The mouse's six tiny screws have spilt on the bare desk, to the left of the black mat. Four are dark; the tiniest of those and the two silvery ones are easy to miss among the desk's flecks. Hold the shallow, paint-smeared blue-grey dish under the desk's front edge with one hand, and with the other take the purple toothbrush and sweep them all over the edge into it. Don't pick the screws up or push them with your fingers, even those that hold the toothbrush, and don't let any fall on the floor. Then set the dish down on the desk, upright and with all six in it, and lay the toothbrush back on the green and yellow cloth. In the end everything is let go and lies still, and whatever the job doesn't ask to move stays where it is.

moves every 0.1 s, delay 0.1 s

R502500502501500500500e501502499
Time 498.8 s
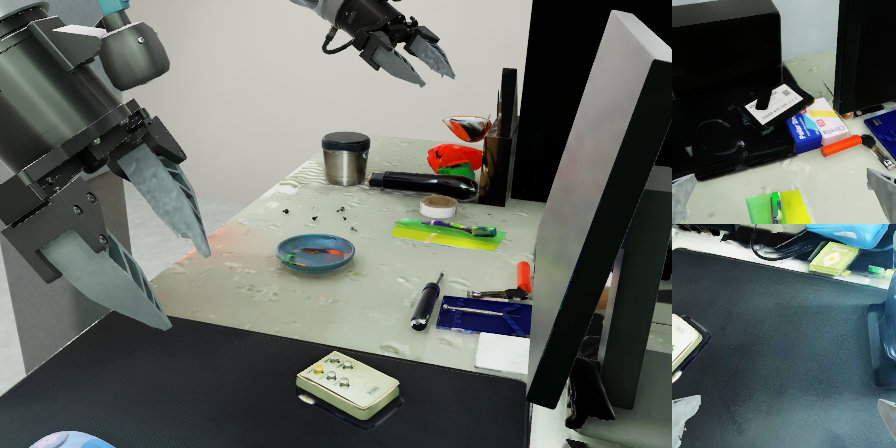C522 R475548335555583497492502400082e370463324 L530543470568555451442499419082e428485549

R510500507504502499500e506508496
R520501516508503498500e513517492
R529501526511503498500e521524489
R537499535514503498500e529529487
R542496546516501499500e538531487
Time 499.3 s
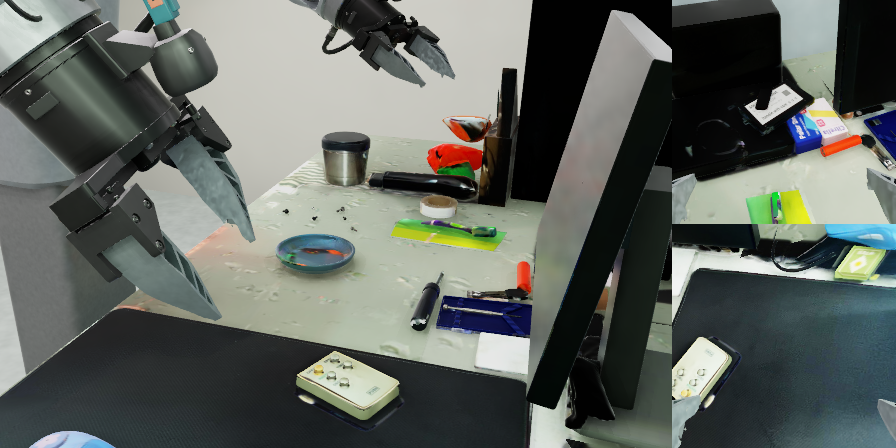C522 R485549344556582507486518403082e378470321 L530543470568555451442499419082e428485549

R544492555516499501500e547530488
R542490565516497503500e555527491
R538487573515494505500e562521495
R532483576513491507500e566514500
R525479577510489508500e568507505
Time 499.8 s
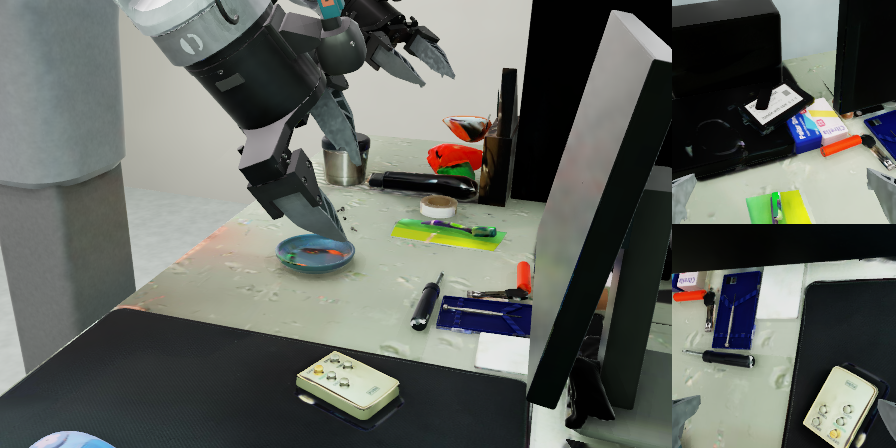C522 R502545376547582533487544411082e403481318 L530543470568555451442499419082e428485549

R516479576507487509500e566500510
R507480571504486509500e562494515
R501481563502487508500e556489517
R496484553500488507500e547486518
R493488541498489506500e538486518
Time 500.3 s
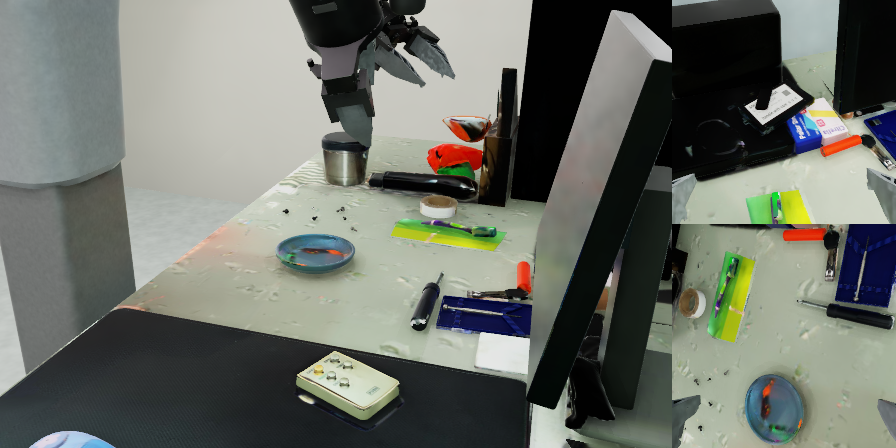C522 R504536409523585547496549413082e430480323 L530543470568555451442499419082e428485549

R494491529497492505500e528489515
R497494517498495503500e517493510
R500497508e507496504
hold
hold
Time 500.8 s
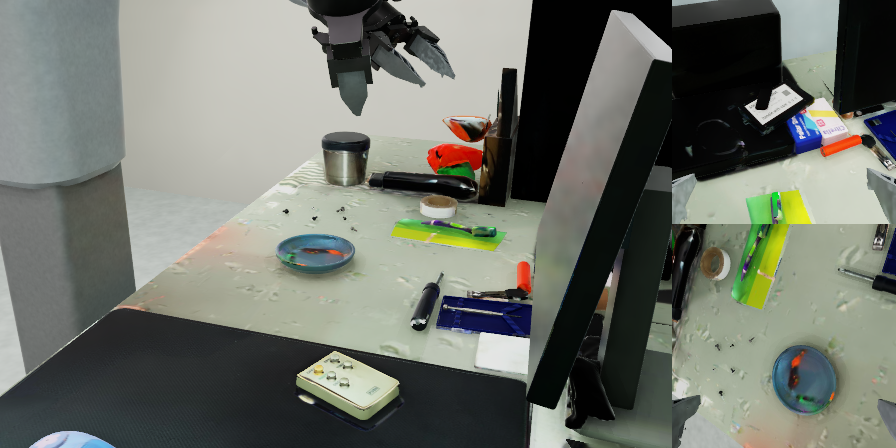C522 R502534418515587547501547412082e440476328 L530543470568555451442499419082e428485549

hold
hold
L492506497505506499460
L484512494510512498460
L480515493511515498460e496502499
L480515493511515498474e495505499
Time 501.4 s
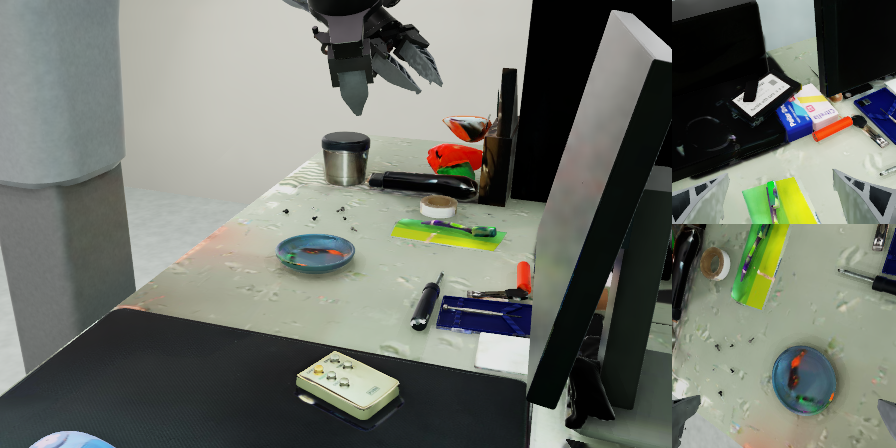C522 R502534418515587547501547412082e440476328 L525547468562559448430511429037e429483549

L482514494510514498487
L481514492511514498500
L480515492512514498500e501501500
L479514492511515498500e500505499
L481513492510514497500
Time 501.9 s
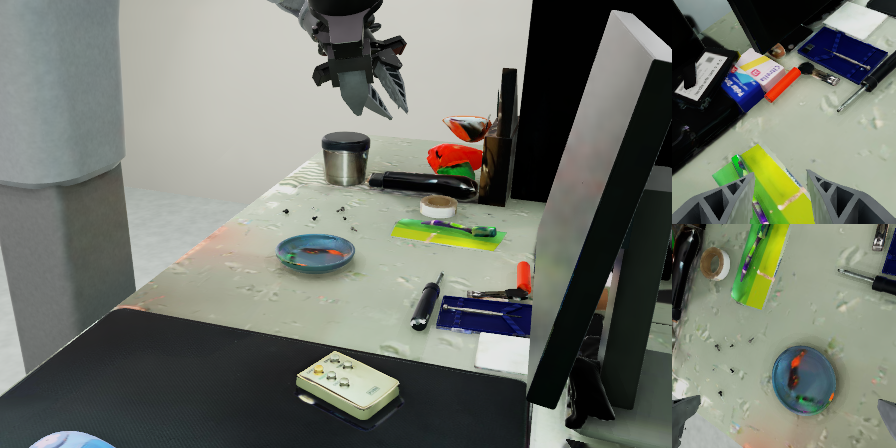C522 R502534418515587547501547412082e440476328 L515555465551568447416527453025e430484549

L481513492511515497500
L478515491511516499500e508501500
L479515492511515499500e506504500
L481513492510514498500
L480513491511515498500
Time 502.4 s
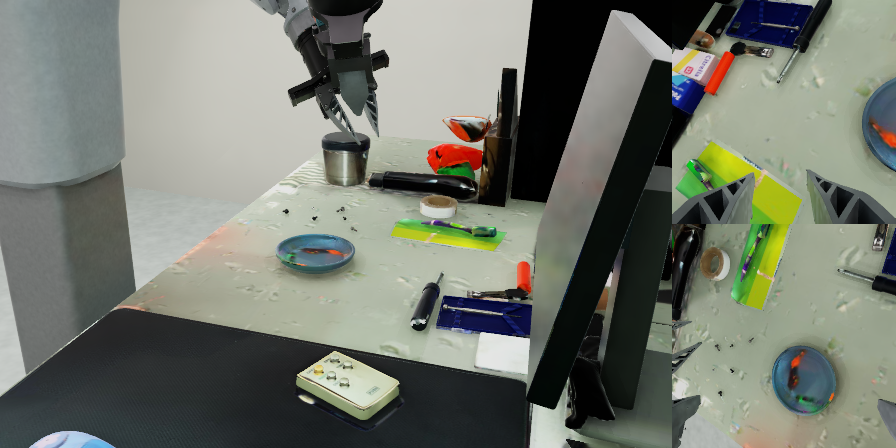C522 R502534418515587547501547412082e440476328 L506562462541576449409538484025e434483550

L479515492511515498500
L478515492511515498500e518500499
L478516493512515498500e520501498
L480513491511515498500
L480513491511516498500
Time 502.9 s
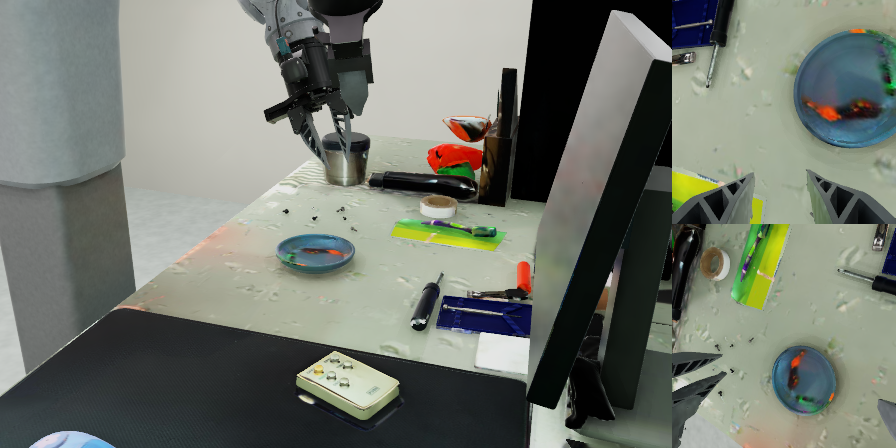C522 R502534418515587547501547412082e440476328 L496569458531585457411542517025e448480548

L480514492511516498500
L479514492511516498500
L479514493512516497500
L486509496508510498500e553478470
L485509496506510500500e542486470
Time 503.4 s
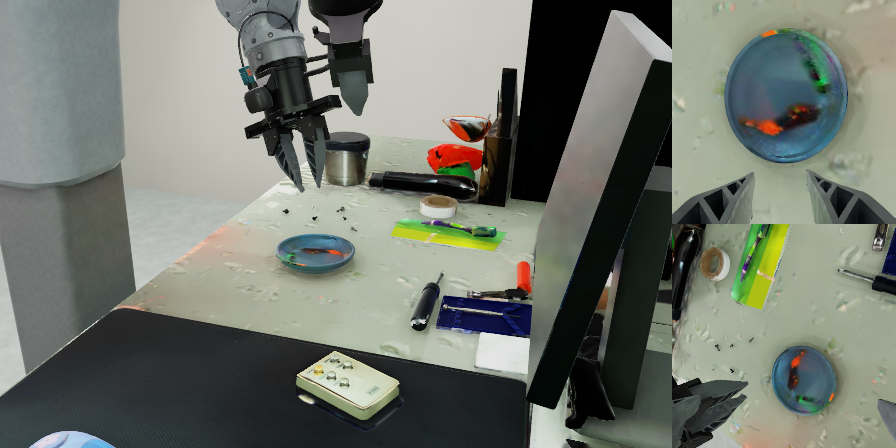C522 R502534418515587547501547412082e440476328 L487576455526590466419540544025e474471539

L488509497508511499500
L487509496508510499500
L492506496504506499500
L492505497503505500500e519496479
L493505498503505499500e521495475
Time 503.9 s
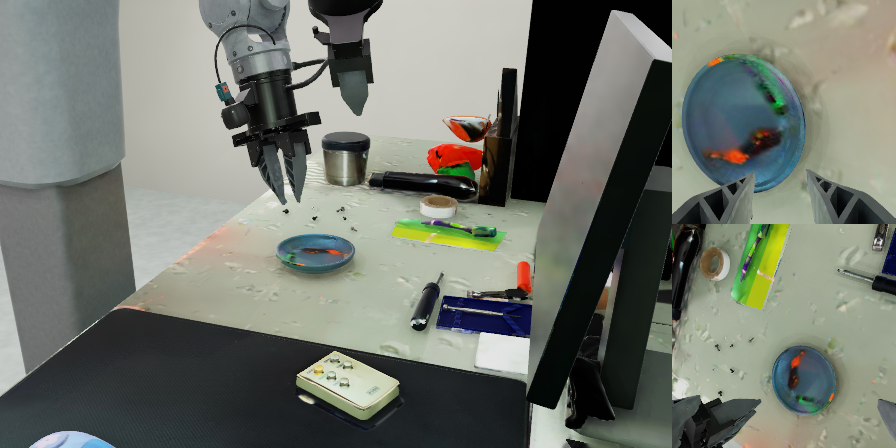C522 R502534418515587547501547412082e440476328 L483579453523593472426536557025e488468527

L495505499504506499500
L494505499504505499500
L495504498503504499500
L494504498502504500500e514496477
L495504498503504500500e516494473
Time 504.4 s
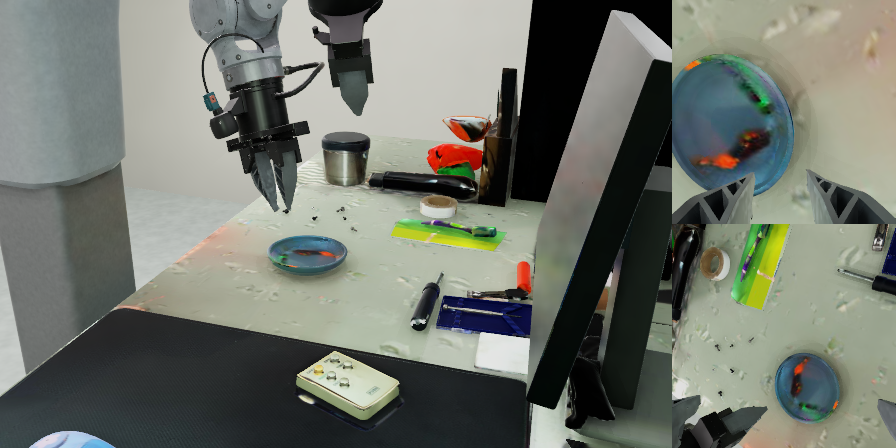C522 R502534418515587547501547412082e440476328 L480581453523594475431533565025e495468518

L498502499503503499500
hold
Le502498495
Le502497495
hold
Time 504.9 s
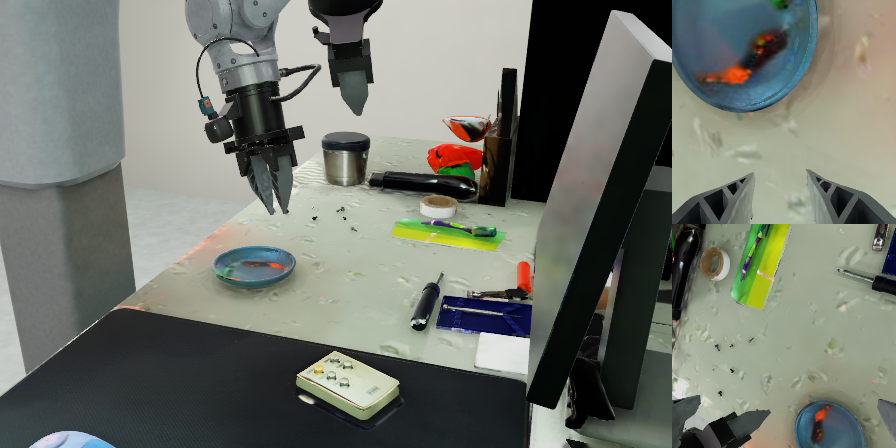C522 R502534418515587547501547412082e440476328 L479582452523595477433532567025e498467512

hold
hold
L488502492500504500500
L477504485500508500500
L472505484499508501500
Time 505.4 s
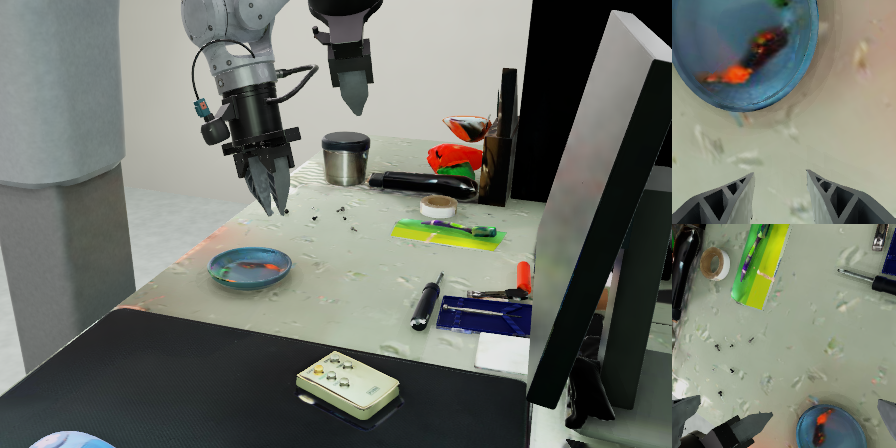C522 R502534418515587547501547412082e440476328 L476582450523594476437533571025e500468508

L483503491499504501500e510505474
L486502493500503501500e510501471
L488502492501505500500
L486502492500505500500
L489502493500504500500e506500469
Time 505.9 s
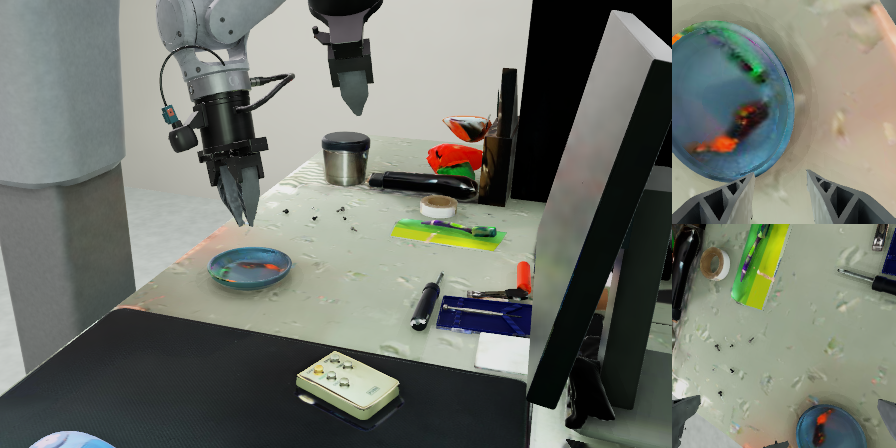C522 R502534418515587547501547412082e440476328 L469584445521594474442533574025e504472496

L490502495500504501500
L493501496
L495501497e502499479
L494502497501502500500e502499476
L495501496500503499500
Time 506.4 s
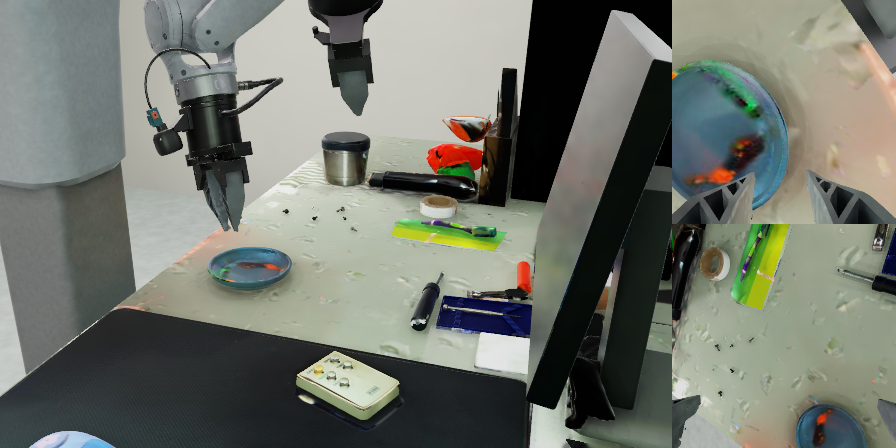C522 R502534418515587547501547412082e440476328 L465584443518595474445532577025e506472485

L495501496500502500500
L495501498
L498500499e500496486
Le500496488
hold
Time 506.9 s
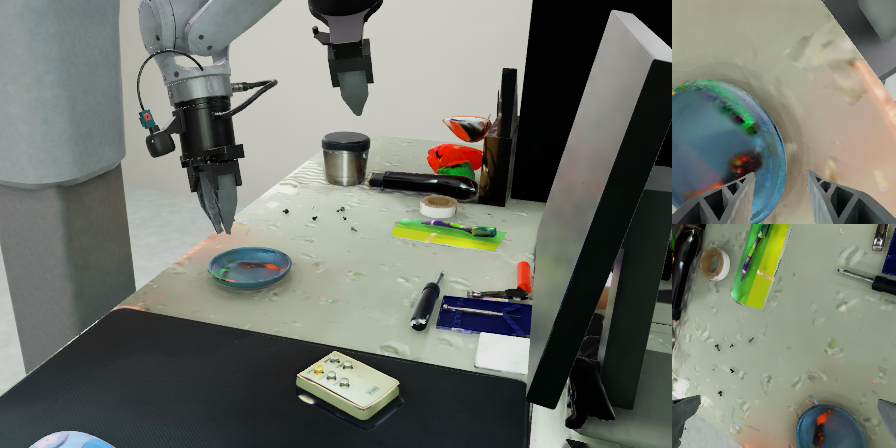C522 R502534418515587547501547412082e440476328 L463585442518595474446532578025e506472479

hold
hold
L501506499
L502512498
L501515497e497502464
L501515497e495499457
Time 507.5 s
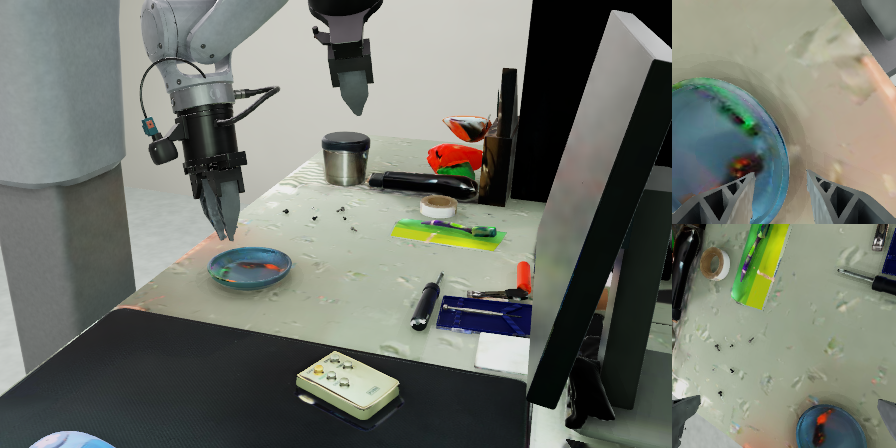C522 R502534418515587547501547412082e440476328 L464588441518595474445532577025e506472474

L502510497
L503506498
L501503500500500500475e497499487
L499502501500500500475e497499488
L500501500500501499489
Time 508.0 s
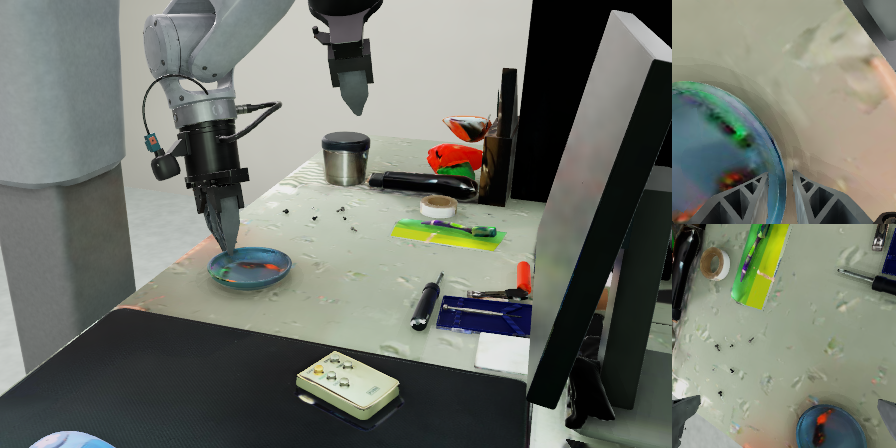C522 R502534418515587547501547412082e440476328 L465591441518595473446532578005e505471464

hold
hold
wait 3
L499489500
L499478500
L500483499e498480496
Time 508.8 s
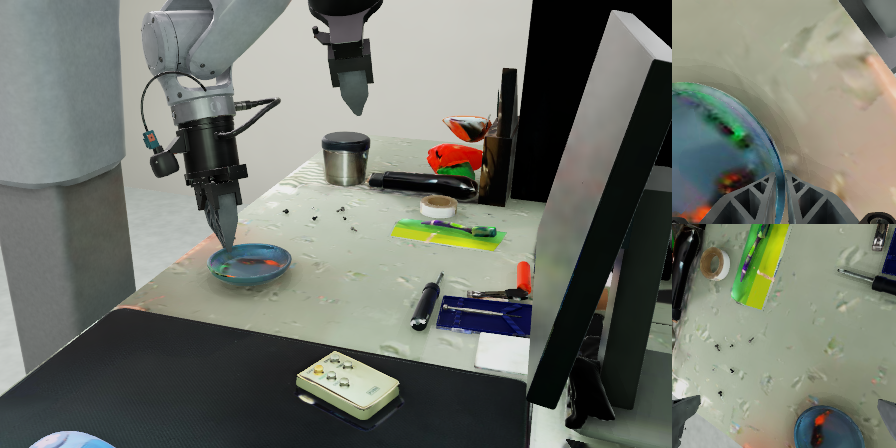C522 R502534418515587547501547412082e440476328 L464588441518595474446532578004e504470462

L502494499e498490494
L502498499
hold
hold
hold
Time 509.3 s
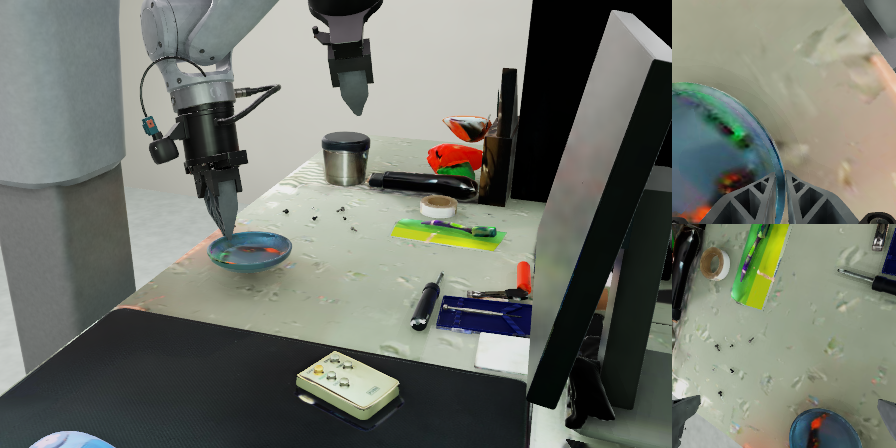C522 R502534418515587547501547412082e440476328 L465586441519595473446533578004e504465462

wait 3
L504500514
L508500528
L513500537
L509499524
L509499524
L510499529
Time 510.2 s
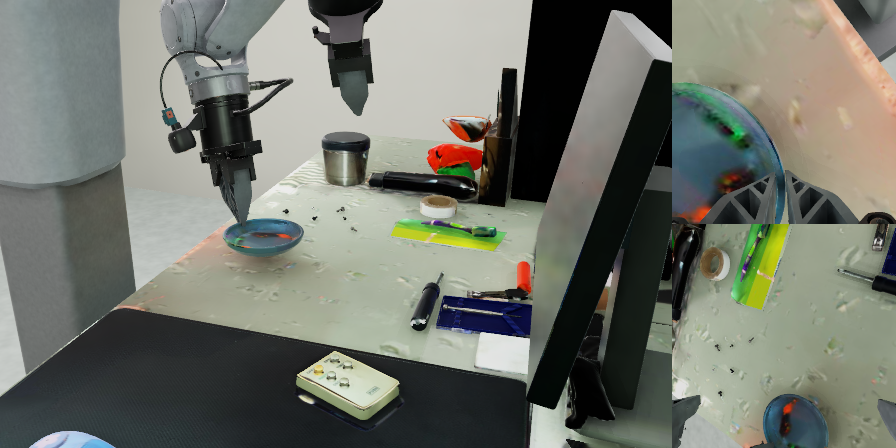C522 R502534418515587547501547412082e440476328 L468586453518594472447533578004e505463466

L513500538
L509500524
L509500524
L509499529
L512499538
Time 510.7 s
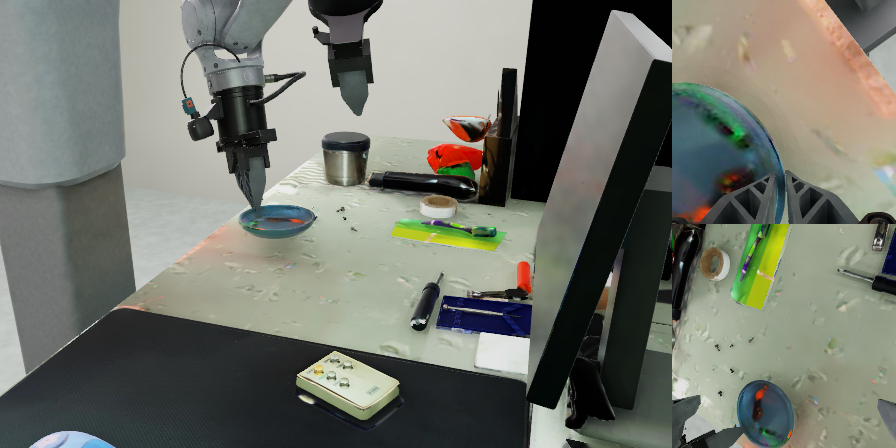C522 R502534418515587547501547412082e440476328 L472585467518594472447533578004e505461471

L508500524e501496520
L503500524e502499526
L500499530
L499500539
L498501526
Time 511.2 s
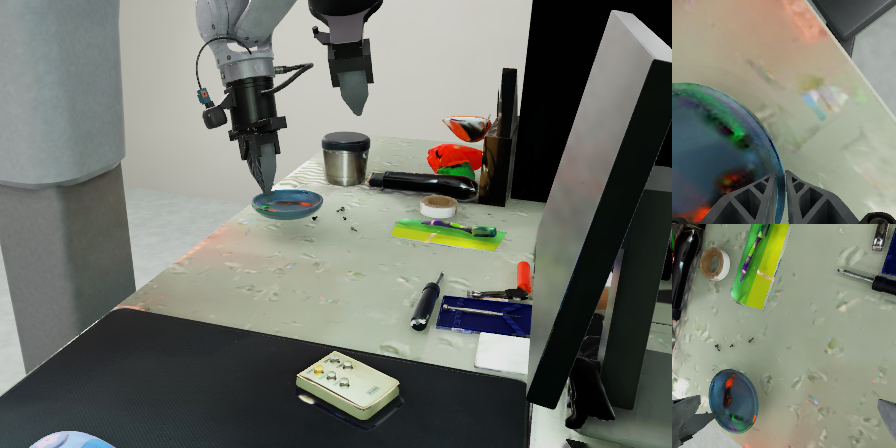C522 R502534418515587547501547412082e440476328 L473585482519594472447533578004e506462481

L490501523e499504531
L482500525e497507542
L479500533
L486501521
L481501518e493506532
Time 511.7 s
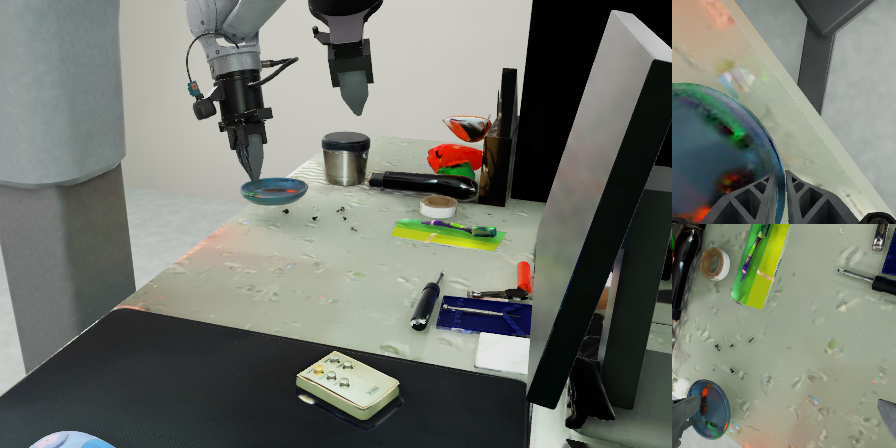C522 R502534418515587547501547412082e440476328 L466585494518595473446532578004e504466494

L474500518e489508543
L470501524
L480501516
L478501516e487505530
L473500517e481506539
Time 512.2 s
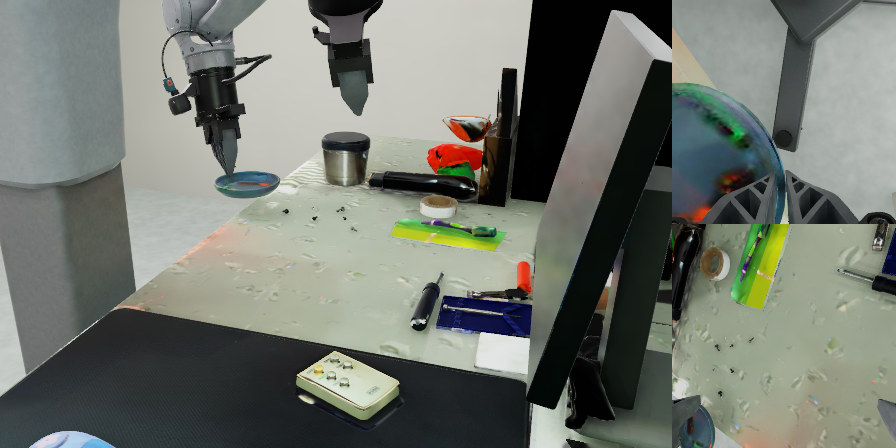C522 R502534418515587547501547412082e440476328 L455585501518594472448533578004e499471509

L469501524
L478501516
L479504513
L474507511e469500539
L479520511
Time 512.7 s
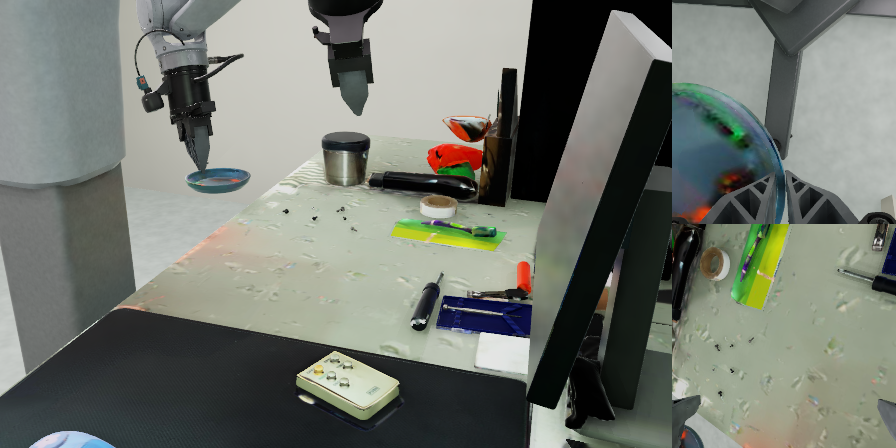C522 R502534418515587547501547412082e440476328 L441586508518594472447533578004e488473526

L489531508
L498522503
L501523502
L501531499e453503528
L504523502
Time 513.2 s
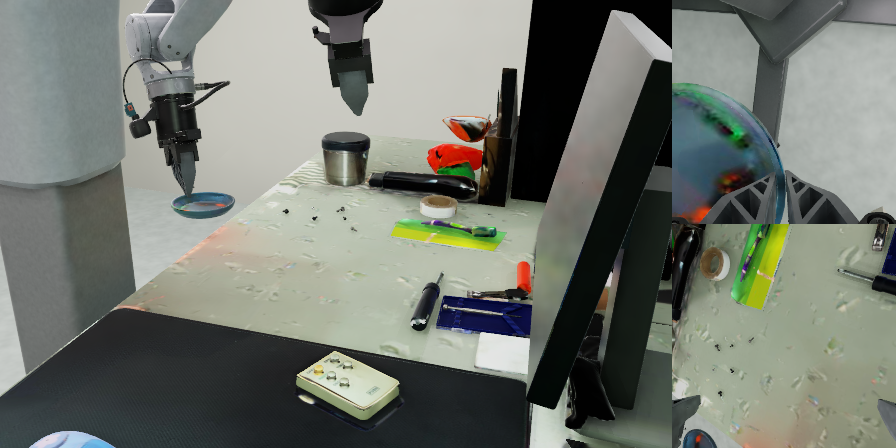C522 R502534418515587547501547412082e440476328 L437600509516595473447532579004e472475540

L513514499
L518513494
L523508493
L521502493
L517500493e502496499
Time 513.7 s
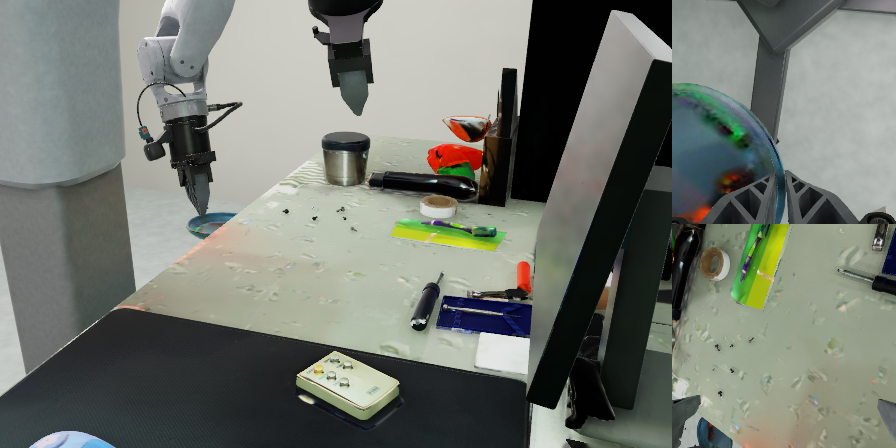C522 R502534418515587547501547412082e440476328 L445605507518595474446532578004e463475545

L510500496e496496502
L512499495
L510499495
L508500496
L508500497
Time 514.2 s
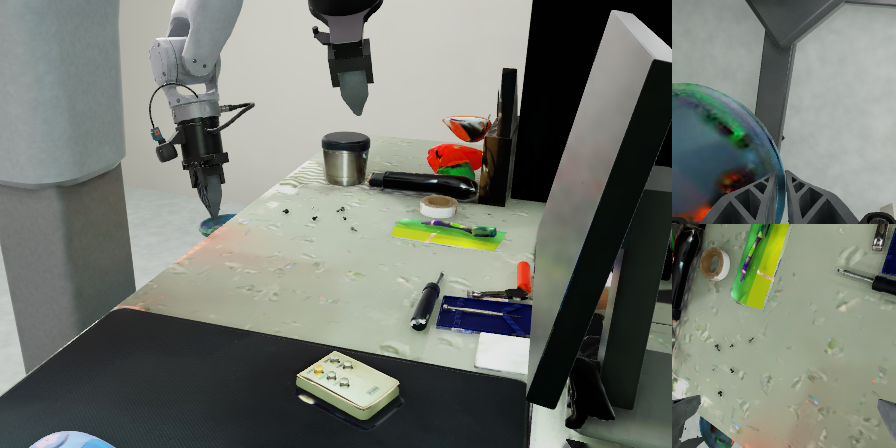C522 R502534418515587547501547412082e440476328 L449605506518595473446532578004e465474544

L508500497
L507500497
L507499497
L505499498
L504500498
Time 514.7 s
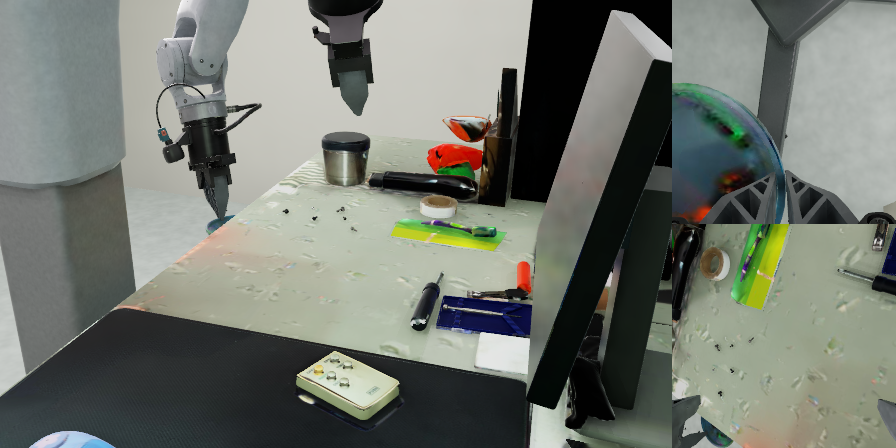C522 R502534418515587547501547412082e440476328 L452605505518595474446532578004e466473544

L502500498
L502500499
hold
hold
R502504503499501499460
R504508507498501498460
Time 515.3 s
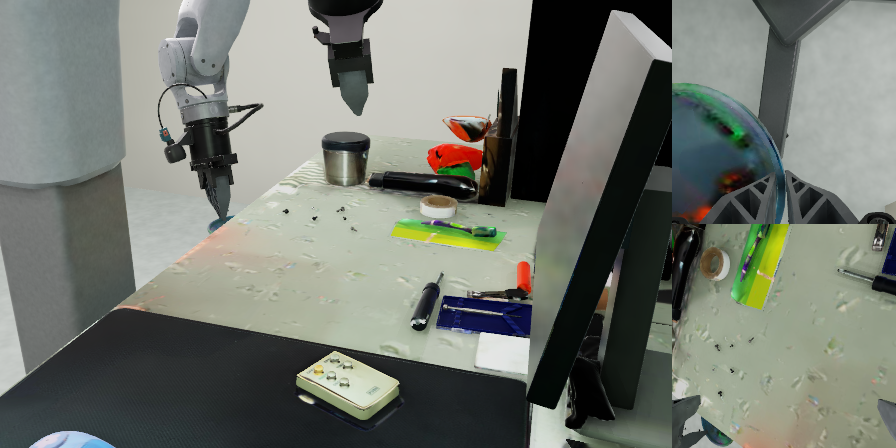C522 R503534418516587546500547411069e441477329 L452605505518595474446532578004e466473544

R503511511498500498463
R503511511499500498481
R504511511499501499492
R504511511499501499500
R504511511498500498500
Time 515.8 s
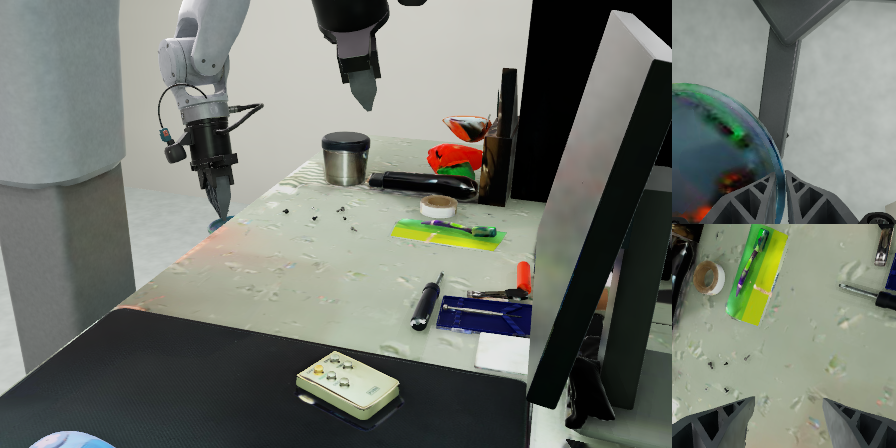C522 R505539422521588543501544410031e445479332 L452605505518595474446532578004e466473544

R503510509
R503509509499501499500
R505510510498502498500
R504511511e508511509
R503511511498500499500e508511509
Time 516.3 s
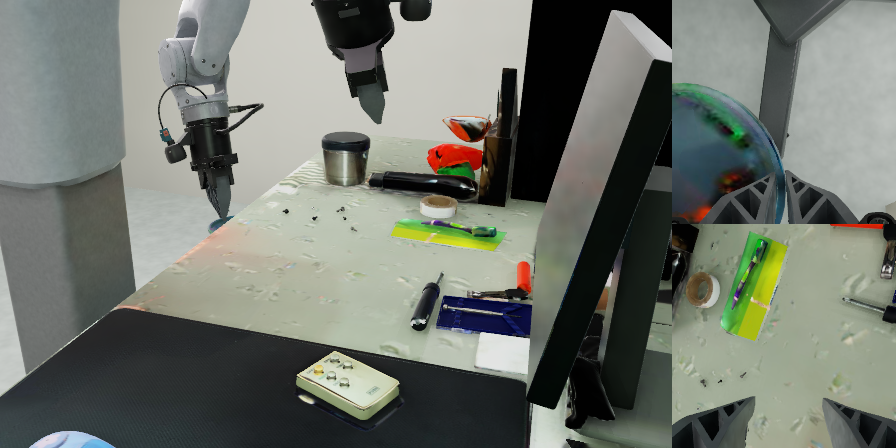C522 R508544427524589540501541409031e449481336 L452605505519595473446532578004e466473544

R504511511499501498500
R504511512499501498500
R504511511498501498500
R503509509
R503510509499500499500
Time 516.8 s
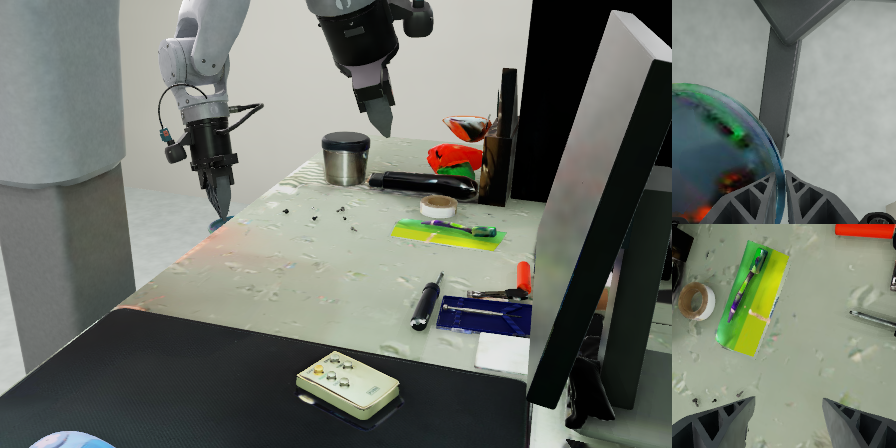C522 R511548432529589536501538407031e453485340 L453605505519595473446532578004e466473544

R505511509499501498500
R504511511499501498500
R503511512498500499500
R504511512498500499500
R504510511498501498500
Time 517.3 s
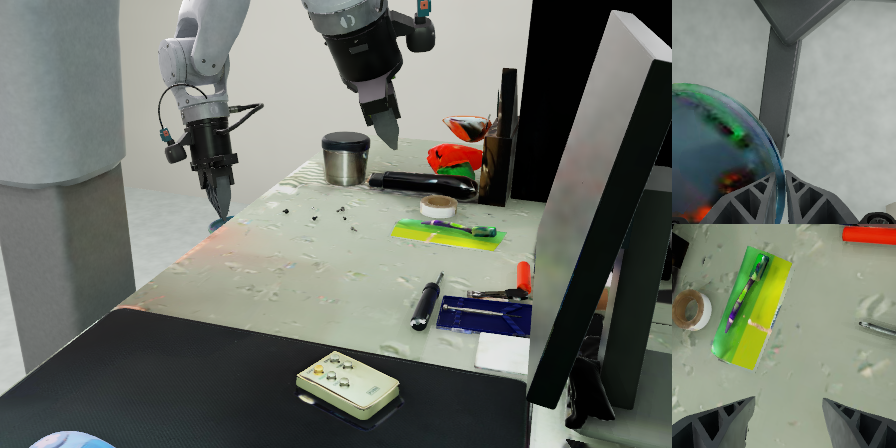C522 R514553436533589533500535406031e456487345 L453605505519595473446532578004e466473544

R504511510
R503510509499501499500
R504509509499501498500
R503510511498500498500
R504511511498501498500
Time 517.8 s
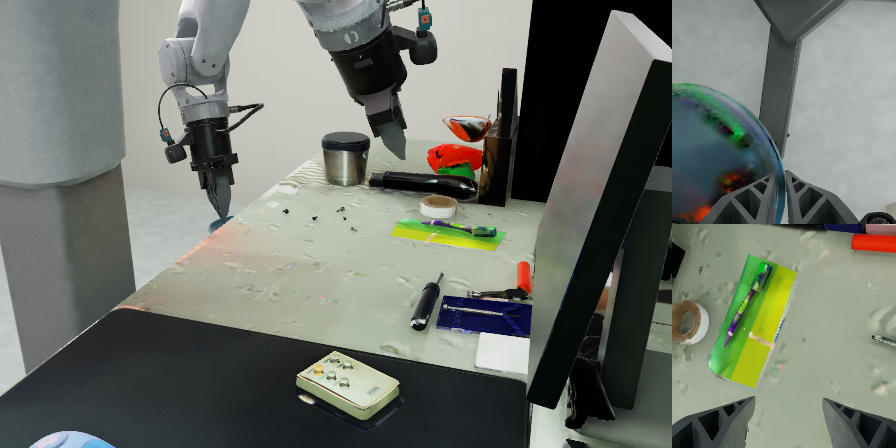C522 R517557441537588530500532405031e459490351 L453605505519595473446532578004e466473544

R504511511
R504511510498501499500
R504511510498501498500
R503511512498500498500
R503510510
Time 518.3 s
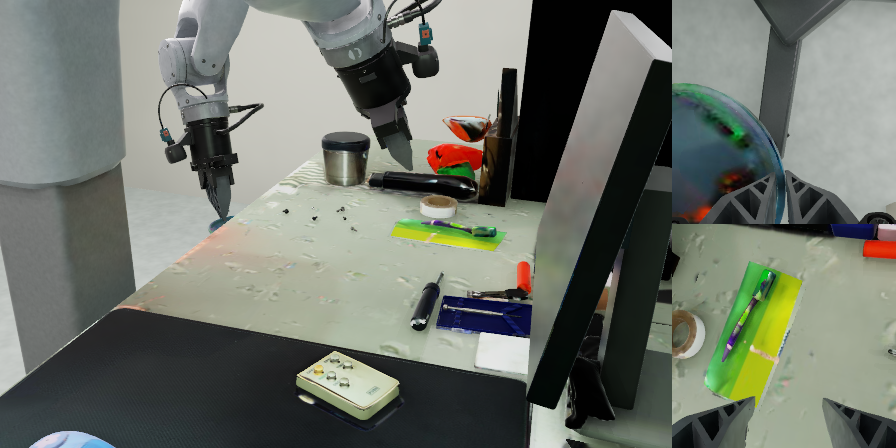C522 R519563445540588526499529404031e462492357 L453605505519595473446532578004e466473544

R503509510499501499500
R505510510498501498500
R504511511498501498500
R504511510498501498500
R503511510498501498500
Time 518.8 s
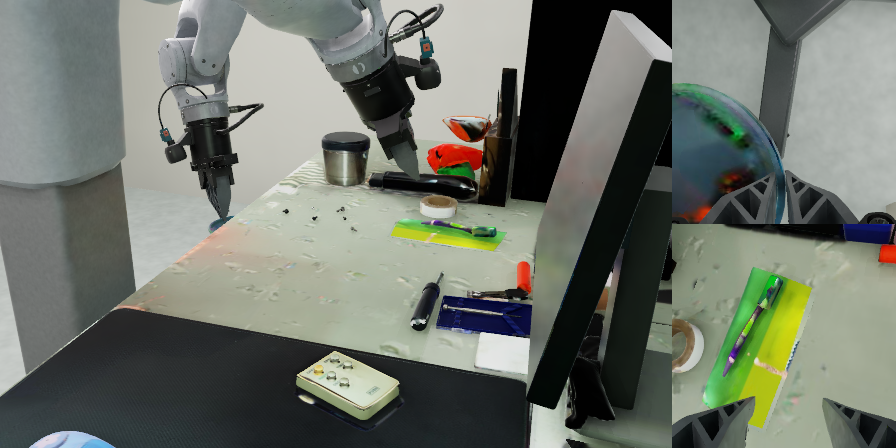C522 R522567450544587523498526404031e464495364 L453605505519595473446532578004e466473544

R504511511
R504511511499500498500
R504510510499501498500
R502510510498501499500
R504510511498501498500
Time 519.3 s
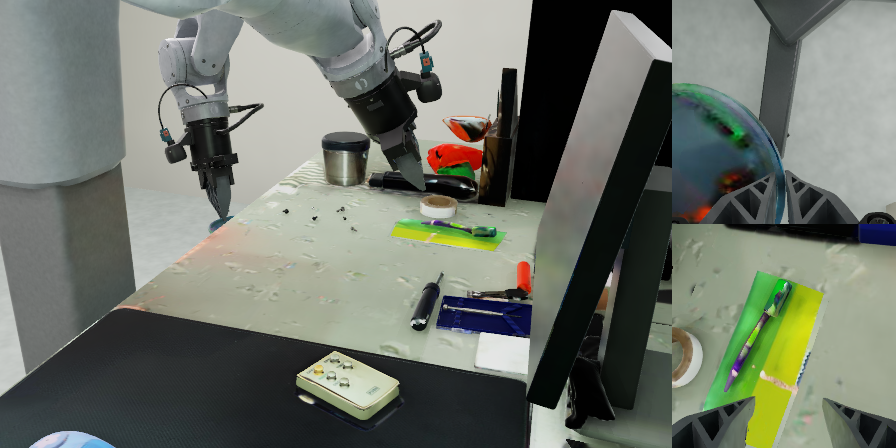C522 R525572454548586519497524403031e465497371 L453605505519595473446532578004e466473544

R504510511
R503511511499500499500
R504511511498501498500
R504511512498501498500
R503510511498501498500
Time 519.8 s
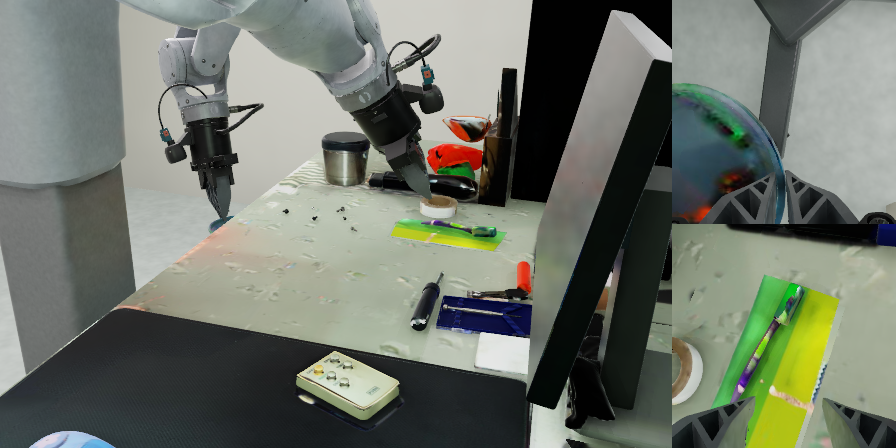C522 R528577459551584516496520402031e466500379 L453605505519595473446532578004e466473544

R503509509
R502509509499500499500
R503508508499500498500
R502507509
R502507508499501499500
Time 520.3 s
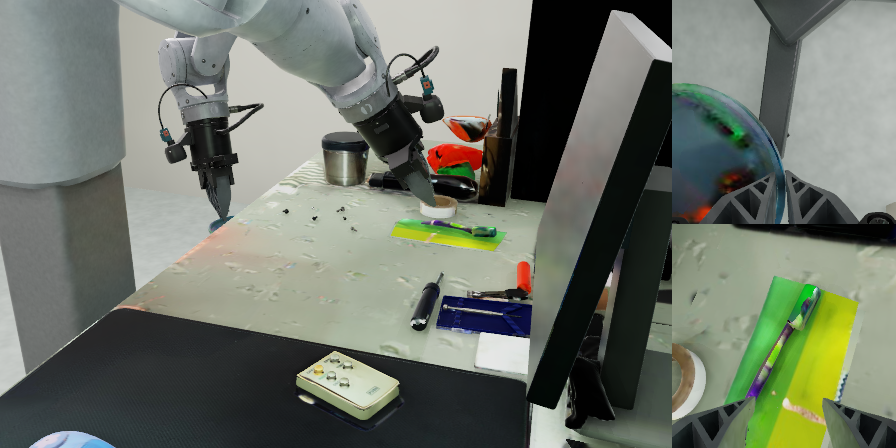C522 R530580463554583513496518402031e466502385 L453605505519595473446532578004e466473544

R502506507
R501506506
R502505505499500499500
R501505505
R500504505e495509507
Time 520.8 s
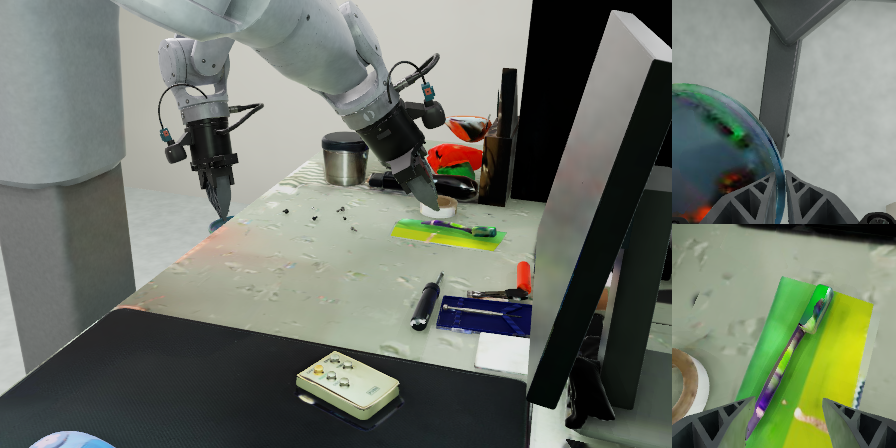C522 R532583465555582511495517402031e465503390 L453605505519595473446532578004e466473544

R501504504500500499500e495510505
R499505503
R500504503499501500500
R501503504
R500504504
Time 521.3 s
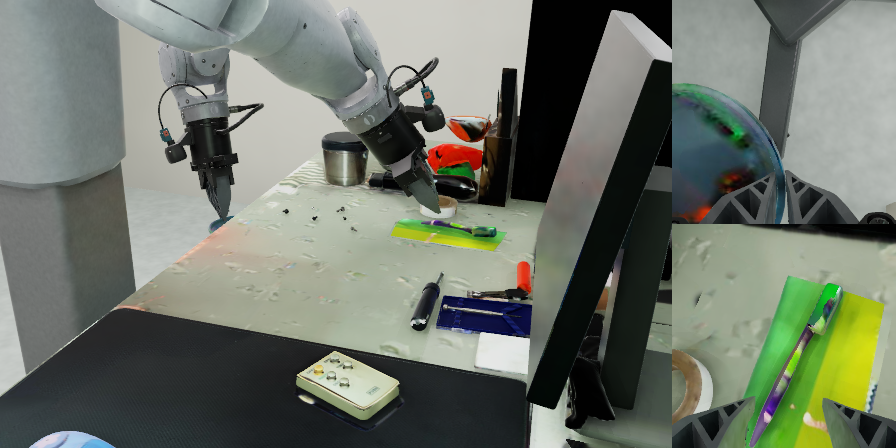C522 R533584466557582510494516401031e463506393 L453605505519595473446532578004e466473544

R500504504
R500504504500500499500
R500503504e495508505
R500504504e495508505
R499505503500501500500
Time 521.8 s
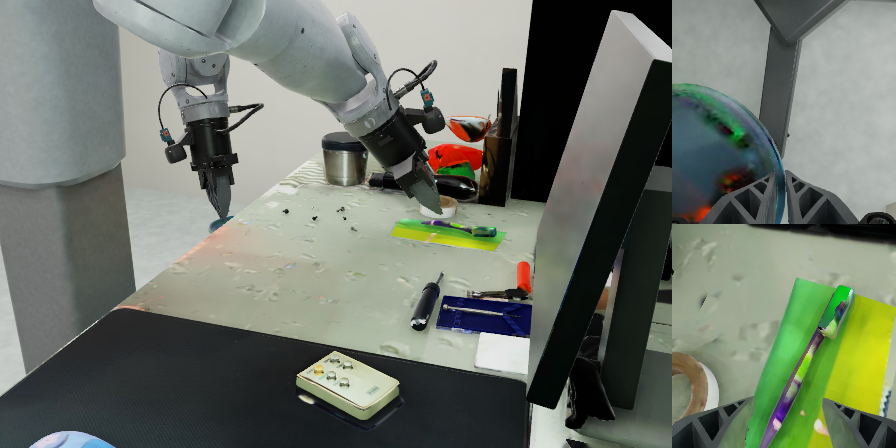C522 R533586468558581509495515401031e462507395 L453605505519595473446532578004e466473544

R500503503
R500502503
hold
hold
R499501501
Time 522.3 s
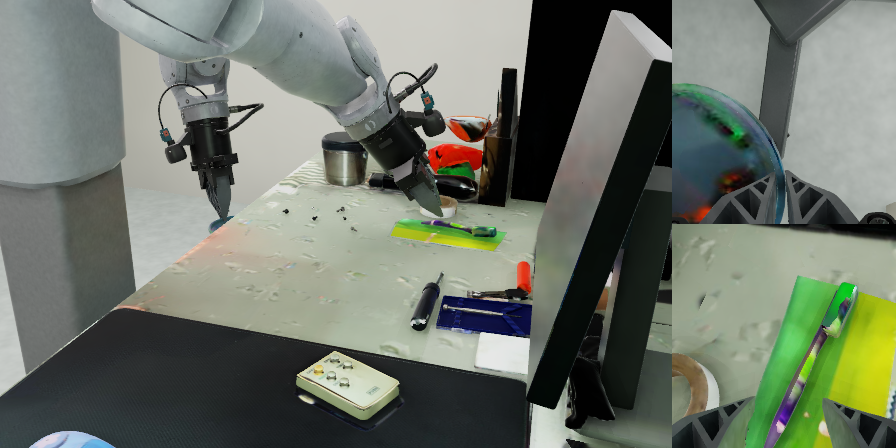C522 R534586468558581509494515401031e462508397 L453605505519595473446532578004e466473544

R499501501
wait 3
R500502500
R500503500
R501504499
R501504500500499499500
R500503500
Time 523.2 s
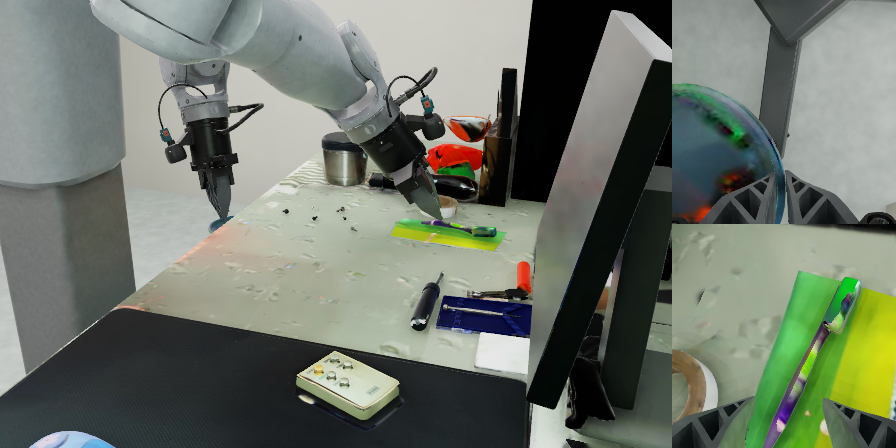C522 R534588469559581509495515401031e461508397 L453605505519595473446532578004e466473544

R500503499
R501503499
R501504499e495507501
R501504500e495508501
R499504499500500500500
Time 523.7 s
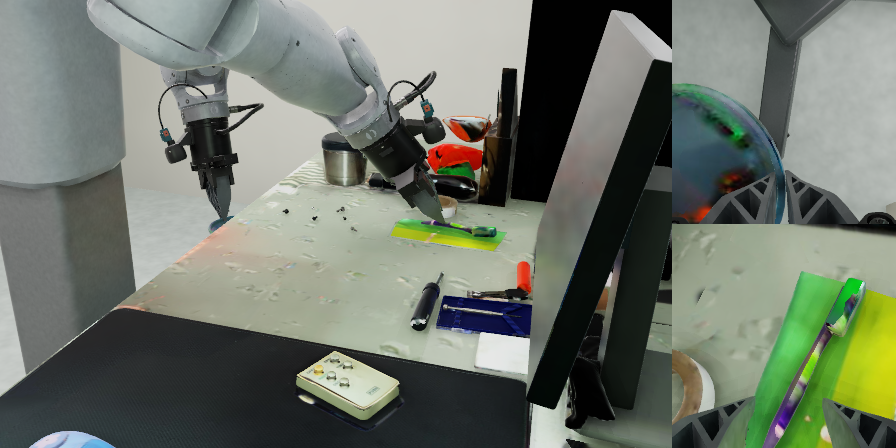C522 R534589469559580510496515401031e460510398 L453605505519595473446532578004e466473544

R500503498
R500504499
R500504499
R500504499
R500502501
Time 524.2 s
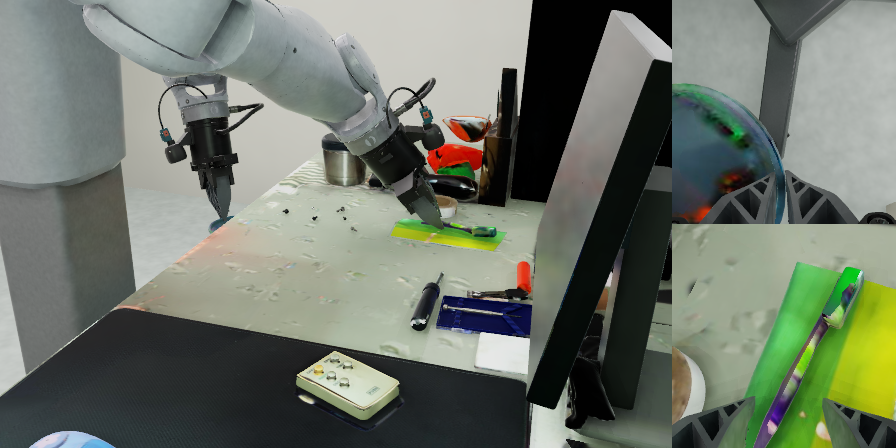C522 R534591468559580510496515401031e459511398 L453605505519595473446532578004e466473544

R500503500
R500503500e495506502
R500503500e495507501
R499505499
R500504498
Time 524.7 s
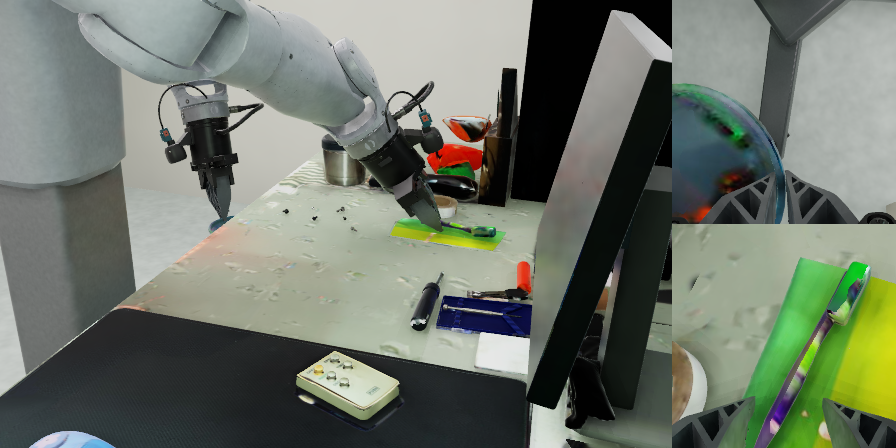C522 R534592469560580510497515401031e458513399 L453605505519595473446532578004e466473544

R500500500
hold
hold
hold
hold
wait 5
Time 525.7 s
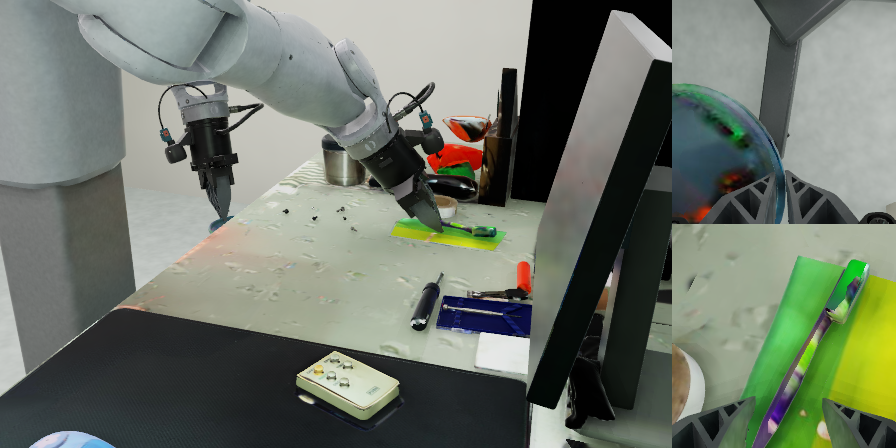C522 R534592469560580510496515401031e458513399 L453605505519595473446532578004e466473544

hold
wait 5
R500500499499500500486
R499500498499500500486
R499499497499500501492
R499499496
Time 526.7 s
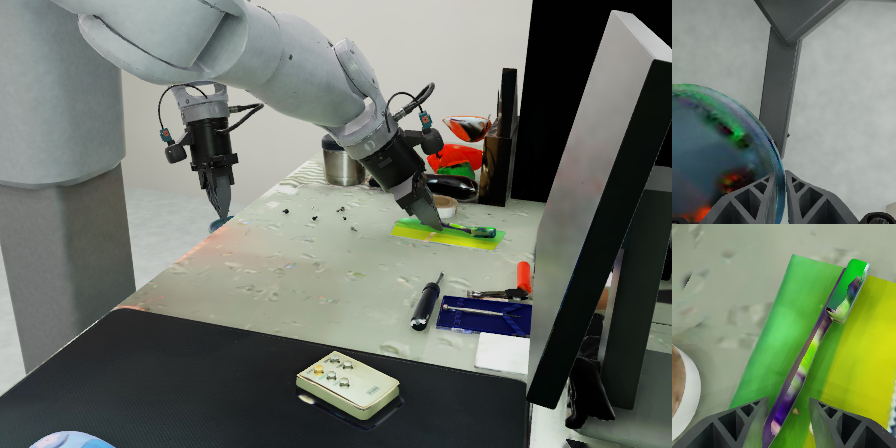C522 R533592468559581508496513401017e458513399 L453605505519595473446532578004e466473544

R500499495498500501500
R500500495
R501499497
R500499497499501501500
R500499496
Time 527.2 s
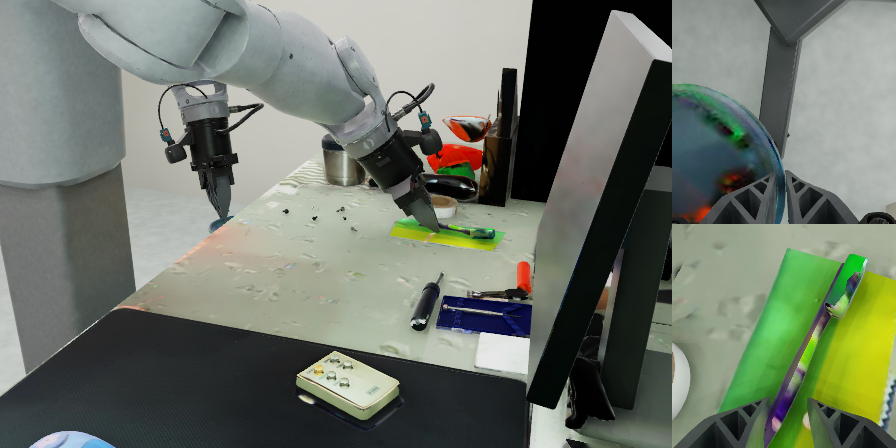C522 R533592466557582506495511401017e458513398 L453605505519595473446532578004e466473544

R500500496498500501500e497504500
R500500496e497504500
R498501497499501501500
R499500496
R499500497499501501500
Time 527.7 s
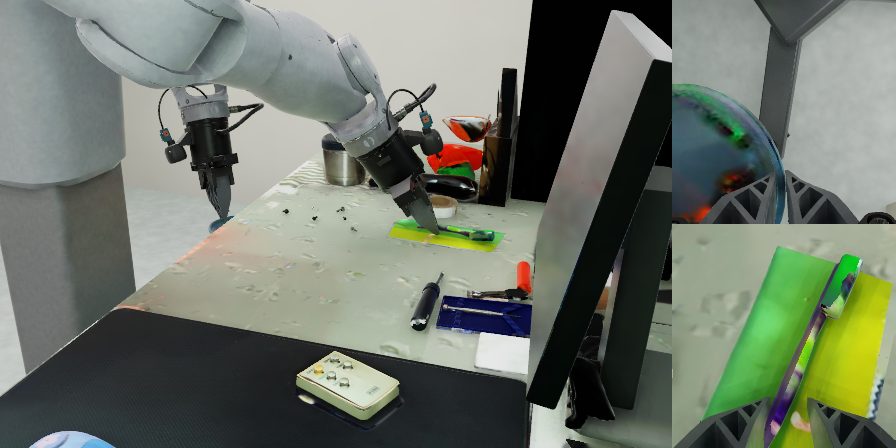C522 R532592465556583504495508400017e458514398 L453605505519595473446532578004e466473544

R499500497
hold
hold
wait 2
R501500500500500500495
R501500500499500500495
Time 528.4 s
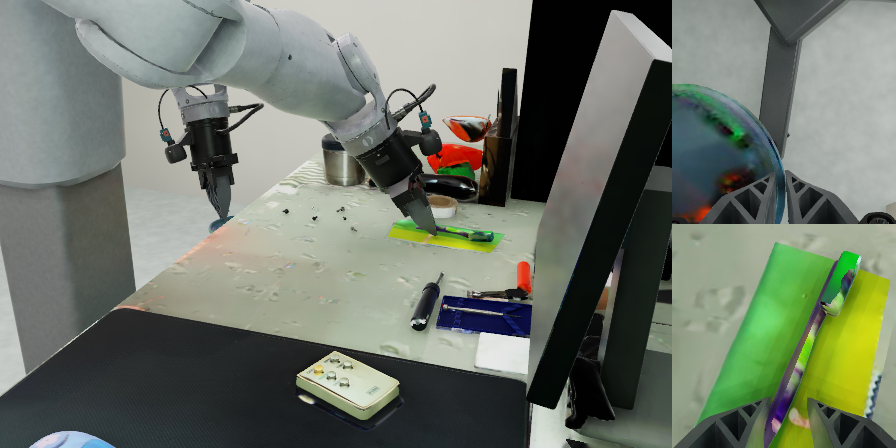C522 R532593464555583503494507400015e458514398 L453605505519595473446532578004e466473544

hold
hold
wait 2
R500501500
R500503500
R500503500
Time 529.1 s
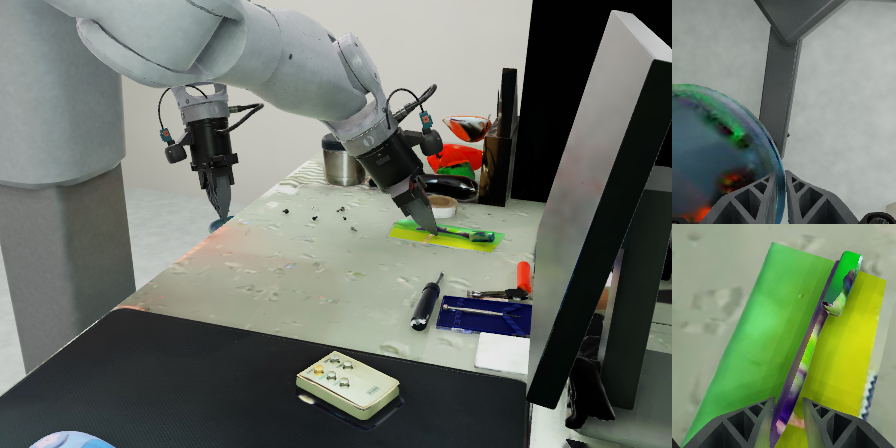C522 R532593464555583502494506400012e458513399 L453605505519595473446532578004e466473544

R499503500501500501488
R499503500501500501488
R499503500500500501495
R498503500500500501495
R498502499500500500495
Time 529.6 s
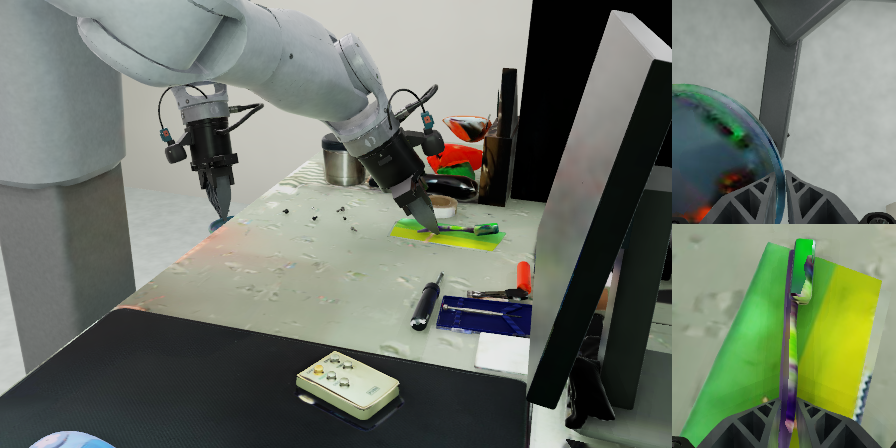C522 R532593464555583502494507400005e458513399 L453605505519595473446532578004e466473544

R498502499
R498503499
R498503499
R498503499
R498503499
R498502499
R498502499
R499503499
R499503499
R499495499500500501506
R498488499
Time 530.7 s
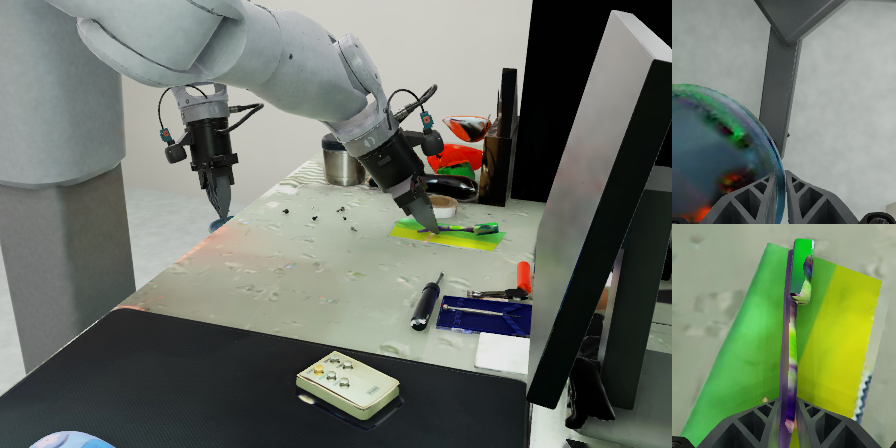C522 R532593464555584502494506400005e458513398 L453605505519595473446532578004e466473544

R493478496
R487472493
R492482495
R499493497
R501499498
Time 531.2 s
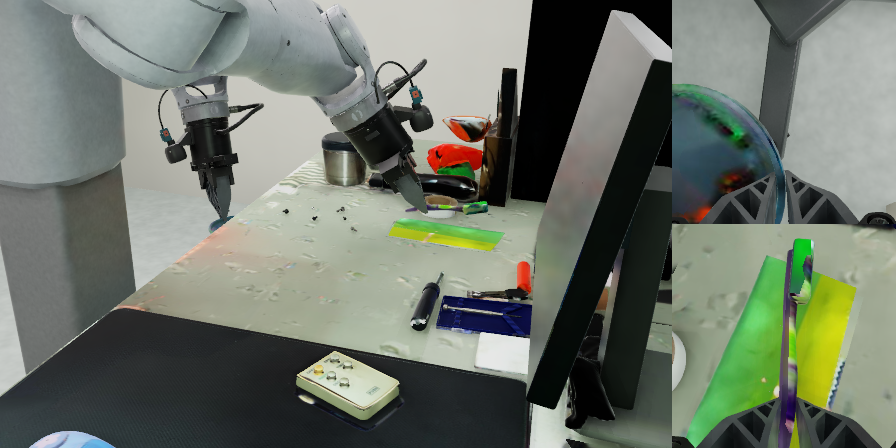C522 R528584462554584502495506400006e459512391 L453605505519595473446532578004e466473544

hold
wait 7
R495500498499494500500
R489500495497488501500
R489502493496489501500
R490502492496489501500
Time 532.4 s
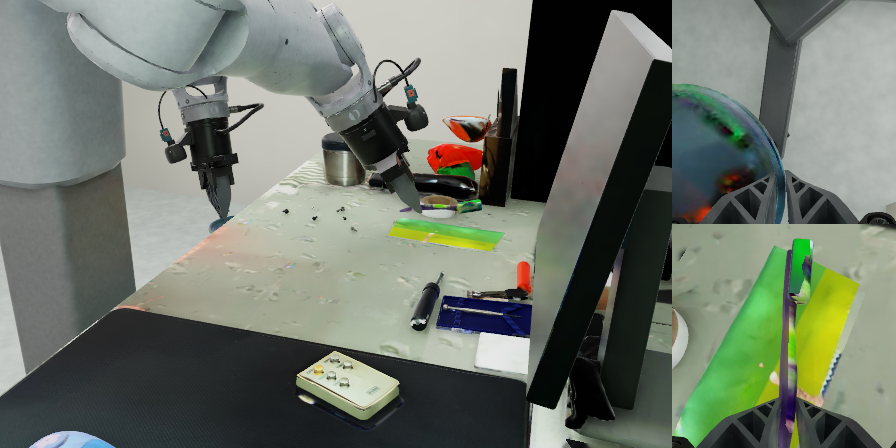C522 R525584461553584506506504400006e460511386 L453605505519595473446532578004e466473544

R488501493496487502500
R490501493496489501500
R490501493496489501500
R487502493496487501500
R490501493496489501500
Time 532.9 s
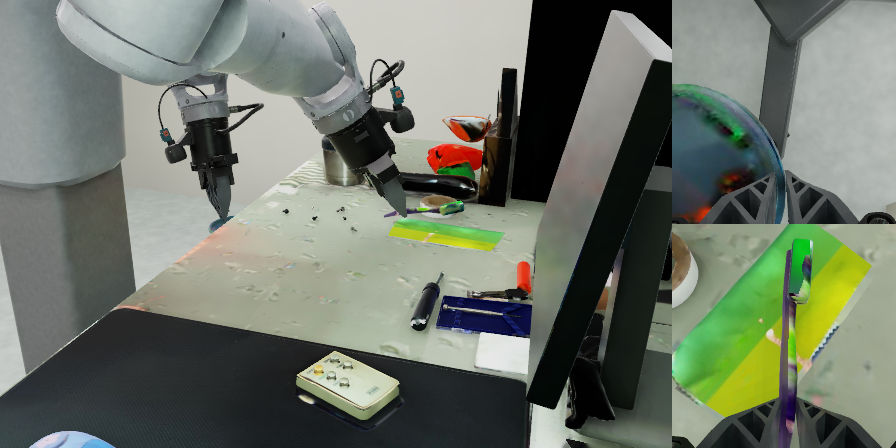C522 R519585458549586512528498404006e461509379 L453605505519595473446532578004e466473544

R489502492496489501500
R488501493496487501500
R490501493496488501500
R490501493496489501500
R488501493495488501500
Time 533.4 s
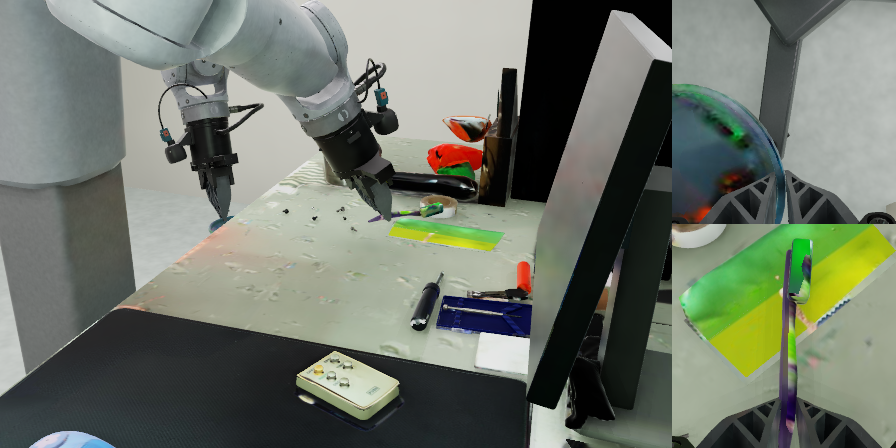C522 R513585456544588516547492412006e462505373 L453605505519595473446532578004e466473544

R489501493496489501500
R491501494497489501500
R491502493496490501500
R491501493496491501500
R492501495497492501500
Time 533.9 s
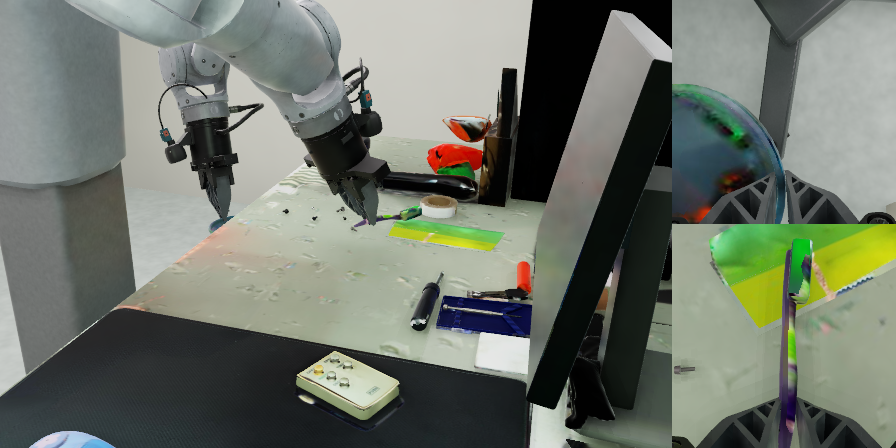C522 R508585453539590519564488424006e463501369 L453605505519595473446532578004e466473544

R494501495498493501500
R494501496498493501500
R494501496497493500500
R494501496498494500500
R494501497498495501500
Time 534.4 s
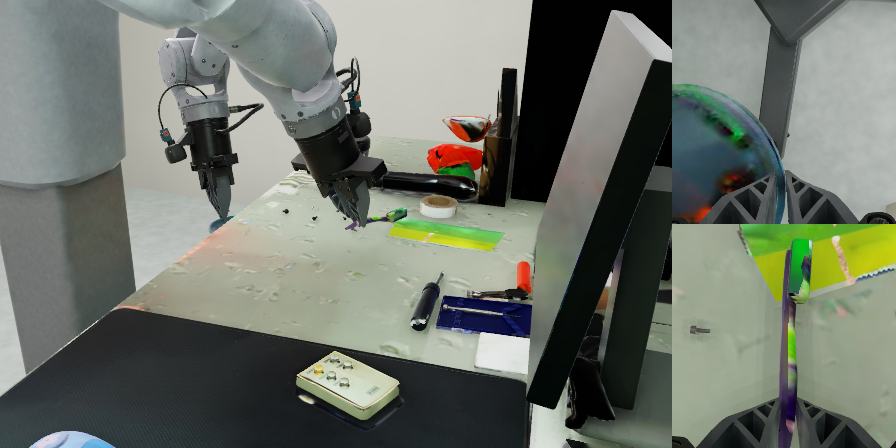C522 R505586452536591520572486432006e464498367 L453605505519595473446532578004e466473544

R495501496498496501500
R496501498499496500500
R496501498499496500500
R496501497498496501500
R496501497498496501500e504490502
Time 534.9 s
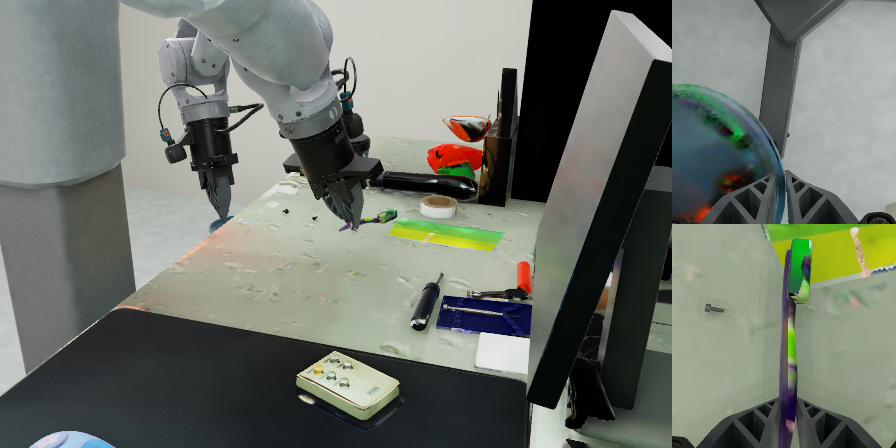C522 R503586450534592521577486438006e465495366 L453605505519595473446532578004e466473544

R497501497498496500500e504489502
R496500498498496500500
R496500499499496500500
R495501499499496500500
R495501498498496501500
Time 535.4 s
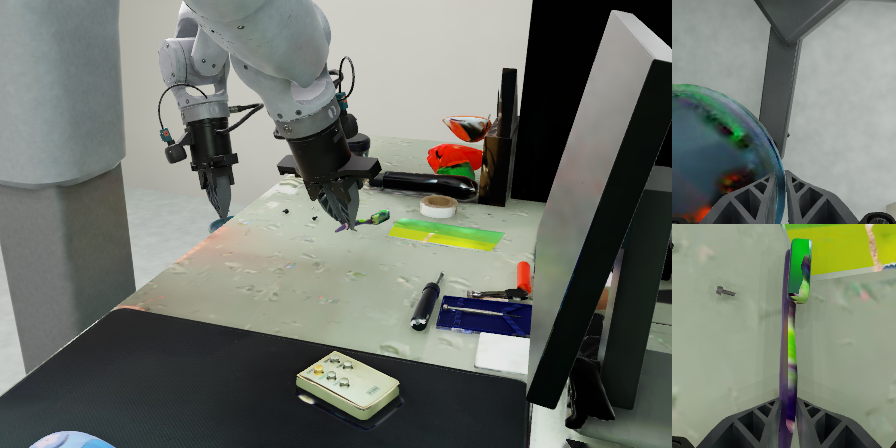C522 R501586450532592521581485443006e466492367 L453605505519595473446532578004e466473544

R496501497498496501500e504490502
R497501498499497500500e504490502
R498501499
hold
hold
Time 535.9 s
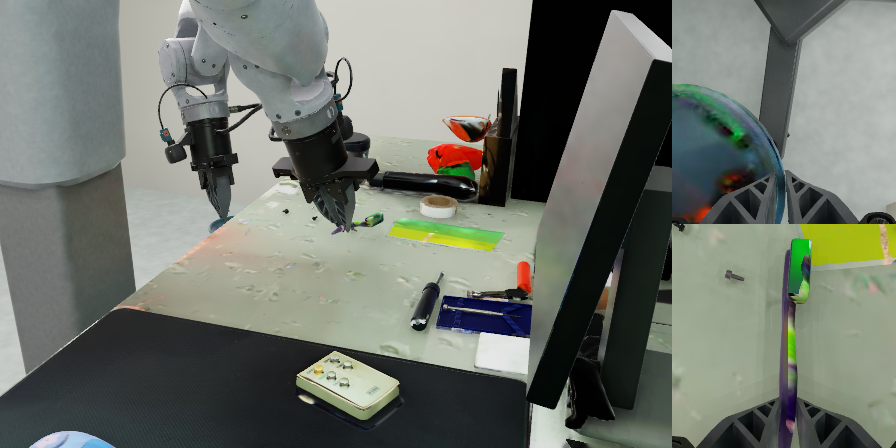C522 R500586448531593520583484447006e467490367 L453605505519595473446532578004e466473544

hold
R499506503
R500511504499500501500
R499513504
R497510504498500501500
R495509503
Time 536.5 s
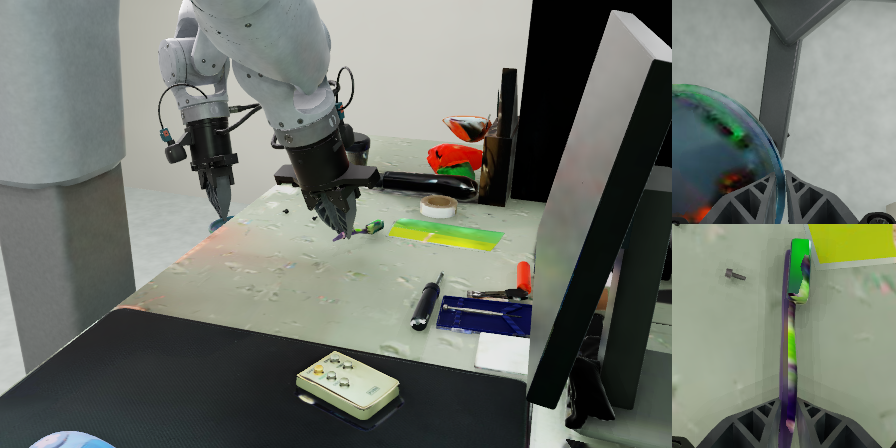C522 R500590450530593519583484447006e467491370 L453605505519595473446532578004e466473544

R491505506
R488503508499500501500e502500508
R485502510e502500509
R490500508
R490500507
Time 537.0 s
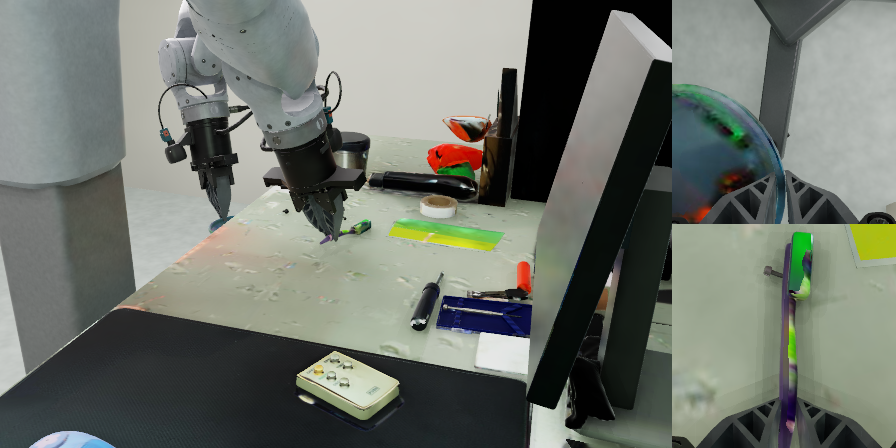C522 R496591453529594518583484447005e468492373 L453605505519595473446532578004e466473544

R487501509
R485501510
R486501511
R486500511
R486500511
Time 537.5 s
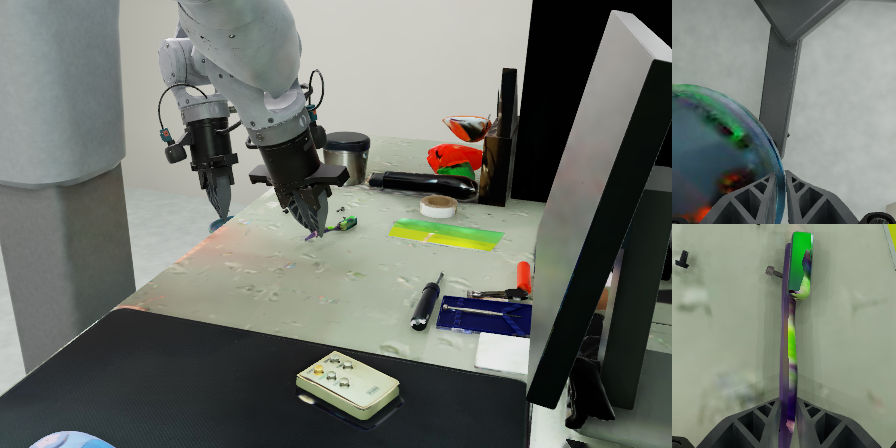C522 R490591457530594517583484447005e468494376 L453605505519595473446532578004e466473544

R486500511
R486500511
R485500511500499501500
R485501511
R489500508
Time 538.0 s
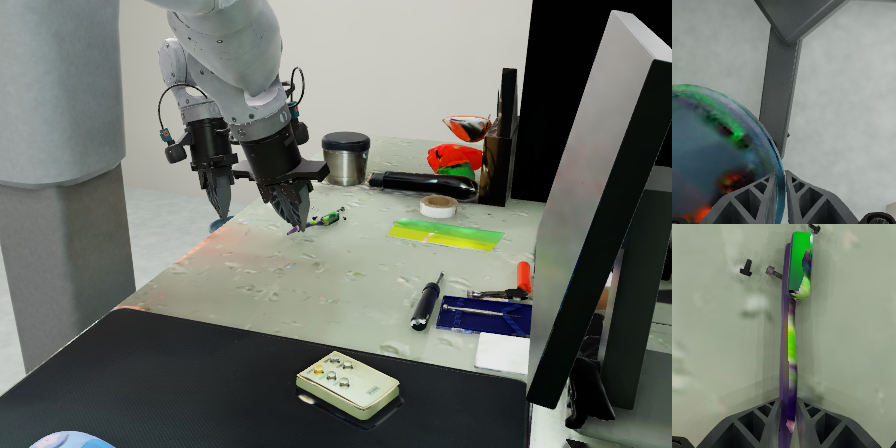C522 R484591461529594517584484448005e467496379 L453605505519595473446532578004e466473544

R489500508500497501500
R488500509500496500500
R486501510500496500500
R485501509500496501500
R487501508500496501500
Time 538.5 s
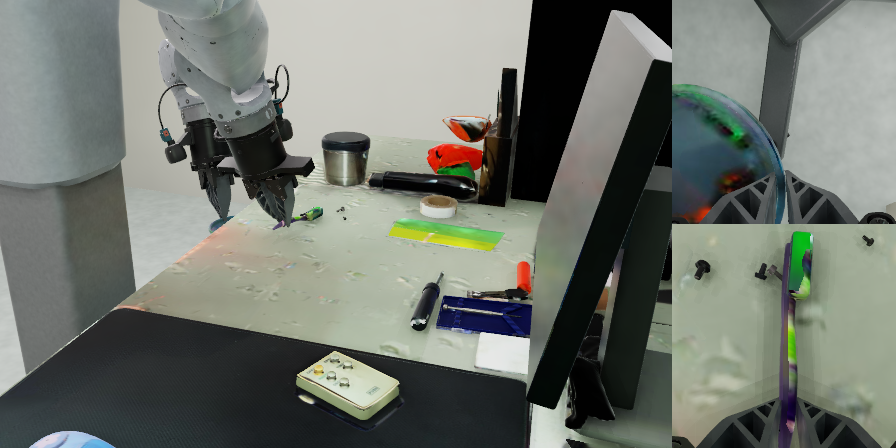C522 R478591465528594519586484452005e467497381 L453605505519595473446532578004e466473544

R487501508500495501500
R485501508500494502500
R484500508501493503500
R485500508501493503500e499503501
R491500505500496501500e499503501
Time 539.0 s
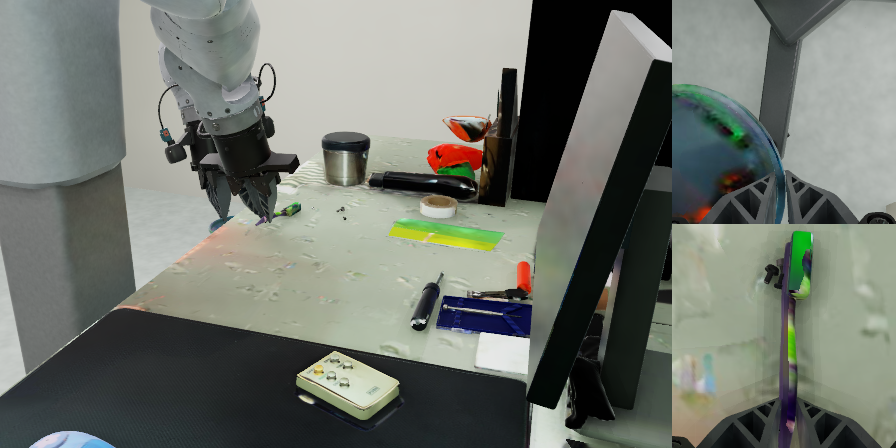C522 R472591469522595522591487462005e467498383 L453605505519595473446532578004e466473544

R489500506501497502500
R486500506501495503500
R485501506501494503500
R486501506501494503500
R486500506500495503500
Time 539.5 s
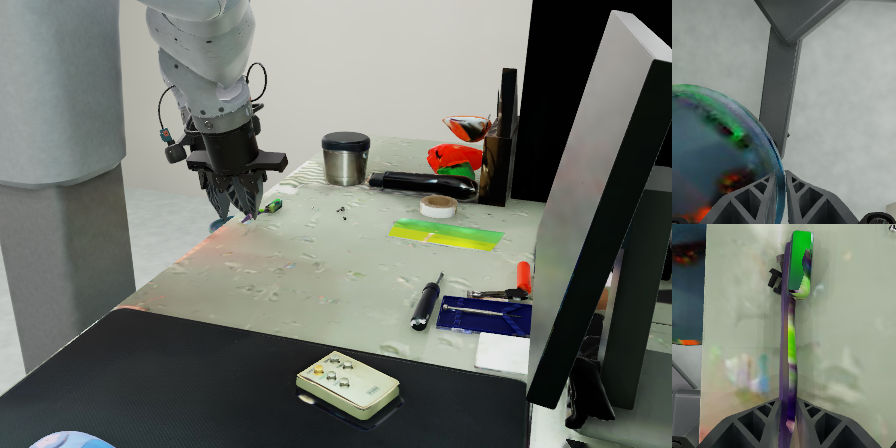C522 R465591472516595526595493469005e467498384 L453605505519595473446532578004e466473544

R486500505500495502500
R485500506500494503500
R489500503500496502500
R491500503500496501500
R488501504500495502500
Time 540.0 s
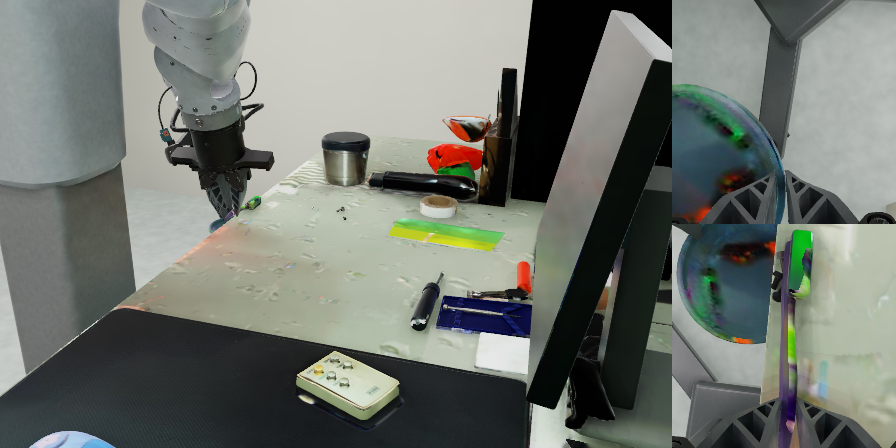C522 R459591474510596527597496477005e467497386 L453605505519595473446532578004e466473544

R489500504500496502500
R495498501
R498496500
R504488498500502500500
R511481496500504500500
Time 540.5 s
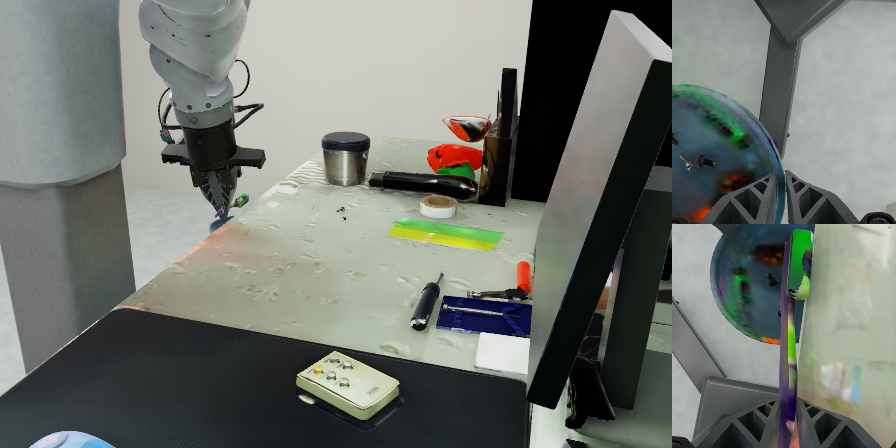C522 R456589475507596527598499479005e468496386 L453605505519595473446532578004e466473544

R515486494500506499500
R516493494500508498500e502492496
R514497494499509499500e502494498
R514498494499508498500
R514498496500508499500
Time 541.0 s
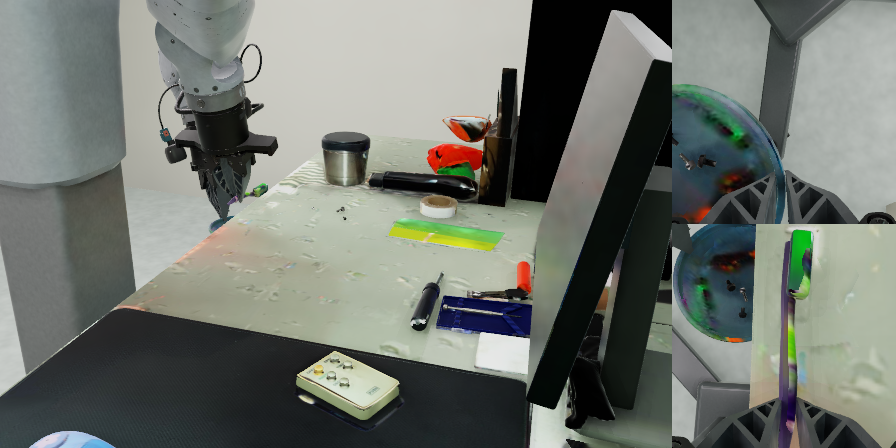C522 R463585472513596525594496466005e469494384 L453605505519595473446532578004e466473544

R514498495499509499500
R515497495499510499500
R512498496500508499500
R513499495499508499500
R513500495499509499500
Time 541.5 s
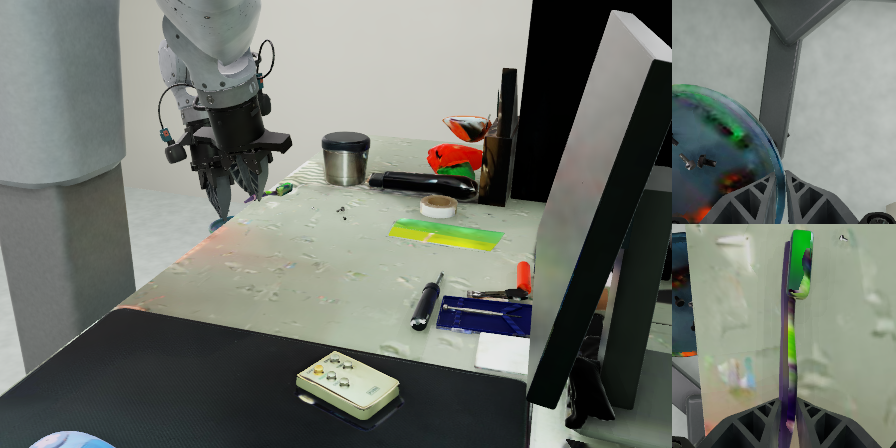C522 R470584470518596521588494453005e468494383 L453605505519595473446532578004e466473544

R515499496499509499500
R512500496499508499500
R513501497499509499500
R513502497499509499500
R514501497499509499500e496511499
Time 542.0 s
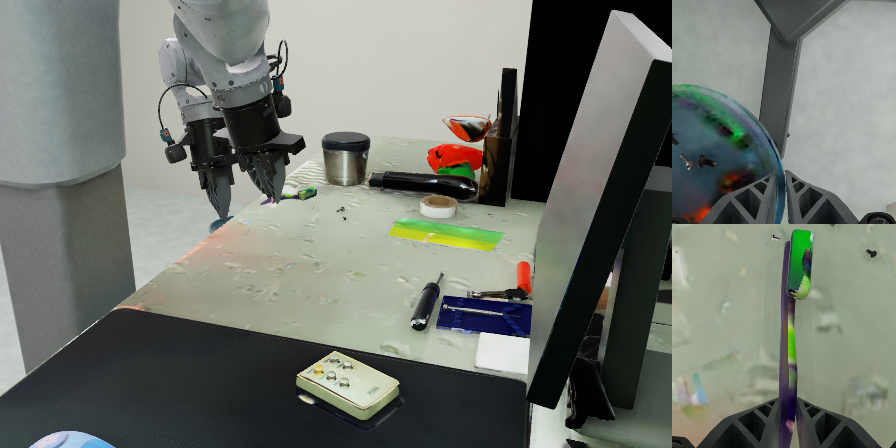C522 R477584467523596516579491439005e468496383 L453605505519595473446532578004e466473544

R512501497499508499500e495512499
R510503497500507500500
R509503498499507500500
R509503497499507499500
R508502500499505499500
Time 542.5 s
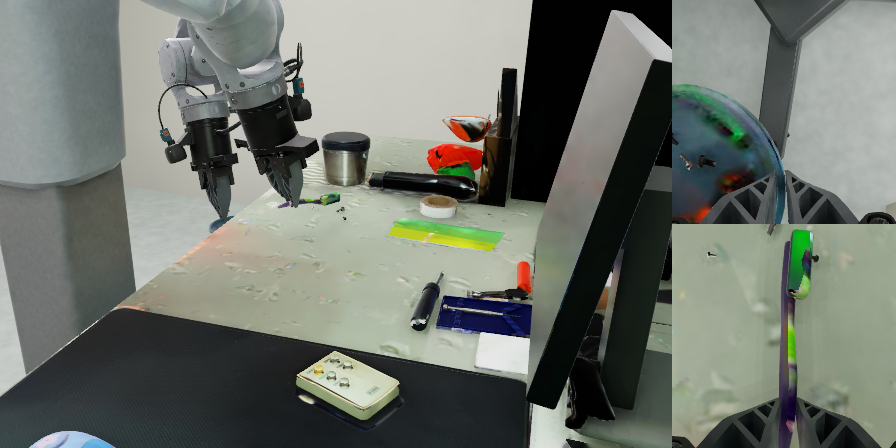C522 R483584466527596511570488430005e467499383 L453605505519595473446532578004e466473544

R507502499499505500500
R507501499500504500500e496510501
R505501499500503500500e495511499
R503503499499504500500
R504502499499504500500
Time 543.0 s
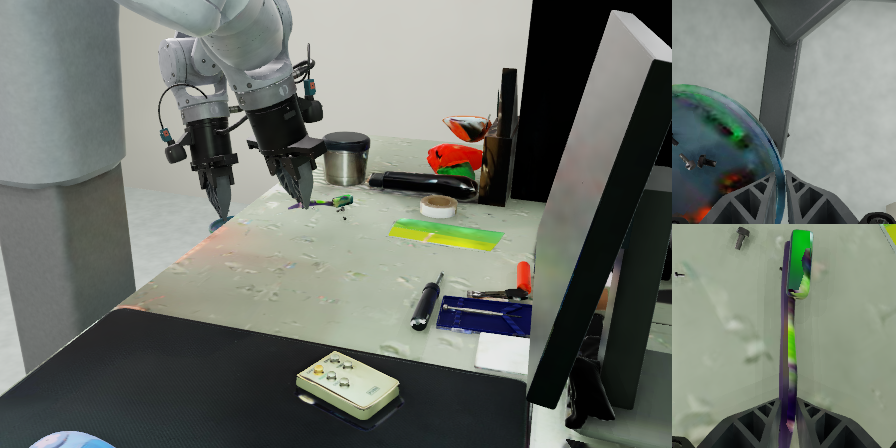C522 R487585465529595508565486425005e466501384 L453605505519595473446532578004e466473544

R503501500
R504501499500503500500
R504502499500503499500
R503501500500503499500
R503501500
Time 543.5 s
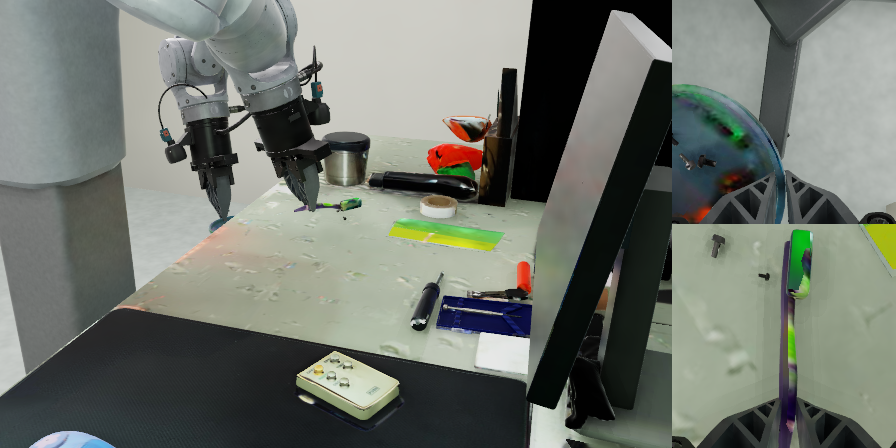C522 R489585465530595506561486422005e465502385 L453605505519595473446532578004e466473544

R503502500499502500500
R503502500499503500500
R503501500
R503501500500502500500
R503501499500503500500
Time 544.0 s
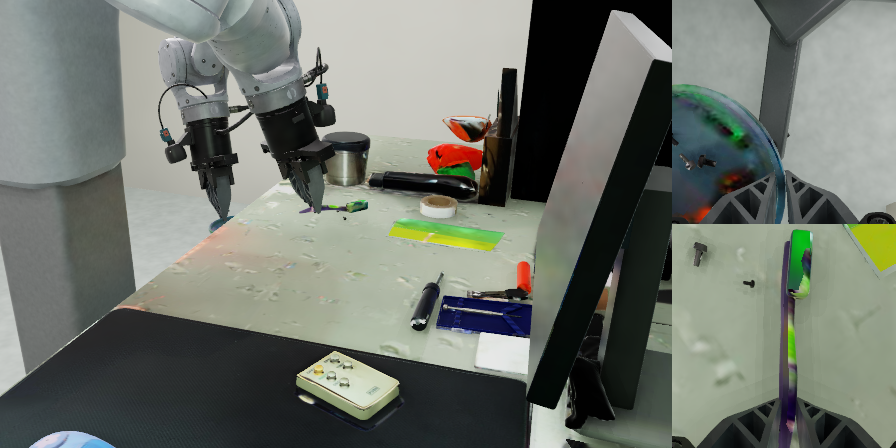C522 R491586464531595504559485420005e465503386 L453605505519595473446532578004e466473544

R503501500499503500500
R502501500
hold
hold
hold
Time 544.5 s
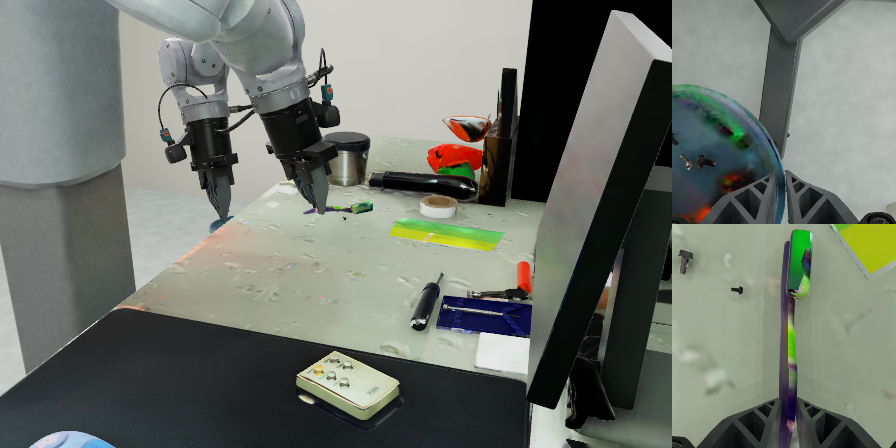C522 R492586464531595503556484419005e465503387 L453605505519595473446532578004e466473544

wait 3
R500506501499501501500
R499512501498501501500
R498512501
R497509503499500501500
R498507504498500501500
R495504508
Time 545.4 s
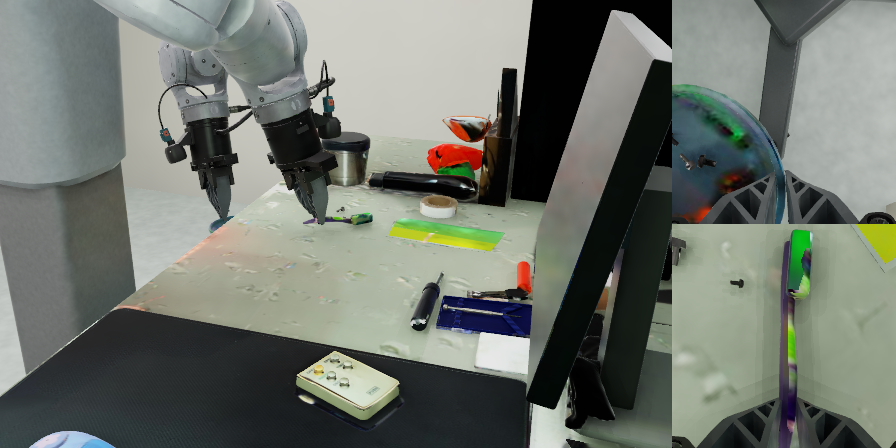C522 R491591465529596499555482419005e464505390 L453605505519595473446532578004e466473544

R492502512500501501500
R491501513
R492501512
R492500512500494500500e496506506
R492501512499487500500e497504504
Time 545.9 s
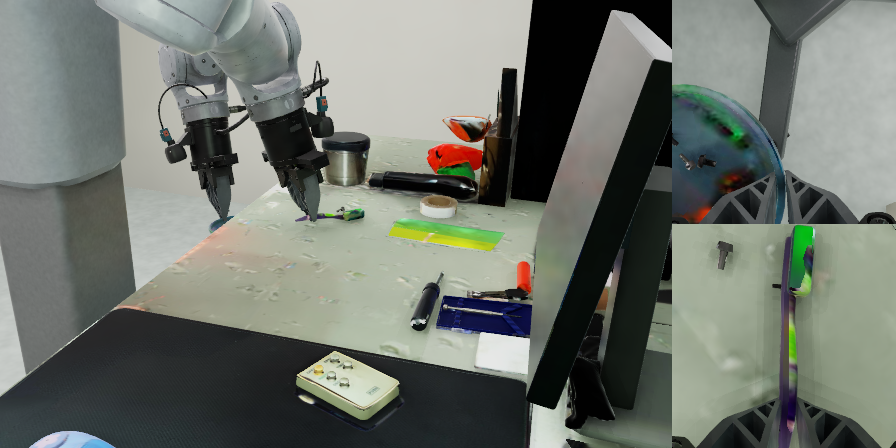C522 R488591470529596499558482420005e463506395 L453605505519595473446532578004e466473544

R494501509500485501500
R497500504500484501500
R502500498500483500500
R505500495500483499500
R506500494499484499500
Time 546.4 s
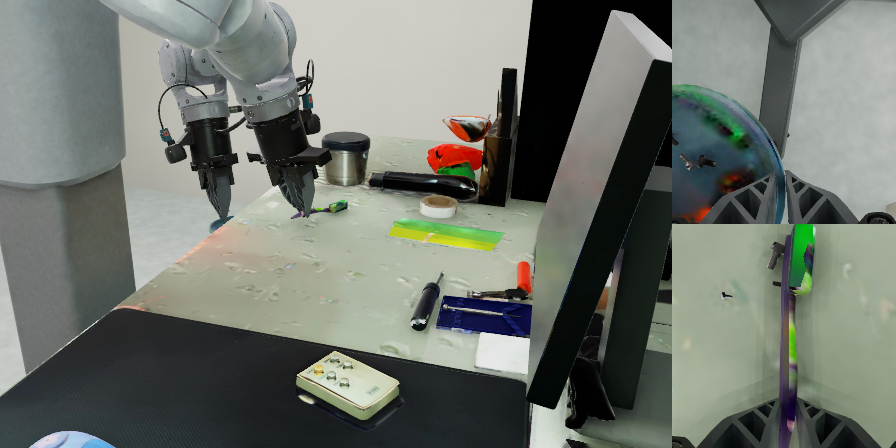C522 R486591474527596509579484441005e464504394 L453605505519595473446532578004e466473544

R505500496499484499500
R504500497499484499500
R502500497499484500500
R499499498499484500500e509475503
R497499499499484499500e509473506
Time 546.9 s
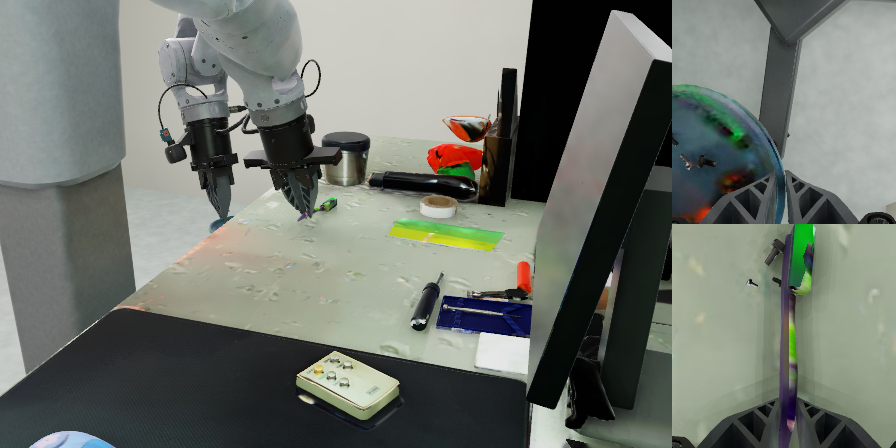C522 R486591474522596516593484466005e467497392 L453605505519595473446532578004e466473544

R494499501498489498500
R490499502499496499500
R486500504500497500500
R485500504
R490501502
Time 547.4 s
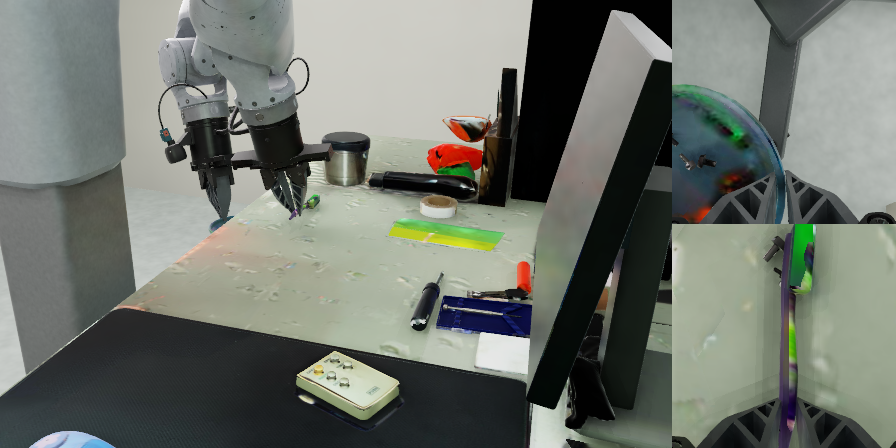C522 R482591475522596518596482477005e469493394 L453605505519595473446532578004e466473544

R488501503500499501500
R487500503e500498505
R483500505500498502500e500498506
R486500504
R489500502
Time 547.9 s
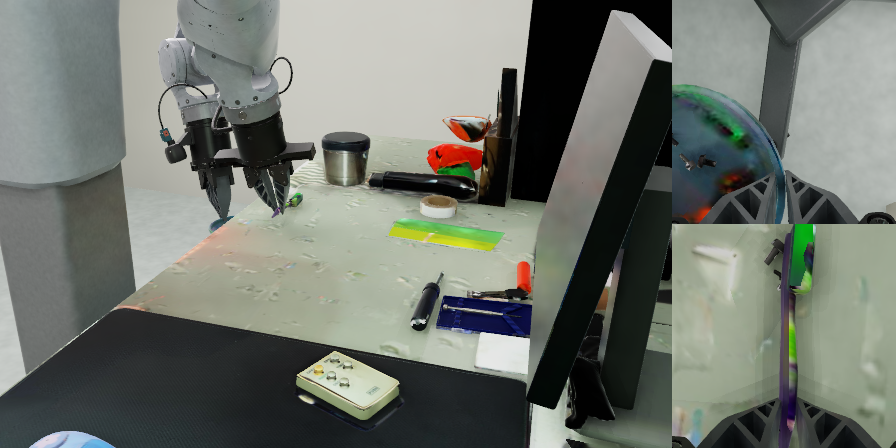C522 R476591477520596518596484478005e469493395 L453605505519595473446532578004e466473544

R486501503
R485501504499498501500
R483501504500498502500
R484500504
R489501502500499501500
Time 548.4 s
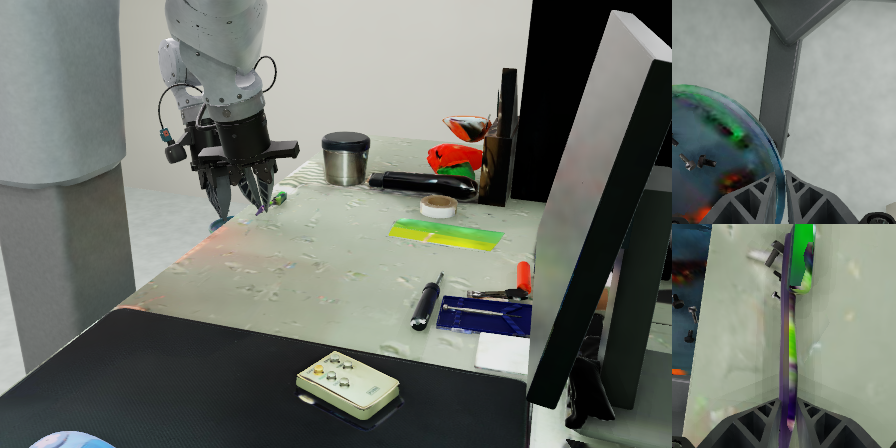C522 R469591478519597518597485479005e468494397 L453605505519595473446532578004e466473544

R489501503
R486501503500498501500
R483500504500497502500
R488500502
R490500502
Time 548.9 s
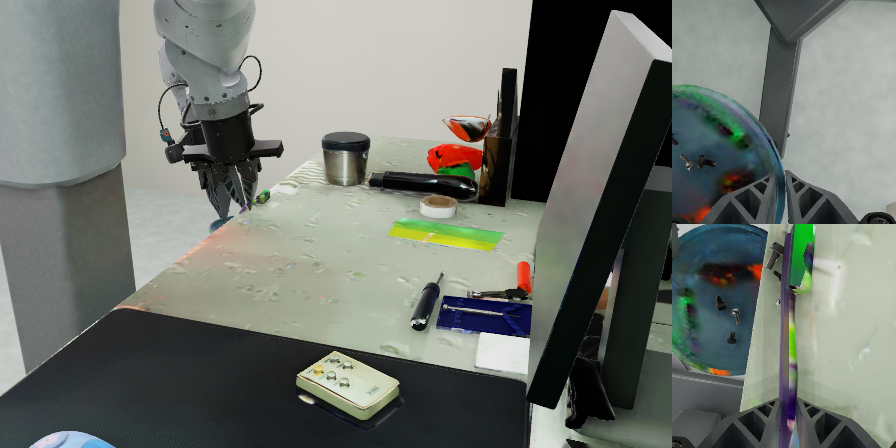C522 R463591480516597518597487482005e467496398 L453605505519595473446532578004e466473544

R488501502500499501500
R487501503
R491501501500498501500
R494498501
R497496500
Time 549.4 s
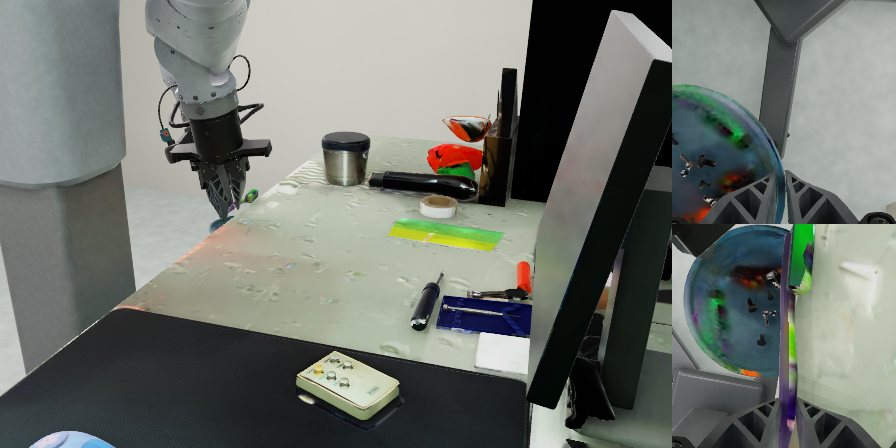C522 R459591481515597519598488484005e467496398 L453605505519595473446532578004e466473544

R508484496501504501500
R518473492502508503500
R517481493502506501500
R509494496
R501500498
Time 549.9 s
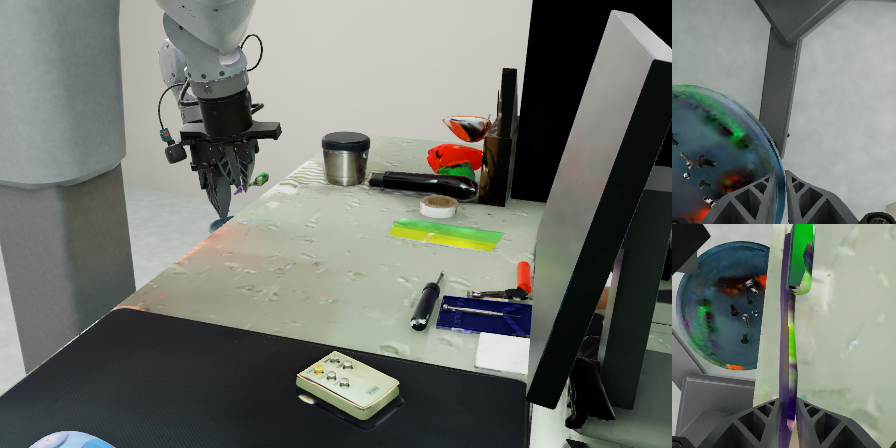C522 R463584479513597520597491477005e469493394 L453605505519595473446532578004e466473544

hold
hold
hold
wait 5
R506500498500503500500
R511500497501507500500
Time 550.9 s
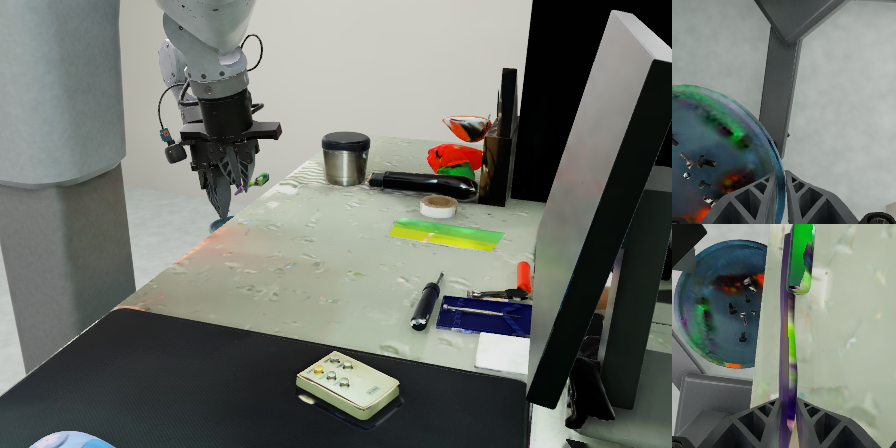C522 R463584479514597520597491476005e469493393 L453605505519595473446532578004e466473544

R516500497502509500500
R515500497502509500500
R510500497501506500500
R510500498501506500500e501498499
R513500498501508500500e500499498
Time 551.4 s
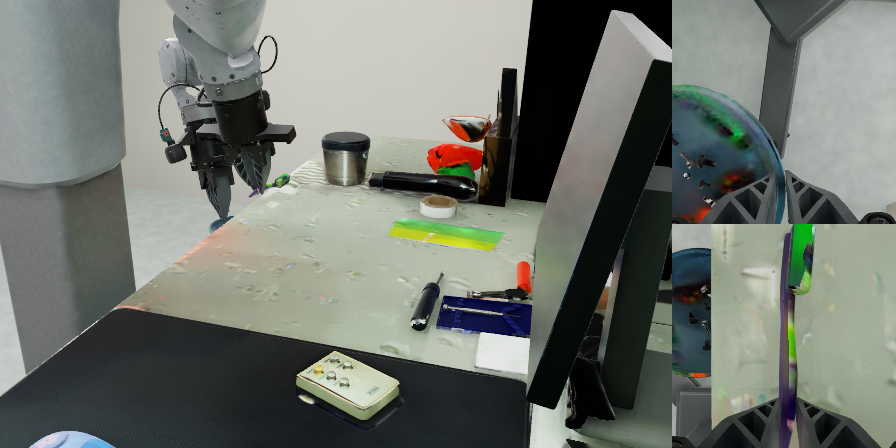C522 R470584478516597521592492463005e469494391 L453605505519595473446532578004e466473544

R517500496501509499500
R515500496502509499500
R509501497501506500500
R509501498501506500500
R513500498501508500500
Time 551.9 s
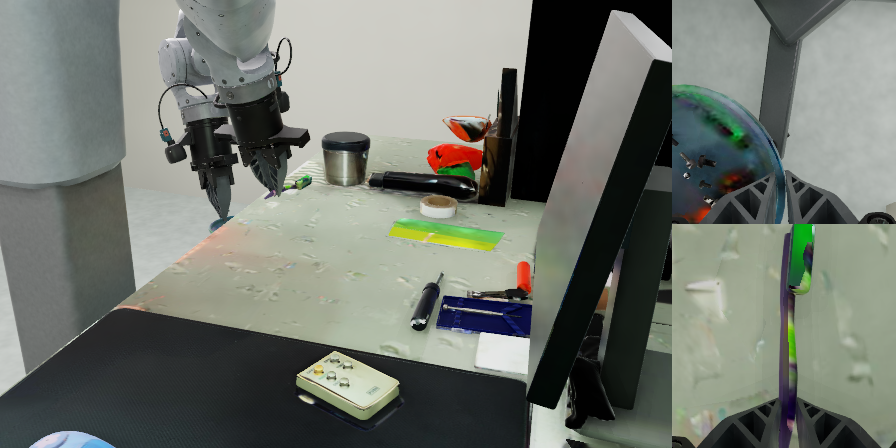C522 R476584476521596520587491451005e468495389 L453605505519595473446532578004e466473544

R514500497501509500500
R515500497502509499500
R510500498501507500500e496510495
R510501497501507500500e496511495
R510501498502508501500
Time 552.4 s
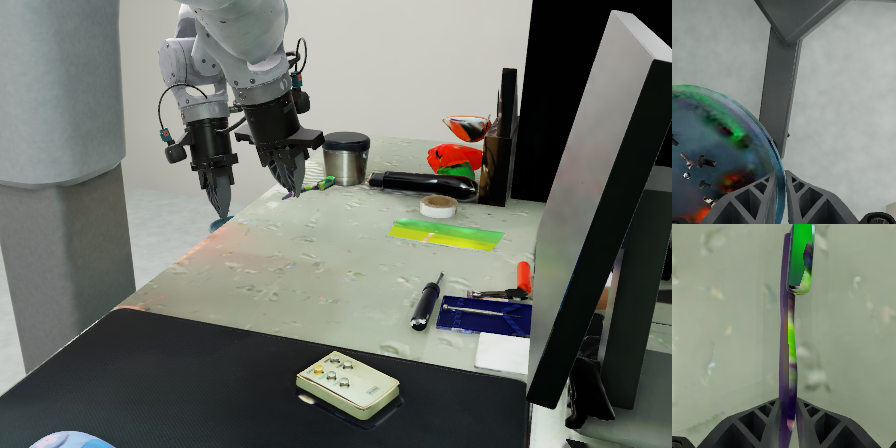C522 R483584474524595519579492439005e468497387 L453605505519595473446532578004e466473544

R513501496502509500500
R515500497502509500500
R509501497501506500500
R510501497501506500500e495510498
R512501497501508500500e495512498
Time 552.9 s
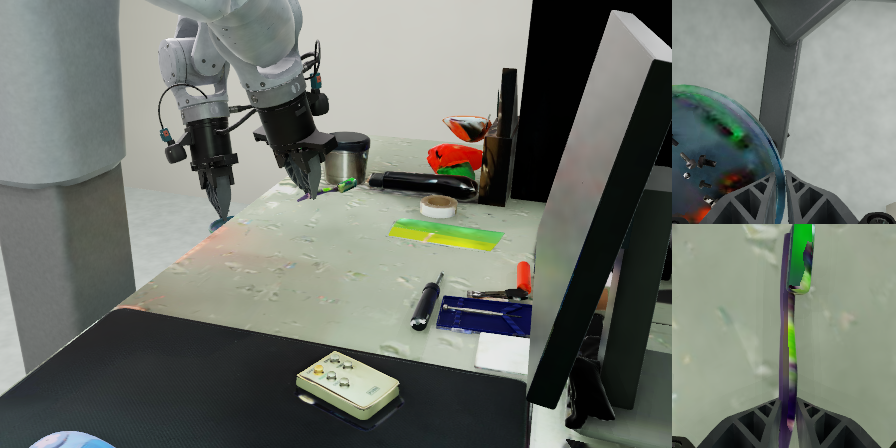C522 R489583473527595518571493430005e467499386 L453605505519595473446532578004e466473544

R513501497502510500500
R513501497502509500500
R509501498501506500500
R510501497501506500500
R511500497501508500500
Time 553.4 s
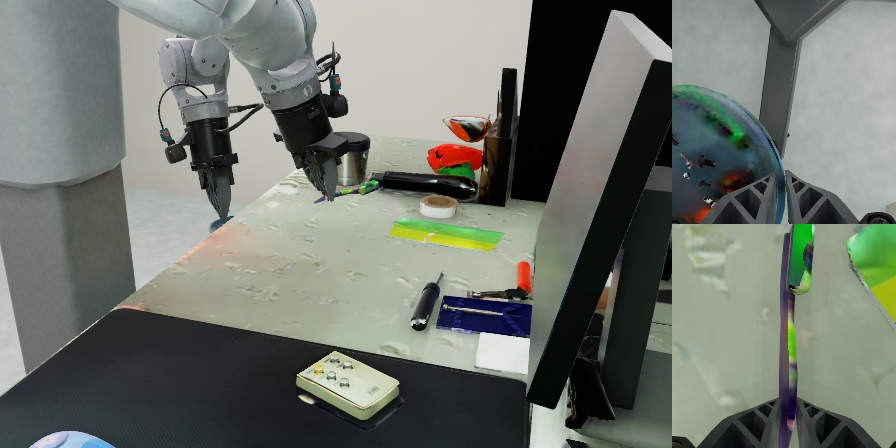C522 R496584471531594516560494421005e465503385 L453605505519595473446532578004e466473544

R514500496501509500500e495510500
R513501498502509500500e495510501
R508502498502507501500
R509501497501506501500
R512501497501508500500
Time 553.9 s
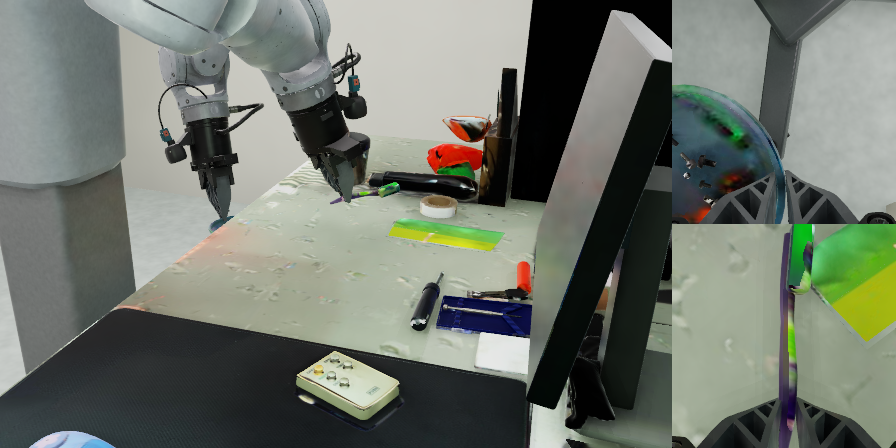C522 R502584469533593514549496413005e464505386 L453605505519595473446532578004e466473544

R514501497501509500500
R512501498502508500500
R509500499502506500500
R509500498501506500500
R512500497501508500500e495508504
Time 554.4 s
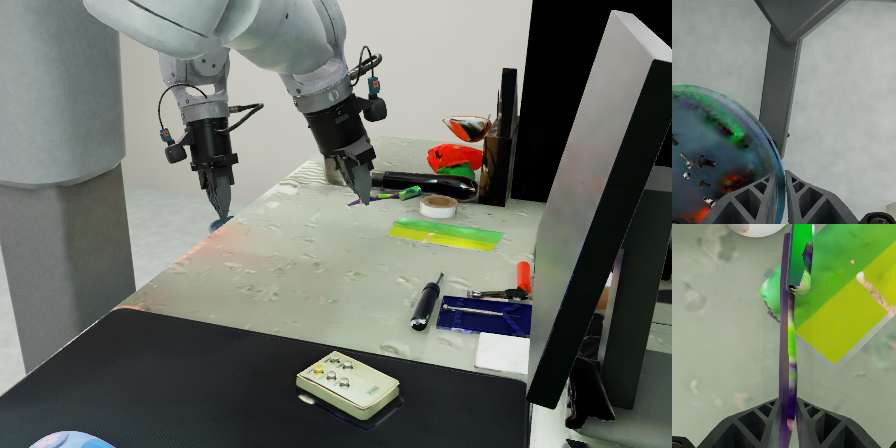C522 R508584467536593511537497407005e463506387 L453605505519595473446532578004e466473544

R513501498502509500500e495509505
R511502499502509501500
R508501499501506500500
R507500500501505500500
R509501499501506500500
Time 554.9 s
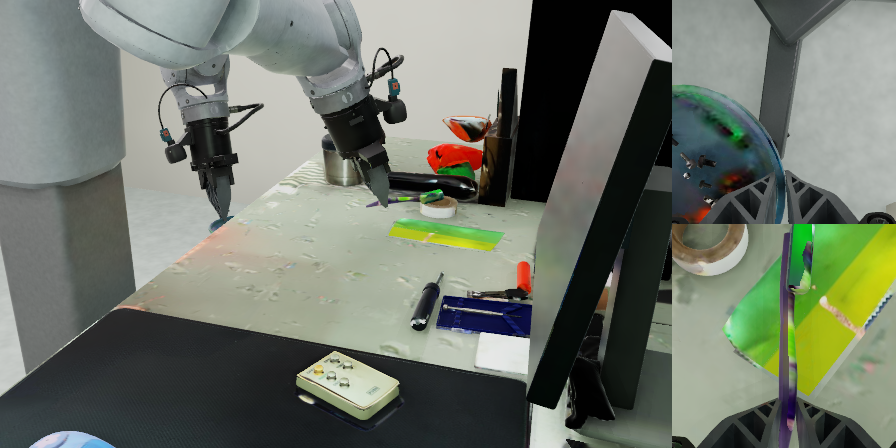C522 R514584466537592509525499403005e462508388 L453605505519595473446532578004e466473544

R510500498501507500500
R508500499501506500500
R507501500502505500500
R506501500501505500500
R504501500501504501500
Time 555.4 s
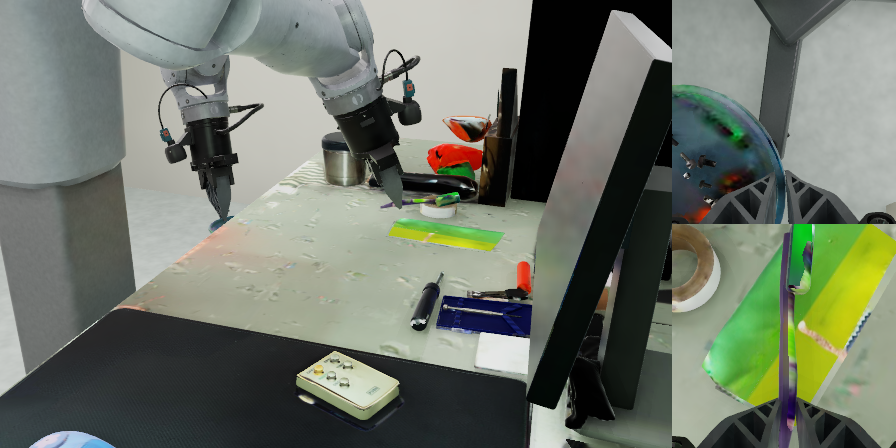C522 R520584464539592506514500401005e462508390 L453605505519595473446532578004e466473544

R504500501501503501500
R504500500501504500500
R504500500501504500500
R503501500
R503501500501502500500
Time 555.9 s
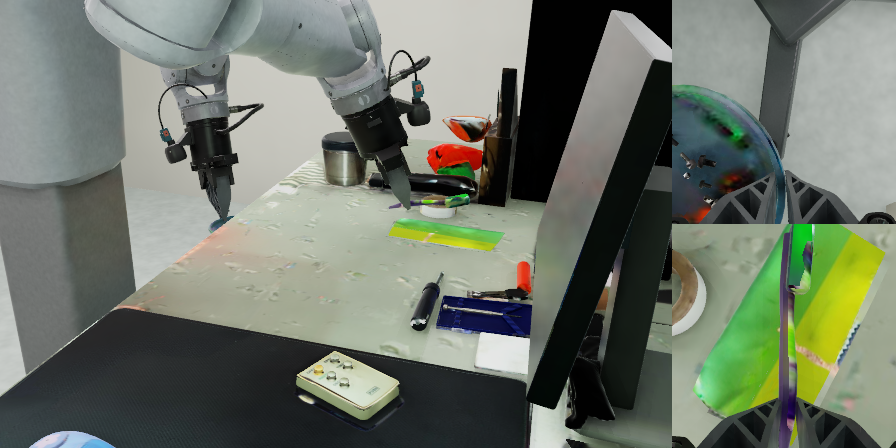C522 R522584464539592505509501400005e462508392 L453605505519595473446532578004e466473544

R503500501501503500500e496505504
R503500501501503501500e496506505
R501502501501503501500
R502501501
R502501500500502500500
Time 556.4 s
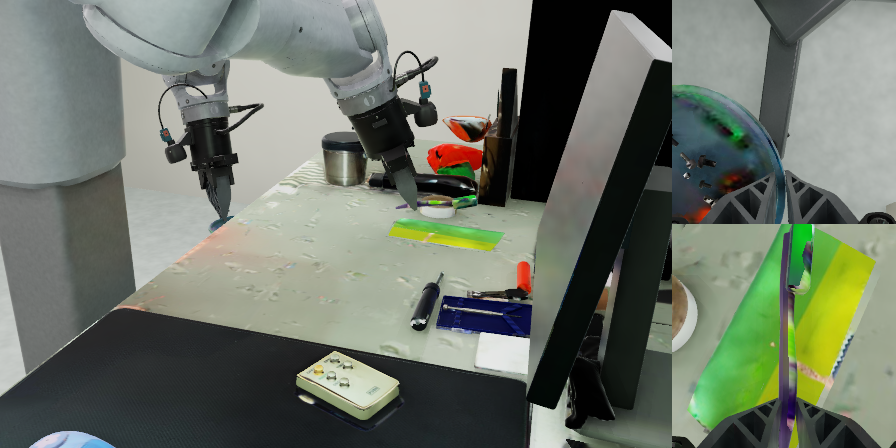C522 R524584463540592504504502400005e461510393 L453605505519595473446532578004e466473544

R502501500501503501500
R502501501
R503500501501502500500
R502500501501502500500
R501501501
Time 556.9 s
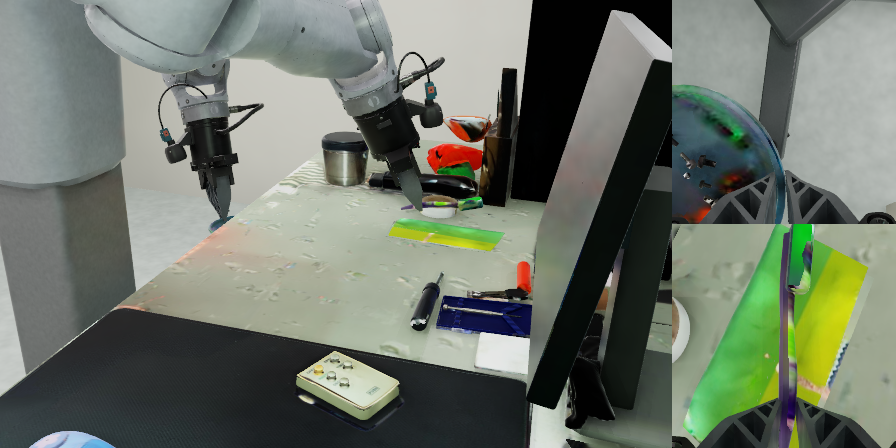C522 R526584463540591503501503400005e461509394 L453605505519595473446532578004e466473544

R500501501
R499500502
R499500502
R499501502
hold
R499500502
R499500502
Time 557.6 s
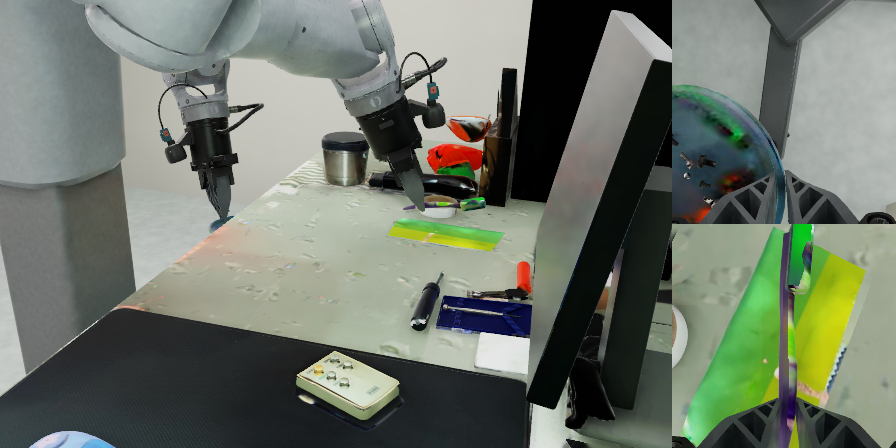C522 R526584463540592503500504400005e461509394 L453605505519595473446532578004e465473544

R499501501
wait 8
L486500505
L472500510
L463501514
L470495512
L477489510
L485476506
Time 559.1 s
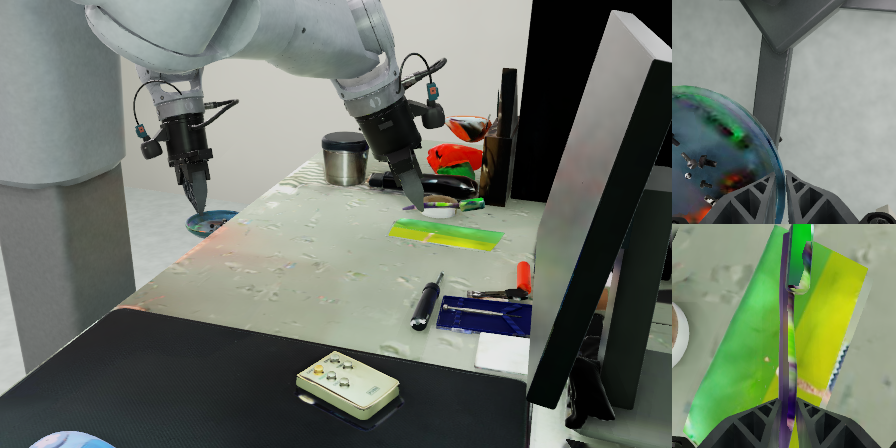C522 R526584463540592503500504400005e461510394 L441603509520594473446534577004e464473544

L491466504
L498462500e533478481
L503463498e528474480
L519475494
L527486491
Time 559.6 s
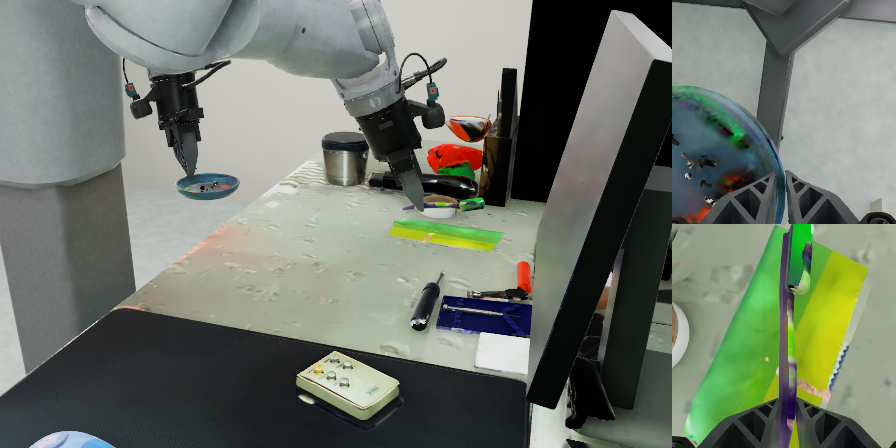C522 R526584463540592503500504400005e461510394 L441586508518595474446532577004e477465536

L533495488
L535500487
L533501487
L533501487
L535502487
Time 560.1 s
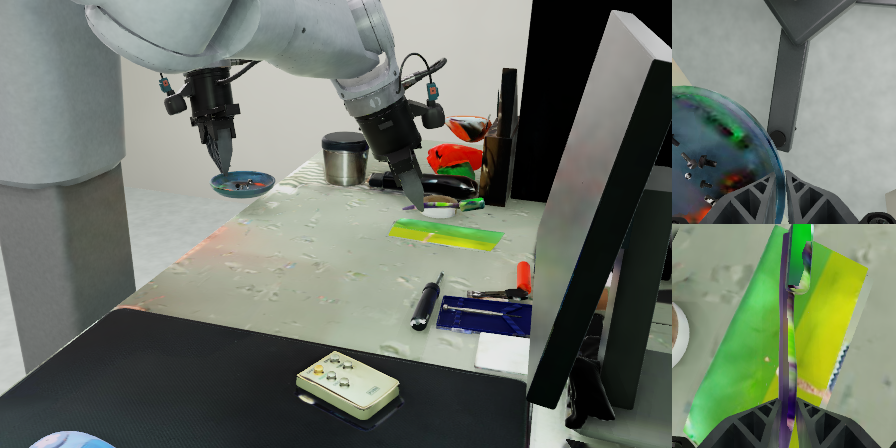C522 R526584463540592503500504400005e461510394 L457586503518595474445532578004e484457529

L533501488
L533501488
L535502488
L534502488
L524507492
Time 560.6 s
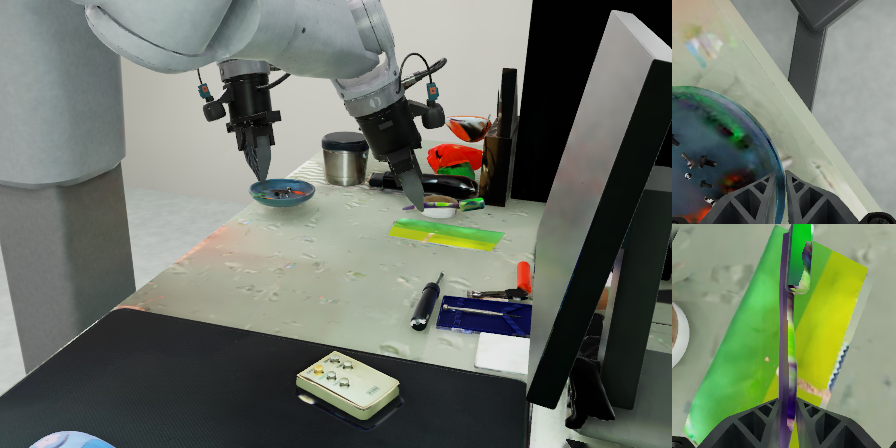C522 R526584463540592503500504400005e461510394 L473587497518595473446532578004e486453526

L515513495
L505512498
L500509500e502509501
L499505501e503505499
L500502501
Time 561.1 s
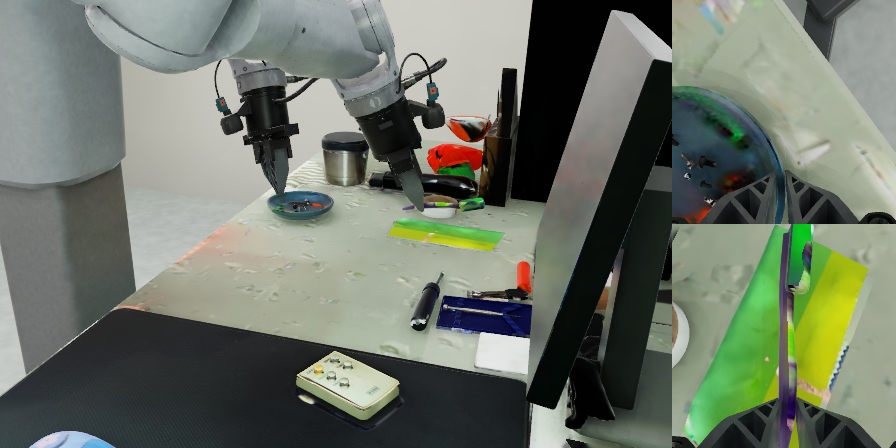C522 R526584463540592503500504400005e461510394 L477591495519594473446533578004e486456526

L500501501500500500514
L500501501500500500508
L500501501501500500505
hold
hold
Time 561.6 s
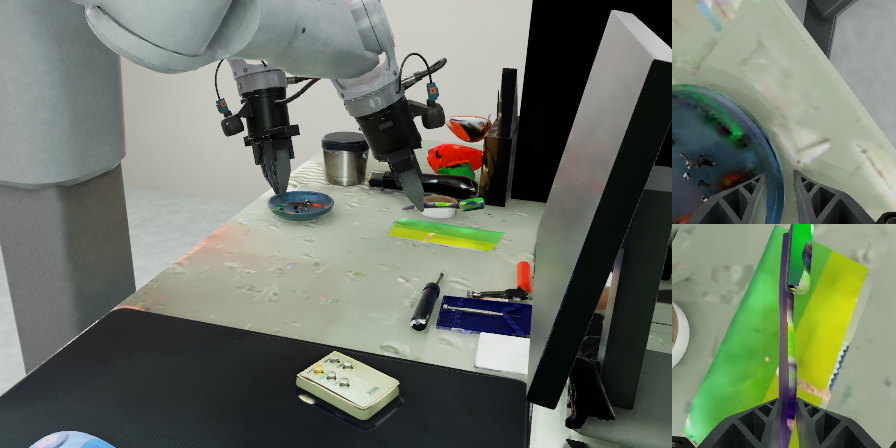C522 R526584463540592503500504400005e461510394 L477591495519594473447533578012e487456526

L499501501
L497492504
L496483506
L496472512500500501527
L497466518500500500527
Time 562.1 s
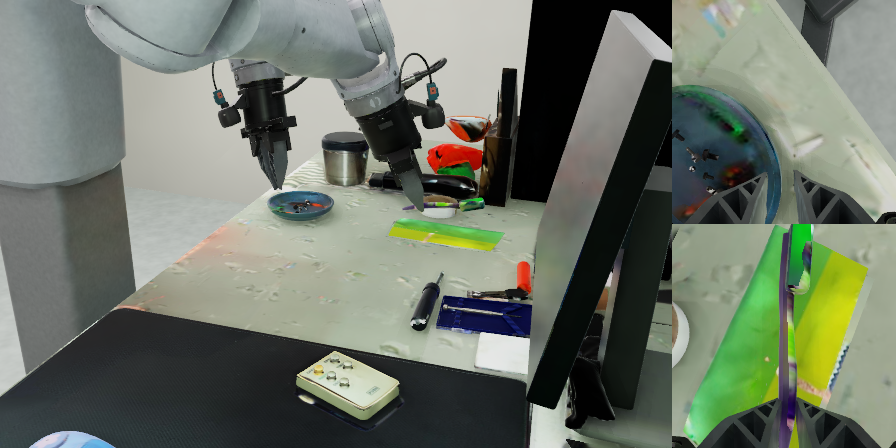C522 R526584463540592503500504400005e461510394 L475585497518594472446533577023e487451524

L500478515501501499516
L501493506
hold
hold
hold
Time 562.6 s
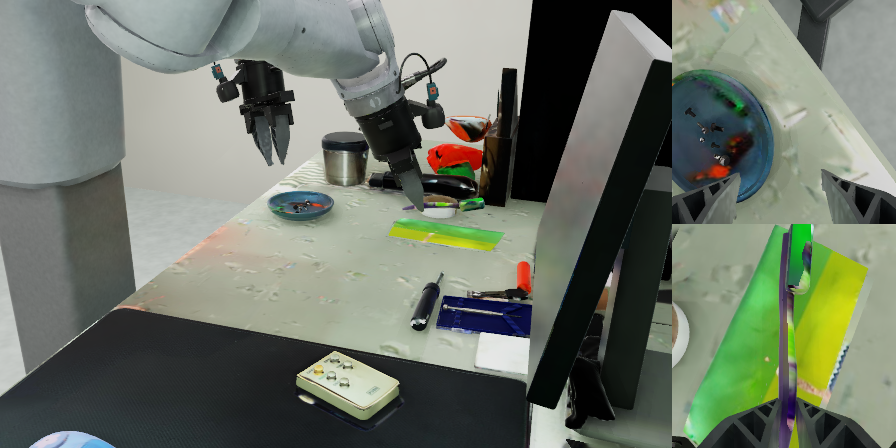C522 R526584463540592503500504400005e461510395 L475580501519595473447533578039e488444519

R500506501
R500512501
R499512500
R499512500
R500514501
R500511500
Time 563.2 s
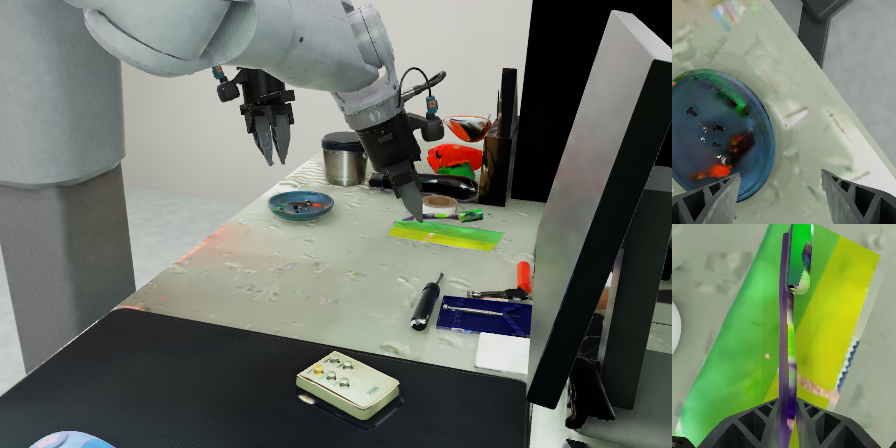C522 R526590464540592504500504400005e460511396 L475580501519594473447533578039e488444519

R500507500
R500506500
R500504500499501500515
R500502500499501500515
R500500500500500500510
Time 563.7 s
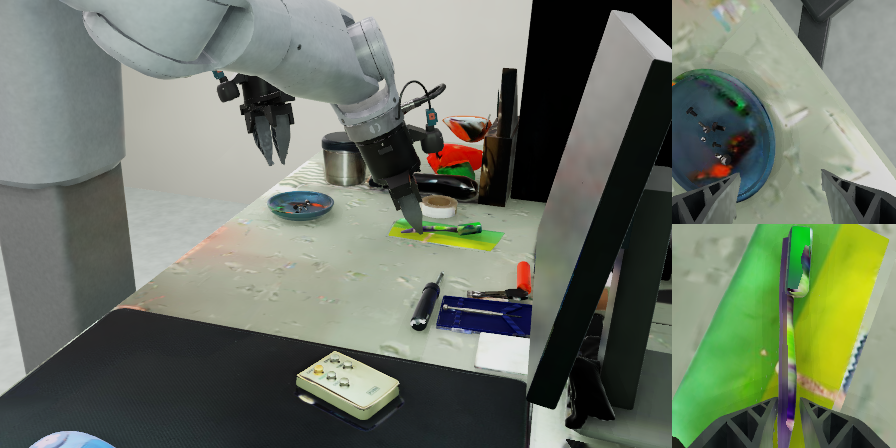C522 R526592464540592503499504400018e459511398 L475580501519594473447533578039e488444519

hold
hold
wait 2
R500493499
R500485500
R496466495500500499520
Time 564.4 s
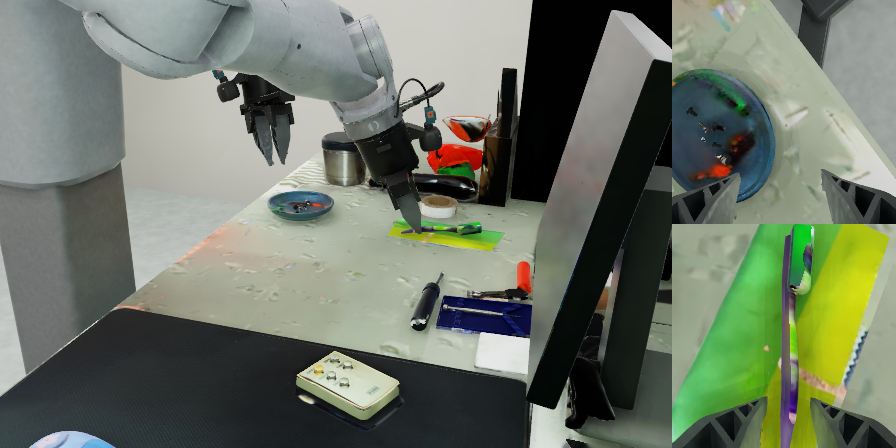C522 R526590464539592503500504400020e460511396 L475580501519594473447533578039e488444519

R490452490500500499520
R496468493500500499511
R502489496
R501499498
hold
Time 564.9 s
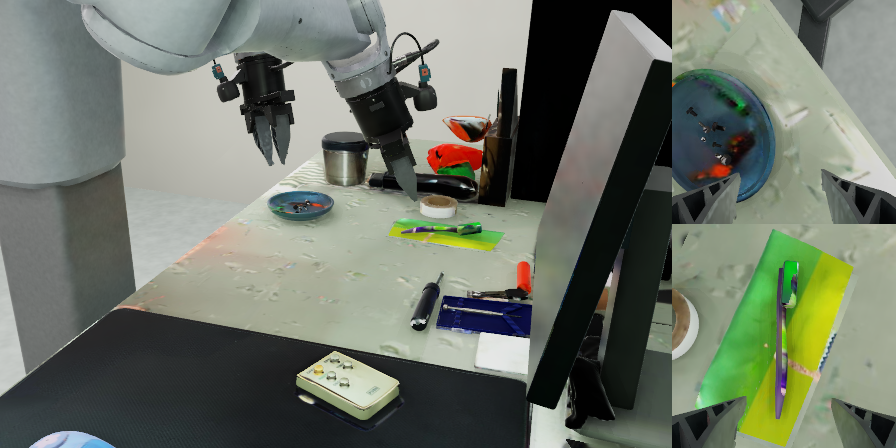C522 R523578462540592503500504400039e462509390 L475580501519594473447533578039e488444519

hold
hold
hold
hold
hold
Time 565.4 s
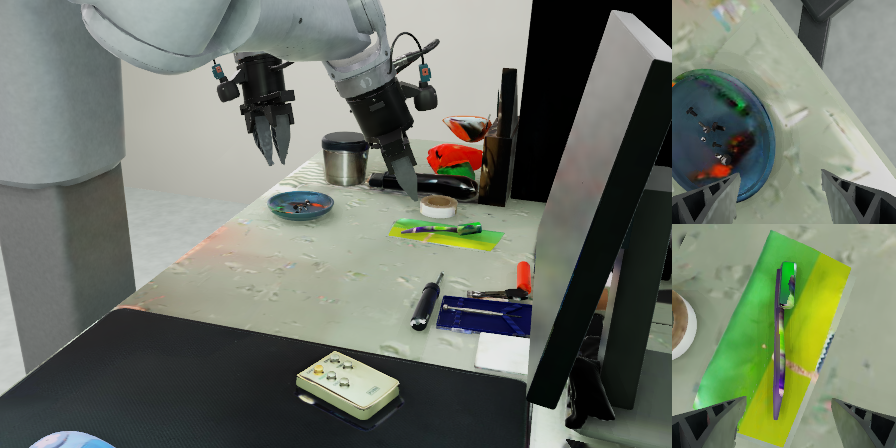C522 R523578462540592503500503400039e462509390 L475580501519594473447533578039e488444519

hold
hold
hold
hold
hold
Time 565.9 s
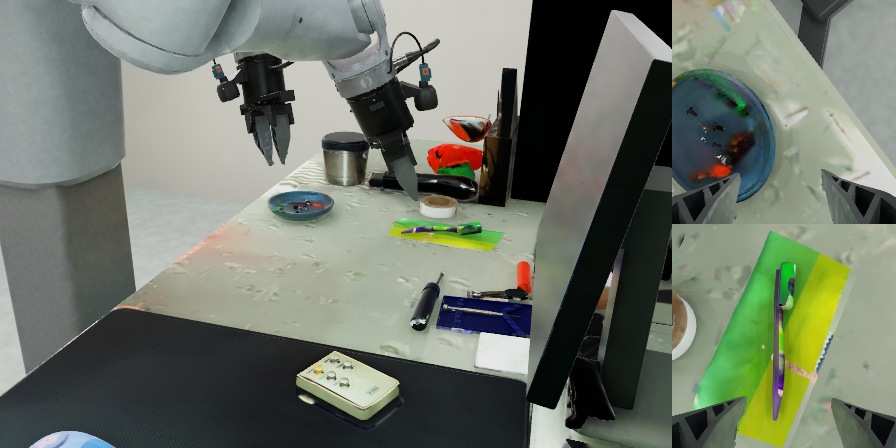C522 R523578462540592503500503400039e462509390 L475580501519594473447533578039e488444519

hold
hold
hold
hold
hold
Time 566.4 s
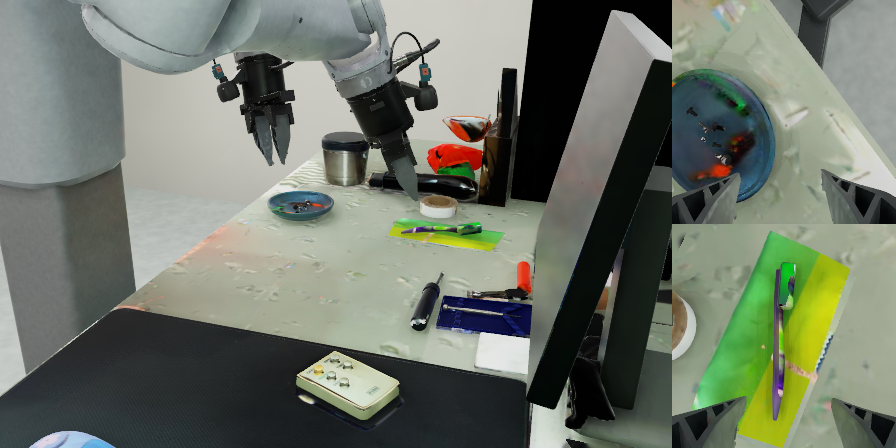C522 R523578462540592503500503400039e462509390 L475580501519594473447533578039e488444519

done
